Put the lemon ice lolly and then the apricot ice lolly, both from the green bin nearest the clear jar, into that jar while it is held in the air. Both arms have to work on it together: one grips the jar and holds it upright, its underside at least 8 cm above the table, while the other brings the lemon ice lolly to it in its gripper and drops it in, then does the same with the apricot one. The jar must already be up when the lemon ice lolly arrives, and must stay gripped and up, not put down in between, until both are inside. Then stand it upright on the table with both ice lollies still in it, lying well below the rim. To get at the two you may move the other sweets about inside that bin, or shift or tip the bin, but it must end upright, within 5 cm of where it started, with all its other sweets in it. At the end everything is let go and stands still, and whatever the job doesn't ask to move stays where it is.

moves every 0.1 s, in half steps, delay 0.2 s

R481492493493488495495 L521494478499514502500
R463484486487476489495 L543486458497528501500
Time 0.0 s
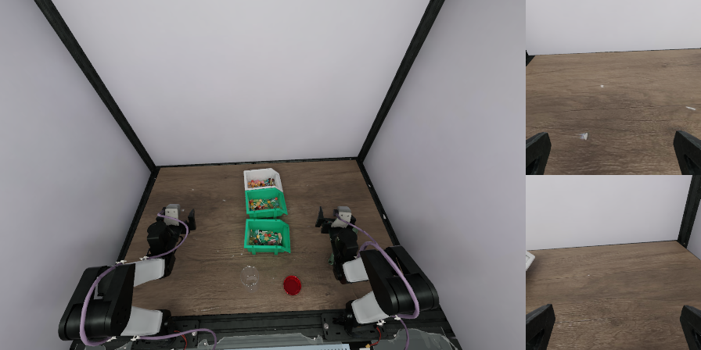C551 R566687356508511599600502492089 L411689358500527596600501499088

R446472480482466485491 L562478438497540501500
R436466478480460480492 L574464434500548504500
R430482480472458477491 L579470431498552506500
R423494482467454475492 L582486430493554506500
R421500477465452474491 L581498426490556505500
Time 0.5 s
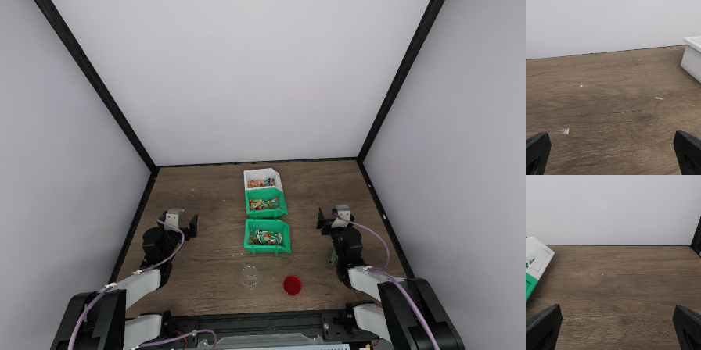C551 R561681353497515599600497504077 L419684350515526595599501484088

R422498473467452473491 L583502422487556506500
R424492469469452474491 L583502420487556506500
R424488469471452474492 L584500418487556506500
R426484468471452474491 L582502417487556506500
R427484466473452475492 L585500416488556504500
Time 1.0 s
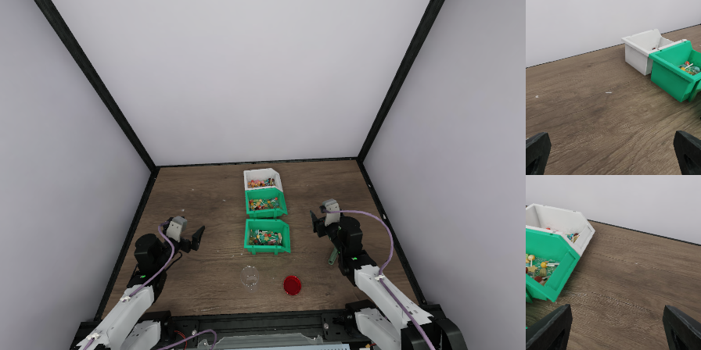C551 R548677350476533591595488530063 L431679338541528587590503456088

R426492464473452475491 L585498416490556505500
R425504461473450475491 L582494417494556504500
R444512468479462482494 L561490440497544503500
R445520469477462481491 L558490441499542502500
R444520468479460482492 L560486437499544502500
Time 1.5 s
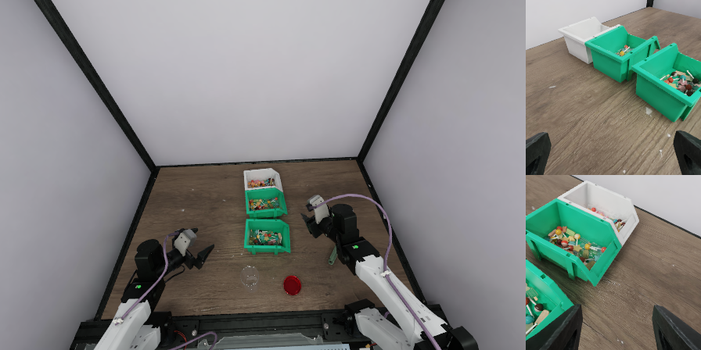C551 R536674345459550576582483555048 L445680323564534569573501432088

R449506477485464484495 L553482445504538501500
R443502476487462484492 L555482439504540501500
R440504471483460483495 L558480436504542501500
R447502476486464486495 L550482446502536501500
R443504475484462486492 L555482439502538501500
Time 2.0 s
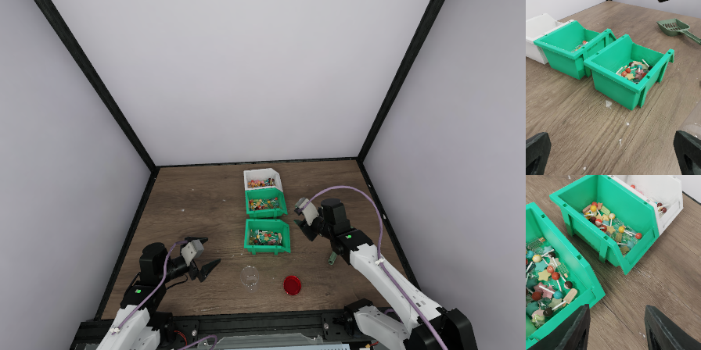C551 R528679341452564560568483571036 L453682313576536553557500418088

R445508471482460485495 L554484437502540501500
R450504475485464488495 L548480445504534500500
R445504471483462487492 L550480442504538500500
R444506466482460485495 L553480439503538499500
R451502471485464488495 L545480448503534499500
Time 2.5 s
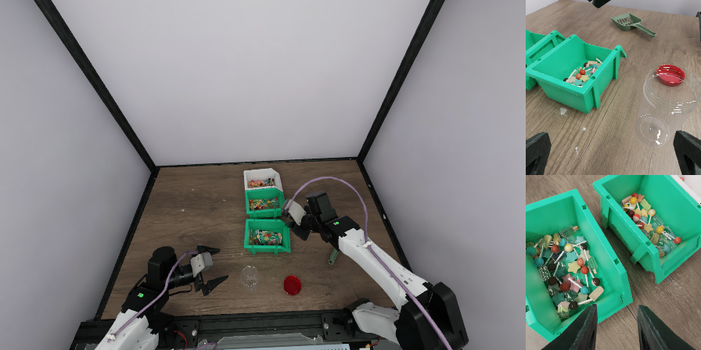C551 R519681338448574543551487585026 L463683302586538535539499408088

R445504469483460487492 L549480444503536499500
R451508465481462487495 L547480447503534499500
R454504470483464487495 L544480450503532499500
R451506467481464487493 L530478471503522497500
R456506464481464487495 L515474495506508496500
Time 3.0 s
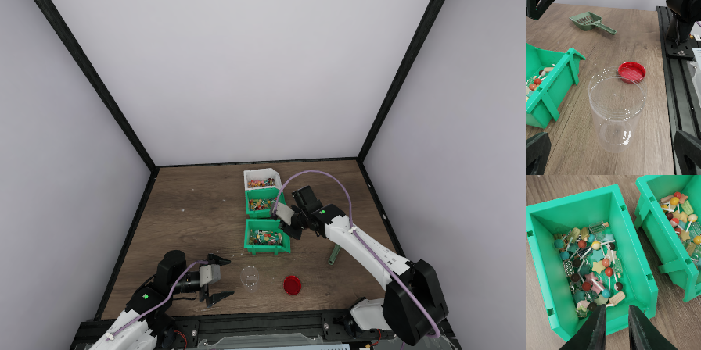C551 R511683336448582525533492594015 L471684290591539515518497402088

R455504466481464489500 L509470505508504496500
R467502468486472493500 L509470505508502496500
R475500469486476493495 L508470507508502496500
R477498470487478495495 L509472505508502496500
R473496475489478496495 L509472505506502496500
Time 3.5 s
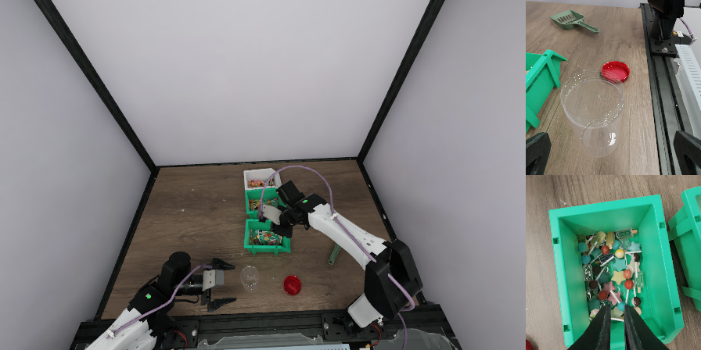C551 R504686333452587510517498599008 L473684288591540510512496401088

R471498474489478496500 L509472505506502496500
R476500472489480496500 L509472505506502496500
R476496474489480496500 L509472505506504496500
R477496475489482496500 L509472505508504496500
R481494478490484498500 L509472505506504496500
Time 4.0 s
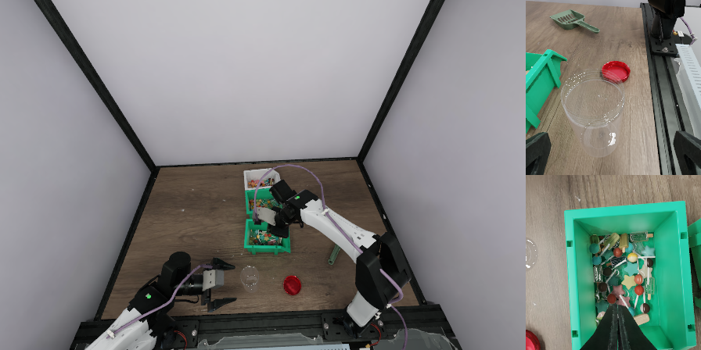C551 R500687331455589502509502600000 L473684288591540510513497401088

R486494480492488499500 L509470505507502494500
R491494479493490502500 L509470505508502495500
R492492482493492502500 L509470505508502495500
R491492484495492502500 L507470505508504495500
R490492486495492502500 L507470505508504495500
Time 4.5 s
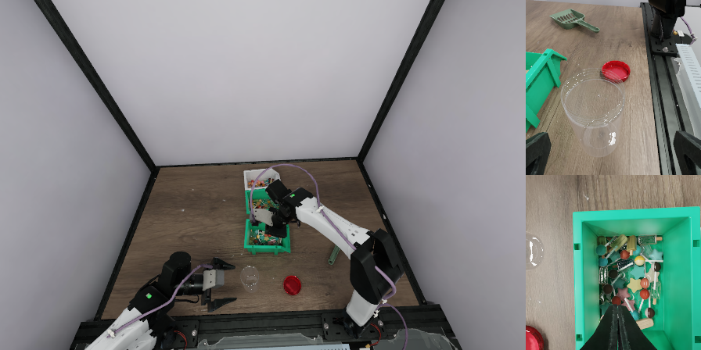C551 R499687330457590498505505600000 L473685288591541510513496401088

R490492486495492502500 L507470505508504495500
R489492485495492502500 L507470505507504494500
R489492485495494502500 L507470505507504494500
R490492488495494502500 L507470503507504494500
R488492487495494502500 L510470502507504494500
R488492487495494502500 L510470502507504494500
R488492487495494502500 L507470503507504494500
R490490488495494502500 L507470505508504495500
R490490488495494502500 L507470505508504495500
R490492488497494503500 L507470505507504494500
R492496486497494503500 L507470503507504494500
R494496487497494501500 L507470503507504494500
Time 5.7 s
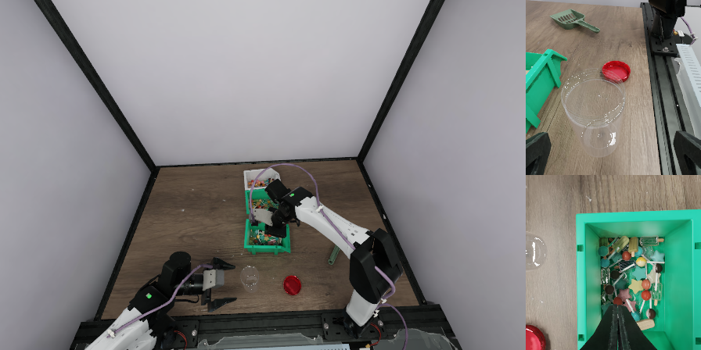C551 R499687330457590497504505600000 L473685288591540510513496401088

R494496487497494501500 L507470503507504494500
R493496489497494501500 L507470503507504494500
R493496489497494501500 L507470503507504494500
R495496490497496501500 L507470503507504494500
R495496490 L507470503507504494500
R495496490497496501500 L507470505507504494500
R495496490497496501500 L507472503506504496500
R495496490497496501500 L507476503506504496500
R495496490 L506478500506504496500
R496496492 L506480502505502498500
R497496497 L506480502503502497500
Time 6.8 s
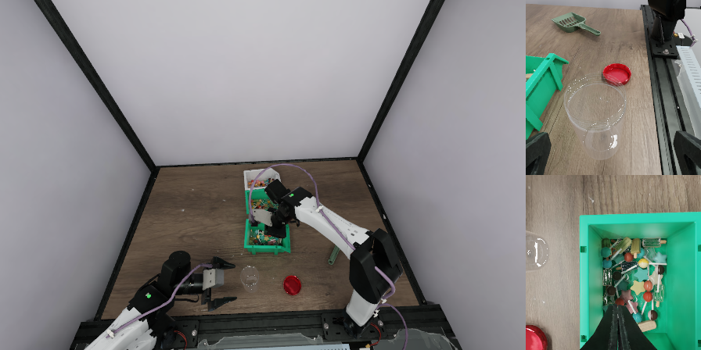C551 R498687329457590496503506600000 L473683288591540510513497401088

L506480502503502497500
L506480502503502497500
L506480502506502496500
L506480502505502498500
L504484500
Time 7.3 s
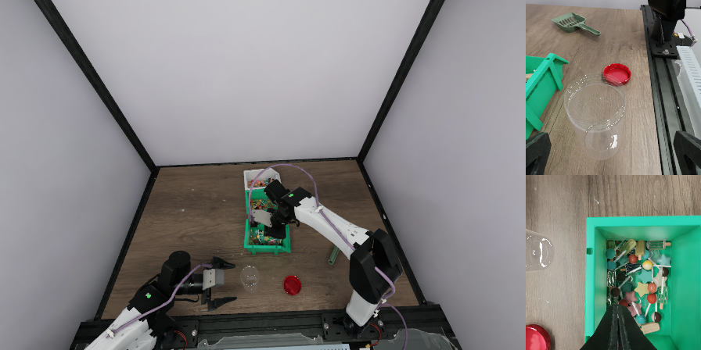C551 R498686328457590495502507600000 L473683288591540510513497401088

L504486500
L504488500
L504488501
L504488501
R491512507 L515506516
R482522515500500496500 L529526532
R475534521 L545540534
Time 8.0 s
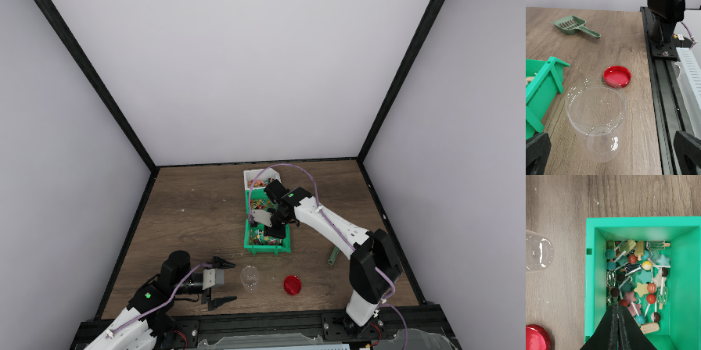C551 R498686328457590495501507600000 L474682288591539511512498401088

R473538522500500494500 L553544530
R483528517502502494500 L541528517506500496500
R488522515505504493500 L535516515507496492500
R491518514508504495500 L530508516507494492500
R493522512508506495500 L531518507504496495500
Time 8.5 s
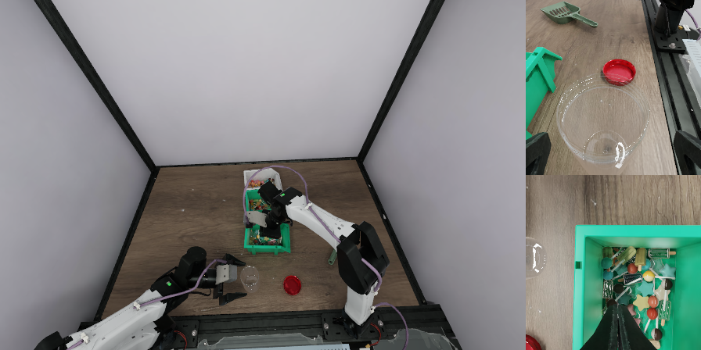C551 R494692330459591491499510600000 L481690292591542507509496400088

R496524511507506494500 L526522505
R501524509505506493500 L516516504501494496500
R504530506503506493500 L506510502501494498500
R506532502502506490500 L500508500
R504536500502508490500 L498508499
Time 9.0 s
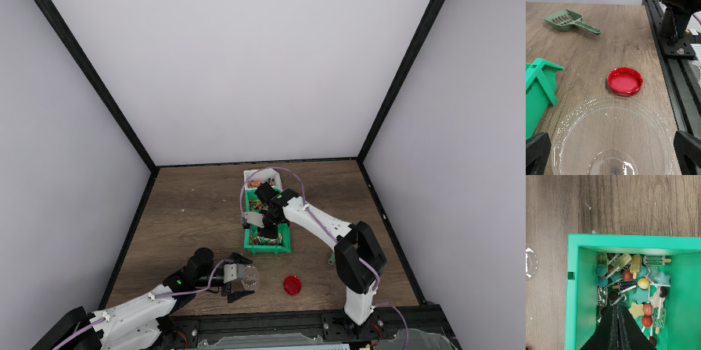C551 R492693331460591494498506600000 L487692294592539508509499400088

R507540498500508489500 L497510497
R508542496500508489500 L495512496
R509538499500508489500 L496512494
R511532500501508492500 L496512494
R511526500501506492500 L496512494
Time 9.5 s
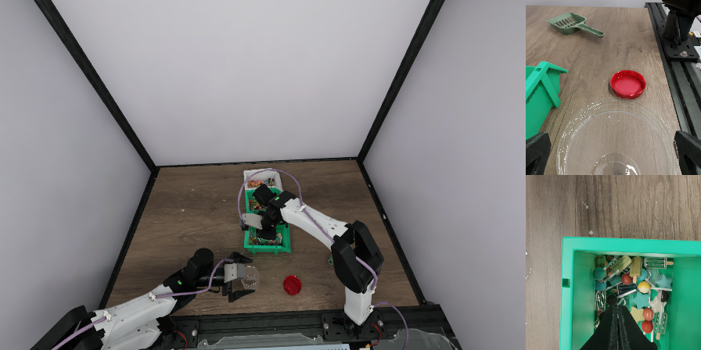C551 R491695331461592495498505600000 L487691295592539509510499401088

R513524500500506494500 L496512494
R513520500500506494500 L496512494
R511520500500506494500 L496512494
R511520500500506494500 L497510497
R511520500498506493500 L498504499
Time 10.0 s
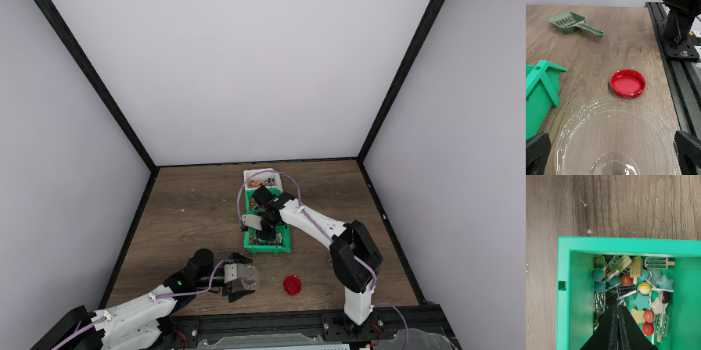C551 R491696331462592495499505600000 L487692294592539510511499401088

R511520500498506493500
R513520500498506493500
R513520500500506494500
R511518500500506494500
R511518500500506494500
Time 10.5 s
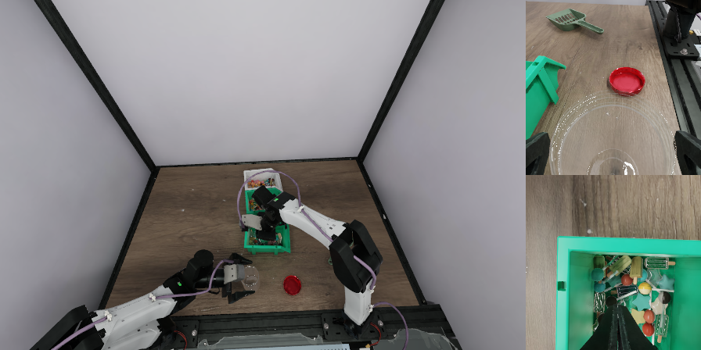C551 R491697331462592495499505600000 L486693294592539510511498401088

R511518500500506494500 L500502500500500500495
R513518500500506494500 L500502500500500500495
R511518500500506494500 L500502500500500500491
R511516500500506494500 L500500500500500500491
R509514499500506496500 L500500500500500500491
R509514499500504496500 L500500500500500500491
R509514499500504496500 L500500500500500500491
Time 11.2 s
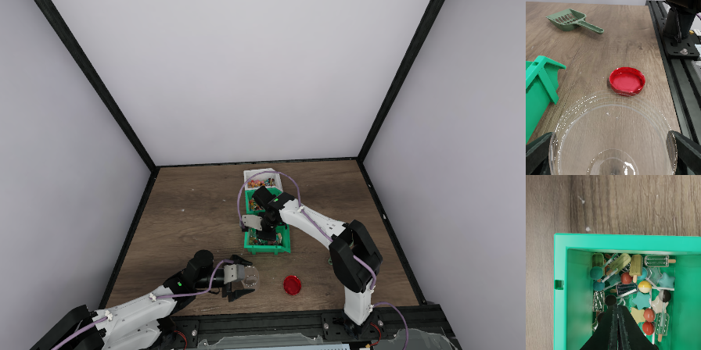C551 R491697331463593495499505600000 L487693294592539510511499401076

R507512498500504496500 L500500500500500500491
R507512498 L500500500500500500491
R507512498500504496500 L500502500500500500491
R507512498500504496500 L498500499500500500491
R507512498500504496500 L500500500500500500495
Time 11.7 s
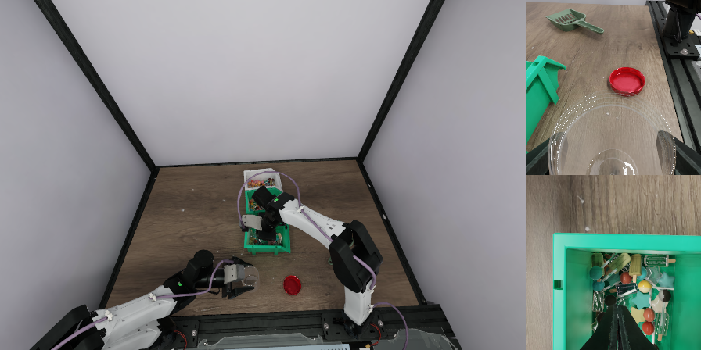C551 R491697331463593496500505600000 L487693294592539510511499401064

R507512498 L498500499500500500495
R505508498 L498500499500500500495
R503504499 L498500499500500500506
R502502501 L500500500
hold
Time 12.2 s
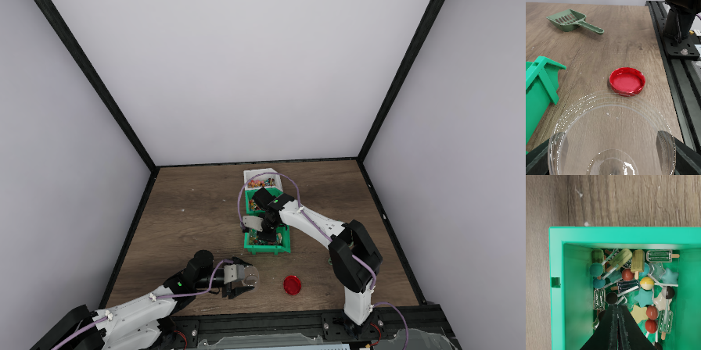C551 R492699330465593496501505600000 L487693294592539510511499401063

R493506495493500502500 L499482502
R484510492489500502500 L500460506
R475514486483500504500 L501440509
R468512484479500505500 L504420517500496500500
R461502483479500509500 L507400522503486499500
R463494486481502510500 L502404522500476500500
R471490487484502509500 L499424519497474501500
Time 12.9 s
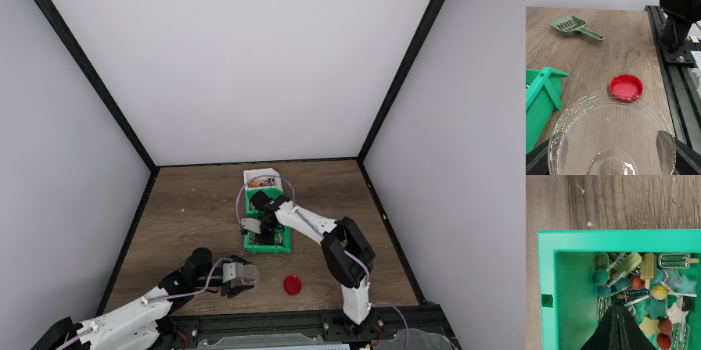C551 R490703329466594490502511599000 L487686294592539511512499401063

R476488489485500507500 L497436518497472503500
R480488490489500507500 L497446520496472505500
R481488493489500507500 L499444521497472503500
R486488491492500505500 L499438521500476500500
R486488493492500505500 L499442521501478498500
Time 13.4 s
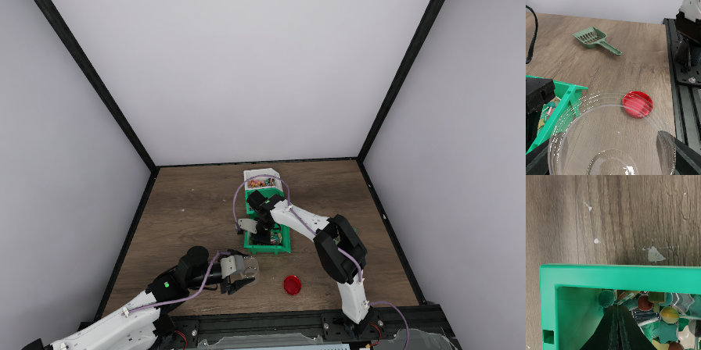C551 R487705328464592484502518598000 L487675297589540523525499403063

R488488493492500505500 L497450518501482498500
R483490494490500505500 L500458513503488497500
R479494492489500507500 L501460509503492497500
R481492493489498507500 L502460507504496495500
R481494489489498507500 L504460506505496493500
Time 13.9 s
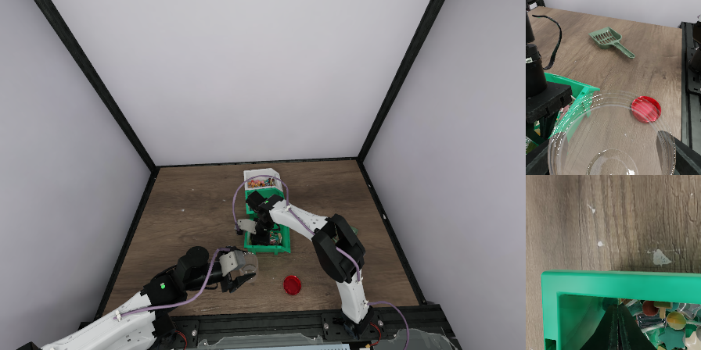C551 R486706327464591482503521598000 L486672299585542531535498406063

R478492490489498507500 L504458506507498494500
R479490492491500507500 L504458506507498494500
R483488494491500507500 L505458504507500492500
R487486495493500506500 L505456504507500492500
R489486496493500506500 L507456505507500492500
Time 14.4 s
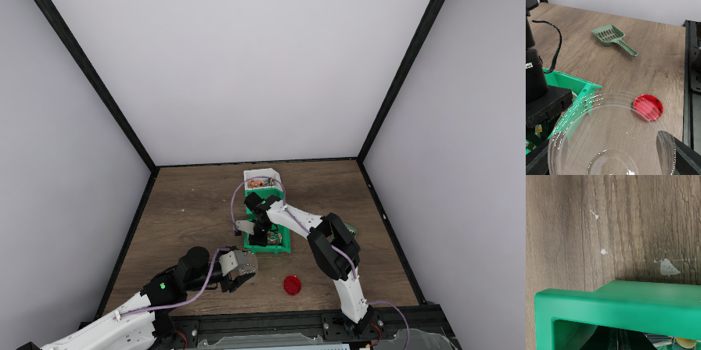C551 R484707326463590478502524597000 L486672299584543532536497407063

R490486498496500505500 L507456505507500492500
R490484498496500505500 L507458505507500492500
R490486498496500505500 L507458505507500492500
R490486498496500505500 L507458505507500492500
R490486498496498505500 L507458505507500492500
R490486498496498505500 L507458505507500492500
R490484498496498505500 L505460504507500494500
R491486497496498505500 L503470503504500495500
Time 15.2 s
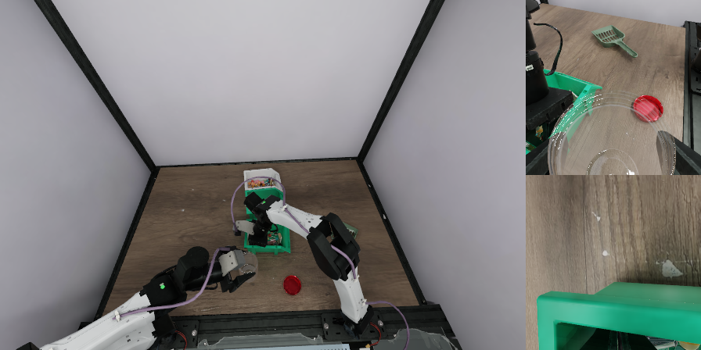C551 R484707326463590477503525597000 L486671299585542532536498407063

R491484497496498505500 L502486501
R493486497496498505500
R491486497496498505500 L498504499
R491486497496498505500 L498504499
R491486497496498505500 L498504499
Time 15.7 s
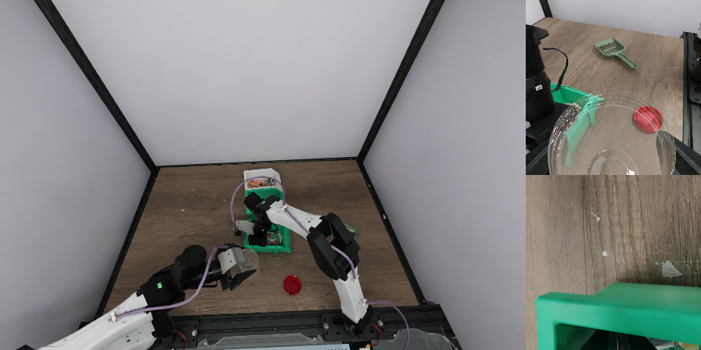C551 R484707326463590477503525597000 L487666300586539533536499407063

R493486497496498505500
R491486497496498505500
R493486497496498505500
R493488497
R494490498
R494490498
R494490498
R494490498
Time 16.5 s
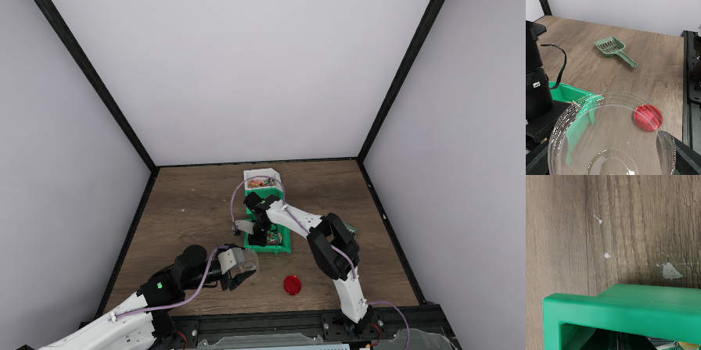C551 R483707325462590477502526597000 L487667300586539533536499407063

R494490498
R494490500
R494490500
R496492500
R496494499
R499494497
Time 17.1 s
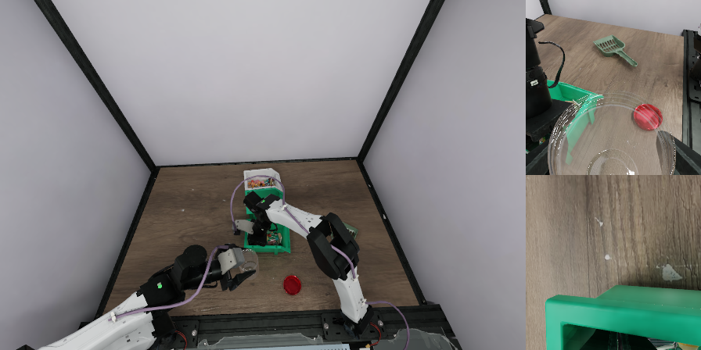C551 R483706326462589476502526596000 L487667299586540533536499407063

R498494499
R498502499
R498510499496500500500
R498516499
R498522499494500498500
R497514501
R495506502
R503498503
R511494504497500501500
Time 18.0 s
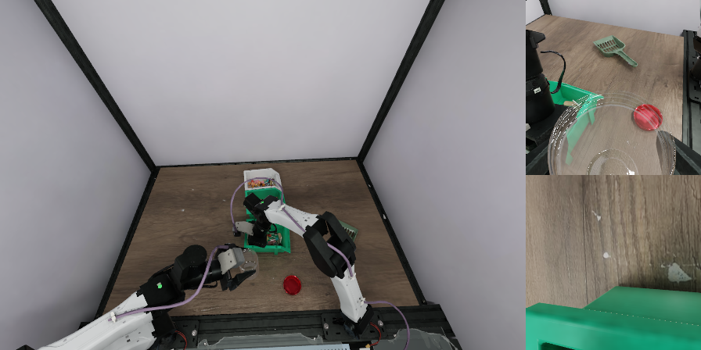C551 R483710325464589474503529596000 L487667299586540533536499407063

R518494503
R526494503494500498500
R532494501493498497500
R538494501493498497500
R533494504494498498500
R529494502494498498500
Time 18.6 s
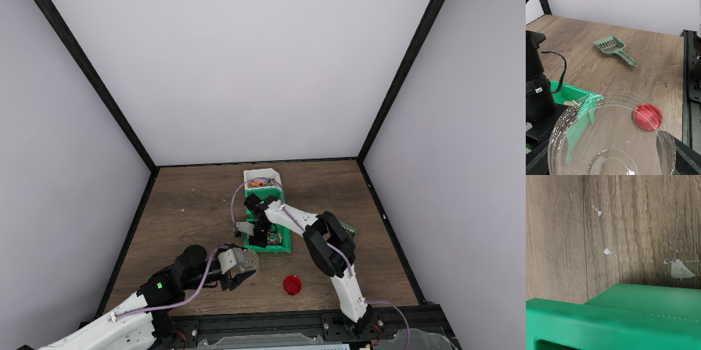C551 R485710325465589472503531595000 L487667299586540533536499407063

R528494500494498498500
R526494499494498498500
R529494502494500498500
R529494502494500498500
R529494502494498498500
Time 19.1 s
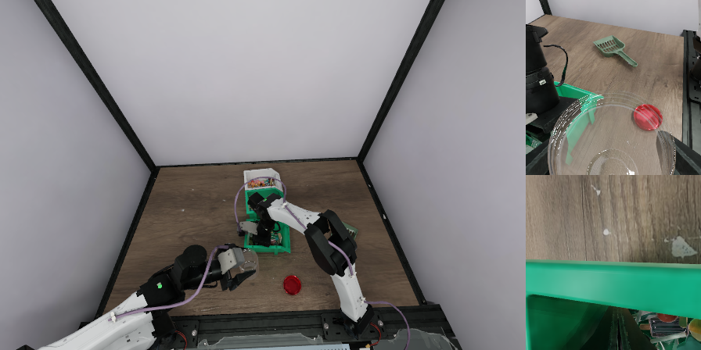C551 R488710325467589470504533594000 L487667299586540533536499407063

R525494501
R519494501
R515494501
R512494502
R511494504
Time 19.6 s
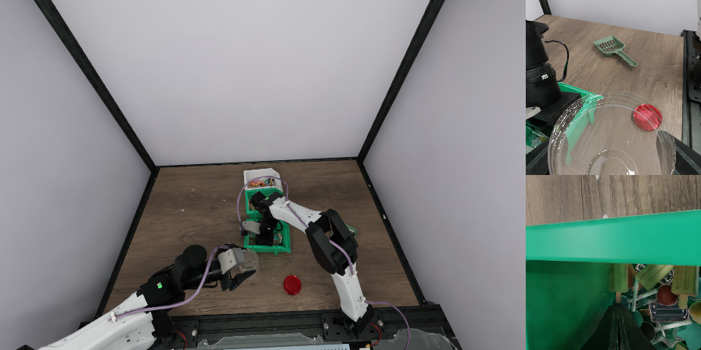C551 R491710325468589468504535594000 L487667299586540533536499407063

R509496503
R509494503
R509494503
R496492505502500505509
R485490505506500507509
R476488506509500510508
R482488508508500507500
R479486505508500507500
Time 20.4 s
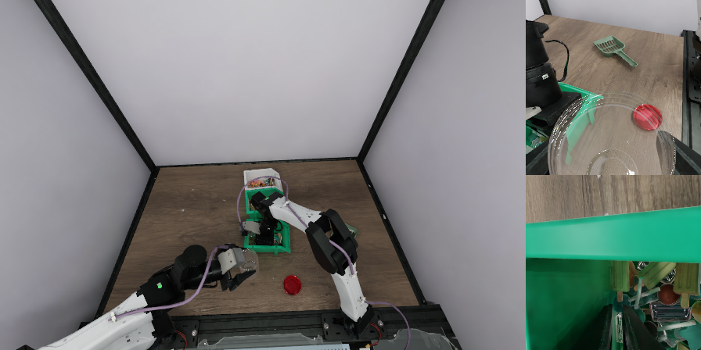C551 R491710325468589468504535594007 L487667299586540533536499407063

R480486503508500507500
R477484504508502507500
R477482504510502508500
R477482504510502508500
R479480505510502508500
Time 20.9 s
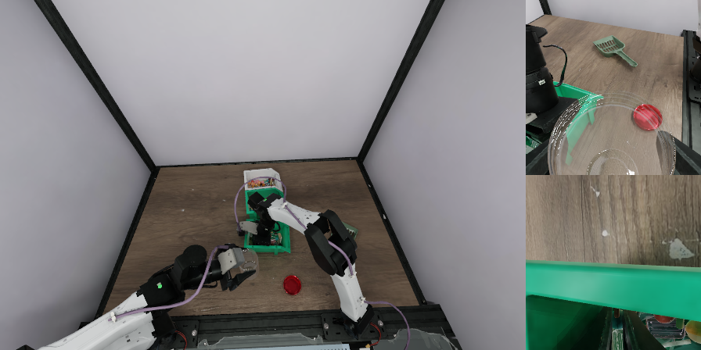C551 R487710325466589471502532595007 L487667299586540533536499407063

R485482505508502507500
R492482505509502505500
R493482506507500505500
R494482504507500505500
R494482504507500505500
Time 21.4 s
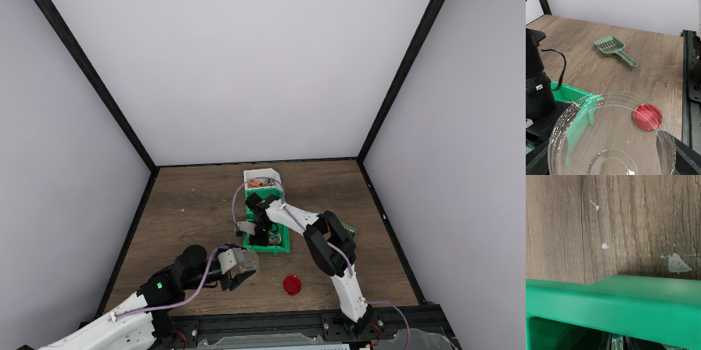C551 R485710325465589472502530595007 L487667299586540533536499407063

R494482504507500505500
R496482505507500505500
R494482504507500505500
R494482504507500505500
R496482505507500505500
R496482505507500505500
R496482505507500505500
R496482505507500505500
R496482505507500505500
R497482503507500505500
R500482500
R502486501
R503492499
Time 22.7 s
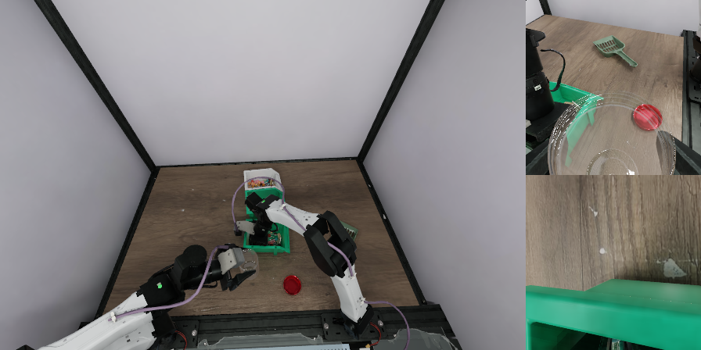C551 R484709326463589474502528596007 L487667299586540533536499407063

R505502498499500497500
R505508498
R505512498497500497500
R507518498496500494500
R508522496496500494500
R508526496494500493500
R508526496494500493500
R508526496494500493500
R508526496494500493500
R508526496494500493500
R507524498496500494500
R505516498
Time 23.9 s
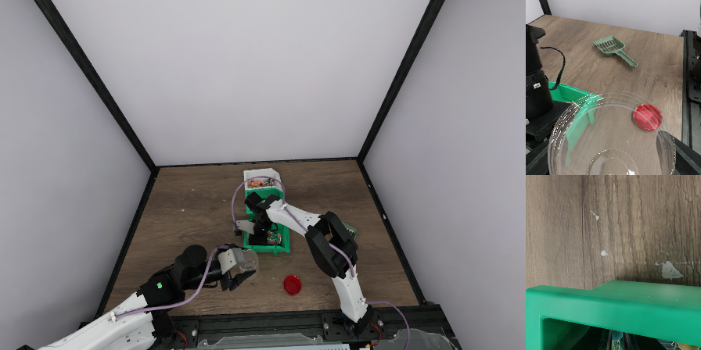C551 R484709326463589475501528596007 L487667299586540533536499407063

R504506500
R504506500
R504508500
R504510500
R504510500
R504510500
R504510500
R504510500
R504510500
R504510500
R504508500
R504508500
R504508506501502498500
R504506512504500500500
R504506517507500498500
R504504523509500499500
R504504529511500500500
R503502533513500500500
R501502537515500501500
R500500540516498502500
R500500540516498502500
R500500540516500502500
R500500534515500499500
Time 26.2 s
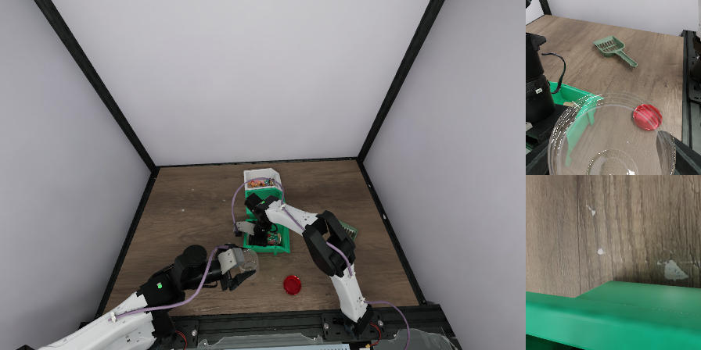C551 R484711326464589474501529596007 L487667299586540533536499407063

R498500527511500498500
R499500525511500498500
R499500525511500498500
R501500526511500498500
R500500528511500498500
R500500528511502498500
R500500528511500498500
R500500528511500498500
R500500528511502498500
R500500528511502498500
R500500528511500498500
R502500529511502498500
R500500528511502498500
R500500528511502498500
R500500528511500498500
R500500528511502498500
R500500528511502498500
R500500528511502498500
R502500529511502498500
R500500528511502498500
R501500526511500498500
R500500523511500498500
R500500523510500497500
R501500522510500497500
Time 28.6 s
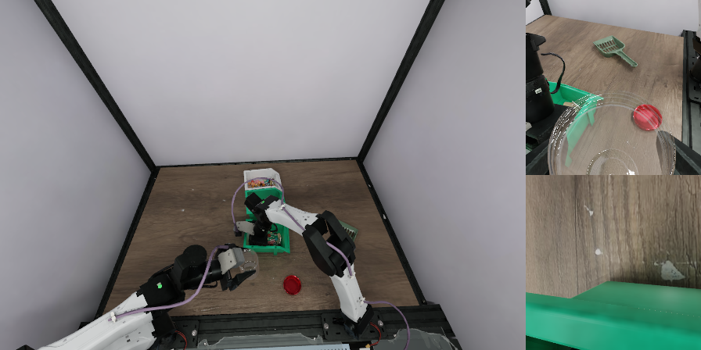C551 R484711326464590475501528596007 L487667299586540533536499407063

R501500522509500499500
R501502520509500499500
R500502517507500498500
R500502517507500498500
R500500517507500498500
R500500517507500498500
R500500523509500499500
R500500530510500502500
R501498530512500502500
R500500528510500502500
R500500528510500502500
R500500528510500502500
R500500528510500502500
R501500522508500501500
R501500515507500498500
R500500513505500498500
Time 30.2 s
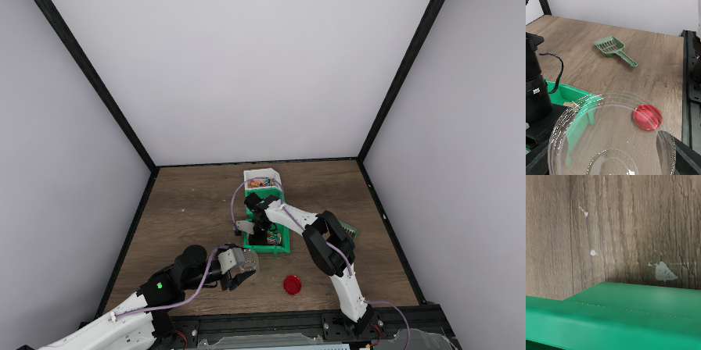C551 R484711327464590476501526597007 L487667299586540533536499407063

R500500513505500498500
R501500513
R500500511
R500500511
R500500511
R500500511
R500498511
R501500509
R500496504503500499500
R500492500500500500500
R502470501502500501500
R504446501506500500500
R506422500511500500500
R507396498512500502500
R502400494509500505500
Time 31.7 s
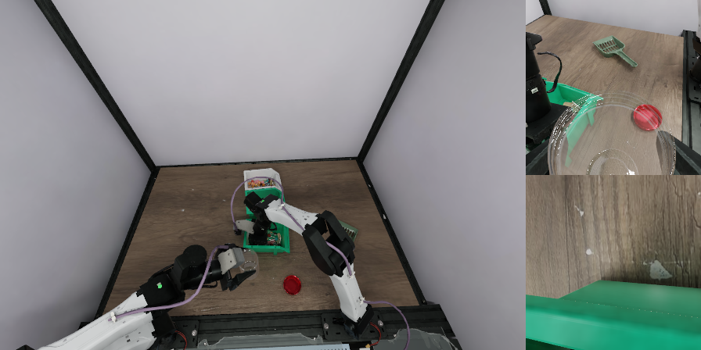C551 R484711329466591478502524597007 L487667299586540533536499407063

R498404495507500509500
R508422496509500510512
R520438497510500508512
R527444497512500509508
R521448495509498510500
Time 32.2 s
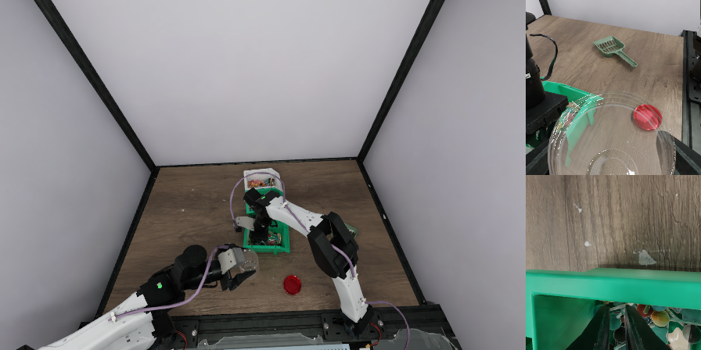C551 R486705330468593483503519598014 L487667299586540533536499407063

R517450500511498511500
R512454502511498511500
R515456499511498511500
R515454499513498511500
R516452502513498511500
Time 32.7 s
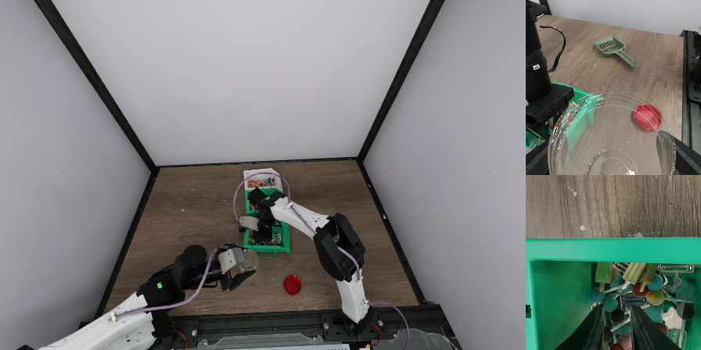C551 R490705331469594487503515599018 L487667299586540533536499407063

R512450502512498513500
R504452500508498512500
R500454496507498511500
R498454493505498510500
R496454492504496512500
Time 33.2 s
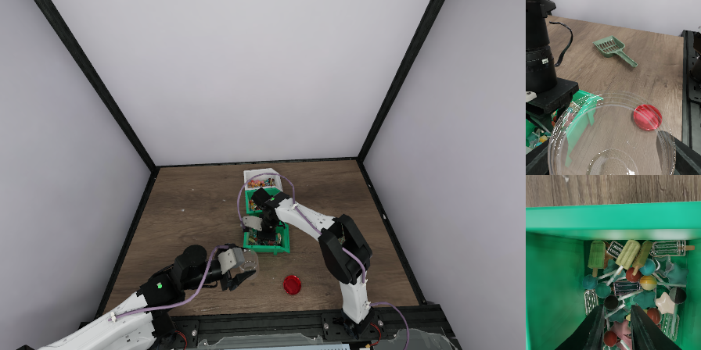C551 R493704332469595491503511599018 L487667299586540533536499407063

R497454490504496512500
R497454490504496512500
R497454490502498511500
R497454490502498511500
R497454490502498511500
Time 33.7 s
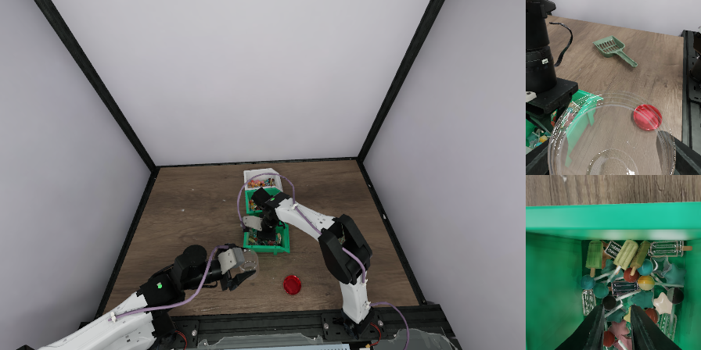C551 R493705332469595491503510599018 L487667299586540533536499407063

R487466484498496510500
R474478478493494508500
R467488473491492507500
R463494473486492508500
R460498470485492507500
R466490470486494508500
R470482472488494508500
R472478472488496508500
R470480472488494508500
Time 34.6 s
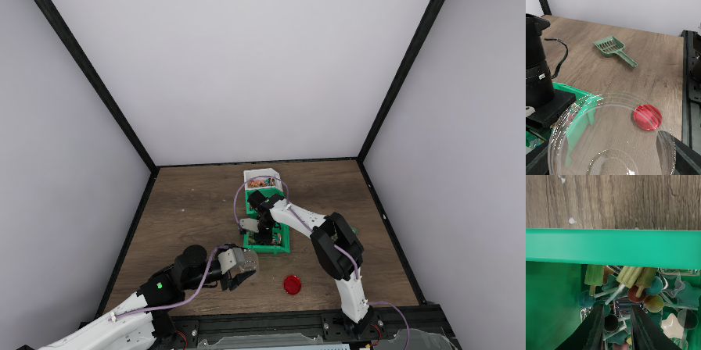C551 R490709331471595488501513599018 L487667299586540533536499407063

R468484471486494508500
R470486467485494507500
R471482470485496507500
R474476471486496508500
R476474472488498510500
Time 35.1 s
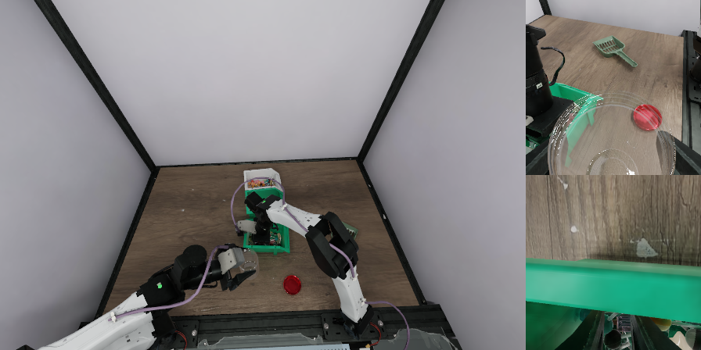C551 R488711331472595485499515599018 L487667299586540533536499407063

R478474473489498511500
R478474473489498511500
R478474473489498511500
R478474473490498509500
R478474473490498509500
R478474473490498509500
R480474473490498509500
R479474475490498509500
R481476478490498509500
R484476481492498510500
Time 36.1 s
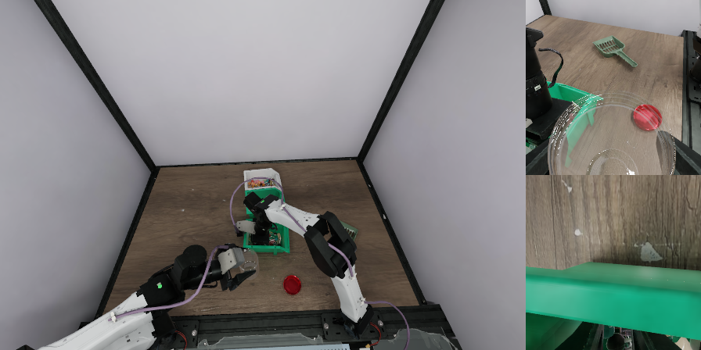C551 R487711330472595483498517599018 L487667299586540533536499407063

R485476484493500508500
R485478484493500508500
R485478484493500508500
R485478484493500508500
R485478484493500508500
R485478484493500508500
R486478486495500507500
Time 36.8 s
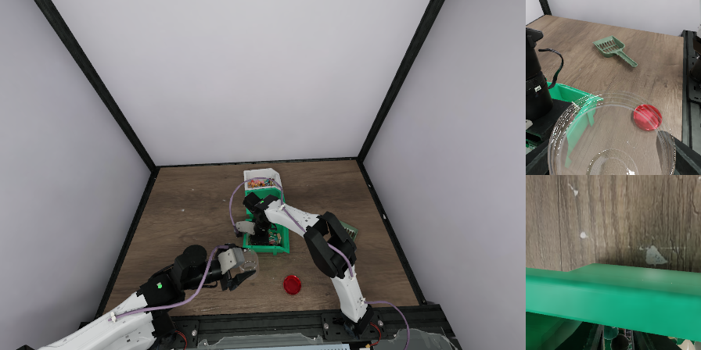C551 R487711329472594482498518598018 L487667299586540533536499407063

R491482490496500505500
R496484494
R500486500
R501488503
R502488505
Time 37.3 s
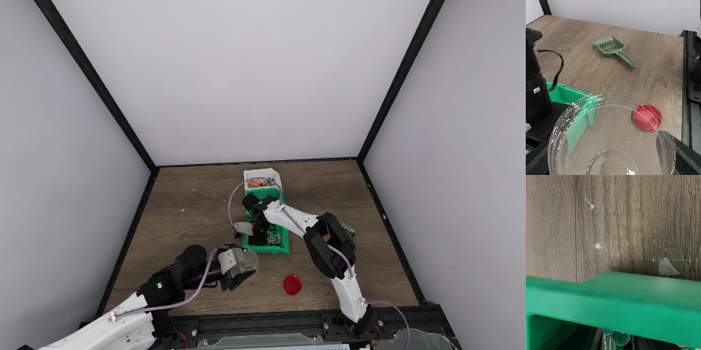C551 R485709327469593479497521598018 L487667299586540533536499407063

R502488505
R502488505
R502488505
R502488505
R502490505
R502490505
R502492505
R502492505
R502492505
R502492505
R502492505
R502492505
R502492505
R502492505
R500492504
R500492504
R501494503
R503496503
R503498503
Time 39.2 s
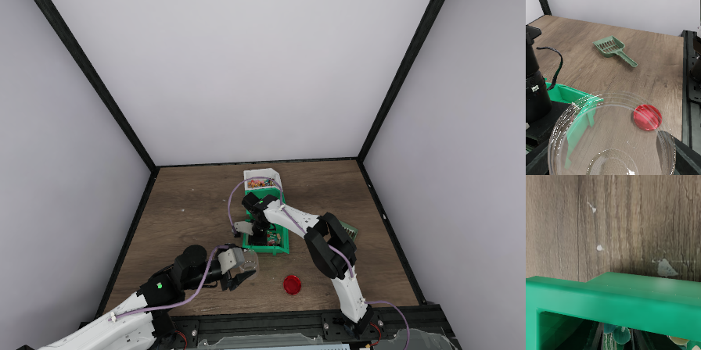C551 R484708327469593479497521598018 L487667299586540533536499407063

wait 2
R503504503
R504510506
R503514503499500497500
R503520503
R502524501
R501530503
R502534501497498497500
R504540501496498494500
R504540501496498494500
R504538500496498494500
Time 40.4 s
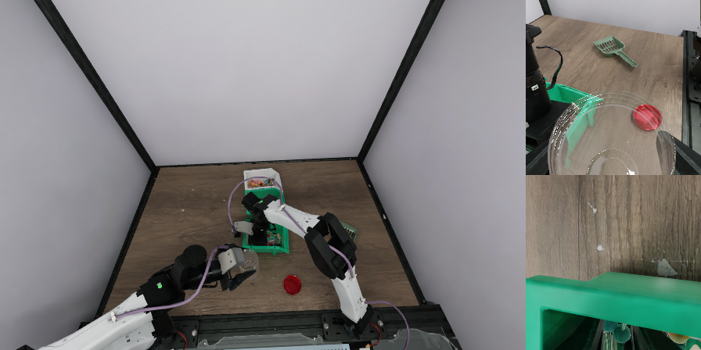C551 R484708327468593479497521598018 L487667299586540533536499407063

R504538500496498494500
R504538500496498494500
R504538500496498494500
R504538500496498494500
R502536501496498494500
R501524503
R501510503
R502512501
R504512501
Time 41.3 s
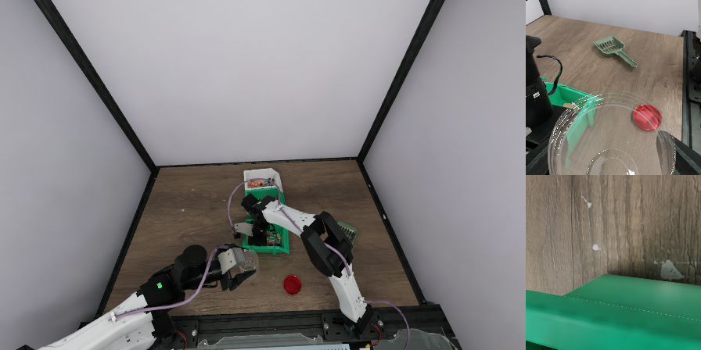C551 R484711327470593477497523597018 L487667299586540533536499407063

R504512501
R504510500
R504510500
R505512498
R505514498
R505516498
R505514498
R505514498
R506516496
R506516496
R506516496
R508516496
R508516496
R508514495
R508514495
R508514495
R508514495
R507516494
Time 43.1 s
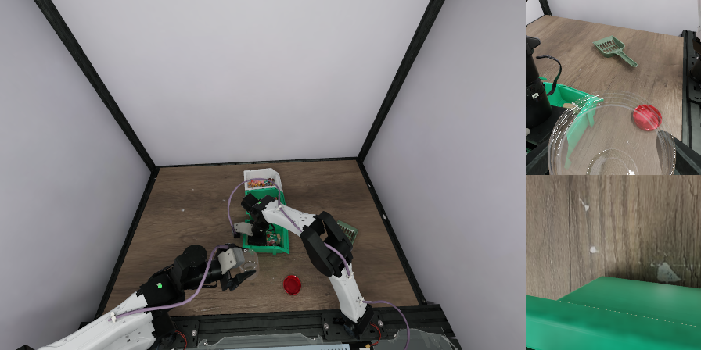C551 R484712327469593478497522597018 L487667299586540533536499407063

R507516492
R507516492
R507516492
R508514495
R508514495
R508514495
R508514495
R508514495
R508514495
R508514495
R508514495
R508514495
R508514495
R505510498503500499495
R501504503507502498495
R500506504510502497492
R501506509512502496493
R501506509512502496494
R500506511512502496495
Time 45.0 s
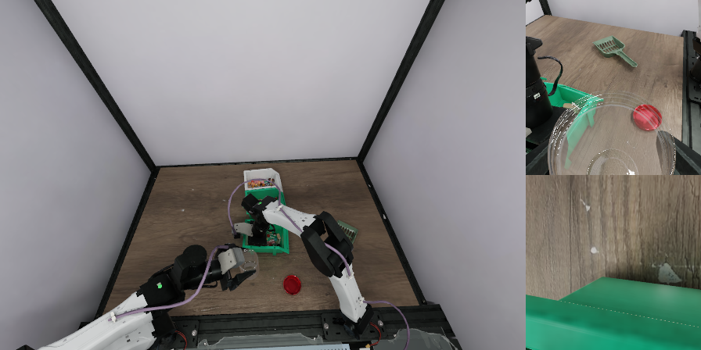C551 R484712327469592478496522597012 L487667299586540533536499407063

R502506511512504496495
R501506513512504496495
R501508513512504496500
R501508513510504495500
R501508513510504495500
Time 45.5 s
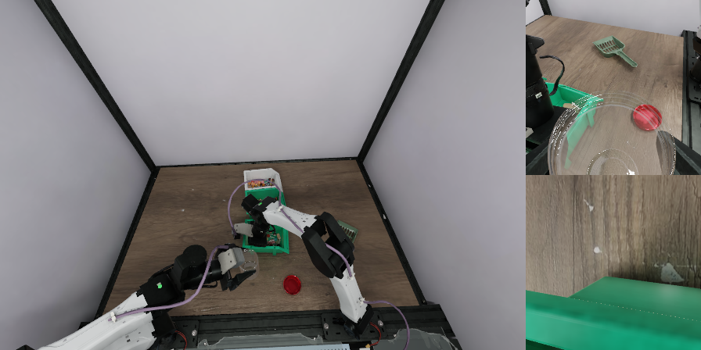C551 R484711326469592479496521598003 L487667299586540533536499407063

R502508511510504495506
R502508511510504495500
R502508511510504495500
R500500506505502498500
R500492500500500500500
R502470501502502501500
R504448501506504502500
R505422504508504501500
R506396507510506502500
R502398507511506504500
R497406507510504508500
R497426503507504509500
R495444502506504507500
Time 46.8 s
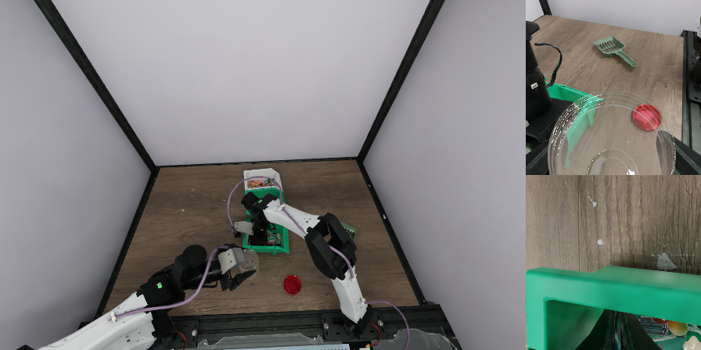C551 R485706327471594481497519598003 L487667299586540533536499407063

R508450507508506507500
R517452511512508509500
R523452513513508511500
R517452513513508511500
R513452518515508512500
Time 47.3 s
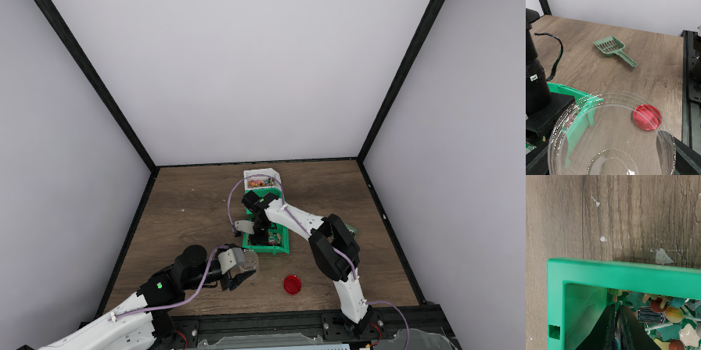C551 R487705327471594482497518598003 L487667299586540533536499407063

R508456518515506512500
R511460515513506511500
R513458516513506511500
R513458518513506511500
R511458517513504511500
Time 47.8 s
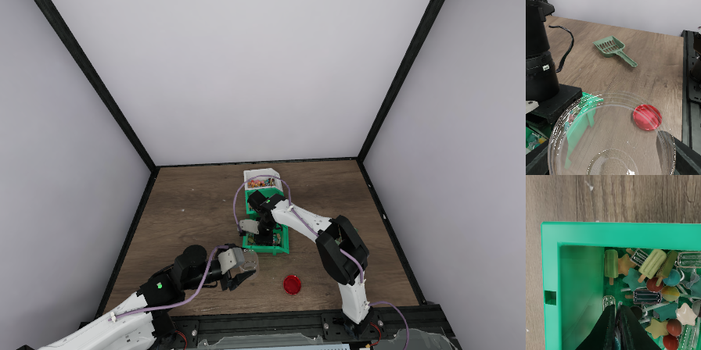C551 R491704328470594486500515599003 L487667299586540533536499407063

R503458514513502511500
R500458511511502511500
R497458507509502510500
R497458507509500510500
R497458507509500510500
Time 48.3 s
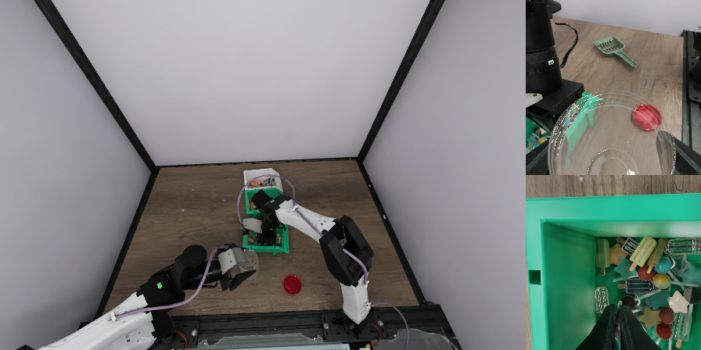C551 R493704329469594489502513599003 L487667299586540533536499407063

R497456507509500510500
R497458507509502510500
R498458506507502509500
R504466512509502510500
R509472521509502510500
R512478524510502508500
R512478526510502508500
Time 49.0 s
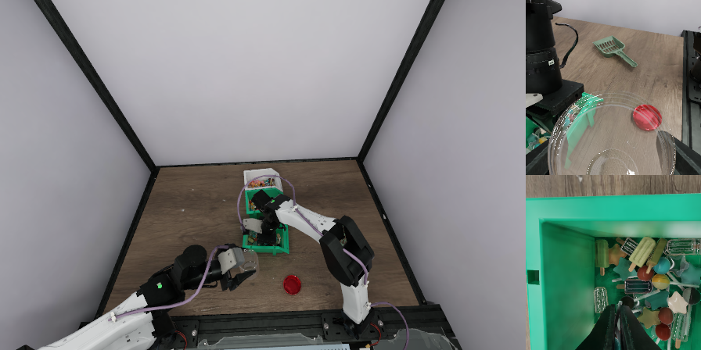C551 R493705329468594489502512599003 L487667299586540533536499407063

R507480522510500508500
R503480514508500507500
R503482514508500507500
R503482514508500507500
R506484517508500507500
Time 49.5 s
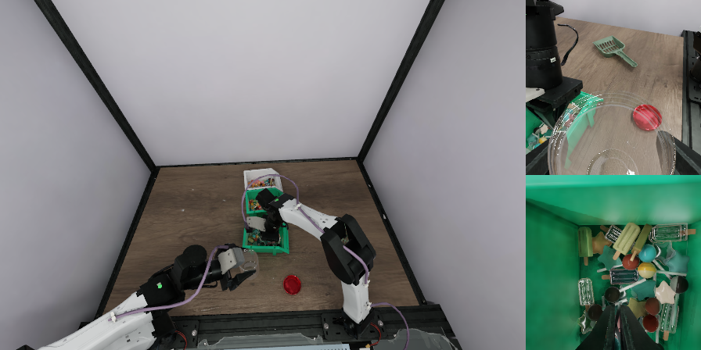C551 R496706332468594491502510599003 L487667299586540533536499407063

R506486517506502507500
R503484514506502507514
R500482511506500507509
R498482506504500506506
R498480506504500506500
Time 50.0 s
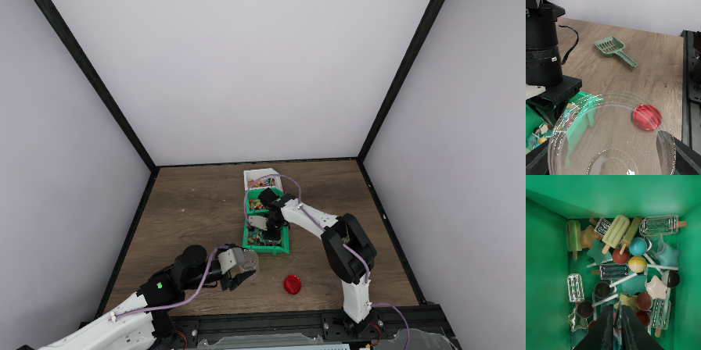C551 R497707334467594493503509600010 L487667299586540533536499407063

R498480506504500506500
R498480506504500506500
R498480506504500506500
R499480504502502505500
R499480504
R499480504
R499480504
R497480501
R497480501
R497480501
R497480501
R497480501
R497480501
R485482490496500505495
R470486478490498505495
R459488468484496503495
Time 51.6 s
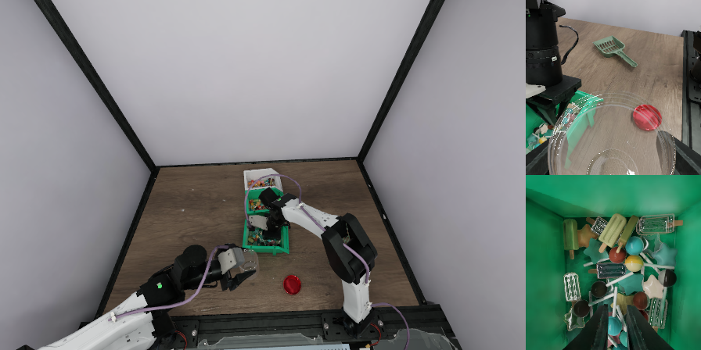C551 R497707335466594493503508600011 L487667299586540533536499407063

R449490464478496502495
R443496459476496502500
R448510457473498498500
R463516456474500497500
R472512466478500496500
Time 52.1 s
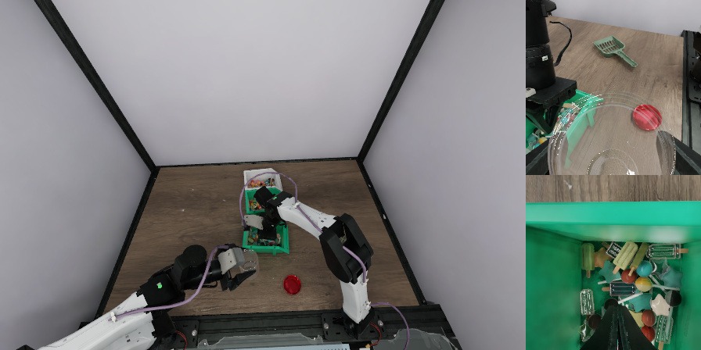C551 R492704332464593488500513599000 L487667299586540533536499407063

R474506473482500497506
R472504477484500498500
R471506474484500498500
R472508472484500498500
R473510471484498498500
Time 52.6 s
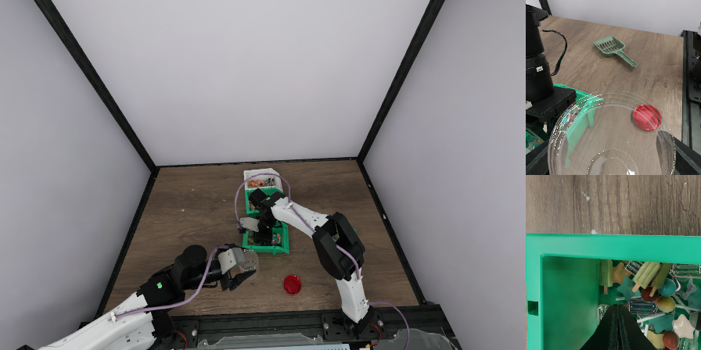C551 R488705329465592481500520598000 L487667299586540533536499407063

R473508475484500498500
R478508479485500499500
R481506482487500500500
R485506484490500498500
R484506486492500499500
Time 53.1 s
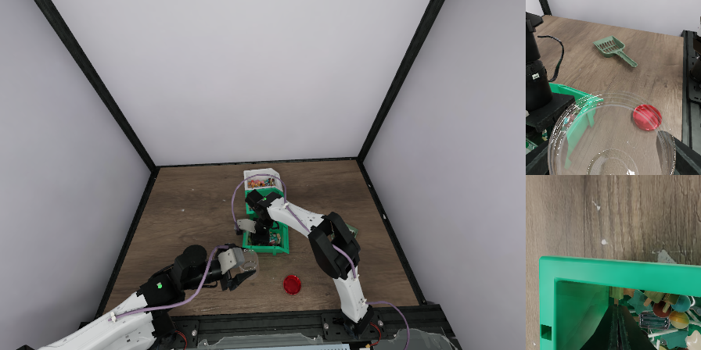C551 R486706327466591477499524597000 L487667299586540533536499407063

R485506488492500499500
R485506488492500499500
R486506486492500499500
R486506486492500499500
R485506488492500499500
R486506486492500499500
R486506486492500499500
R486506486492500499500
R486506486492500499500
R486506486492500499500
R487506489492500499500
R490504492
R496502494
hold
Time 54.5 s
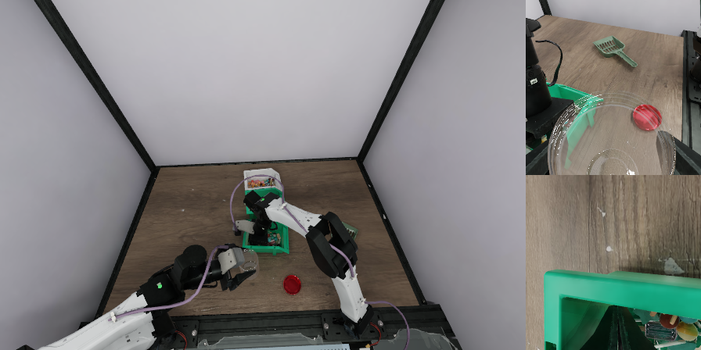C551 R484706325466590474499527596000 L487667299586540533536499407063

R500504500
R500512500499500497500
R500512500
R501516498
R500518500497500497500
R502514501
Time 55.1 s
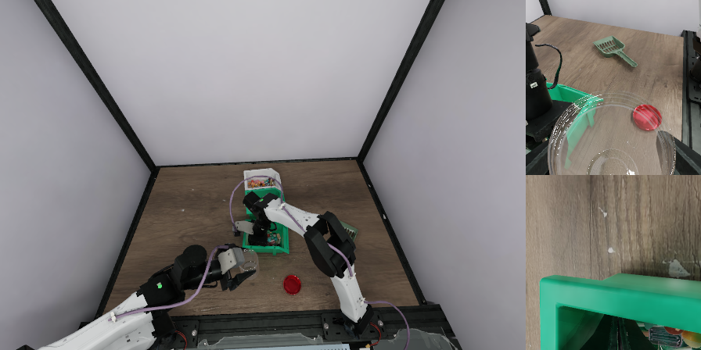C551 R484708325466590473499529596000 L487667299586540533536499407063

R503520499
R502518501497500497500
R501514503
R502512501
R499506502
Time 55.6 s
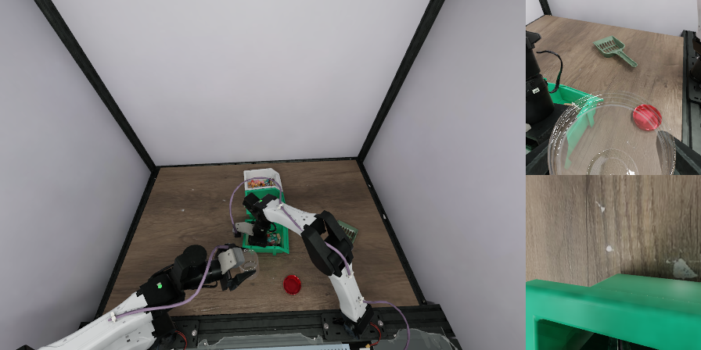C551 R484710324468590471500531595000 L487667299586540533536499407063

R499500504
R499500504
R499500504
R499500504
R499500504
R499500504
R499504504
R501506503
R501506503
R502506501
R502506501
R502506501
R502506501
R502506501
R502506501
R502506501
R502508501
R502510501
R502510501
R504510500
R504510500
R504510500
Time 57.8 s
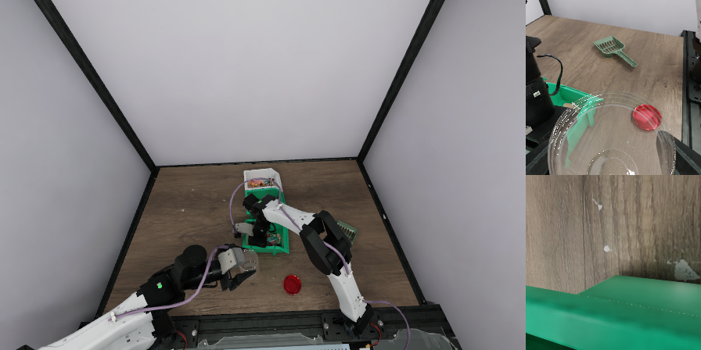C551 R484711324468590470500531595000 L487667299586540533536499407063

R504510500
R504510500
R504510500
R505510498
R505508498
R505506498
R505504498
R505504498
R509504499
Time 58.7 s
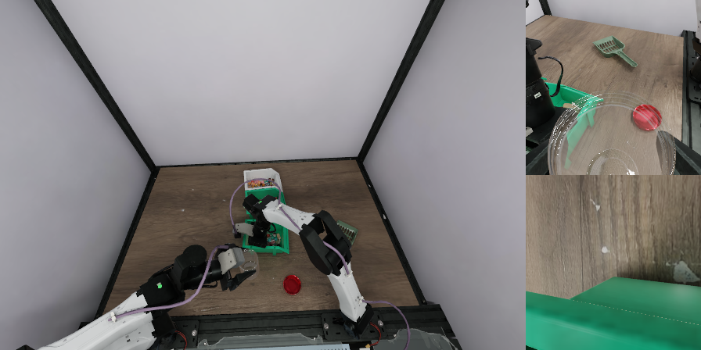C551 R484712325468590471500531595000 L487667299586540533536499407063

R515506499499498497500
R519506501
R522506499499496497500
R524506498497494497500
R530506499498496495500
R536506501496496494500
R540506502496498492500
R544506503495498492500
R544506502495498490500
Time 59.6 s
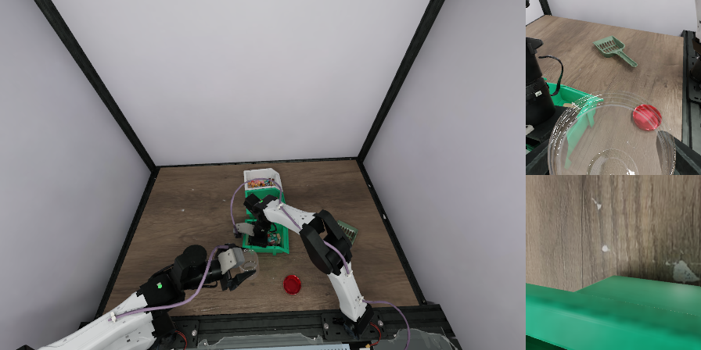C551 R485712325466589470498531595000 L487667299586540533536499407063

R543504499495496490500
R539504498495496490500
R534504495496496492500
R529502496496496492500
R521502495498498493500
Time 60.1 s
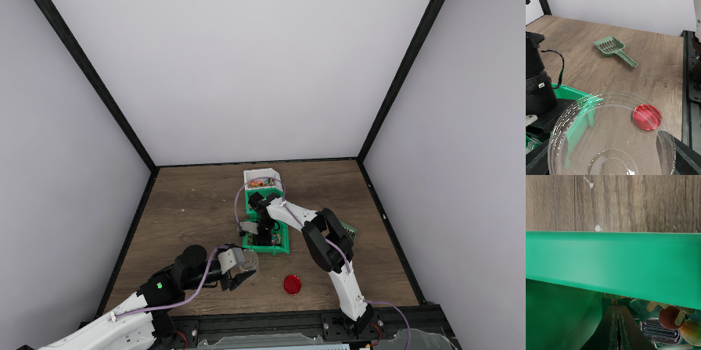C551 R488712326468589468499533594000 L487667299586540533536499407063

R513500494500498494500
R513500494500498494500
R512500496500498494500
R516500497500498494500
R516500497500498494500
R516500497500498494500
R516500497
R516500497
R514500497
R512498496
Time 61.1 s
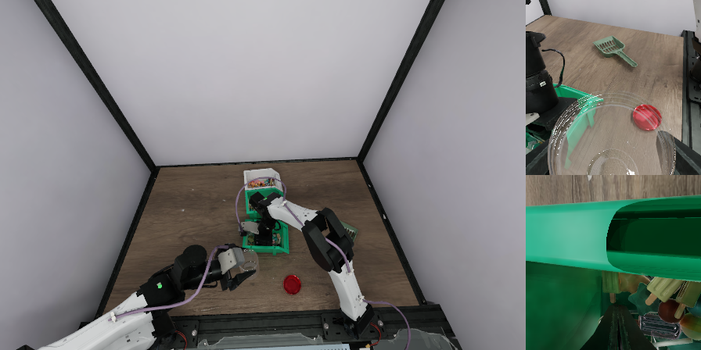C551 R489713326468589468499533594000 L487667299586540533536499407063

R512498496
R508492495497500497500
R504484495494502498500
R500478496493502497500
R495472496492502499500
R484472496494502500500
R479476494
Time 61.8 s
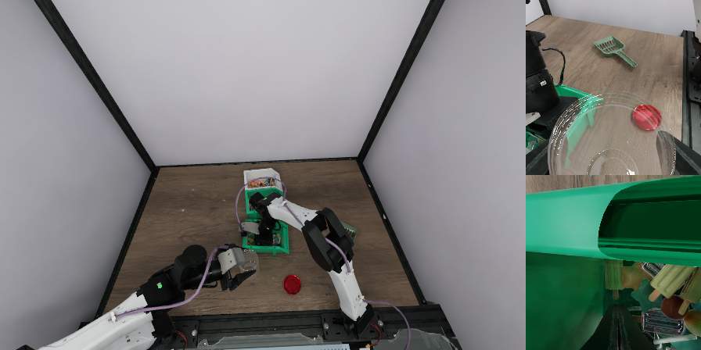C551 R490712326470590467499534594000 L487667299586540533536499407063

R477480493497504501500
R474484490
R473486488
R471486491499502504500
R470486495
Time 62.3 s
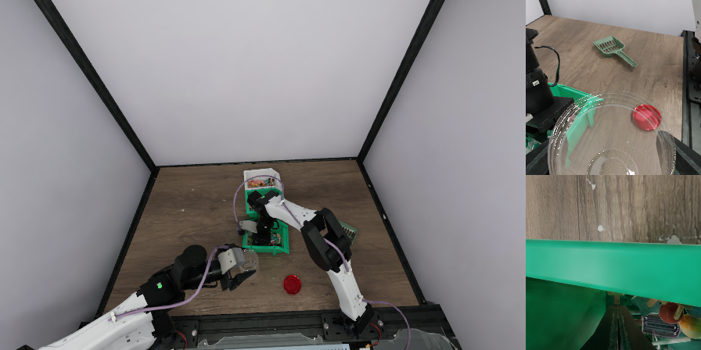C551 R488711326470589467500535594000 L487667299586540533536499407063

R469486497
R473484498502502507500
R477484498502502507500
R483486500
R485486499
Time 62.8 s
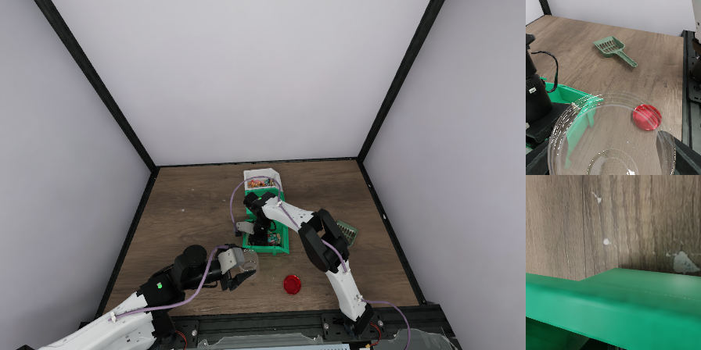C551 R485711325470589467501535594000 L487667299586540533536499407063

R488486498
R489484496
R489484496
R489486496
R489486496
R489484496
R489486496
R489484496
R489484496
R489484496
R489484496
R489486496
R491486497
R492486499
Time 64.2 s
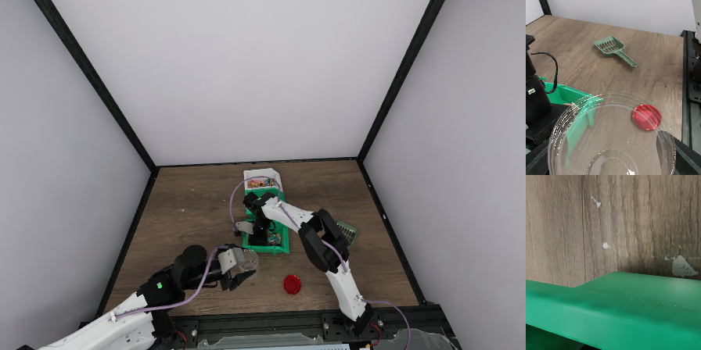C551 R485711325469589467501535594000 L487667299586540533536499407063

R494486500
R494488500
R493488502
R493488502
R494488500
R494492500
R494498500
R494504500
R496508500503498503500
R497514497
R500518496
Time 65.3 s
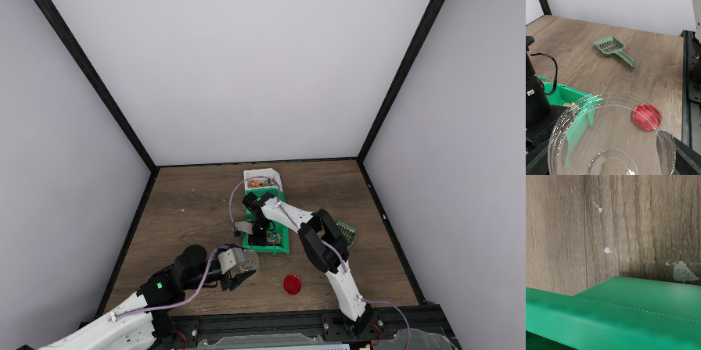C551 R484711325468589467501535594000 L487667299586540533536499407063

R500516494
R500512496
R500510494
R500510494
R503510493
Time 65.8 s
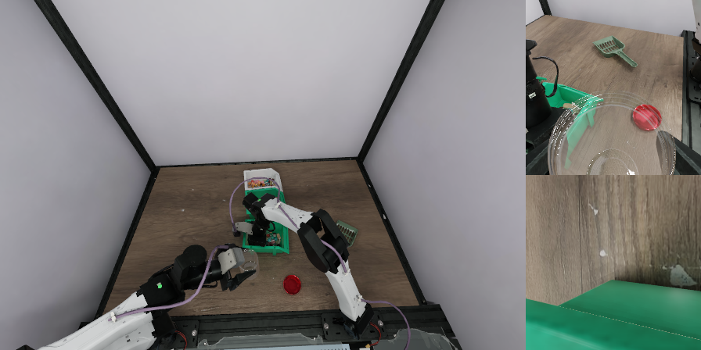C551 R483712325467589468500534594000 L487667299586540533536499407063

R502508494
R502508494
R503508493
R503510491
R503512486
R502510488
R504510489
R506510489
R506510489
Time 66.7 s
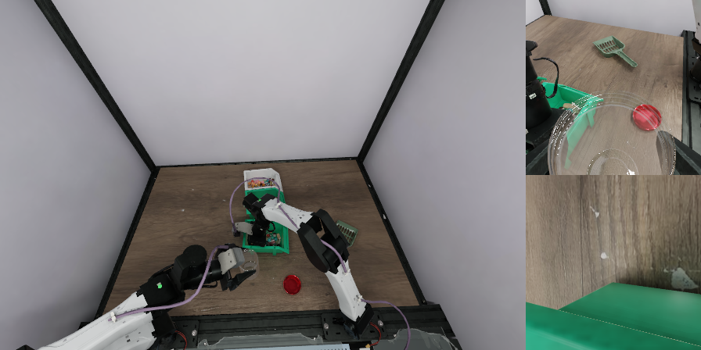C551 R483712325466588468500534594000 L487667299586540533536499407063

R506510489
R506510489
R506510489
R506510489
R506510489
R506510489
R512508490498500495500
R518506492496500492500
R524506492497498490500
R529506492497496490500
R532506495500496489500
R536506494499494487500
R540506496499494487500
R544506495497494486500
R547506494497496486500
R551506495496496483500
R553506496496498483500
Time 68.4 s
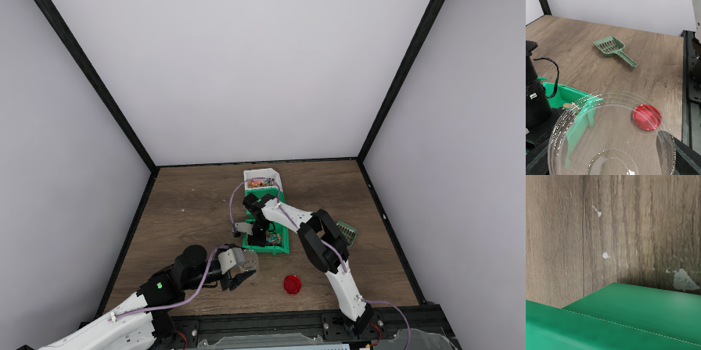C551 R483712325466588467498534594000 L487667299586540533536499407063

R554506499496498483500
R553506501497498486500
R551506502499496487500
R544506503500496489500
R533504502499496491500
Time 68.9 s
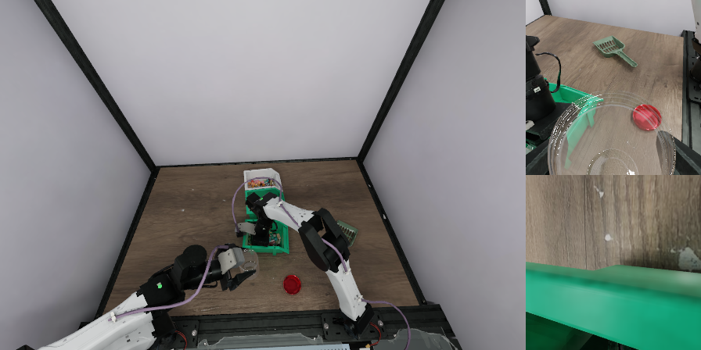C551 R487712324469588465500537593000 L487667299586540533536499407063

R528504500500496494500
R524504498500496494500
R519502501500498494500
R515502501502498494500
R515502501502498494500
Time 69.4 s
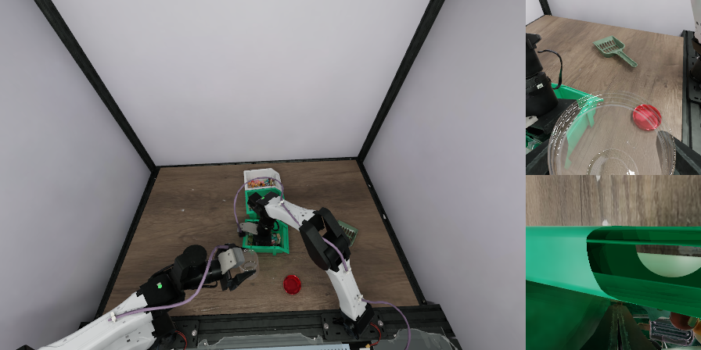C551 R489712325471589464500537593000 L487667299586540533536499407063

R515502501502498494500
R516502502
R516502504
R515500501
R513500500
R513500500
R513500500
R509494499
R507490498499500497500
R505484498
R503478499496502499500
R499474497
R494470500
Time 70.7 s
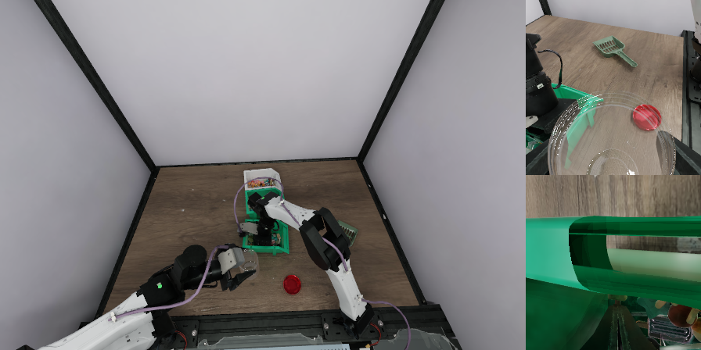C551 R489713325472589464500537593000 L487667299586540533536499407063

R482474502499504504500
R475480504500506506500
R471486502502508507500
R466488500501508509500
R463488501502506511500
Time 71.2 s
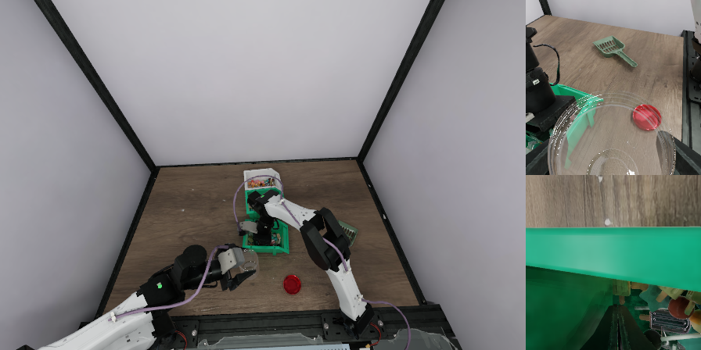C551 R489710325472589464501538592000 L487667299586540533536499407063

R461488501502504511500
R463488501502504511500
R463490501502506511500
R465490502502504511500
R472490500501504509500
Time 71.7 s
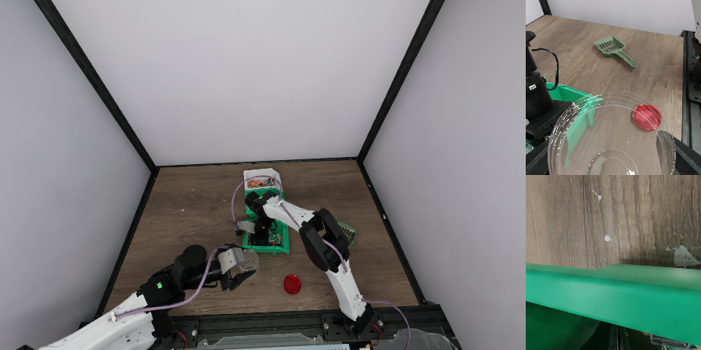C551 R486710325470589465503537593000 L487667299586540533536499407063

R478490501501502509500
R481490499500502506500
R483490500500502506500
R484490498500502506500
R484490498500502506500
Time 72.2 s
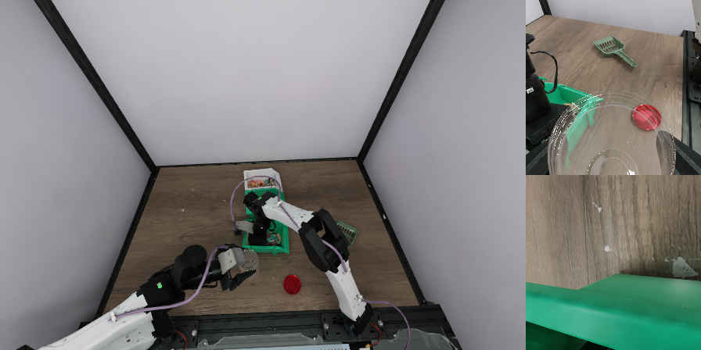C551 R484710325468588466503537593000 L487667299586540533536499407063

R484490498500502506500
R484490498
R485496494
R484500492497500503500
R484502492
R485502490
R486502493
R487502495
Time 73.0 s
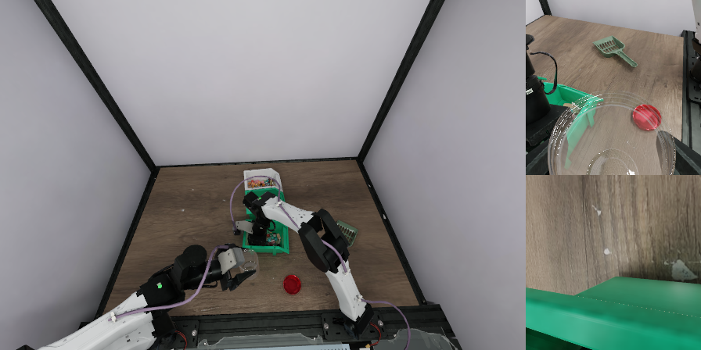C551 R484710325467588466504537593000 L487667299586540533536499407063

R487502495
R487502495
R487502495
R487502495
R489502496
R492500499
R493498502
R495496502
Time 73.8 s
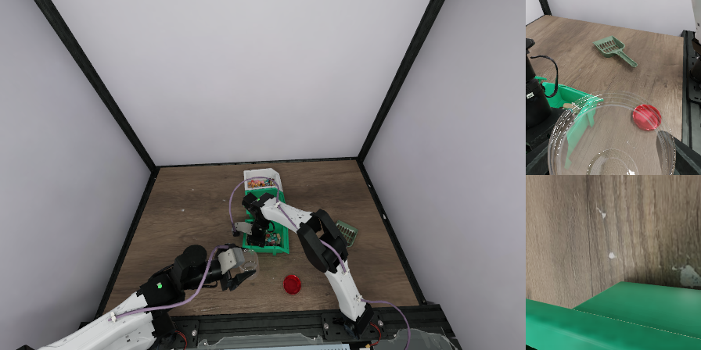C551 R483711324467588465504538592000 L487667299586540533536499407063

R495496502
R496500500
R496504500500500500500
R498508499
R500512500496500499500
R500510500
R500508500
R502506501
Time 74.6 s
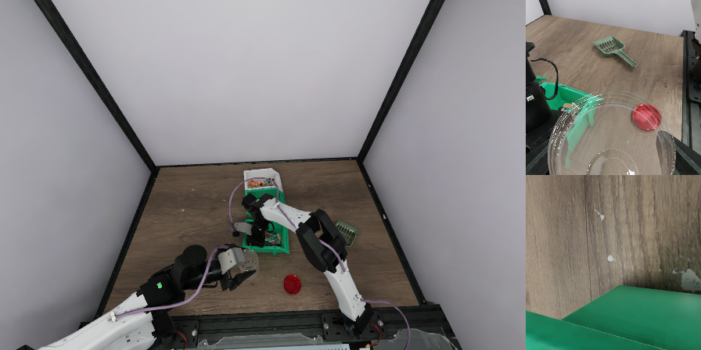C551 R482712324467587464504539592000 L487667299586540533536499407063

R502504501
R502504501
R502506501
R502506501
R502506501
R502508501
R504510500
R504510500
R504510500
R505510498
R505510498
R505510498
R505510498
R505510498
R505510498
R507508498
R511508498
R515506499497500497500
R518506498
R522506499
R524506498497496497500
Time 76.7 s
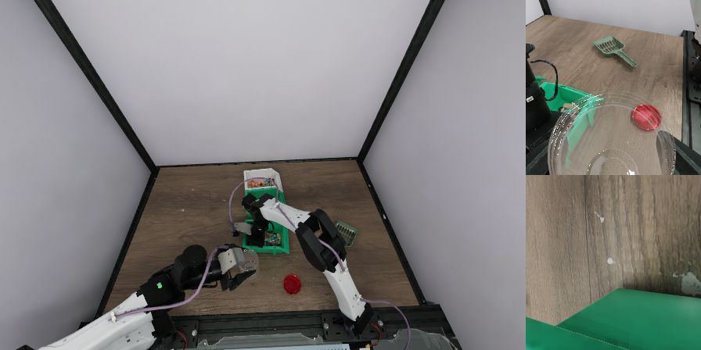C551 R482712324466587464504540592000 L487667299586540533536499407063

R527506497497494497500
R529504498500492496500
R533506497498492495500
R536504496498492495500
R539504498496494492500
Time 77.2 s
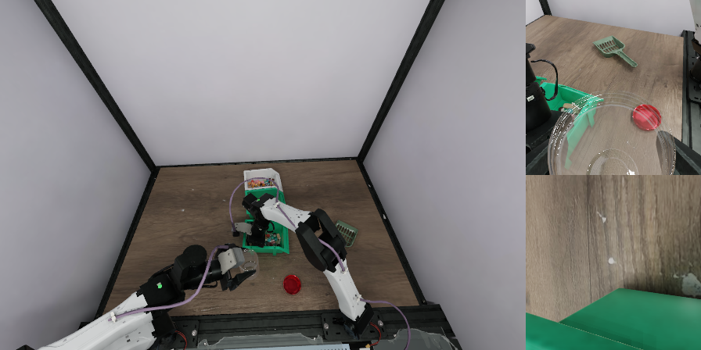C551 R482712323465586463501540592000 L487667299586540533536499407063

R541506498495494492500
R543506499495496490500
R545506500495496490500
R543506499496498488500
R543506499496498488500
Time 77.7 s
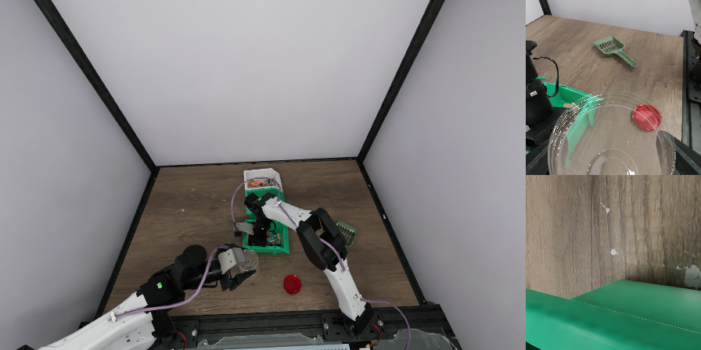C551 R484712323466585461499541591000 L487667299586540533536499407063

R543506499496498488500
R543506499495498490500
R540506500497498490500
R536506501497498490500
R530506500499498491500
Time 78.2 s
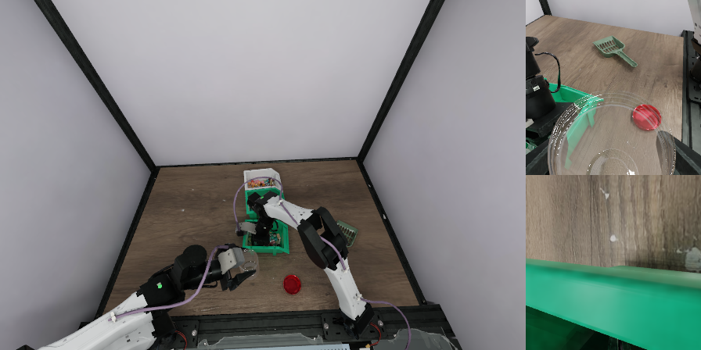C551 R487712324467585459499543590000 L487667299586540533536499407063

R526504499502498490500
R526504499502498490500
R526504499502498490500
R525504501502498490500
R525504501502498490500
R525504501501498492500
R525504501502498490500
R525504501502498490500
R525504501502498490500
R519504501500498494514
R512504502501500496507
R507502505503500499500
R507506505
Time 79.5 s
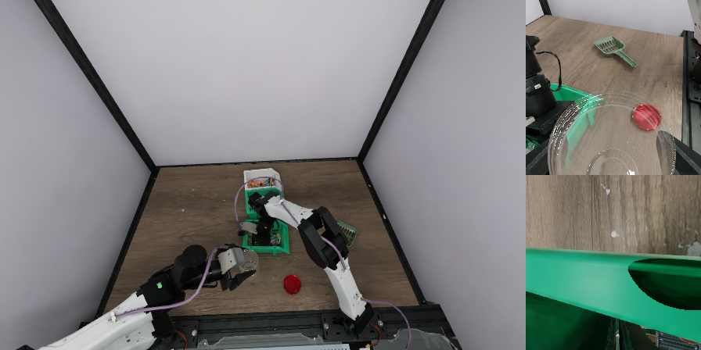C551 R487712324466584458499544590005 L487667299586540533536499407063

R508504507
R508504507
R509502510505500498505
R507502511505500498505
R508502514505500498507
R507502515507498498505
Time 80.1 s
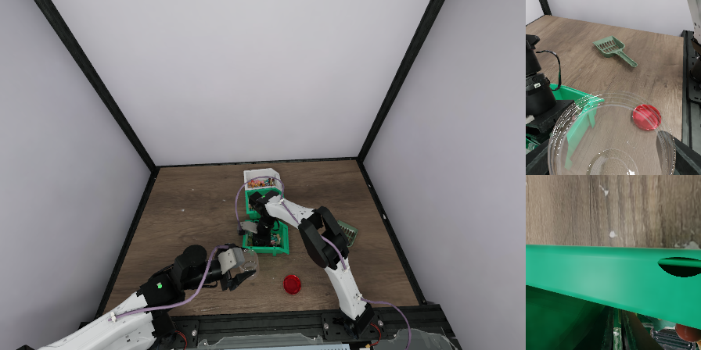C551 R487712324466584458500544590006 L487667299586540533536499407063

R507502515507498498500
R507502515507498498500
R508502514507498498500
R508502514507498498500
R508504514507498498500
R508502514507498498500
R508502514507498498500
R506504513507498498500
R506502513507498498500
R508502514507498498500
R512502509508496495500
R516502504507492492500
R520504503513484488500
R527504502517478483500
R533504504515480482500
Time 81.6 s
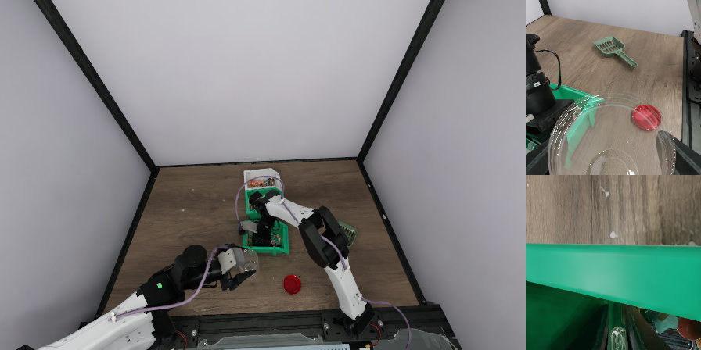C551 R487711324465584458499544590011 L487667299586540533536499407063

R535504504513484483500
R537504505508488484500
R537502505506492483500
R537502505506494483500
R533502504506494483500
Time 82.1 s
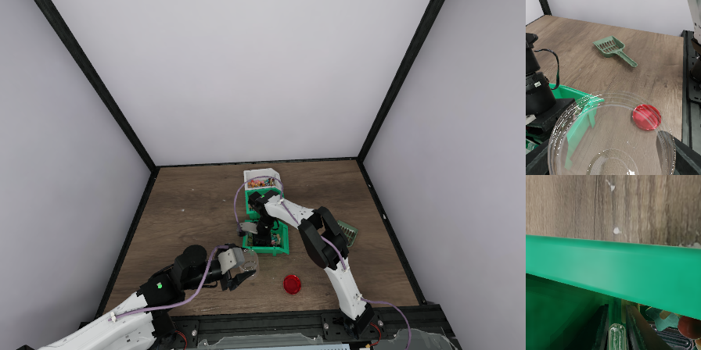C551 R488711324468585459494541591012 L487667299586540533536499407063

R529502502506494485500
R525502501506494485500
R526502503506496485500
R526502503506496485500
R526502503506496485500
R526502503506496485500
R526502503506496485500
R526502503506496485500
R526502503506496485500
R526502505506496485500
R531502507506496485500
R534500513507496488500
R534502513507496488500
R533502510507494488500
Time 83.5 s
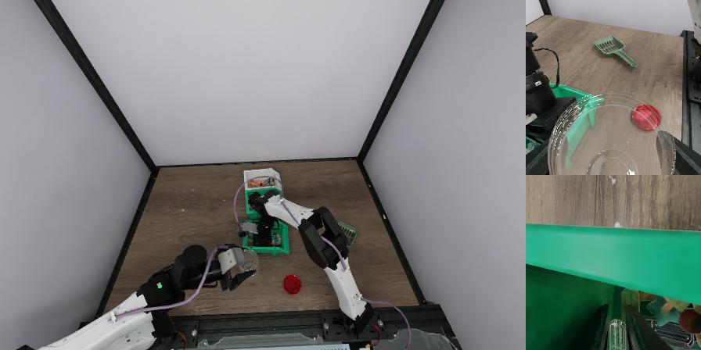C551 R489711324470586459493541591012 L487667299586540533536499407063

R533502508505496487500
R533502508505496487500
R533500508505496487500
R533500508505496487500
R533500508505498487500
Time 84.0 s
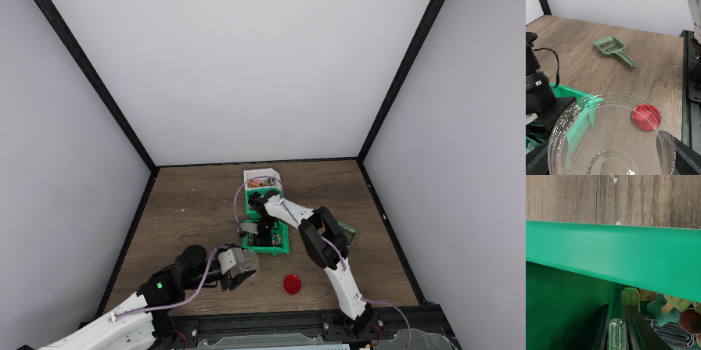C551 R489711324470586459492541591012 L487667299586540533536499407063

R527502508505498487500
R523502507505498487500
R523502507507498488500
R523502507505498487500
R523502507505498487500
R523502507505498487500
R523500507507498488500
R523500507507498488500
R521502506507498488500
R521500508506498489500
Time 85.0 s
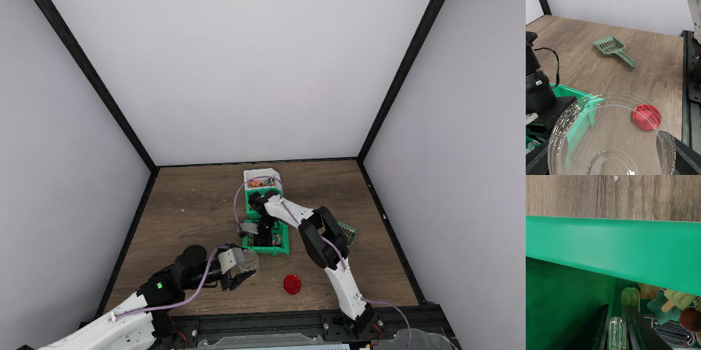C551 R489711324470586459492540591012 L487667299586540533536499407063

R507494503502500494500
R496488500500500500500
R496470500506500502500
R498452506510500502500
R499428508516502502500
R497404509520502503500
R494406511519502505500
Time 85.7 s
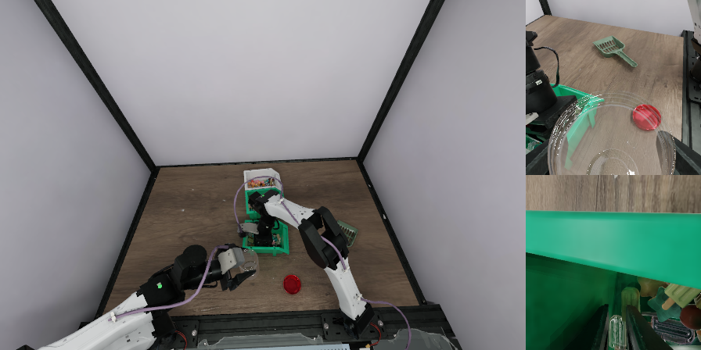C551 R490711324472587459492540591012 L487667299586540533536499407063

R488414510518500509500
R489436511522500510507
R495454513529502509507
R494458511526502510505
R494458515534502513500
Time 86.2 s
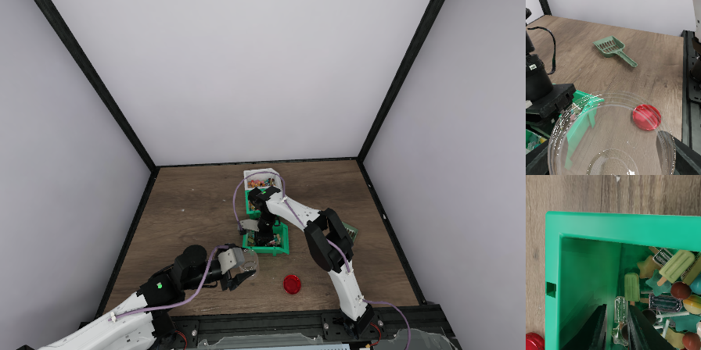C551 R491705325474590465493535594016 L487667299586540533536499407063

R489460524537502514500
R488464521533502514500
R484462520527502514500
R478460519520500514500
R480462514515500512500
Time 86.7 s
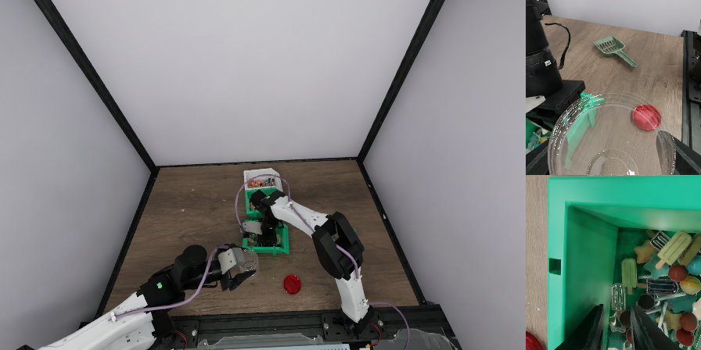C551 R494705325474593475493524597018 L487667299586540533536499407063

R482462508513500511500
R482460508511500511500
R483460506511500511500
R483460506510500512500
R483460506510500512500
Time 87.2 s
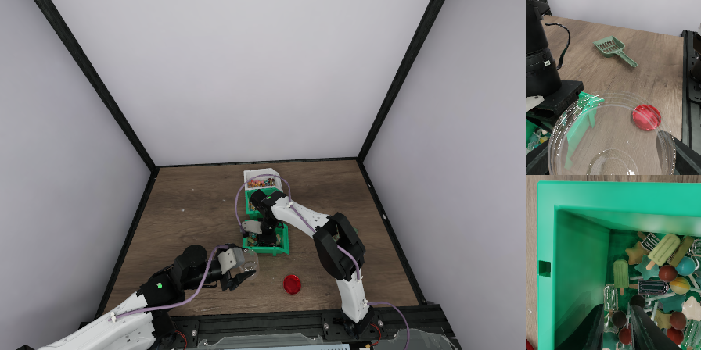C551 R494705327474594478493521598018 L487667299586540533536499407063

R477472504510500514500
R471484502506498517500
R468494501506496519500
R465496497503496520500
R465498497501494520500
R467494496502494518500
R470496495500494517500
R470502493500494517500
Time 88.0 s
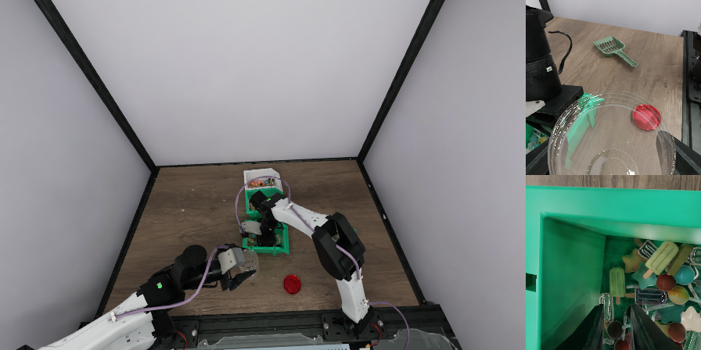C551 R492707327471593479492519598018 L487667299586540533536499407063

R471506491498492516500
R469508491498492516500
R470504493499492515500
R472498494499494515500
R474492495501494513500
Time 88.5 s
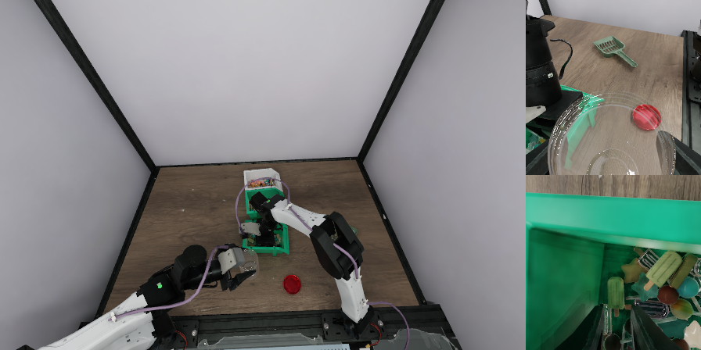C551 R491710327468592478491520598018 L487667299586540533536499407063

R478490496501494513500
R478488496501496513500
R479488494500496511500
R481488495500496511500
R481486495500496511500
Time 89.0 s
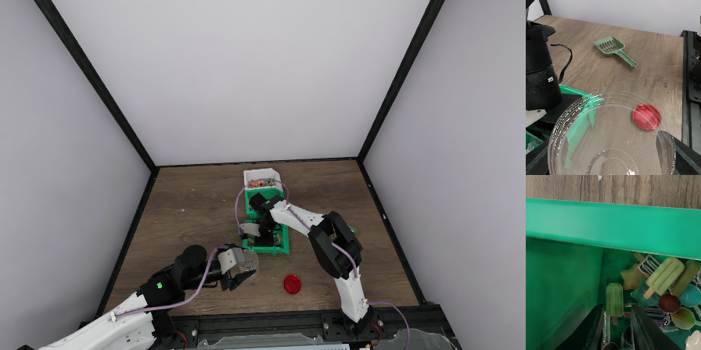C551 R490711327468592478490520597018 L487667299586540533536499407063

R481488495500496511500
R481488495500496511500
R481488495500496511500
R481488495500496511500
R481488495500496511500
R482488496500496511500
R486490497501496509500
R492492499502498505500
R496492500
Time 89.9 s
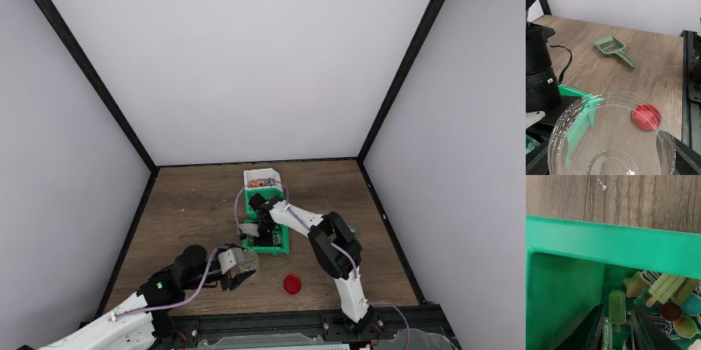C551 R488710326465591477488520597018 L487667299586540533536499407063

R498492499
R498492499
R497492501
R497492501
R497498501
R497504501499500502500
R498510499
R498516499498500499500
R500516500
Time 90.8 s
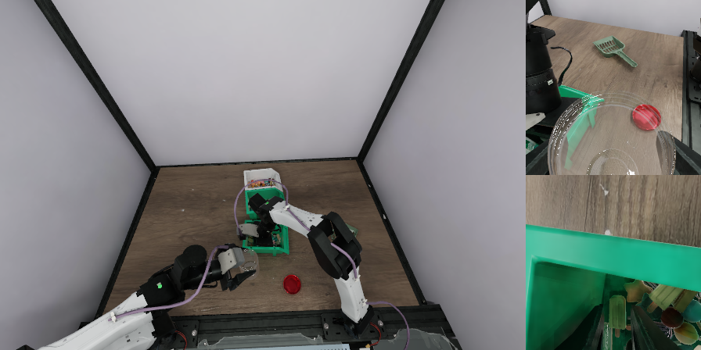C551 R487710326464590477487520597018 L487667299586540533536499407063

R500518500497500497500
R500518500
R499514502
R499510502
R499508502
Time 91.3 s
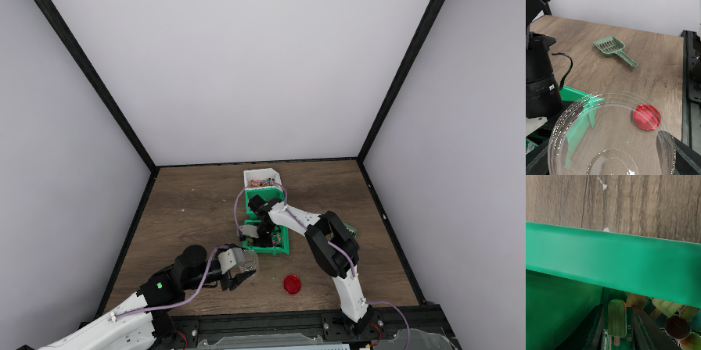C551 R487713325465590475487522597018 L487667299586540533536499407063

R499508502
R499508502
R499508502
R499508502
R499508502
R499506502
R499506502
R499506502
R506506502501498496500
R510506502502498494500
R514506503506496489500
R520506503509492486500
R524506505507494486500
R528506506506494485500
R532506506504496484500
R534506506504498484500
R531506507504498484500
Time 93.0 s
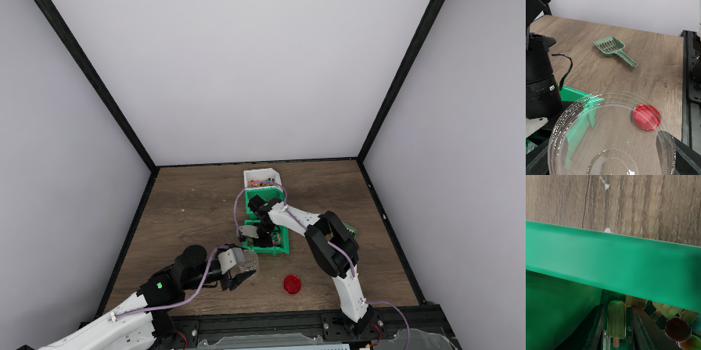C551 R487713325465590475485521597018 L487667299586540533536499407063

R531506507504500484500
R529506509504500484500
R525506507504500484500
R527506508504500484500
R527506508504502484500
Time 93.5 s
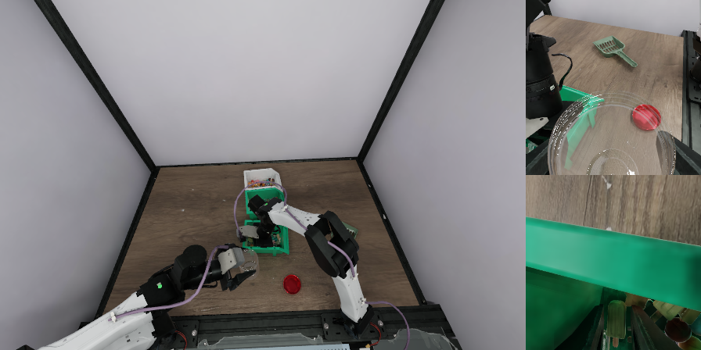C551 R487713325465590475484520597018 L487667299586540533536499407063

R527506508504502484500
R527506508504502484500
R525506507504502484500
R527506508504502484500
R525506507503502486500
R525506507503502486500
R525506507503502486500
R529504509503502486500
R533502508501502485500
R533502508501502485500
R531502507501500485500
R528502504501500485500
R528502504501502485500
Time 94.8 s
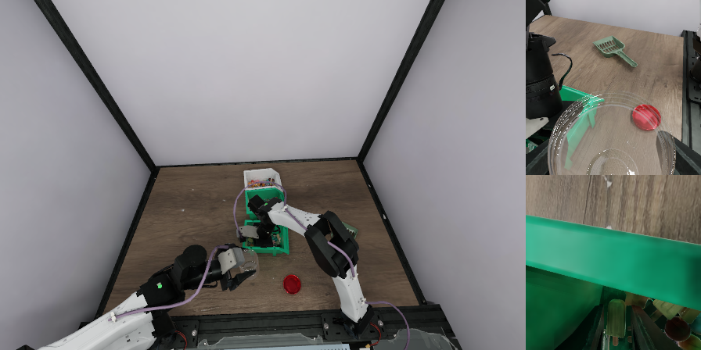C551 R488713325466591476483520597018 L487667299586540533536499407063

R526502505500502487500
R526502505500502487500
R522502504502502488500
R518502503502502488500
R519502505502502490500
R521502508502504490500
R521502508502502490500
R521502506502502488500
R521502508502504490500
R521502508502504490500
R521502508502504490500
R521502508502502490500
R521502508502502488500
R521502506502502490500
R519502505502502490500
R518502504501502492500
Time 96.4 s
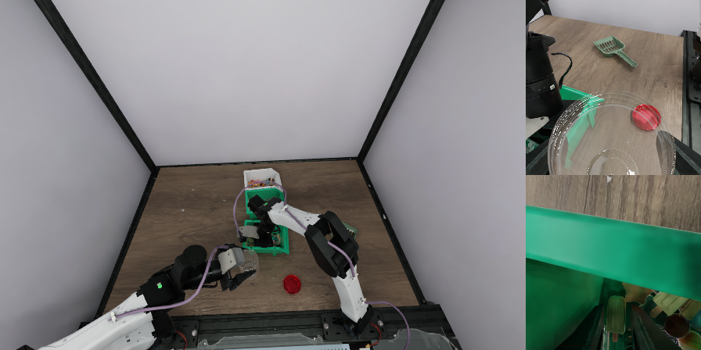C551 R488713326467591476483519597018 L487667299586540533536499407063

R516502504501502492500
R512502509505500493500
R506502513508498496500
R505502515508498496500
R508504520511498493500
R508504524514498492500
R510504525514500492500
R509504527515500495500
R509504527513500494500
R509504527513500494500
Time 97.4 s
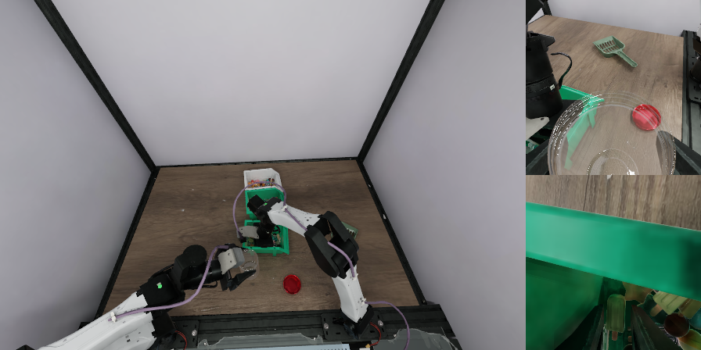C551 R488713326468592477483519597018 L487667299586540533536499407063

R507504526513500494500
R507504526513500494500
R509504527513500494500
R509504527513500494500
R509504522513500494500
R508504518511500493500
R509504521511500493500
R509504521511500493500
R509504521511500493500
R509504521511500493500
R509504521511500493500
R509504521511500493500
R509504521511500493500
R509504521511500493500
R504504517508500496495
R500502513506500502495
R501502513506500502492
R501502509504500501493
R501502509504500501494
R502502507504500501494
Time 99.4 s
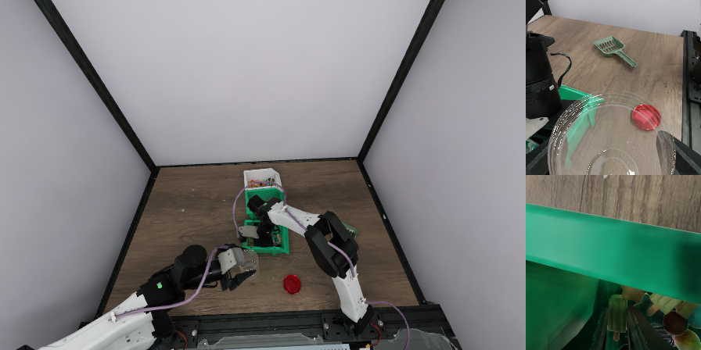C551 R488713326469592478483518597013 L487667299586540533536499407063

R502502507504500501495
R501502509504500501495
R502502507504500501506
R501502509
R502502507
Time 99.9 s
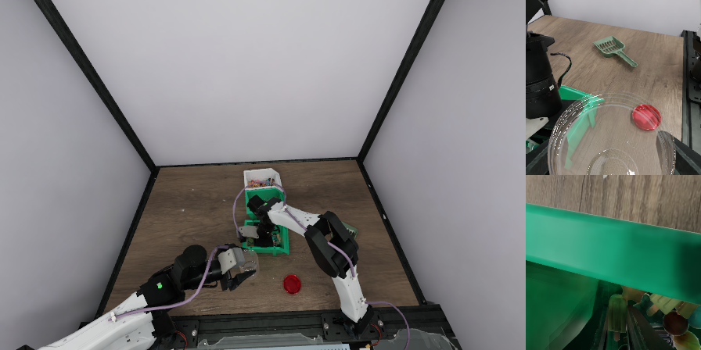C551 R488713326469592478483517597013 L487667299586540533536499407063

R502502507
R500496504502500501500
R500490500
R502484501
R502480501
R504472501
R502464505
R502448507503504503500
R503430510505508504500
R500414513507512509500
R496396516510516512500
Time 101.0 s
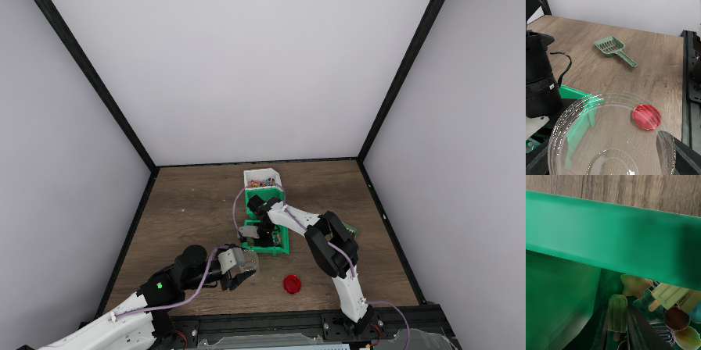C551 R489713326471593477483518597013 L487667299586540533536499407063

R495384519513522516500
R495376524515526518500
R498380529516530519500
R501386530518532520500
R501406526515526518500
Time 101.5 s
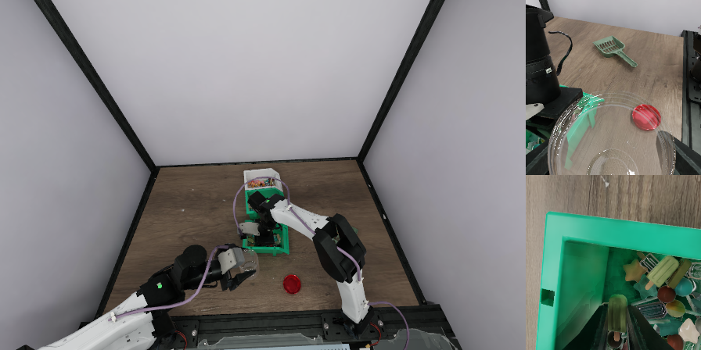C551 R490705327469593482489515598013 L487667299586540533536499407063

R499426519511520515500
R498446512508512514500
R498458510507510511500
R498458510507508511500
R497458509507506511500
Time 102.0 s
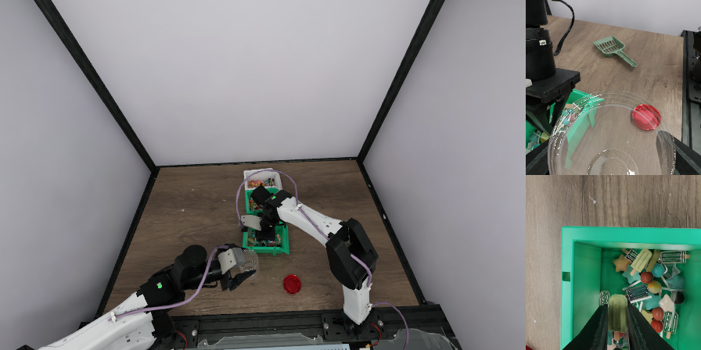C551 R491697329464593489499511599013 L487667299586540533536499407063

R497458509507506511500
R497458509507506511500
R496418505507502526500
R495376502511500540500
R492338499511496555500
R491352495512496549500
R489348485508492552500
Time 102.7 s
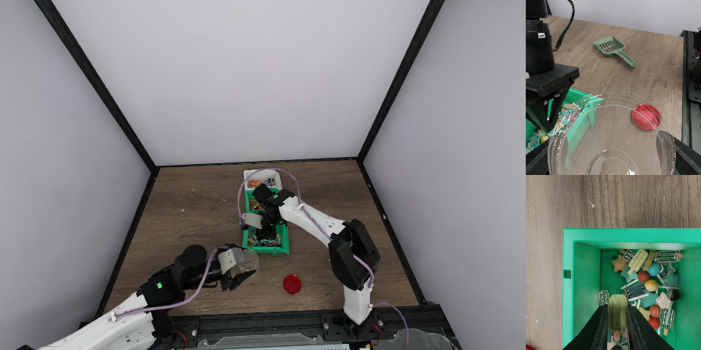C551 R491693330460591491500510599013 L487667299586540533536499407063

R484352479506488551500
R484338475506486558500
R487354484509490550500
R485348471512490549500
R484352458511490545500
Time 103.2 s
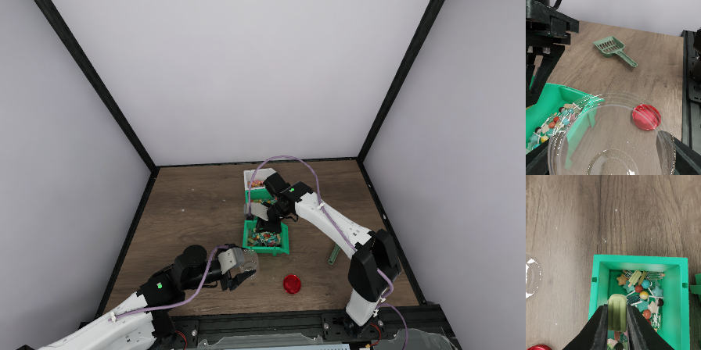C551 R491675329441580491497508600013 L487667299586540533536499407063

R483356442509490544500
R484354434509490544500
R483374421509492538500
R479402407506494530500
R478436400504494525500
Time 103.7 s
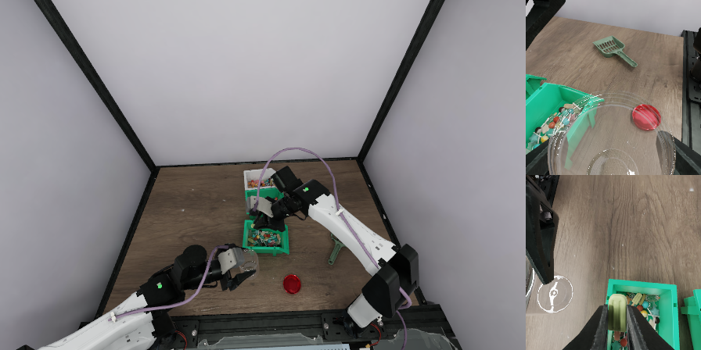C551 R489659324428569493493503600013 L487667299586540533536499407063

R480456409501496520500
R486464435502500518500
R488466453504504517500
R488470464507504515500
R491472467507504515500
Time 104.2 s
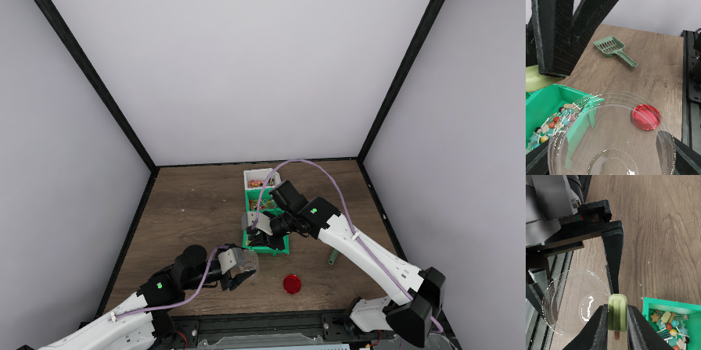C551 R486655308425565489489504599013 L487667299586540533536499407063

R491468473507502515500
R493466478507502515500
R492464480507502515500
R493466478507502515500
R493466478507502515500
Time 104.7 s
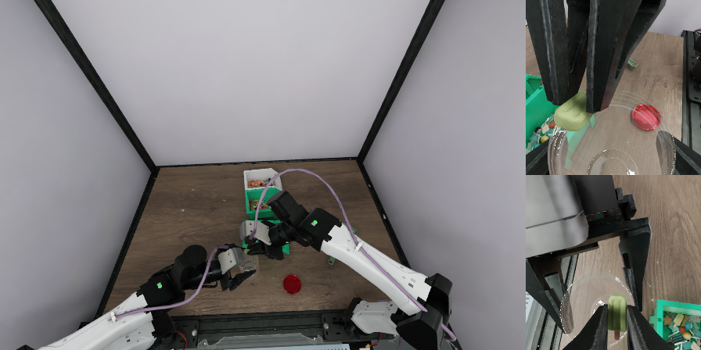C551 R485657303425565490490504599013 L487667299586540533536499407063

R494464481509500516500
R494462487509500516500
R495460492507500515500
R496458492507500515500
R496458492507500515500
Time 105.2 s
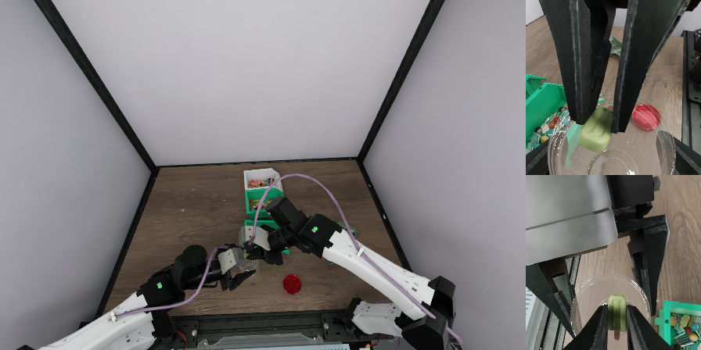C551 R485658300425566490490503599013 L487667299586540533536499407063

R496460492507500515500
R496458492507500515500
R496458492507500515500
R497458490507500515500
R497458490507498515514
R497458490506498517512
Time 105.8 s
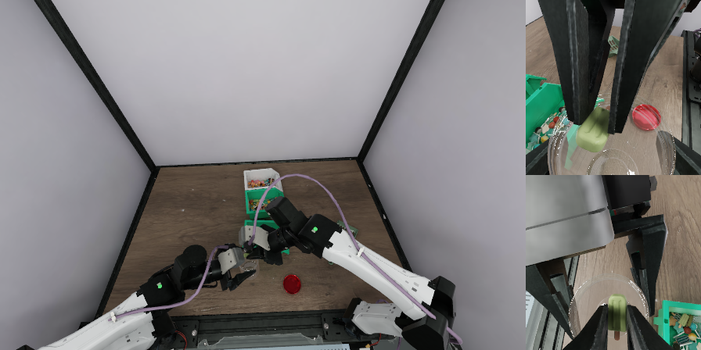C551 R485658300425566491491503600013 L487667299586540533536499407063

R497458490506498517509
R497458490506498517500
R496458492505498515500
R496458492505498515500
R497458490505498515500
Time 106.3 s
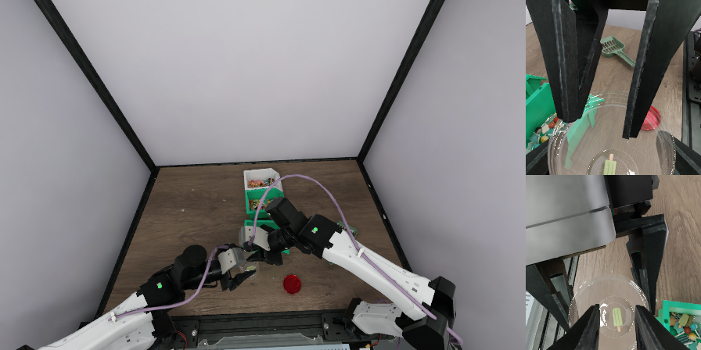C551 R485659300425566491491503600024 L487667299586540533536499407063

R497458490505498515500
R497458490505498515500
R497458490505498515500
R496458492505498515500
R496460492505498515500
R496466494503498514500
R494476493502498511500
R494480493501498509500
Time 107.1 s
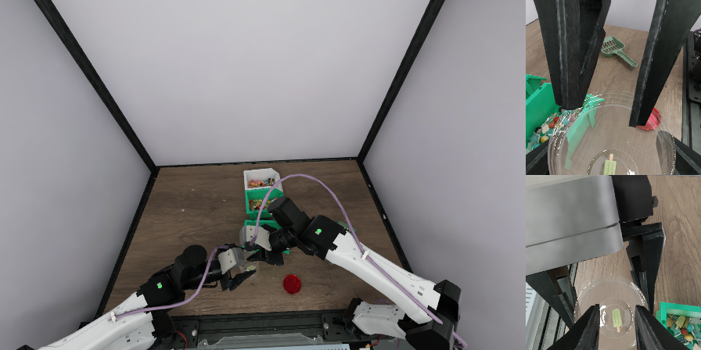C551 R485656300424564493491501600024 L487667299586540533536499407063

R494482493501498509500
R496484494500498506500
R496484494500498506500
R505474521500498506500
R512466549500498506500
R518456573500498506500
R521474587
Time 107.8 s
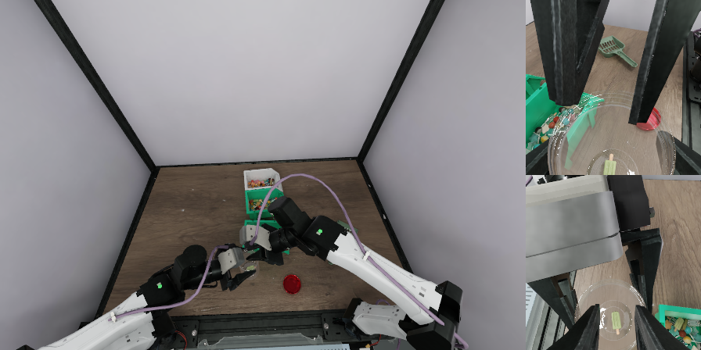C551 R485655301423563493491501600024 L487667299586540533536499407063

R523500581500492500500
R523518564498490499500
R518538554497492490495
R514552544498496482495
R508554535499498480500
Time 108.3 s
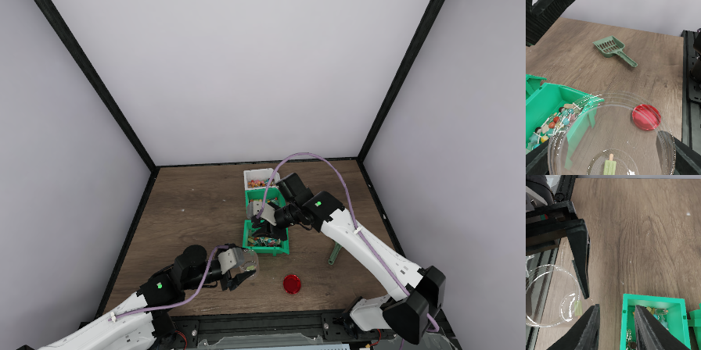C551 R489654318423564495495501600024 L487667299586540533536499407063

R509566540499502474494
R512574543501506468495
R512576543502506467495
R514580544501508464494
R514582544501508464495
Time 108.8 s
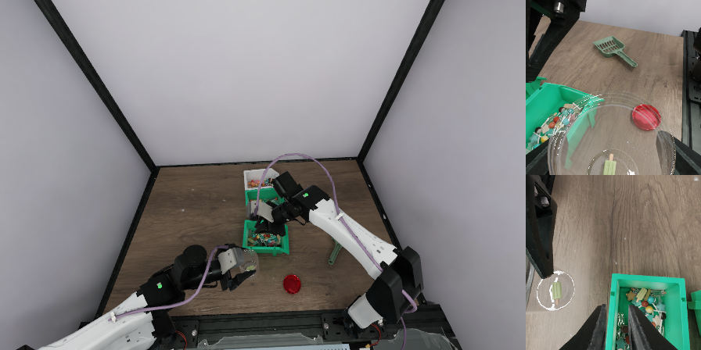C551 R491666324433574494496505600015 L487667299586540533536499407063

R511574538502508467500
R505576527500506470500
R501576520500504472500
R497552514501502481500
R495552513500504483500
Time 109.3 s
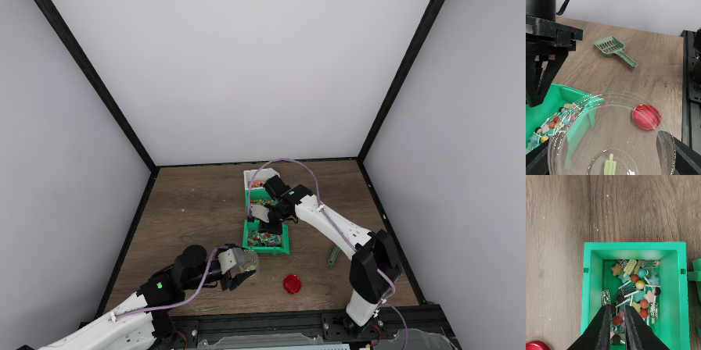C551 R493682330449586495502507600009 L487667299586540533536499407063

R493548512501504485500
R491550512500504487500
R491552507498504489500
R493548506498506489500
R497542503499506491500
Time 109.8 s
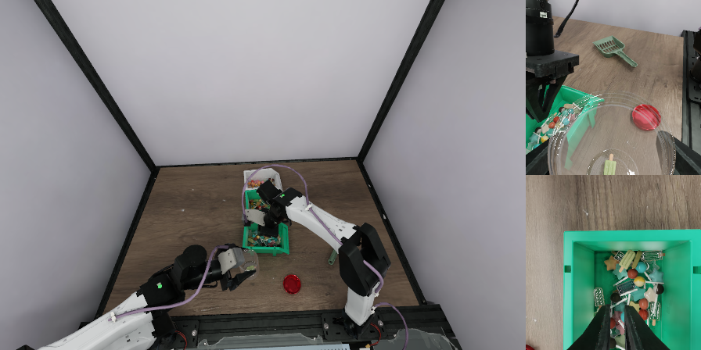C551 R492691331458590496503506600009 L487667299586540533536499407063

R499538502499506491500
R500538500496504492500
R500536500496504492500
R500538500496504492500
R499536497496504492500
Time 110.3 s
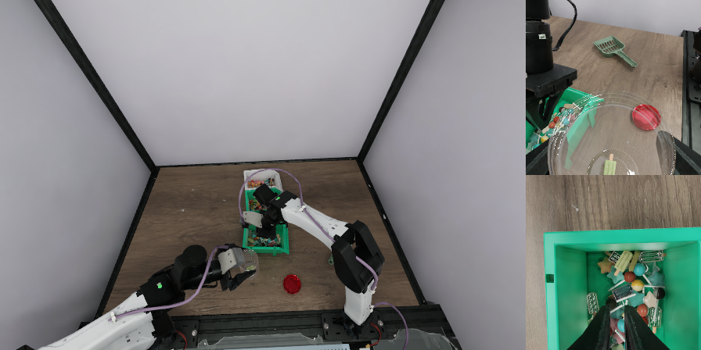C551 R491695332461592497505505600009 L487667299586540533536499407063

R500530496496504492500
R501524496496504494500
R504520495496502494500
R505518498495502496500
R505518498
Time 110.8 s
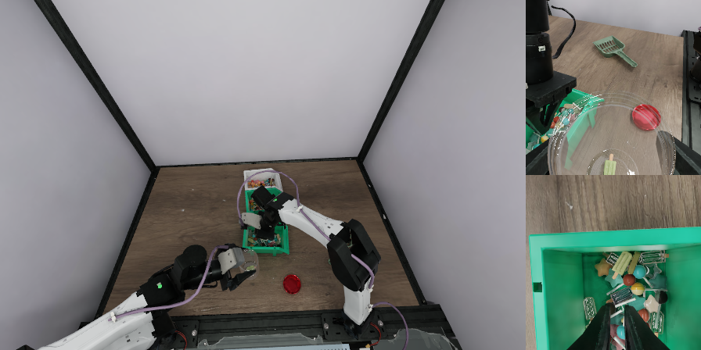C551 R490698332463593498507505600009 L487667299586540533536499407063

R504518495
R504518495
R504518495
R493526495494500498500
R481534493494498498500
R481532493494498498500
R475528493496496500500
R474520497
R472516500496498505500
R477512500496498505500
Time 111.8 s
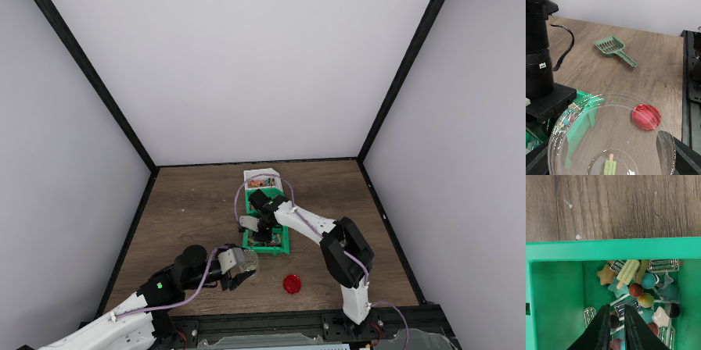C551 R488703331464593495505507600009 L487667299586540533536499407063

R476508502498498506500
R473502503498498506500
R470502501499496508500
R470504501497496507500
R470504501497496507500
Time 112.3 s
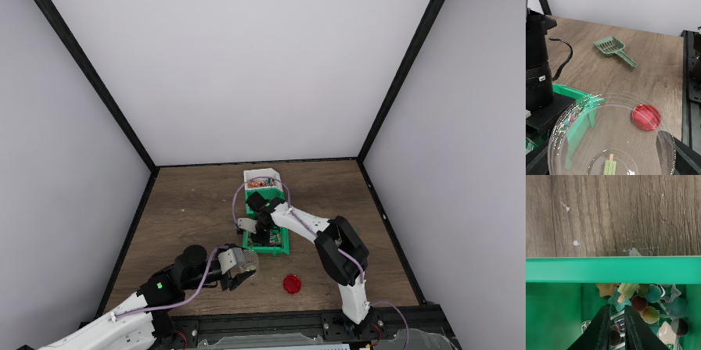C551 R486706331465593494504508600009 L487667299586540533536499407063

R473498503497498507500
R478494502499498508500
R482490504500498506500
R482488502500498506500
R484490503498498506500
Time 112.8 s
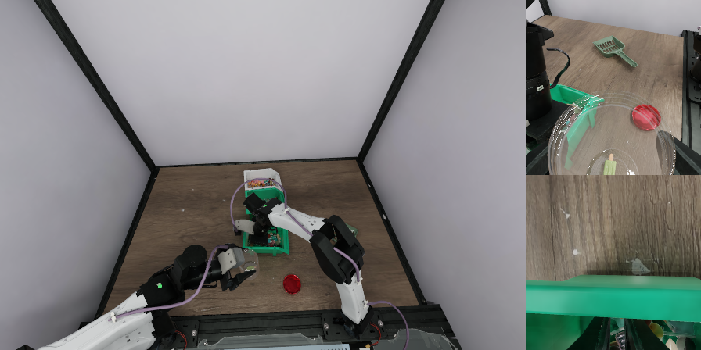C551 R484708331464593493503509600009 L487667299586540533536499407063

R484490503498498506500
R484490503498500506500
R487492501
R487492500
R487492500
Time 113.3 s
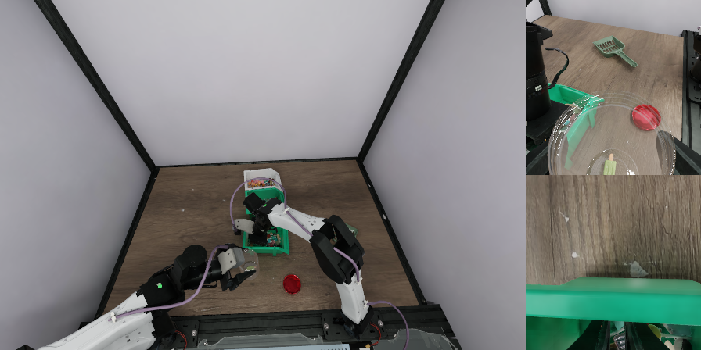C551 R483708331464593493503509600009 L487667299586540533536499407063

R487492500
R487492500
R487492500
R489492500
R491494501
R496504499
R498512499
R501516498497498497500
R501520498
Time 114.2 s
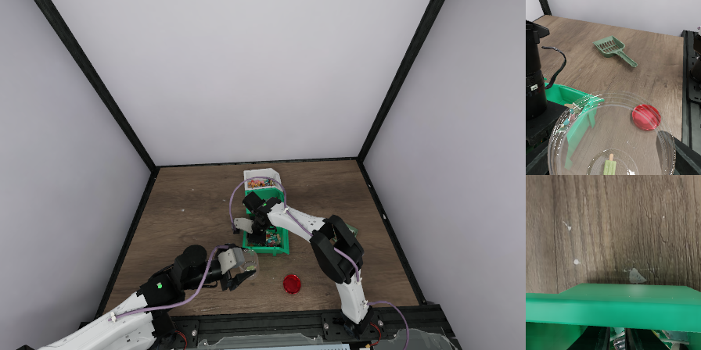C551 R482707331462592492503509600009 L487667299586540533536499407063

R501520498
R500518500499498497500
R499512502
R500510500
R499504502
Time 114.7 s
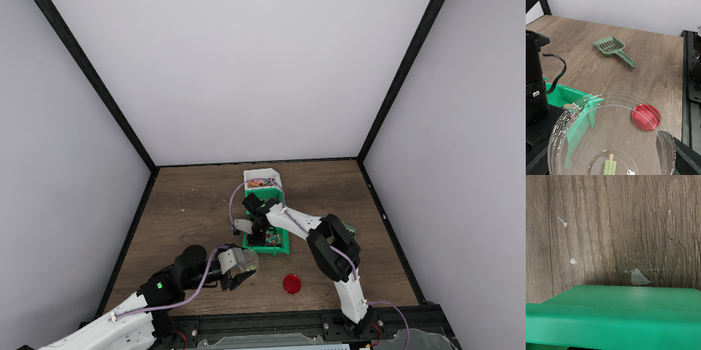C551 R482710331463592491503511599009 L487667299586540533536499407063

R499504502
R499504502
R499504502
R499504502
R500504500
R502504494498498499500
R503504491497498497500
R504504484495498496500
R506504479494498493500
R510504474490498492500
R513504471488498491500
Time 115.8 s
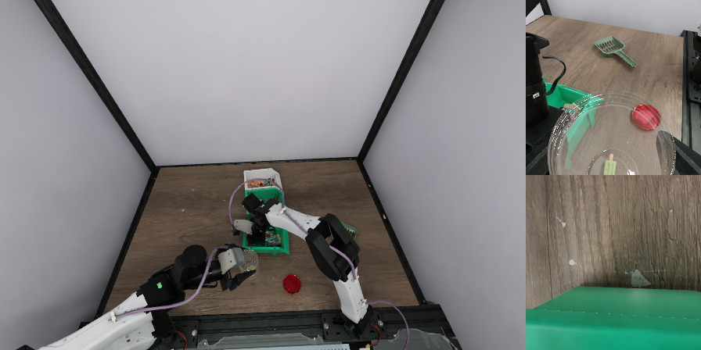C551 R482710331463592490503511599009 L487667299586540533536499407063

R516504470489498489500
R518504470489498489500
R515502476490498492500
R513502481492500493500
R510500491495500496500
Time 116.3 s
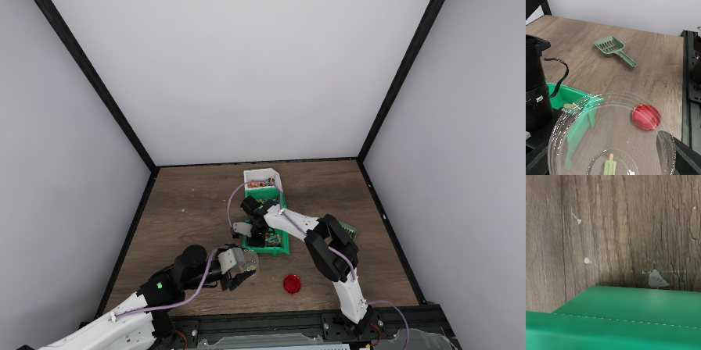C551 R482711328466593487501515599009 L487667299586540533536499407063

R508498496
R508498496
R508498496
R508498496
R508498495
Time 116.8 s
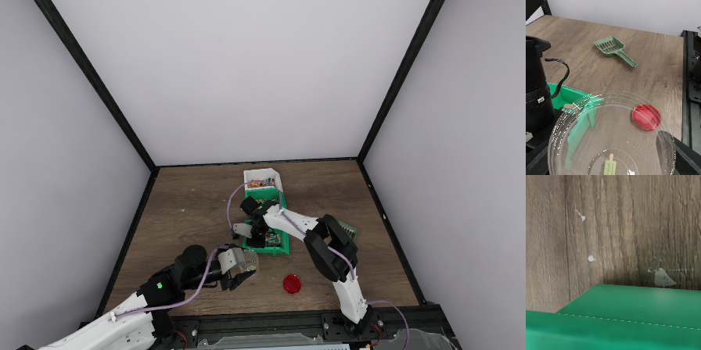C551 R482711327467593485501516599009 L487667299586540533536499407063

R508498495
R508498495
R508498495
R508498495
R505492498498500499500
R500488500500500500500
R500472500
R502456501504500501500
R507438498
R510424497
R510428497
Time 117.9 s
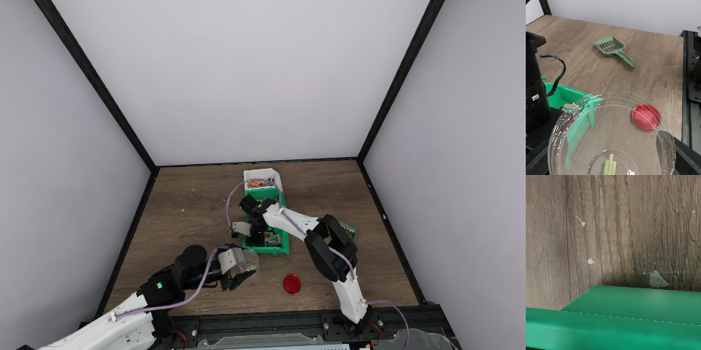C551 R482709328467593486501515599009 L487667299586540533536499407063

R510438497506502502500
R523456500507502503517
R535464503507502503517
R542470507507502503512
R538476506507502503500
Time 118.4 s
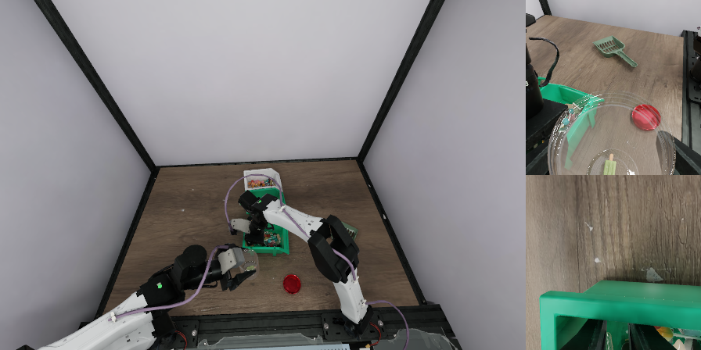C551 R481703328466593486501515599020 L487667299586540533536499407063

R536478511507502503500
R534480513509500503500
R532478512509500503500
R532476512509500503500
R533476514511500504500
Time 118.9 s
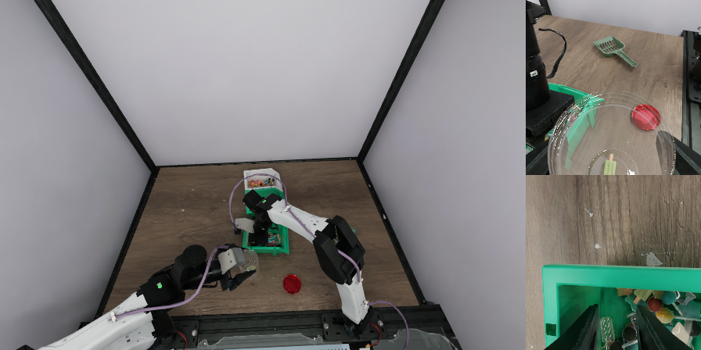C551 R485703328467593486502515599026 L487667299586540533536499407063

R530476511511500504500
R526478510509500503500
R521478508509500503500
R517478506507500503500
R517480506507500503500
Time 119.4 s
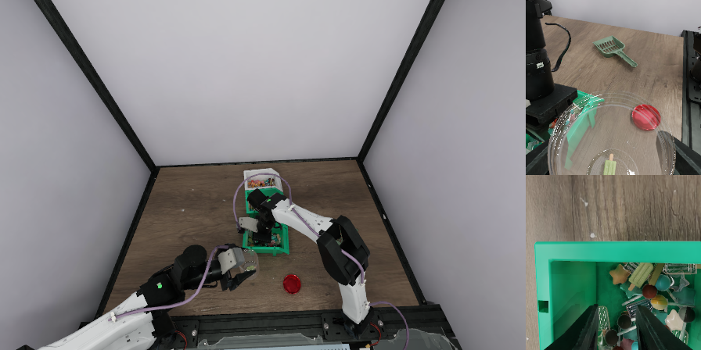C551 R488702329466593488502514599026 L487667299586540533536499407063

R517478506507500503500
R517478506507500503500
R517478506507500503500
R517478506507500503500
R504488508509500505495
R490498509509502505495
R486506508507500505491
R481516506505500504491
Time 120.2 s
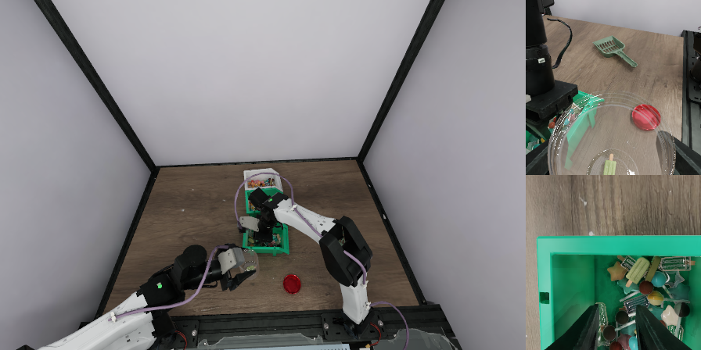C551 R489701330464593490502512599024 L487667299586540533536499407063

R481524506504502501491
R478528502502502501494
R481528499
R482532496
R483538494497502497500
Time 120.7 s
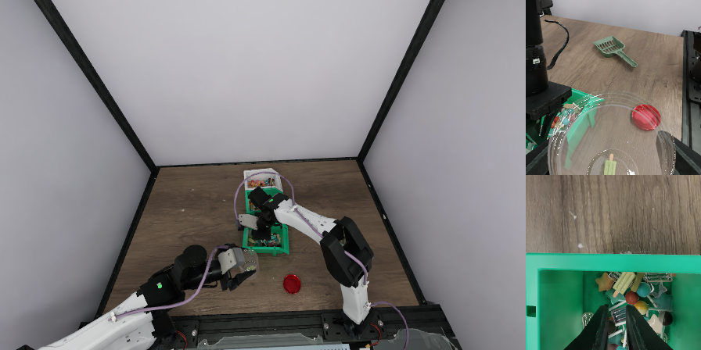C551 R486700332460592494501507600011 L487667299586540533536499407063

R483542494
R481544495497504497500
R481546495497504497500
R486542493495504496500
R492540493495504496500
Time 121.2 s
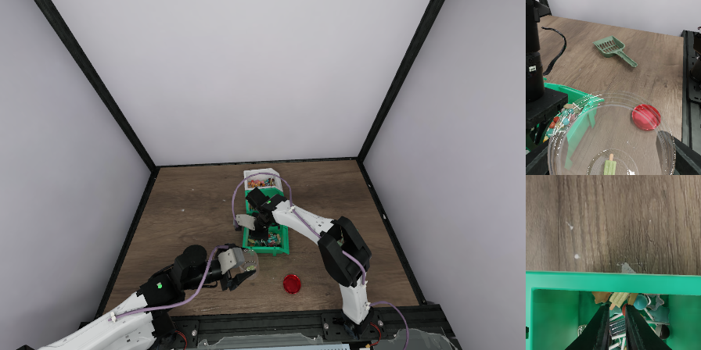C551 R483701333458591496501505600011 L487667299586540533536499407063

R496536492494504493500
R497534490494504493500
R499532491494502493500
R497532490494502493500
R497532490494502493500
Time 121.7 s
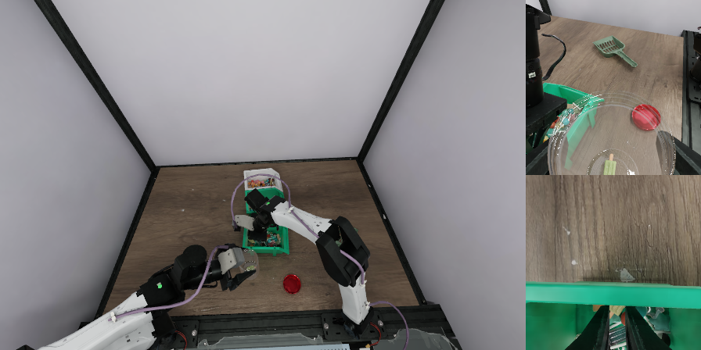C551 R482703333458590497501504600011 L487667299586540533536499407063

R497532490494502493500
R499532491494502493500
R497532490494502493500
R498530493496502494500
R498522495497502497500
R500520496
R500520494
R500520494496502494500
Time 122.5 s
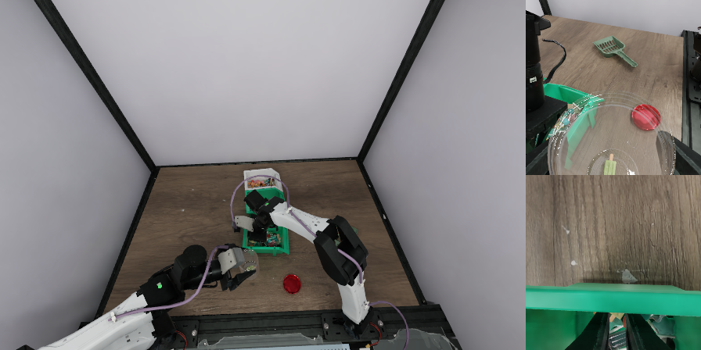C551 R482704333458591496501505600011 L487667299586540533536499407063

R500518494496502494500
R500518494497502497500
R500516494497502497500
R500516494497502497500
R500516494498502495500
R500516494498502495500
R500516494495502496500
R500516494495502496500
R500516494497502497500
R500516494497502497500
R500516494497502497500
R500516494495502496500
R500516494495502496500
R500516494
R500516494
R500514496
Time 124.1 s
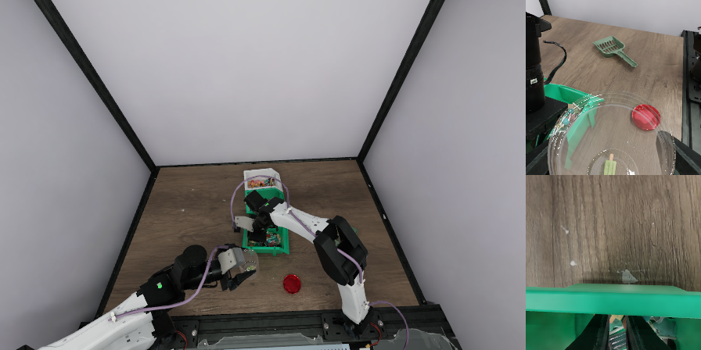C551 R482705333458591495502506600011 L487667299586540533536499407063

R500514494
R500514494
R500514496
R500514496
R500514496
R500512496
R500512496
R500516496
R500520496498500495500
R500520496
R500524496
R499524497497502497500
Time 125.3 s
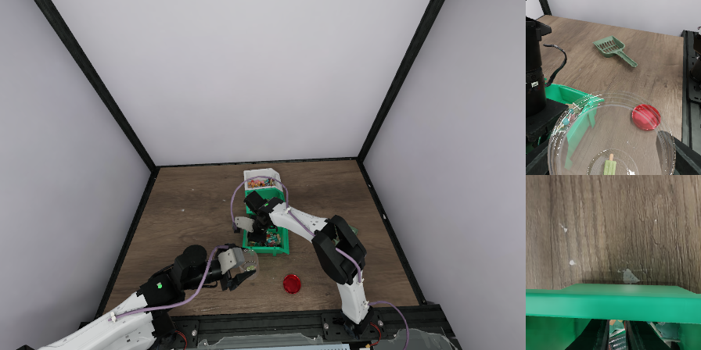C551 R482706332459591494502507600011 L487667299586540533536499407063

R500520500
R501524498497502497500
R501528498498500495500
R501526498
R501522498
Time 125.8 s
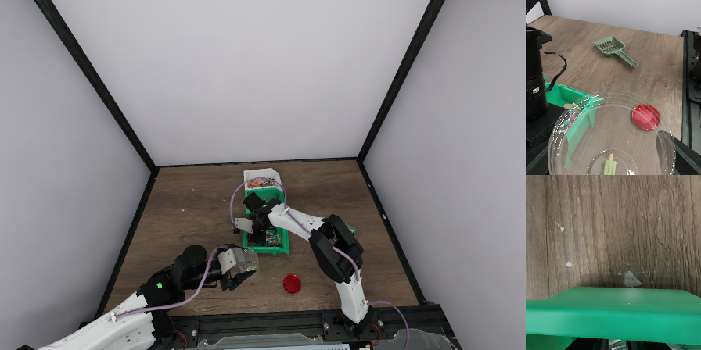C551 R482709332460591494502508600011 L487667299586540533536499407063

R501514498
R501510498
R501510498
R501510498
R501510498
R501510498
R501510498
R501512496497500497500
R503516497
R503514497
R503514497
R503514497
R504514495
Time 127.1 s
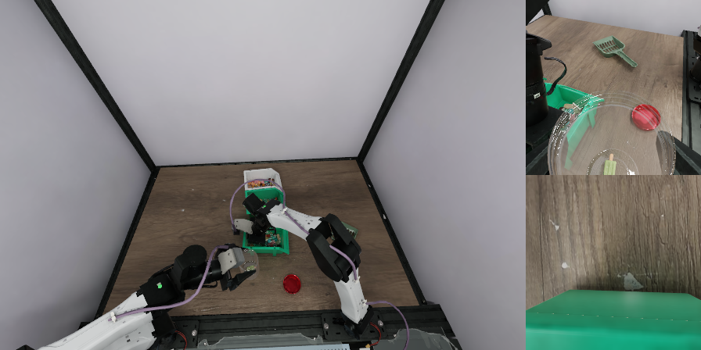C551 R481711333461592493502508600011 L487667299586540533536499407063

R504514495
R504512495
R504512495
R504512495
R506508489493500497500
R511506483488500498500
R512506474484500496500
R514506469480500497500
R516506463478500496500
R517506461477500493500
R518506464479500494500
R521506461477500493500
R522506459478500492500
R520506463479500492500
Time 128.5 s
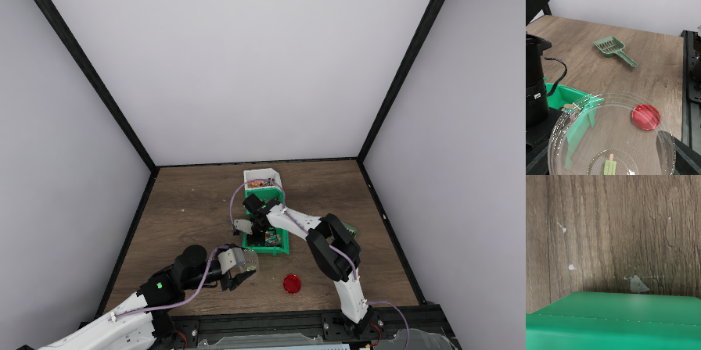C551 R481711331460591490502511599011 L487667299586540533536499407063

R521508467482502491500
R521508472484502492500
R521508474485502490500
R519508477488502491500
R517508483490502492500
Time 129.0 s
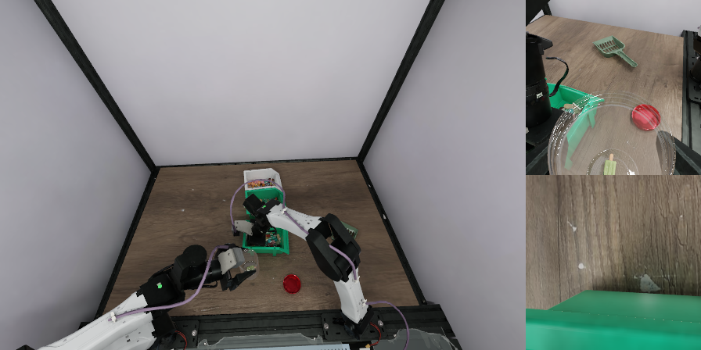C551 R481710329460591487502515599011 L487667299586540533536499407063

R517508483490500492500
R517508483490500492500
R517508483490500492500
R517508483490500492500
R517506483490500492500
R517506483490500492500
R516506487491500495500
R512506490493500495500
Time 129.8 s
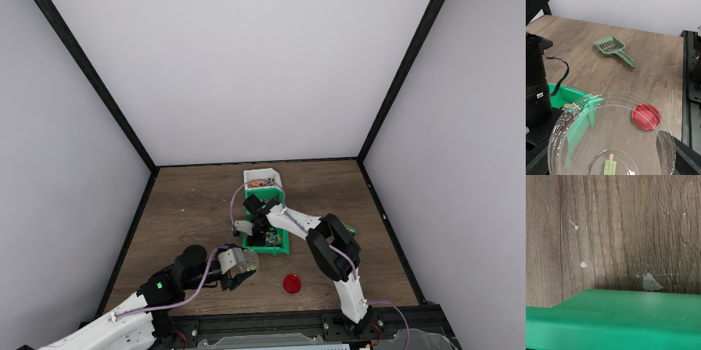C551 R482710329460591486502516599011 L487667299586540533536499407063

R509506493
R505504498
R504504500
R504504501
R502502507502502501500
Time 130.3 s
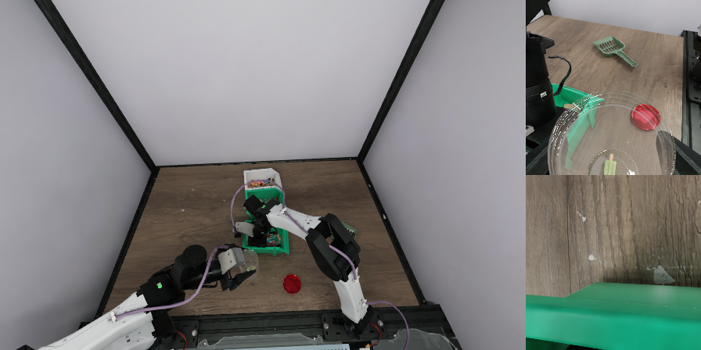C551 R483711327462591483502519598011 L487667299586540533536499407063

R500502511504502501500
R498502516506502502500
R497502518507502503500
R498502516508502501500
R498502516508502501500
R499502515506502502500
R500502513
R500502513
R500502513
R500502513
R500502513
R500502513
R500502511
R498502510
R498502510
R500496504502500501500
R505488498
R504470500
R504452500
R508426501504500500500
R507402505508500501500
R500404511511500506500
R493410514513500511500
R504424517515500512516
R514432520515500512516
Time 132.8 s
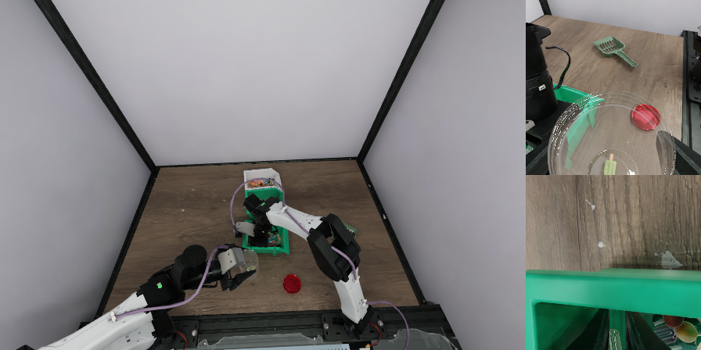C551 R485708326467592481503522598010 L487667299586540533536499407063

R519434524517500511511
R516438519515498512500
R517444517515498510500
R515448516515496510500
R518450515515496510500
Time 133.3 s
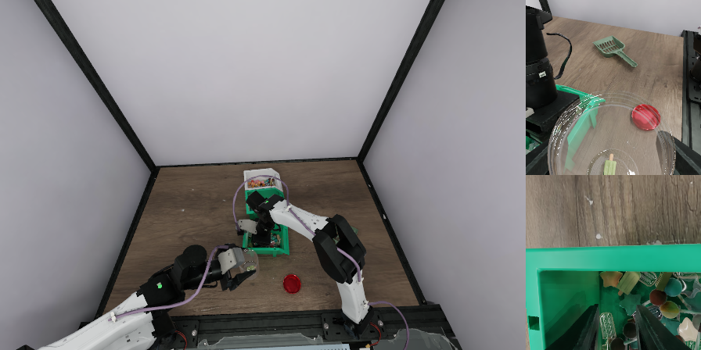C551 R488705327467593483505519598025 L487667299586540533536499407063

R516448519515496510500
R516446521517496513500
R512446519517496513500
R507448515515496512500
R499446515515496512500
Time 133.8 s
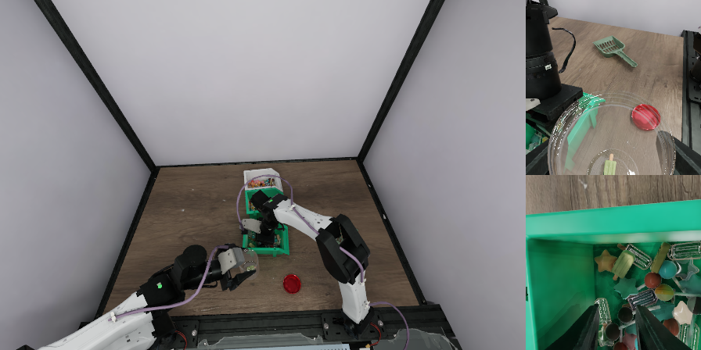C551 R492705328468593484505519598025 L487667299586540533536499407063

R494448515515496512500
R494448515515496512500
R494448515515496512500
R494448515515498512500
R494446515515498512500
R494446515515498512500
R485456511515494510500
R477464511516492508500
R469472510517490506500
R462480511518488504500
R462480509515488506500
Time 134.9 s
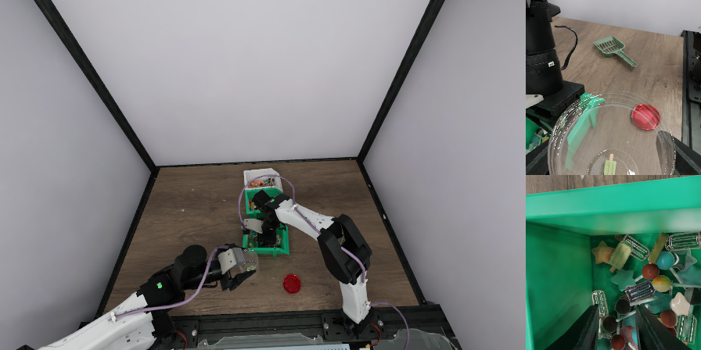C551 R493706328469594485504517598025 L487667299586540533536499407063

R461484513515488506500
R464484516515490506500
R463482518515490506500
R463476518514490507500
R464476516514490509500
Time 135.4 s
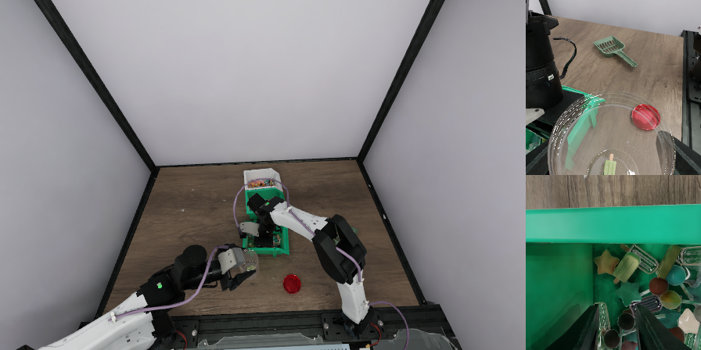C551 R491708327473595486501515599025 L487667299586540533536499407063

R466476517514490509500
R466478517514490507500
R462480516514490507500
R465478515512490507500
R468472516512492509500
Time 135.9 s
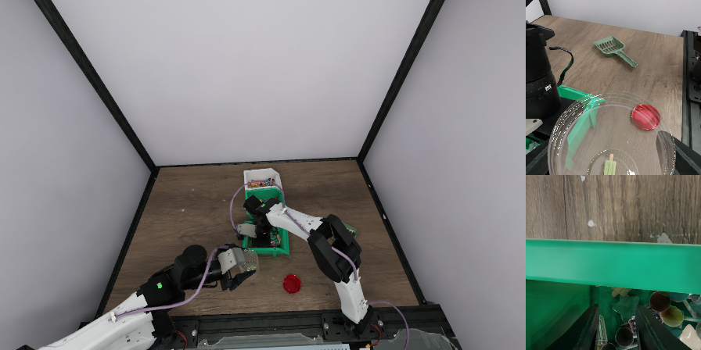C551 R489711327475596486498514599025 L487667299586540533536499407063

R472468517511494511500
R477466517511494511500
R477466515511494511500
R477466515511494511500
R477466515511494511500
R477466515511494511500
R477466515511494511500
R477468515511494511500
R481472512509496510500
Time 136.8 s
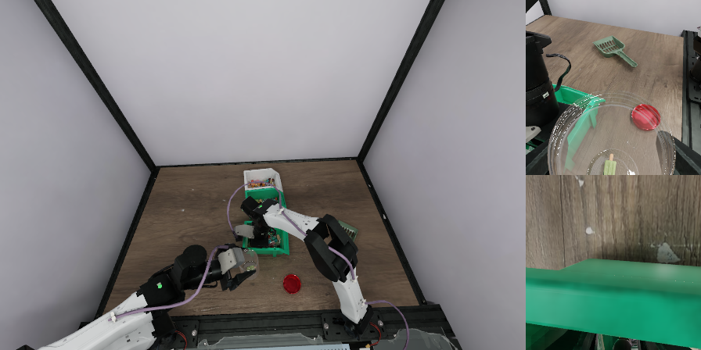C551 R487711327476596487497513599025 L487667299586540533536499407063

R489478507506498507500
R494480504502500505500
R495482502
R495480502
R495482502
R495482502
R495482502
R497484501
R497484501
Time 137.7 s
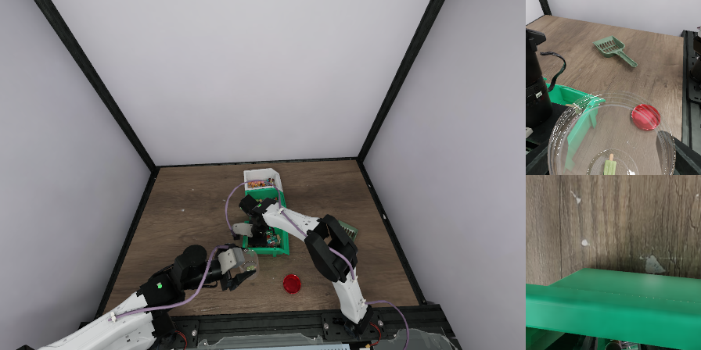C551 R485710329473596489495509599025 L487667299586540533536499407063

R497484501
R497484501
R498484499
R498484499
R498486499
R498486499
R498486499
R498486499
R498486499
R498486499
R498486499
R498486499
R498488499
R498492499
R501504498
R501514498
R501520498497500497500
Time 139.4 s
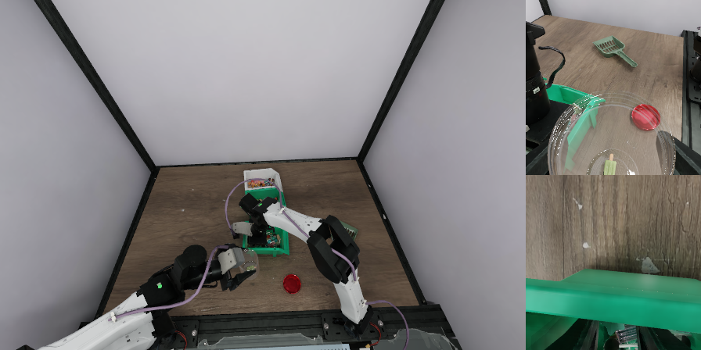C551 R484708329472595491494508600025 L487667299586540533536499407063

R501524498
R501530498
R501536498495500496500
R501542498493500495500
R501546496494500493500
R501546496494500493500
R501546496494500493500
R502546494492500493500
R504546495492500493500
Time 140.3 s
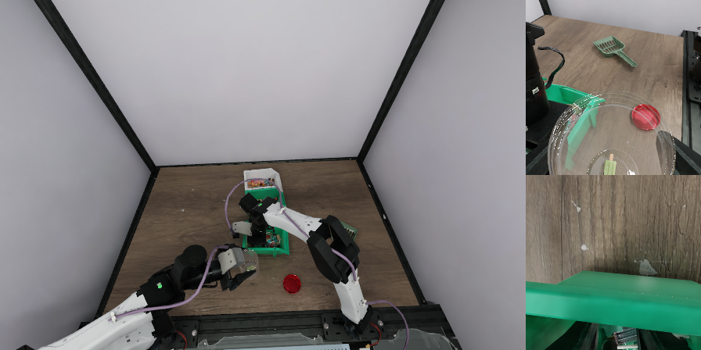C551 R484707330471595491494507600025 L487667299586540533536499407063

R504542495492500493500
R501528496495500496500
R501522496
R501522496
R502526494495500496500
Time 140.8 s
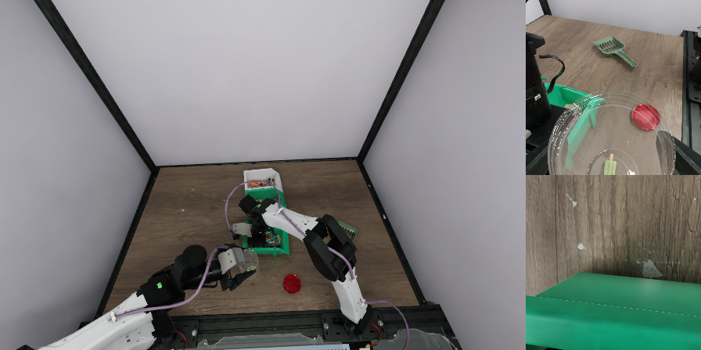C551 R484711329473596490495509599025 L487667299586540533536499407063

R502530494495500496500
R502530494495500496500
R503530493494500493500
R503530493494500493500
R505530493494500493500
R505528493493500495500
R505526493495500496500
R505526493495500496500
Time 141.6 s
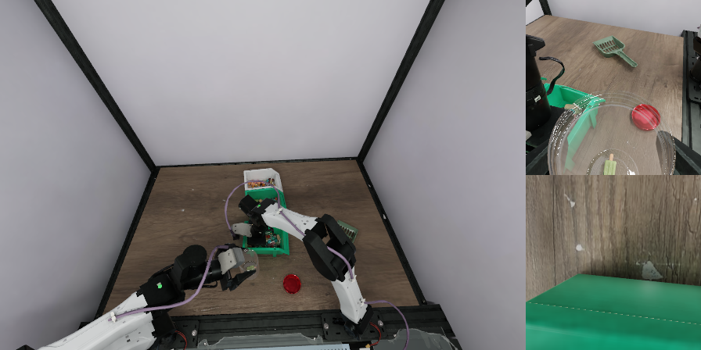C551 R484711329473596490494509599025 L487667299586540533536499407063

R505526493495500496500
R505526493495500496500
R505526493495500496500
R505526493494500493500
R505524491494500493500
R505520491495500496500
R505518491495500496500
R505518491495500496500
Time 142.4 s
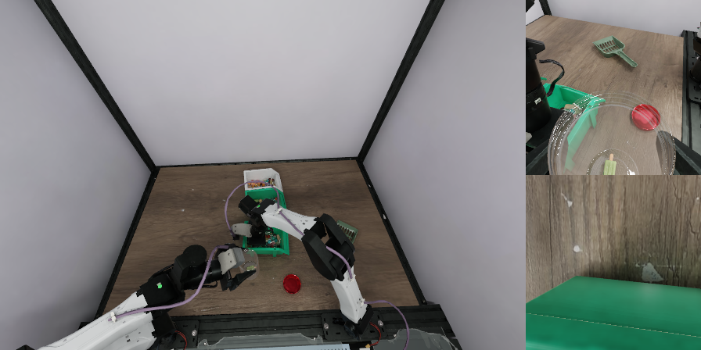C551 R484712330473596489494509599025 L487667299586540533536499407063

R505518491495500496500
R505518491495500496500
R505518491495500496500
R505518493495500496500
R505518493495500496500
R505516493495500496500
R505516493495500496500
R503510499499500497495
R500502504503500499495
R500502506504502500491
R501504509505502498491
R501504509505502498491
R502504511505502498492
R502504511505502498495
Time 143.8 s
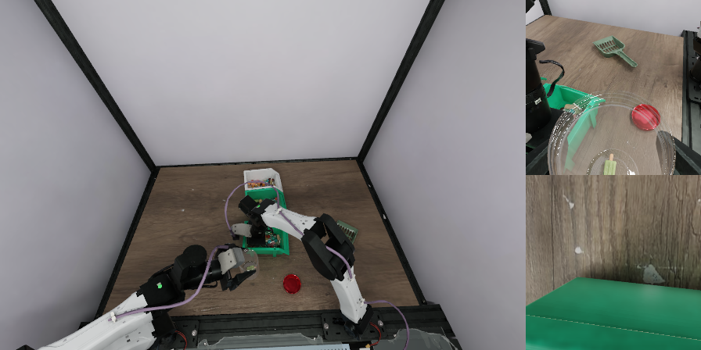C551 R483712329472595489494510599017 L487667299586540533536499407063

R503504510505502498495
R503506510505502498506
R503506510505502498500
R503506510505502498500
R503506510505502498500
R503506510505502498500
R503506510505502498500
R502498505503500499500
R503490499500500500500
R503484499
R503480497
R505472498
R507466498
R510450497500502504500
R511432500502504507500
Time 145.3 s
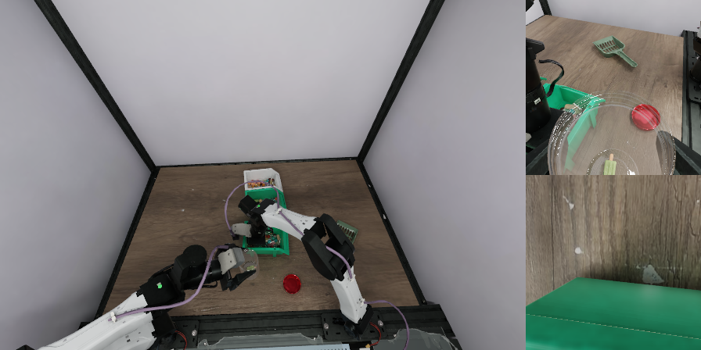C551 R483712329472595489494510599015 L487667299586540533536499407063

R515416501502506511506
R518400503505510515500
R523390507506510517506
R534390513508512520506
R500500500500500500500
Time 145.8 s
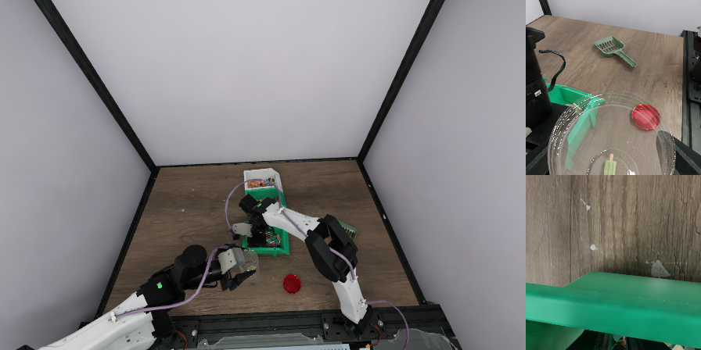C551 R484707328470595487494511599010 L487667299586540533536499407063

R500500500500500500506
R496512499
R497490501502500501506
R499476508505502504506
R499476508505502504500
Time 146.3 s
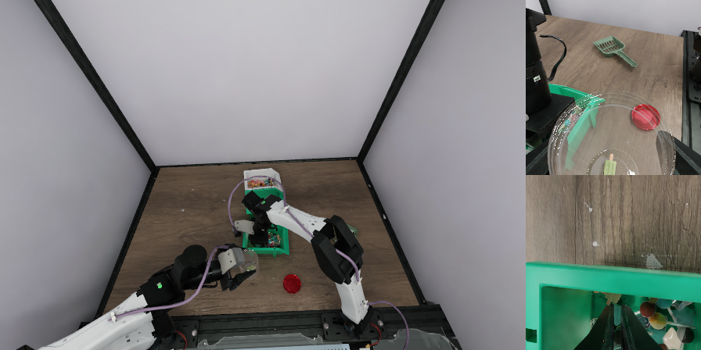C551 R485705328468594487496512599004 L487667299586540533536499407063

R499476508505502504506
R499476508505502504500
R499476508505502504506
R499476508505502504500
R510474508505504504514
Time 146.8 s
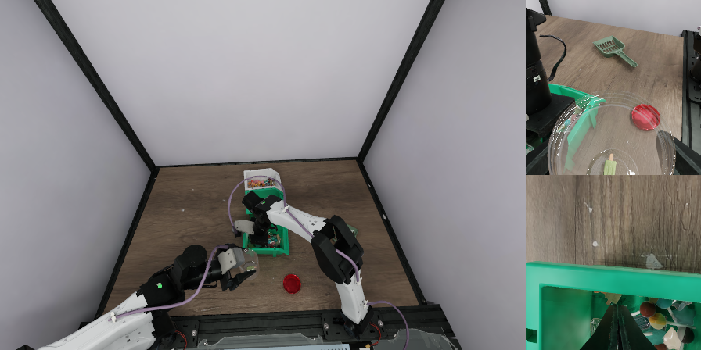C551 R485705328468594487496512599000 L487667299586540533536499407063

R519472507506506507507
R526470505504508506500
R531478503502508505500
R528484504500508504500
R521494501501506503500
R519494501
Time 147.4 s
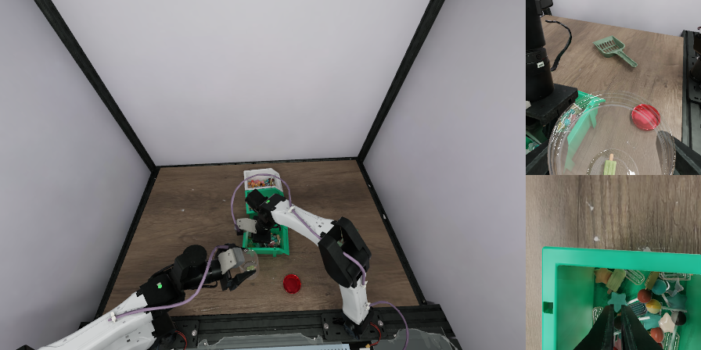C551 R488701329466593490497510599005 L487667299586540533536499407063

R517492500500504504500
R521490501500506504500
R521490501500506504500
R515490501500504504500
R508492501
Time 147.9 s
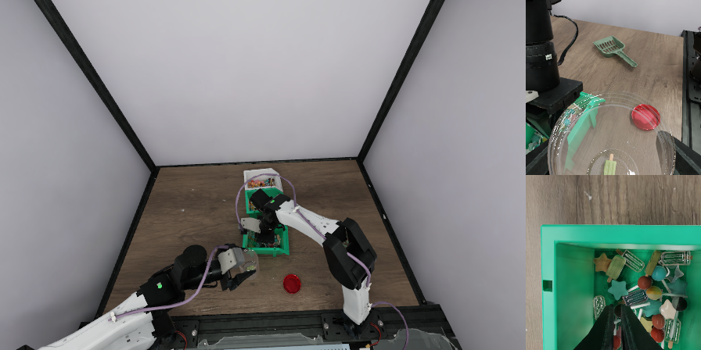C551 R491701328465593490500510599005 L487667299586540533536499407063

R504494500
R506496500
R506498500
R506498500
R506496500
R506496500
R495504496495500502500
R484510492488498504500
R474516488483496504500
R470520489482496504500
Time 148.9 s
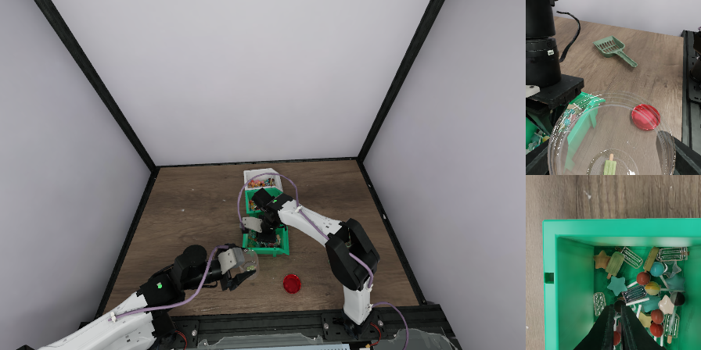C551 R491700329463593491500510599005 L487667299586540533536499407063

R474526488480496501500
R484524486484498498500
R487520484485498499500
R484518486485496499500
R480520484485496501500
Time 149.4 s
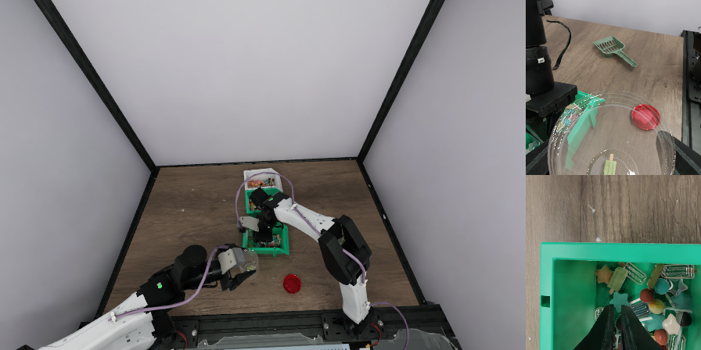C551 R488702329461591484499516599005 L487667299586540533536499407063

R478524483483496500500
R482524480484496498500
R485518484488496498500
R488514487490496498500
R494512487492498499500
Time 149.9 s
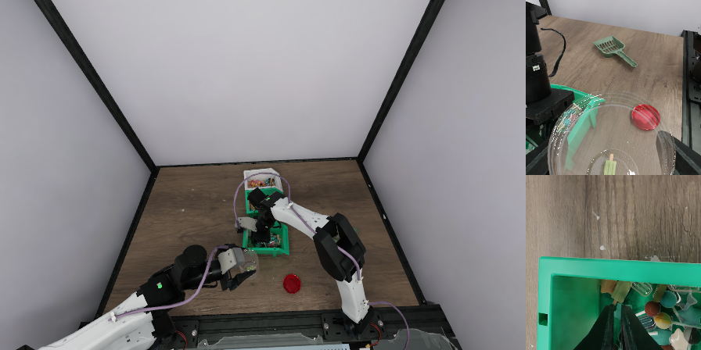C551 R485703328460589480498521598005 L487667299586540533536499407063

R495512490493498497500
R496514488493498497500
R497514490493498497500
R497514490493498497500
R497514490493498497500
R497514490493498497500
R497514490493498497500
R497514490494498498500
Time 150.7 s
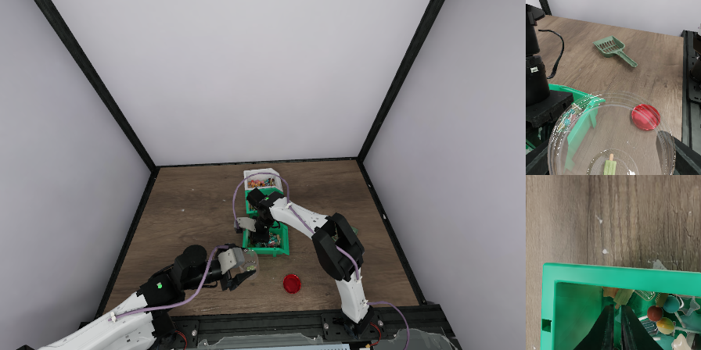C551 R484703327460589478497522597005 L487667299586540533536499407063

R499508491
R498502495
R497500497
hold
hold
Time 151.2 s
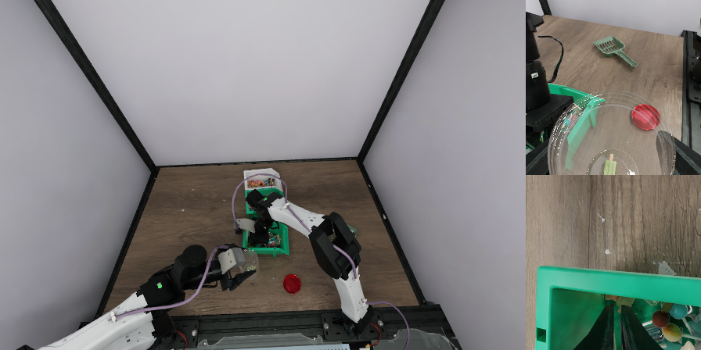C551 R484705326461589476497525597005 L487667299586540533536499407063

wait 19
R501504498499500497500
R501510496
R503514493500498496500
R503518491498498493500
R503516493500498494500
R504514495500500494500
R507508498
R506504500
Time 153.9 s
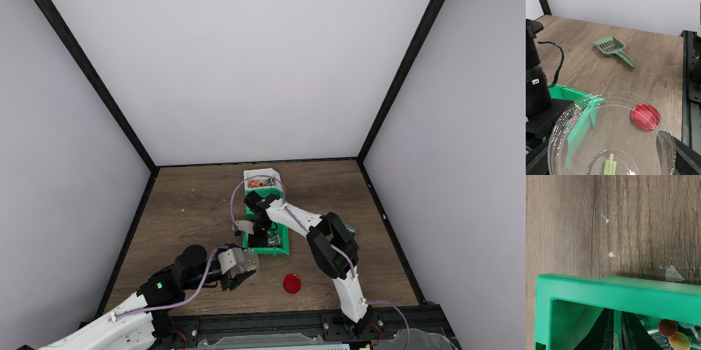C551 R483706325462589474496526596005 L487667299586540533536499407063

R508504501
R508504501
R508504501
R507504503
R508504501
R508504501
R508504501
R506504500
R506504500
R506504500
R506504500
R506504500
R504504500
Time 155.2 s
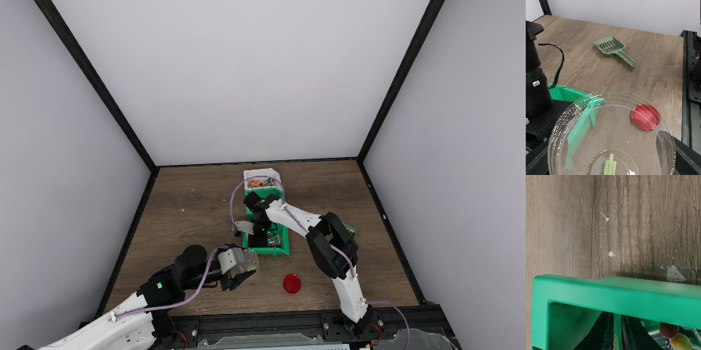C551 R483707325463589474496526597005 L487667299586540533536499407063

R504502500
R503502499
R503502497
R503508497
R503514497497500497500
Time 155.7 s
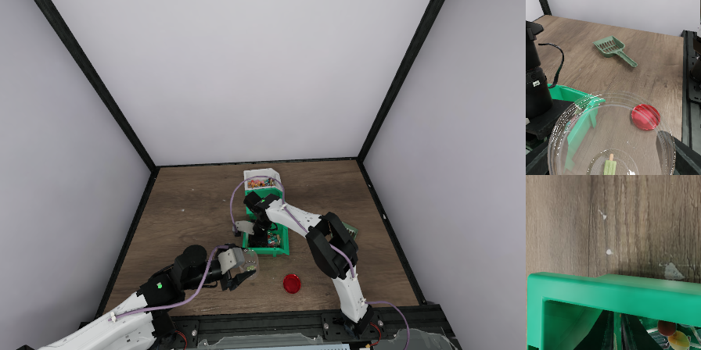C551 R484707325464590475496525597005 L487667299586540533536499407063

R503520497
R503524497495500496500
R503522497
R503524497
R503522499497500497500
R501520498
R501518498
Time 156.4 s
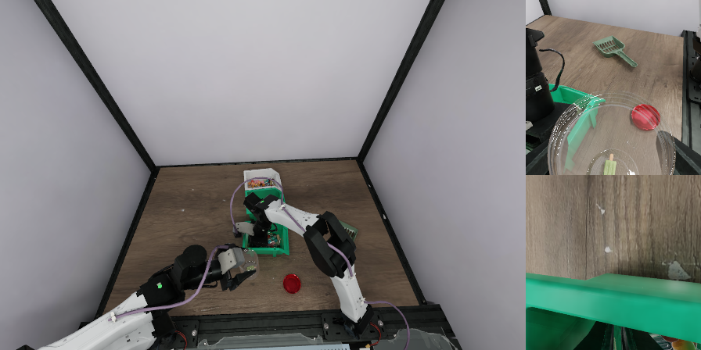C551 R484709325465590474496527596005 L487667299586540533536499407063

R501514498
R500510500
R500508500
R500508500
R500508500
R500508500
R500508500
R500510500
R501512498
R503512499
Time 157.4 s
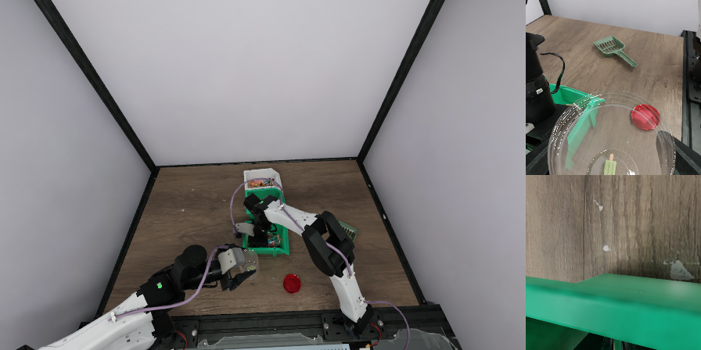C551 R484711325466590473497527596005 L487667299586540533536499407063

R503508497
R503506499
R503506499
R503506499
R503506499
R503506499
R503506497
R503508497
R503510497
R506510500
R509510503
R512510507
R515510510
R517510511
R519510511
R522510515501500498500
R525512518
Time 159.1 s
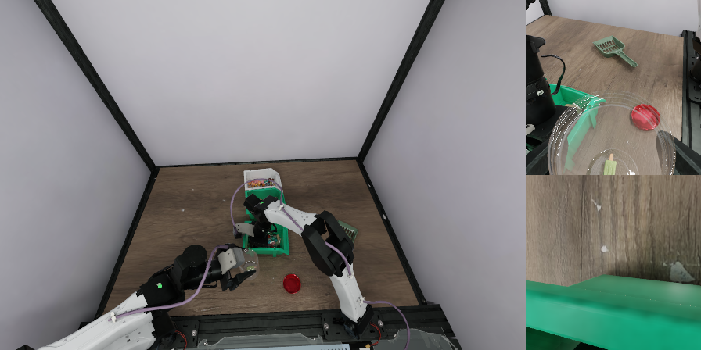C551 R484712325466590473496528596004 L487667299586540533536499407063

R523512517
R522510517
R519510513
R517510511
R517510511
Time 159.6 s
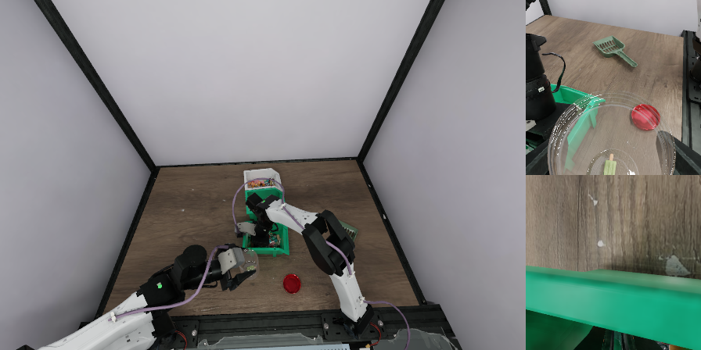C551 R485712326465590473496528596004 L487667299586540533536499407063

R517510511
R517510511
R517510511
R515508510
R514508509
R511508506
R507508503
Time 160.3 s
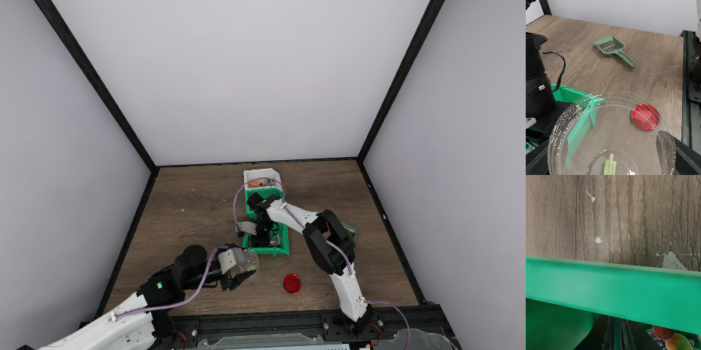C551 R486712327465589473496528596004 L487667299586540533536499407063

R506508502
R506506502
R506506502
R506506502
R506506502
R506506502
R506506502
R506506502
R506506502
R506506502
R504496501
R500488500500500500500
R502470501503502499500
R503454503506502500500
R502432505510504502500
R502410505515504501500
R498410506513504505500
R487410506511504511500
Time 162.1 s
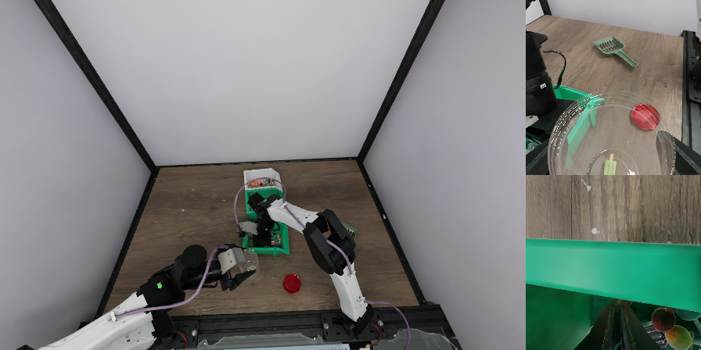C551 R488712327468591473497527596004 L487667299586540533536499407063

R483414506516504514517
R486420508520506516517
R485422505520506516511
R488424504522508517500
R486430508523508517500
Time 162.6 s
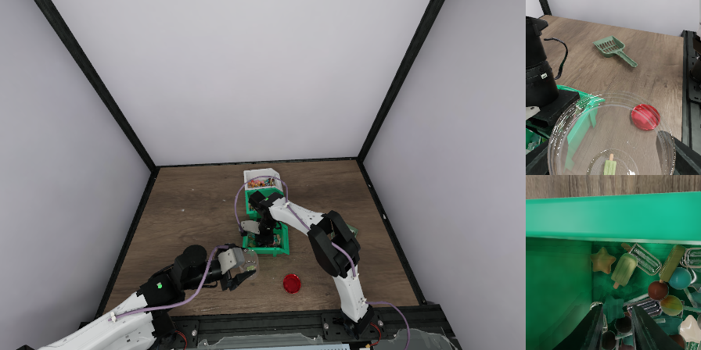C551 R492709328472594478498522597020 L487667299586540533536499407063

R485438505520508516500
R482440504515506516500
R474440505513504518500
R471444502509502516500
R473444498507502515500
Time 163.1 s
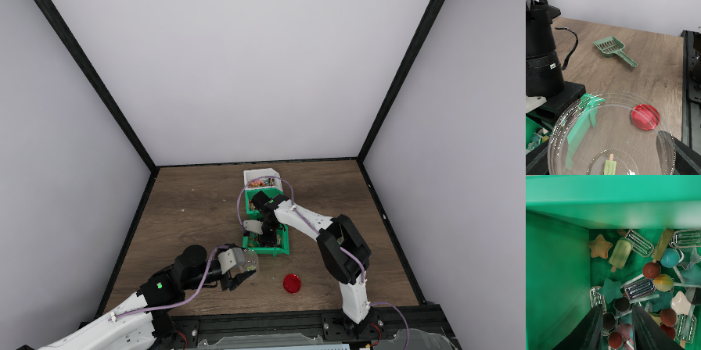C551 R494706328472595486501514599020 L487667299586540533536499407063

R474444497506502517500
R474444497506502517500
R474444497506502517500
R474444497506502517500
R468456494507500511505
R462468494508498507505
R458478493507498503500
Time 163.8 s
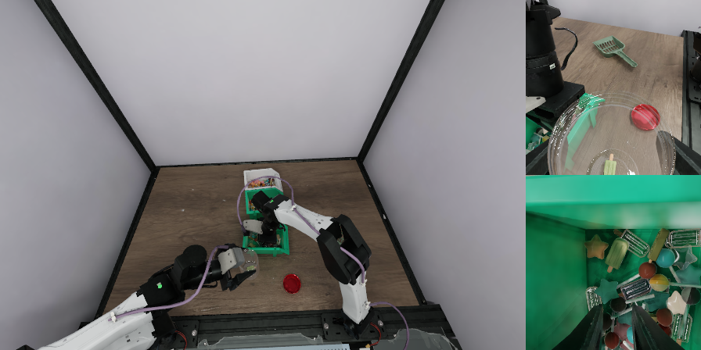C551 R494707329472595488501513599021 L487667299586540533536499407063

R453484493506498502500
R452488493504498501500
R455482496504498506500
R458476497504500506500
R458474497504500508500
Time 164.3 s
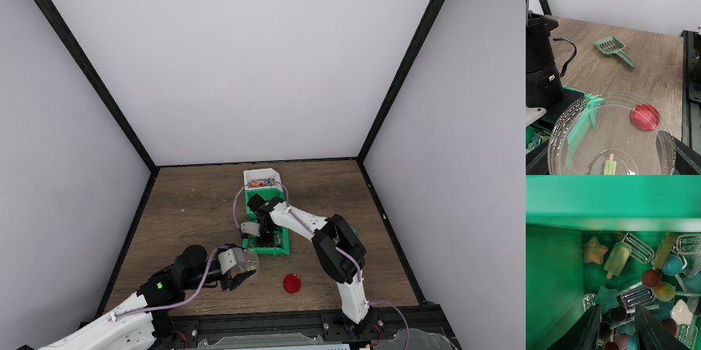C551 R493710329478597489500511599024 L487667299586540533536499407063

R456476497504500508500
R455480494502498505500
R456480492502498505500
R458478493502498507500
R465476491501500509500
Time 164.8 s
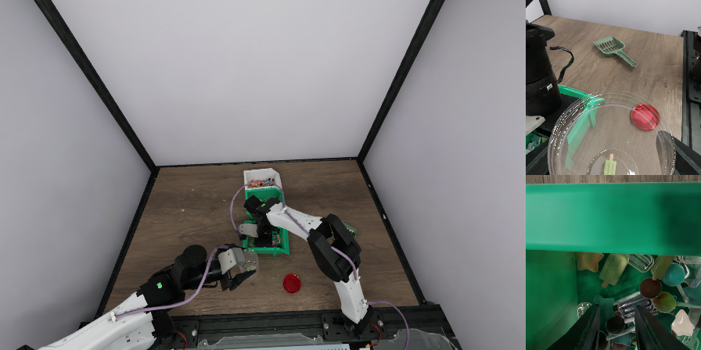C551 R492712329481598490499510600024 L487667299586540533536499407063

R467474490500502511500
R467474490500502511500
R467474490500500511500
R467474490500500511500
R467474490500500511500
R467474490500500511500
R467474490500500511500
R467474490500500511500
R469474493500500511500
R472476494498500510500
R479478499499500508500
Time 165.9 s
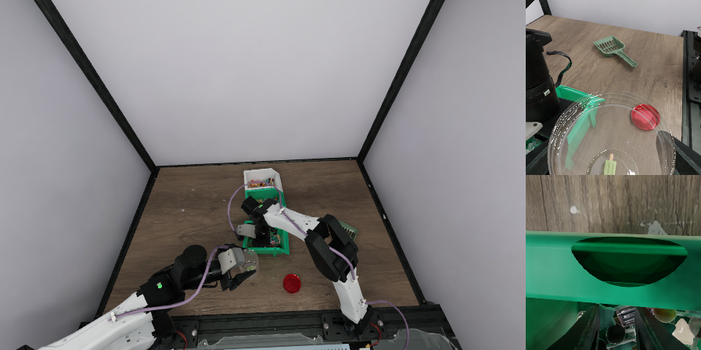C551 R490712328482598491499509600024 L487667299586540533536499407063

R486480503499502508500
R491484501500502506500
R492486499
R494486500
R493486502
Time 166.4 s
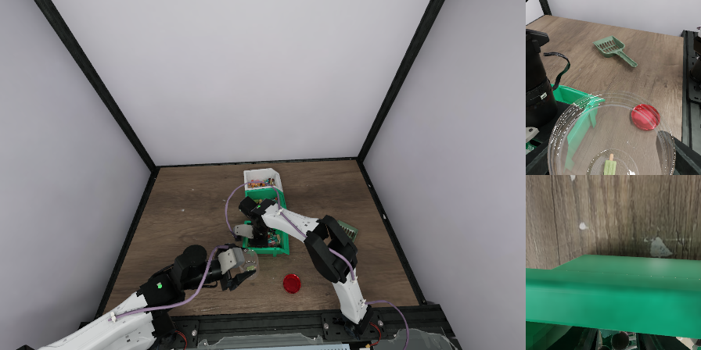C551 R488711328480598491498509600024 L487667299586540533536499407063

R493486502
R494486500
R494486500
R494486500
R494486500
R492486499
R493486502
R493486502
R495486502
R495486502
R495486502
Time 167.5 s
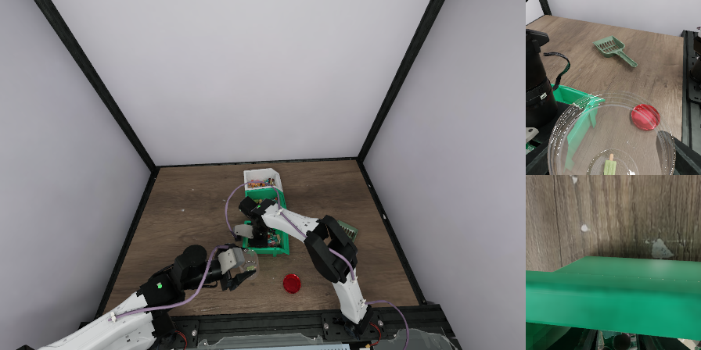C551 R487711328480597490499510600024 L487667299586540533536499407063

R495486502
R495486502
R497488503
R497488503
R497488503
R497488503
R499496504
R499504504500500500500
R499510504
R499516504
R499516504498500499500
R499522504
R499528502495500496500
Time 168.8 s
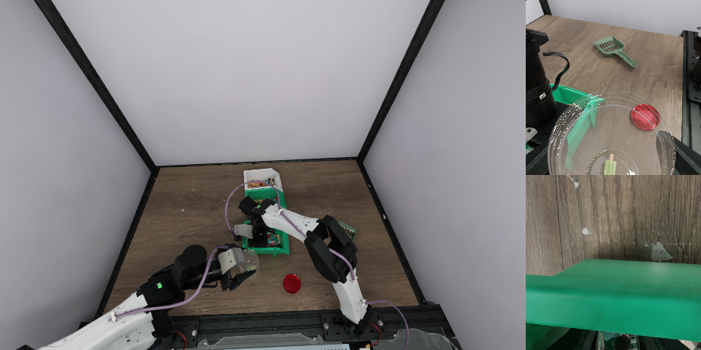C551 R487710328479597490499510600024 L487667299586540533536499407063

R501530503
R501530503
R504524500
R502518501
R502518501
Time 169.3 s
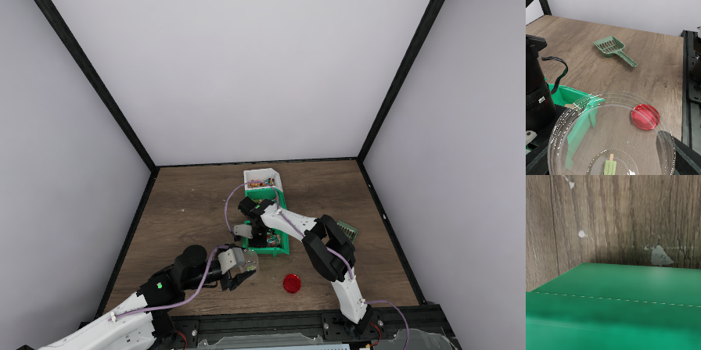C551 R486712328479597489499511599024 L487667299586540533536499407063

R502518501
R502518501
R502518501
R502518501
R502516501
R502512501
R501506503
R501506503
R501506503503500499495
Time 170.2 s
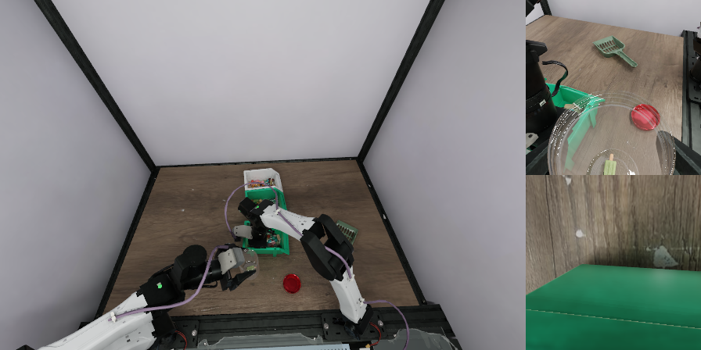C551 R487713328480597488499512599024 L487667299586540533536499407063

R502508505503500497495
R504508508505500498491
R504508506506500496492
R506508507504500495491
R506508507504500495492
R506508507504500495495
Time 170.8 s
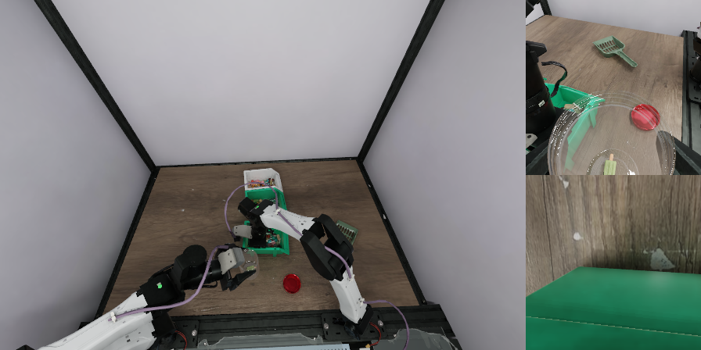C551 R486713328479597489499511599017 L487667299586540533536499407063

R506508507504500495495
R506508507504500495506
R504508506504500495500
R505508504
R505508504
R506508502
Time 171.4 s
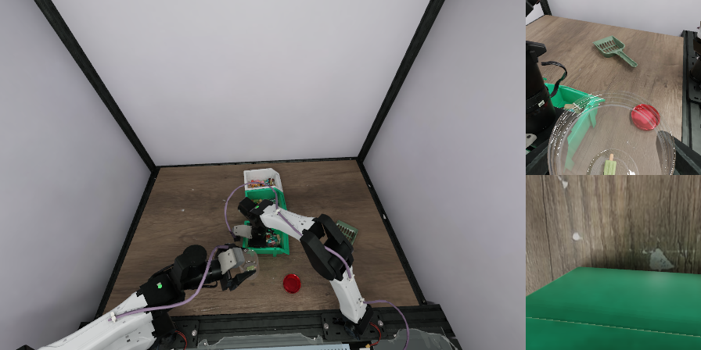C551 R486713328479597489499511599016 L487667299586540533536499407063

R506508502
R504508501
R504508501
R504508501
R502498501501500498500
R501488498
R502476501499502502500
R503464499500502506500
R504454495498502510500
R506444496498504512500
R508432496499504515500
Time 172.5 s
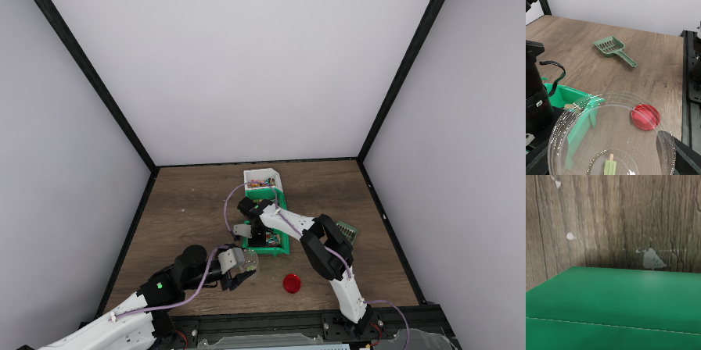C551 R486713329480598491499509600016 L487667299586540533536499407063

R507422494497504518500
R515410495499504521500
R521408495500504523500
R527412491500504523500
R533418487497502525500
R525436484497500520500
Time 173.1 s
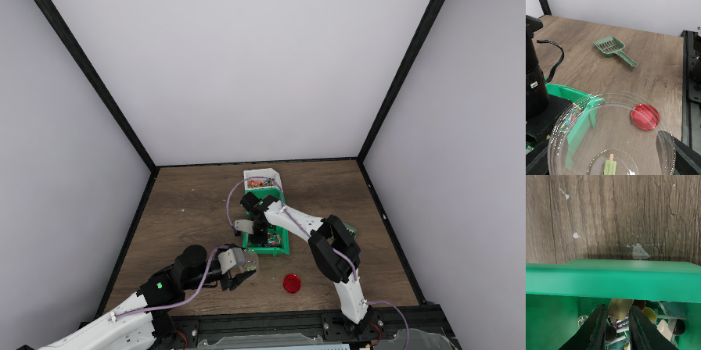C551 R487706331474596493501507600016 L487667299586540533536499407063

R515452482496498516500
R507466481496496511500
R506472479497496509500
R505472481497496509500
R507472481497496507500
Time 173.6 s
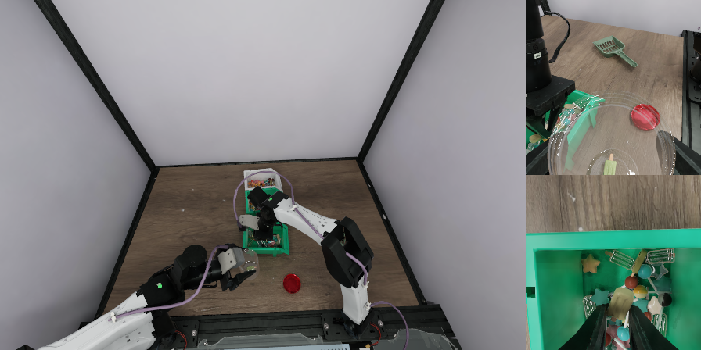C551 R490700332468595494504507600016 L487667299586540533536499407063

R505472481497496507500
R505472481497496507500
R505434481499494521500
R504398478501492532500
R501364475501490543500
R503344475503488550500
R502342471502488552500
R498344471502486552500
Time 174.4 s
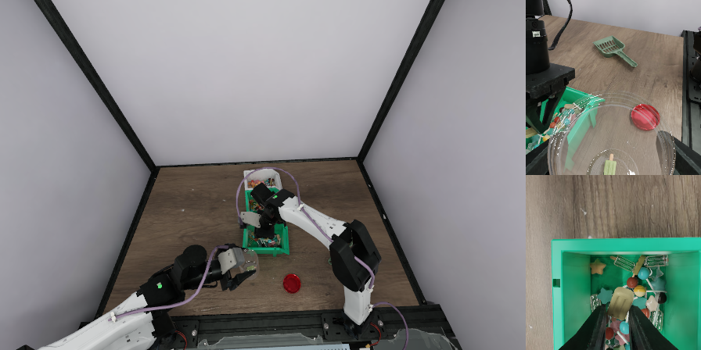C551 R490691331459591495502507600015 L487667299586540533536499407063

R494344470502486552500
R492338469504484553500
R493344457505486551500
R493352444505486549500
R494364431505486544500
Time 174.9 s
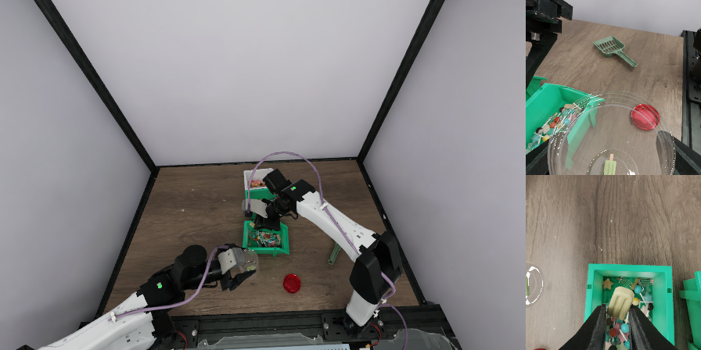C551 R489670330439579495497505600015 L487667299586540533536499407063

R493372427504488542500
R491402416501490532500
R490430407497492525500
R486460394497492518500
R486476399497494514500
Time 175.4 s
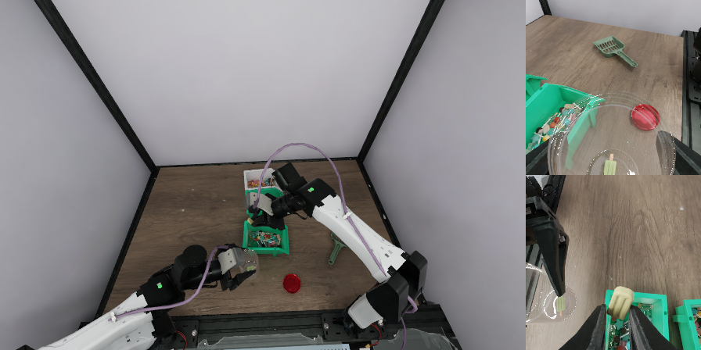C551 R488652322425566495493499600015 L487667299586540533536499407063

R491480422498498512500
R496484443500502511500
R496488458502502511500
R499494463503502510500
R500492466503500510500
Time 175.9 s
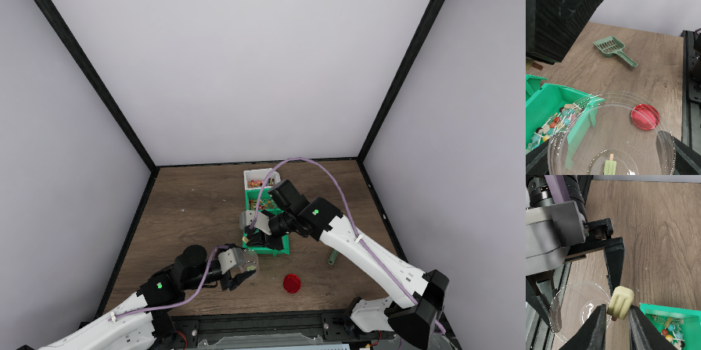C551 R485651307424564491490502599015 L487667299586540533536499407063

R500488472505500510500
R502486473505500510500
R502486473505500510500
R500486470503500510500
R502486473503498510500
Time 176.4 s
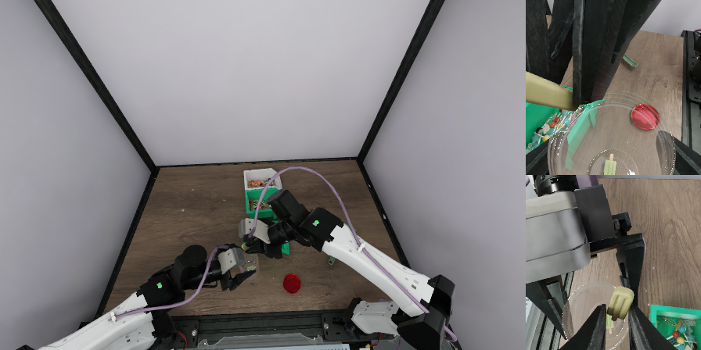C551 R484654303423564492491502600015 L487667299586540533536499407063

R503484480503498510500
R503482486504498508500
R505482487504498508500
R505480487504498508500
R505480487503498510500
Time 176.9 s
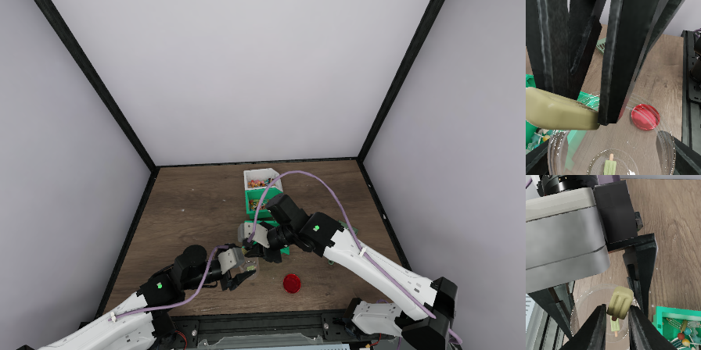C551 R484655301423564492491502600015 L487667299586540533536499407063

R505480487503498510500
R505480487503498510506
R506480485503498510500
R508484479504498508500
R511488476504498508500
R512490473504496508500
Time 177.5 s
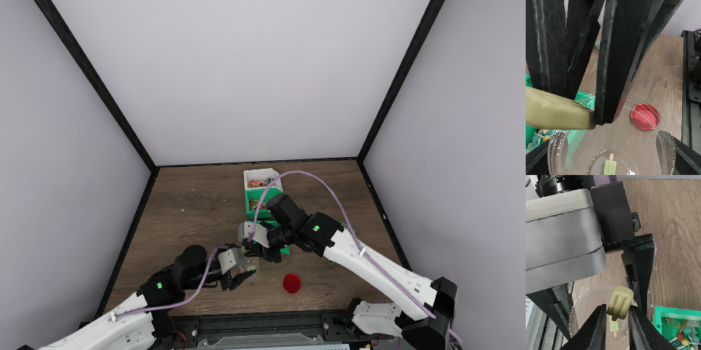C551 R484655301423564492492502600015 L487667299586540533536499407063

R513488477503498510500
R509484482503498510500
R506482485503498510500
R503480486503496510500
R505482487503496510500
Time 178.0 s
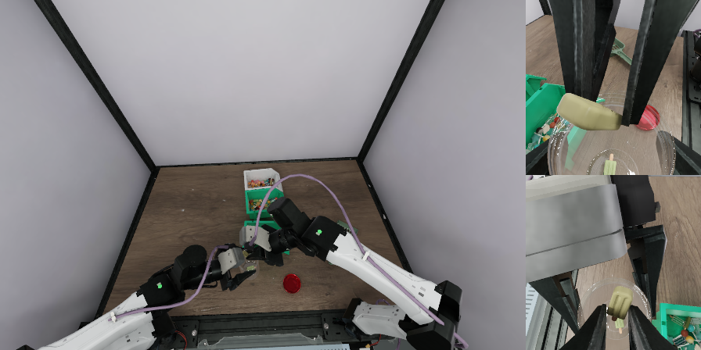C551 R485656299423564492492502600015 L487667299586540533536499407063

R506482485503496510500
R506482485503496510500
R504482484503496510500
R504482484503496510500
R506482485503496510514
R506482485504496508512
R506482485504496508509
R506482485504496508500
R506482485504496508500
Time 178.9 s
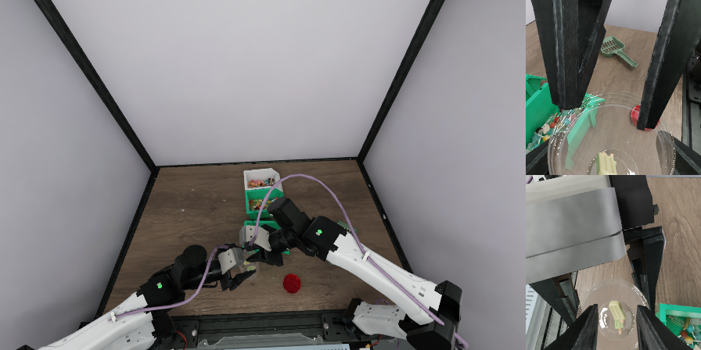C551 R485656300423564493492502600026 L487667299586540533536499407063

R506482485504496508500
R505484487504496508500
R502490490502498507500
R498496493
R498500495
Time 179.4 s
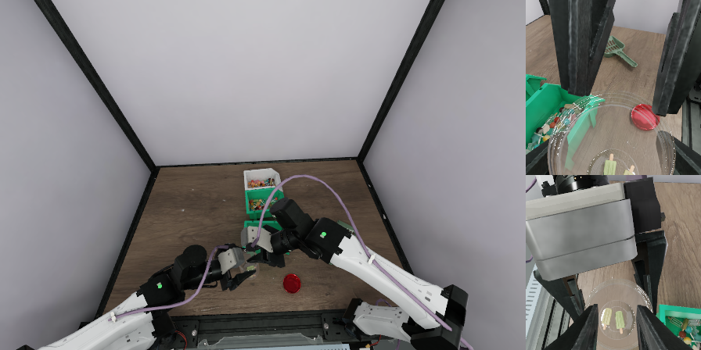C551 R486654298422562494491500600026 L487667299586540533536499407063

R497500497
hold
R497498497
hold
R508490524 L501520503
R520482550 L500540504
R526476567 L502554507
R546476566 L500568506
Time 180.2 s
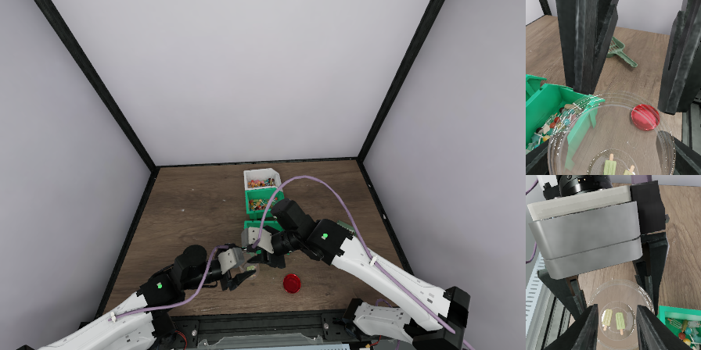C551 R486653299421561494491499600026 L487667300586539533536499407063

R562486546496492500500 L501564509
R566494524494490500500 L501550509
R573496517496488500500 L504542508504502495500
R571496509496488500500 L504530506507502494500
R572498508495488502500 L503526503507502494500
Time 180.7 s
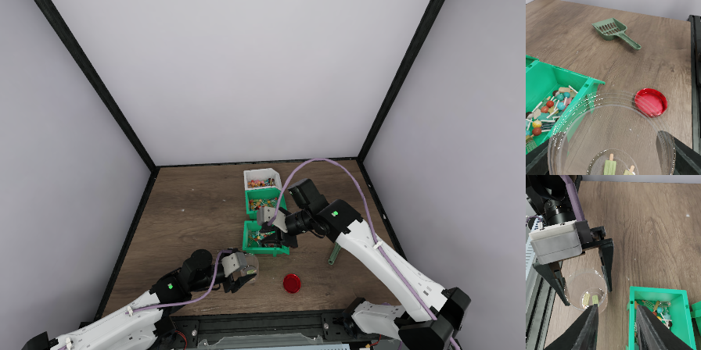C551 R496650311421561497495498600026 L486680300585543532537497407063

R552496502495488502500 L501518503506502496500
R527496495493488502500 L501524503506502496500
R508496490492488504500 L501528503
R499494491494492504500 L498532499
R498494493494494504500 L498530499
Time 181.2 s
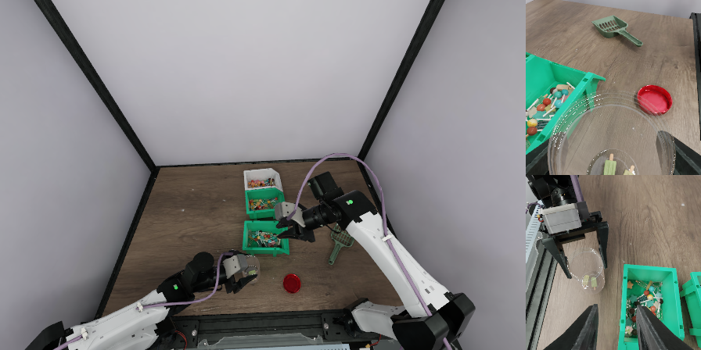C551 R508650314422562496494497600026 L487685301585540533536498407063

R498494495494496504500 L500518500
R499494497494496504500 L500512500
R499494497494496504500 L498516499
R499494497492496504500 L498516499
R499494497492496504500 L498516499
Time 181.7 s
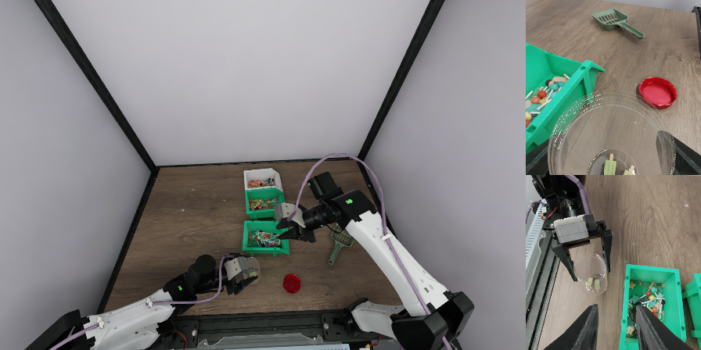C551 R508650314422562495492497600026 L487690301585540533536498407063

R499494497492496504500 L496520499
R498492499494496504500 L496518499
R498492499493498506500 L497516497
R498492499493498506500 L495512496
R498492499493498506500 L495510496
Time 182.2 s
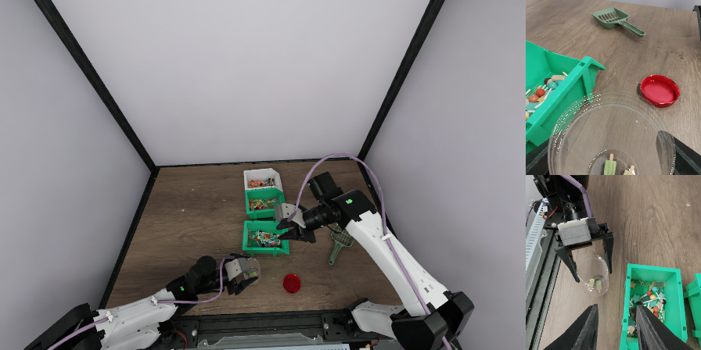C551 R508650313422563495491498600026 L487692301586539533536499407063

R496494499494496504500 L493510495
R496494499494496504500 L495510496
R496494499494498504500 L495510496
R498494499494498504500 L495510496
R498494499494498504500 L495510496
R499494502494498504500 L495512496
R497494501494498504500 L495510496
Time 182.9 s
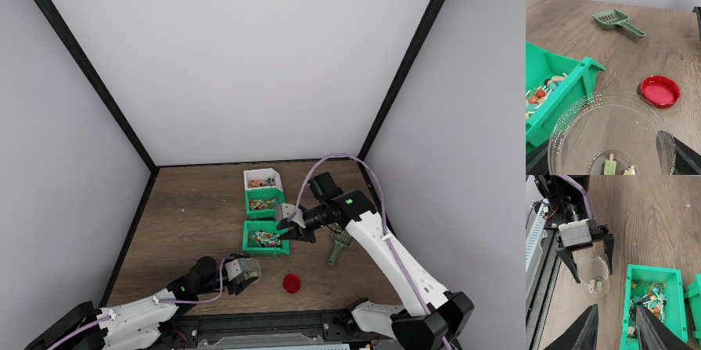C551 R508650313422562495491498600026 L487693301586539533536499407063

R498494499494498504500 L495510496
R498494499494498504500 L494512498
R497494501494498504500 L494512498
R497494501494498504500 L494512498
R498494499494498504500 L494512498
R497494501494498504500 L494512498
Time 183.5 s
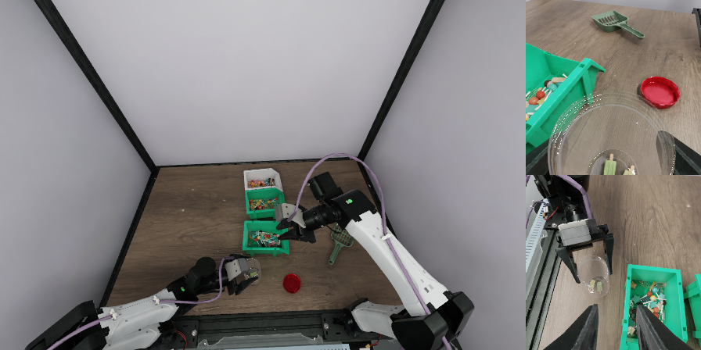C551 R508650313422562495491498600026 L487693301587538533536499407063

R497494501494498504500 L495512496
R497494501494498504500 L494512498
R499494502494498504500 L494510498
R499494502494498504500 L494512498
R498494499494498504500 L494512498
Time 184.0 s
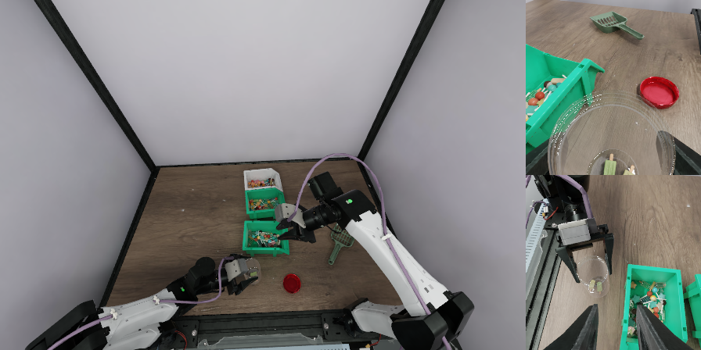C551 R508650313422562494491498600026 L487692301587537533535500406063

R498494499494498504500 L496510499
R498494499495498502500 L494512498496498505500
R498494499495498502500 L494512498
R498494499495498502500 L496510499
R498496499 L494510498
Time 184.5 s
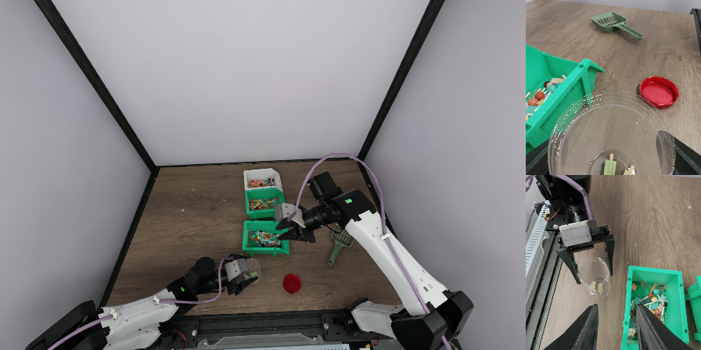C551 R507650313422562494491498600026 L487692301587537533535500406063

R498496499495498502500 L494510498496498505526
R500496500495498502500 L494512498496498505526
R500496500495498502500 L496510499497498503519
R498496499495498502500 L498506499
R498496499
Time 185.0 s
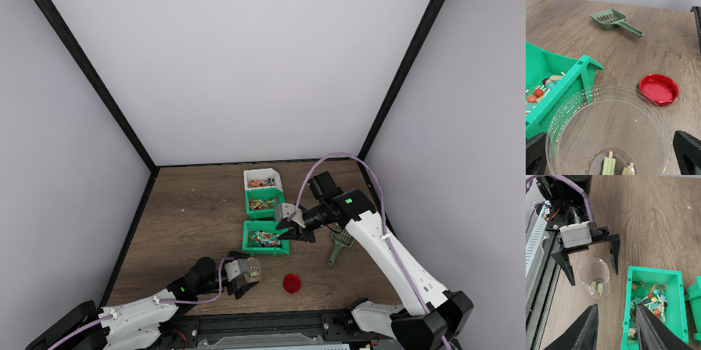C551 R507650313422562494491498600026 L487693301587538532535499406088

R498496499
R498496499 L481490495
R498496499 L462480488
R498496499 L444470479
R500496500 L440470473
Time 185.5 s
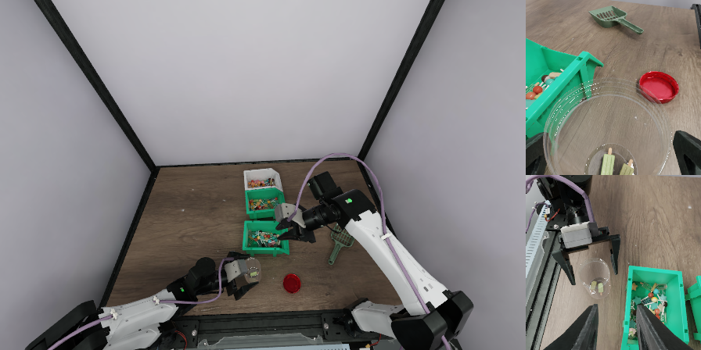C551 R507650313422562494491498600026 L486694300586539533536499407088

R500496500 L455494472493504506500
R498496499 L447498465487506512500
R500496500 L437486457486506514500
R499496502 L448486463487506512500
R500496500 L473474471494508504500
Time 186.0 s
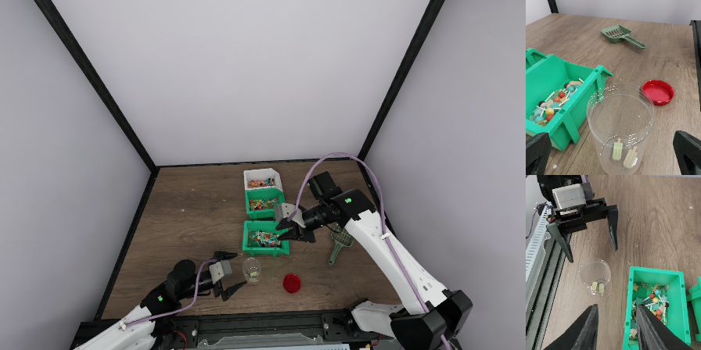C551 R507650313421561493490499600026 L476685298586535536538501408088

R500496500 L496490477492510505500
L500508483489508507500
L501494492495504502500
L503484497
L503480497
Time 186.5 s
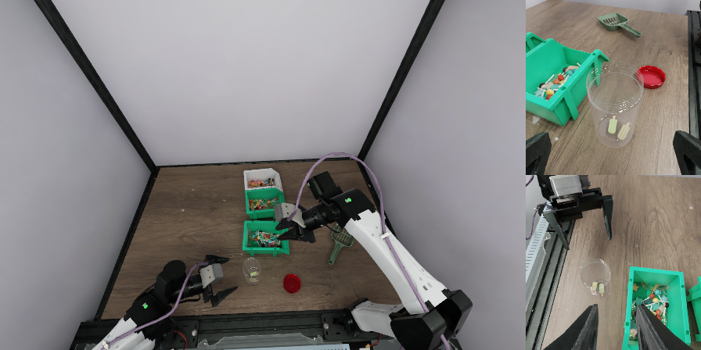C551 R507650313421561493490499600026 L470684295586538534537499407088

L503480499
L503480499
L504478500
L504478500
L504478500
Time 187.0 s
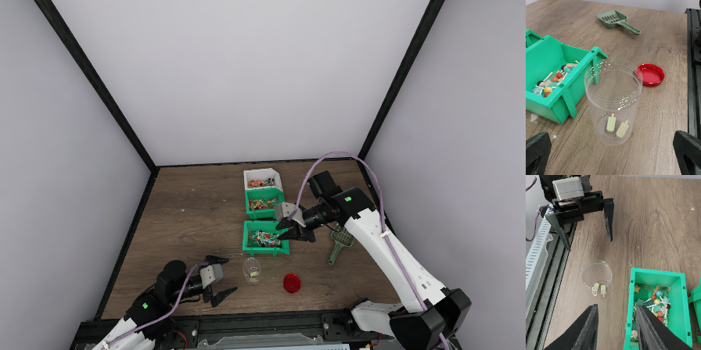C551 R507649313421561492490500599026 L470685295586539534537499407088

L504478500
L504478500
L504478500
L504480500
L503490499
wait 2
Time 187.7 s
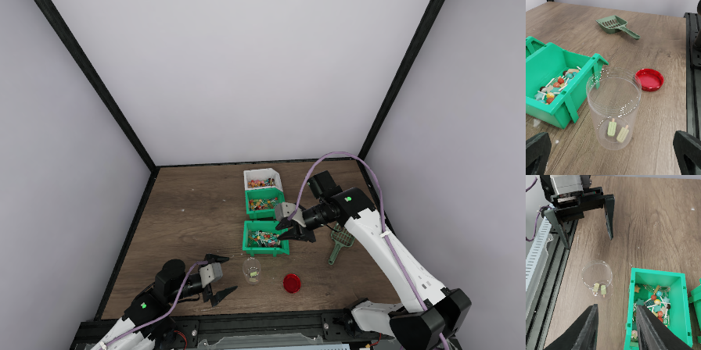C551 R507649313421561491490500599026 L471682295586538534537500407088

hold
hold
hold
hold
hold
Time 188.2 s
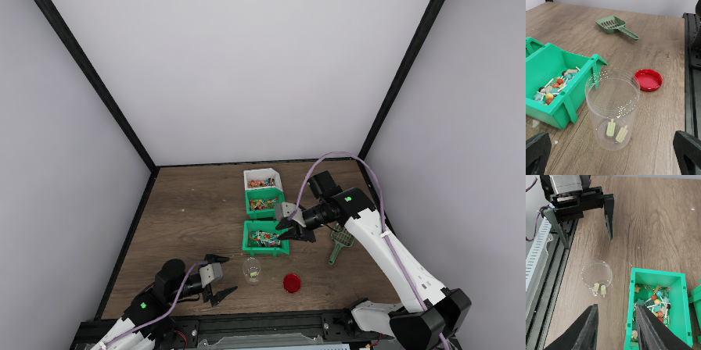C551 R507649313421561491490500599026 L471682295586538533536499407088

hold
hold
hold
hold
hold
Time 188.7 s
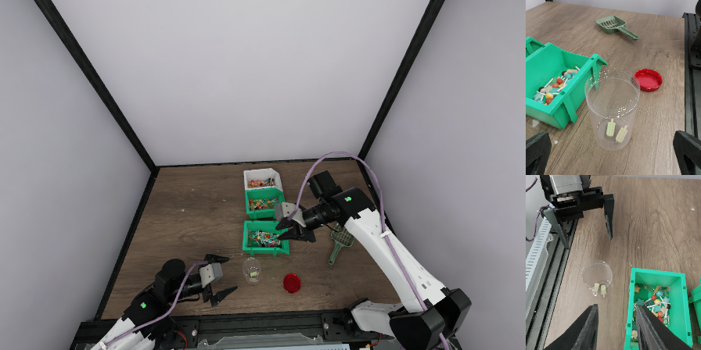C551 R507649313421561491490500599026 L471682295586538533536499407088

hold
hold
hold
hold
hold
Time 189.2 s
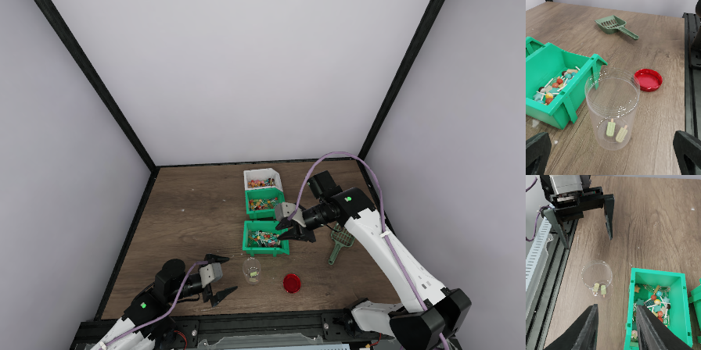C551 R507649313421561491490500599026 L471682295586538533536499407088

done
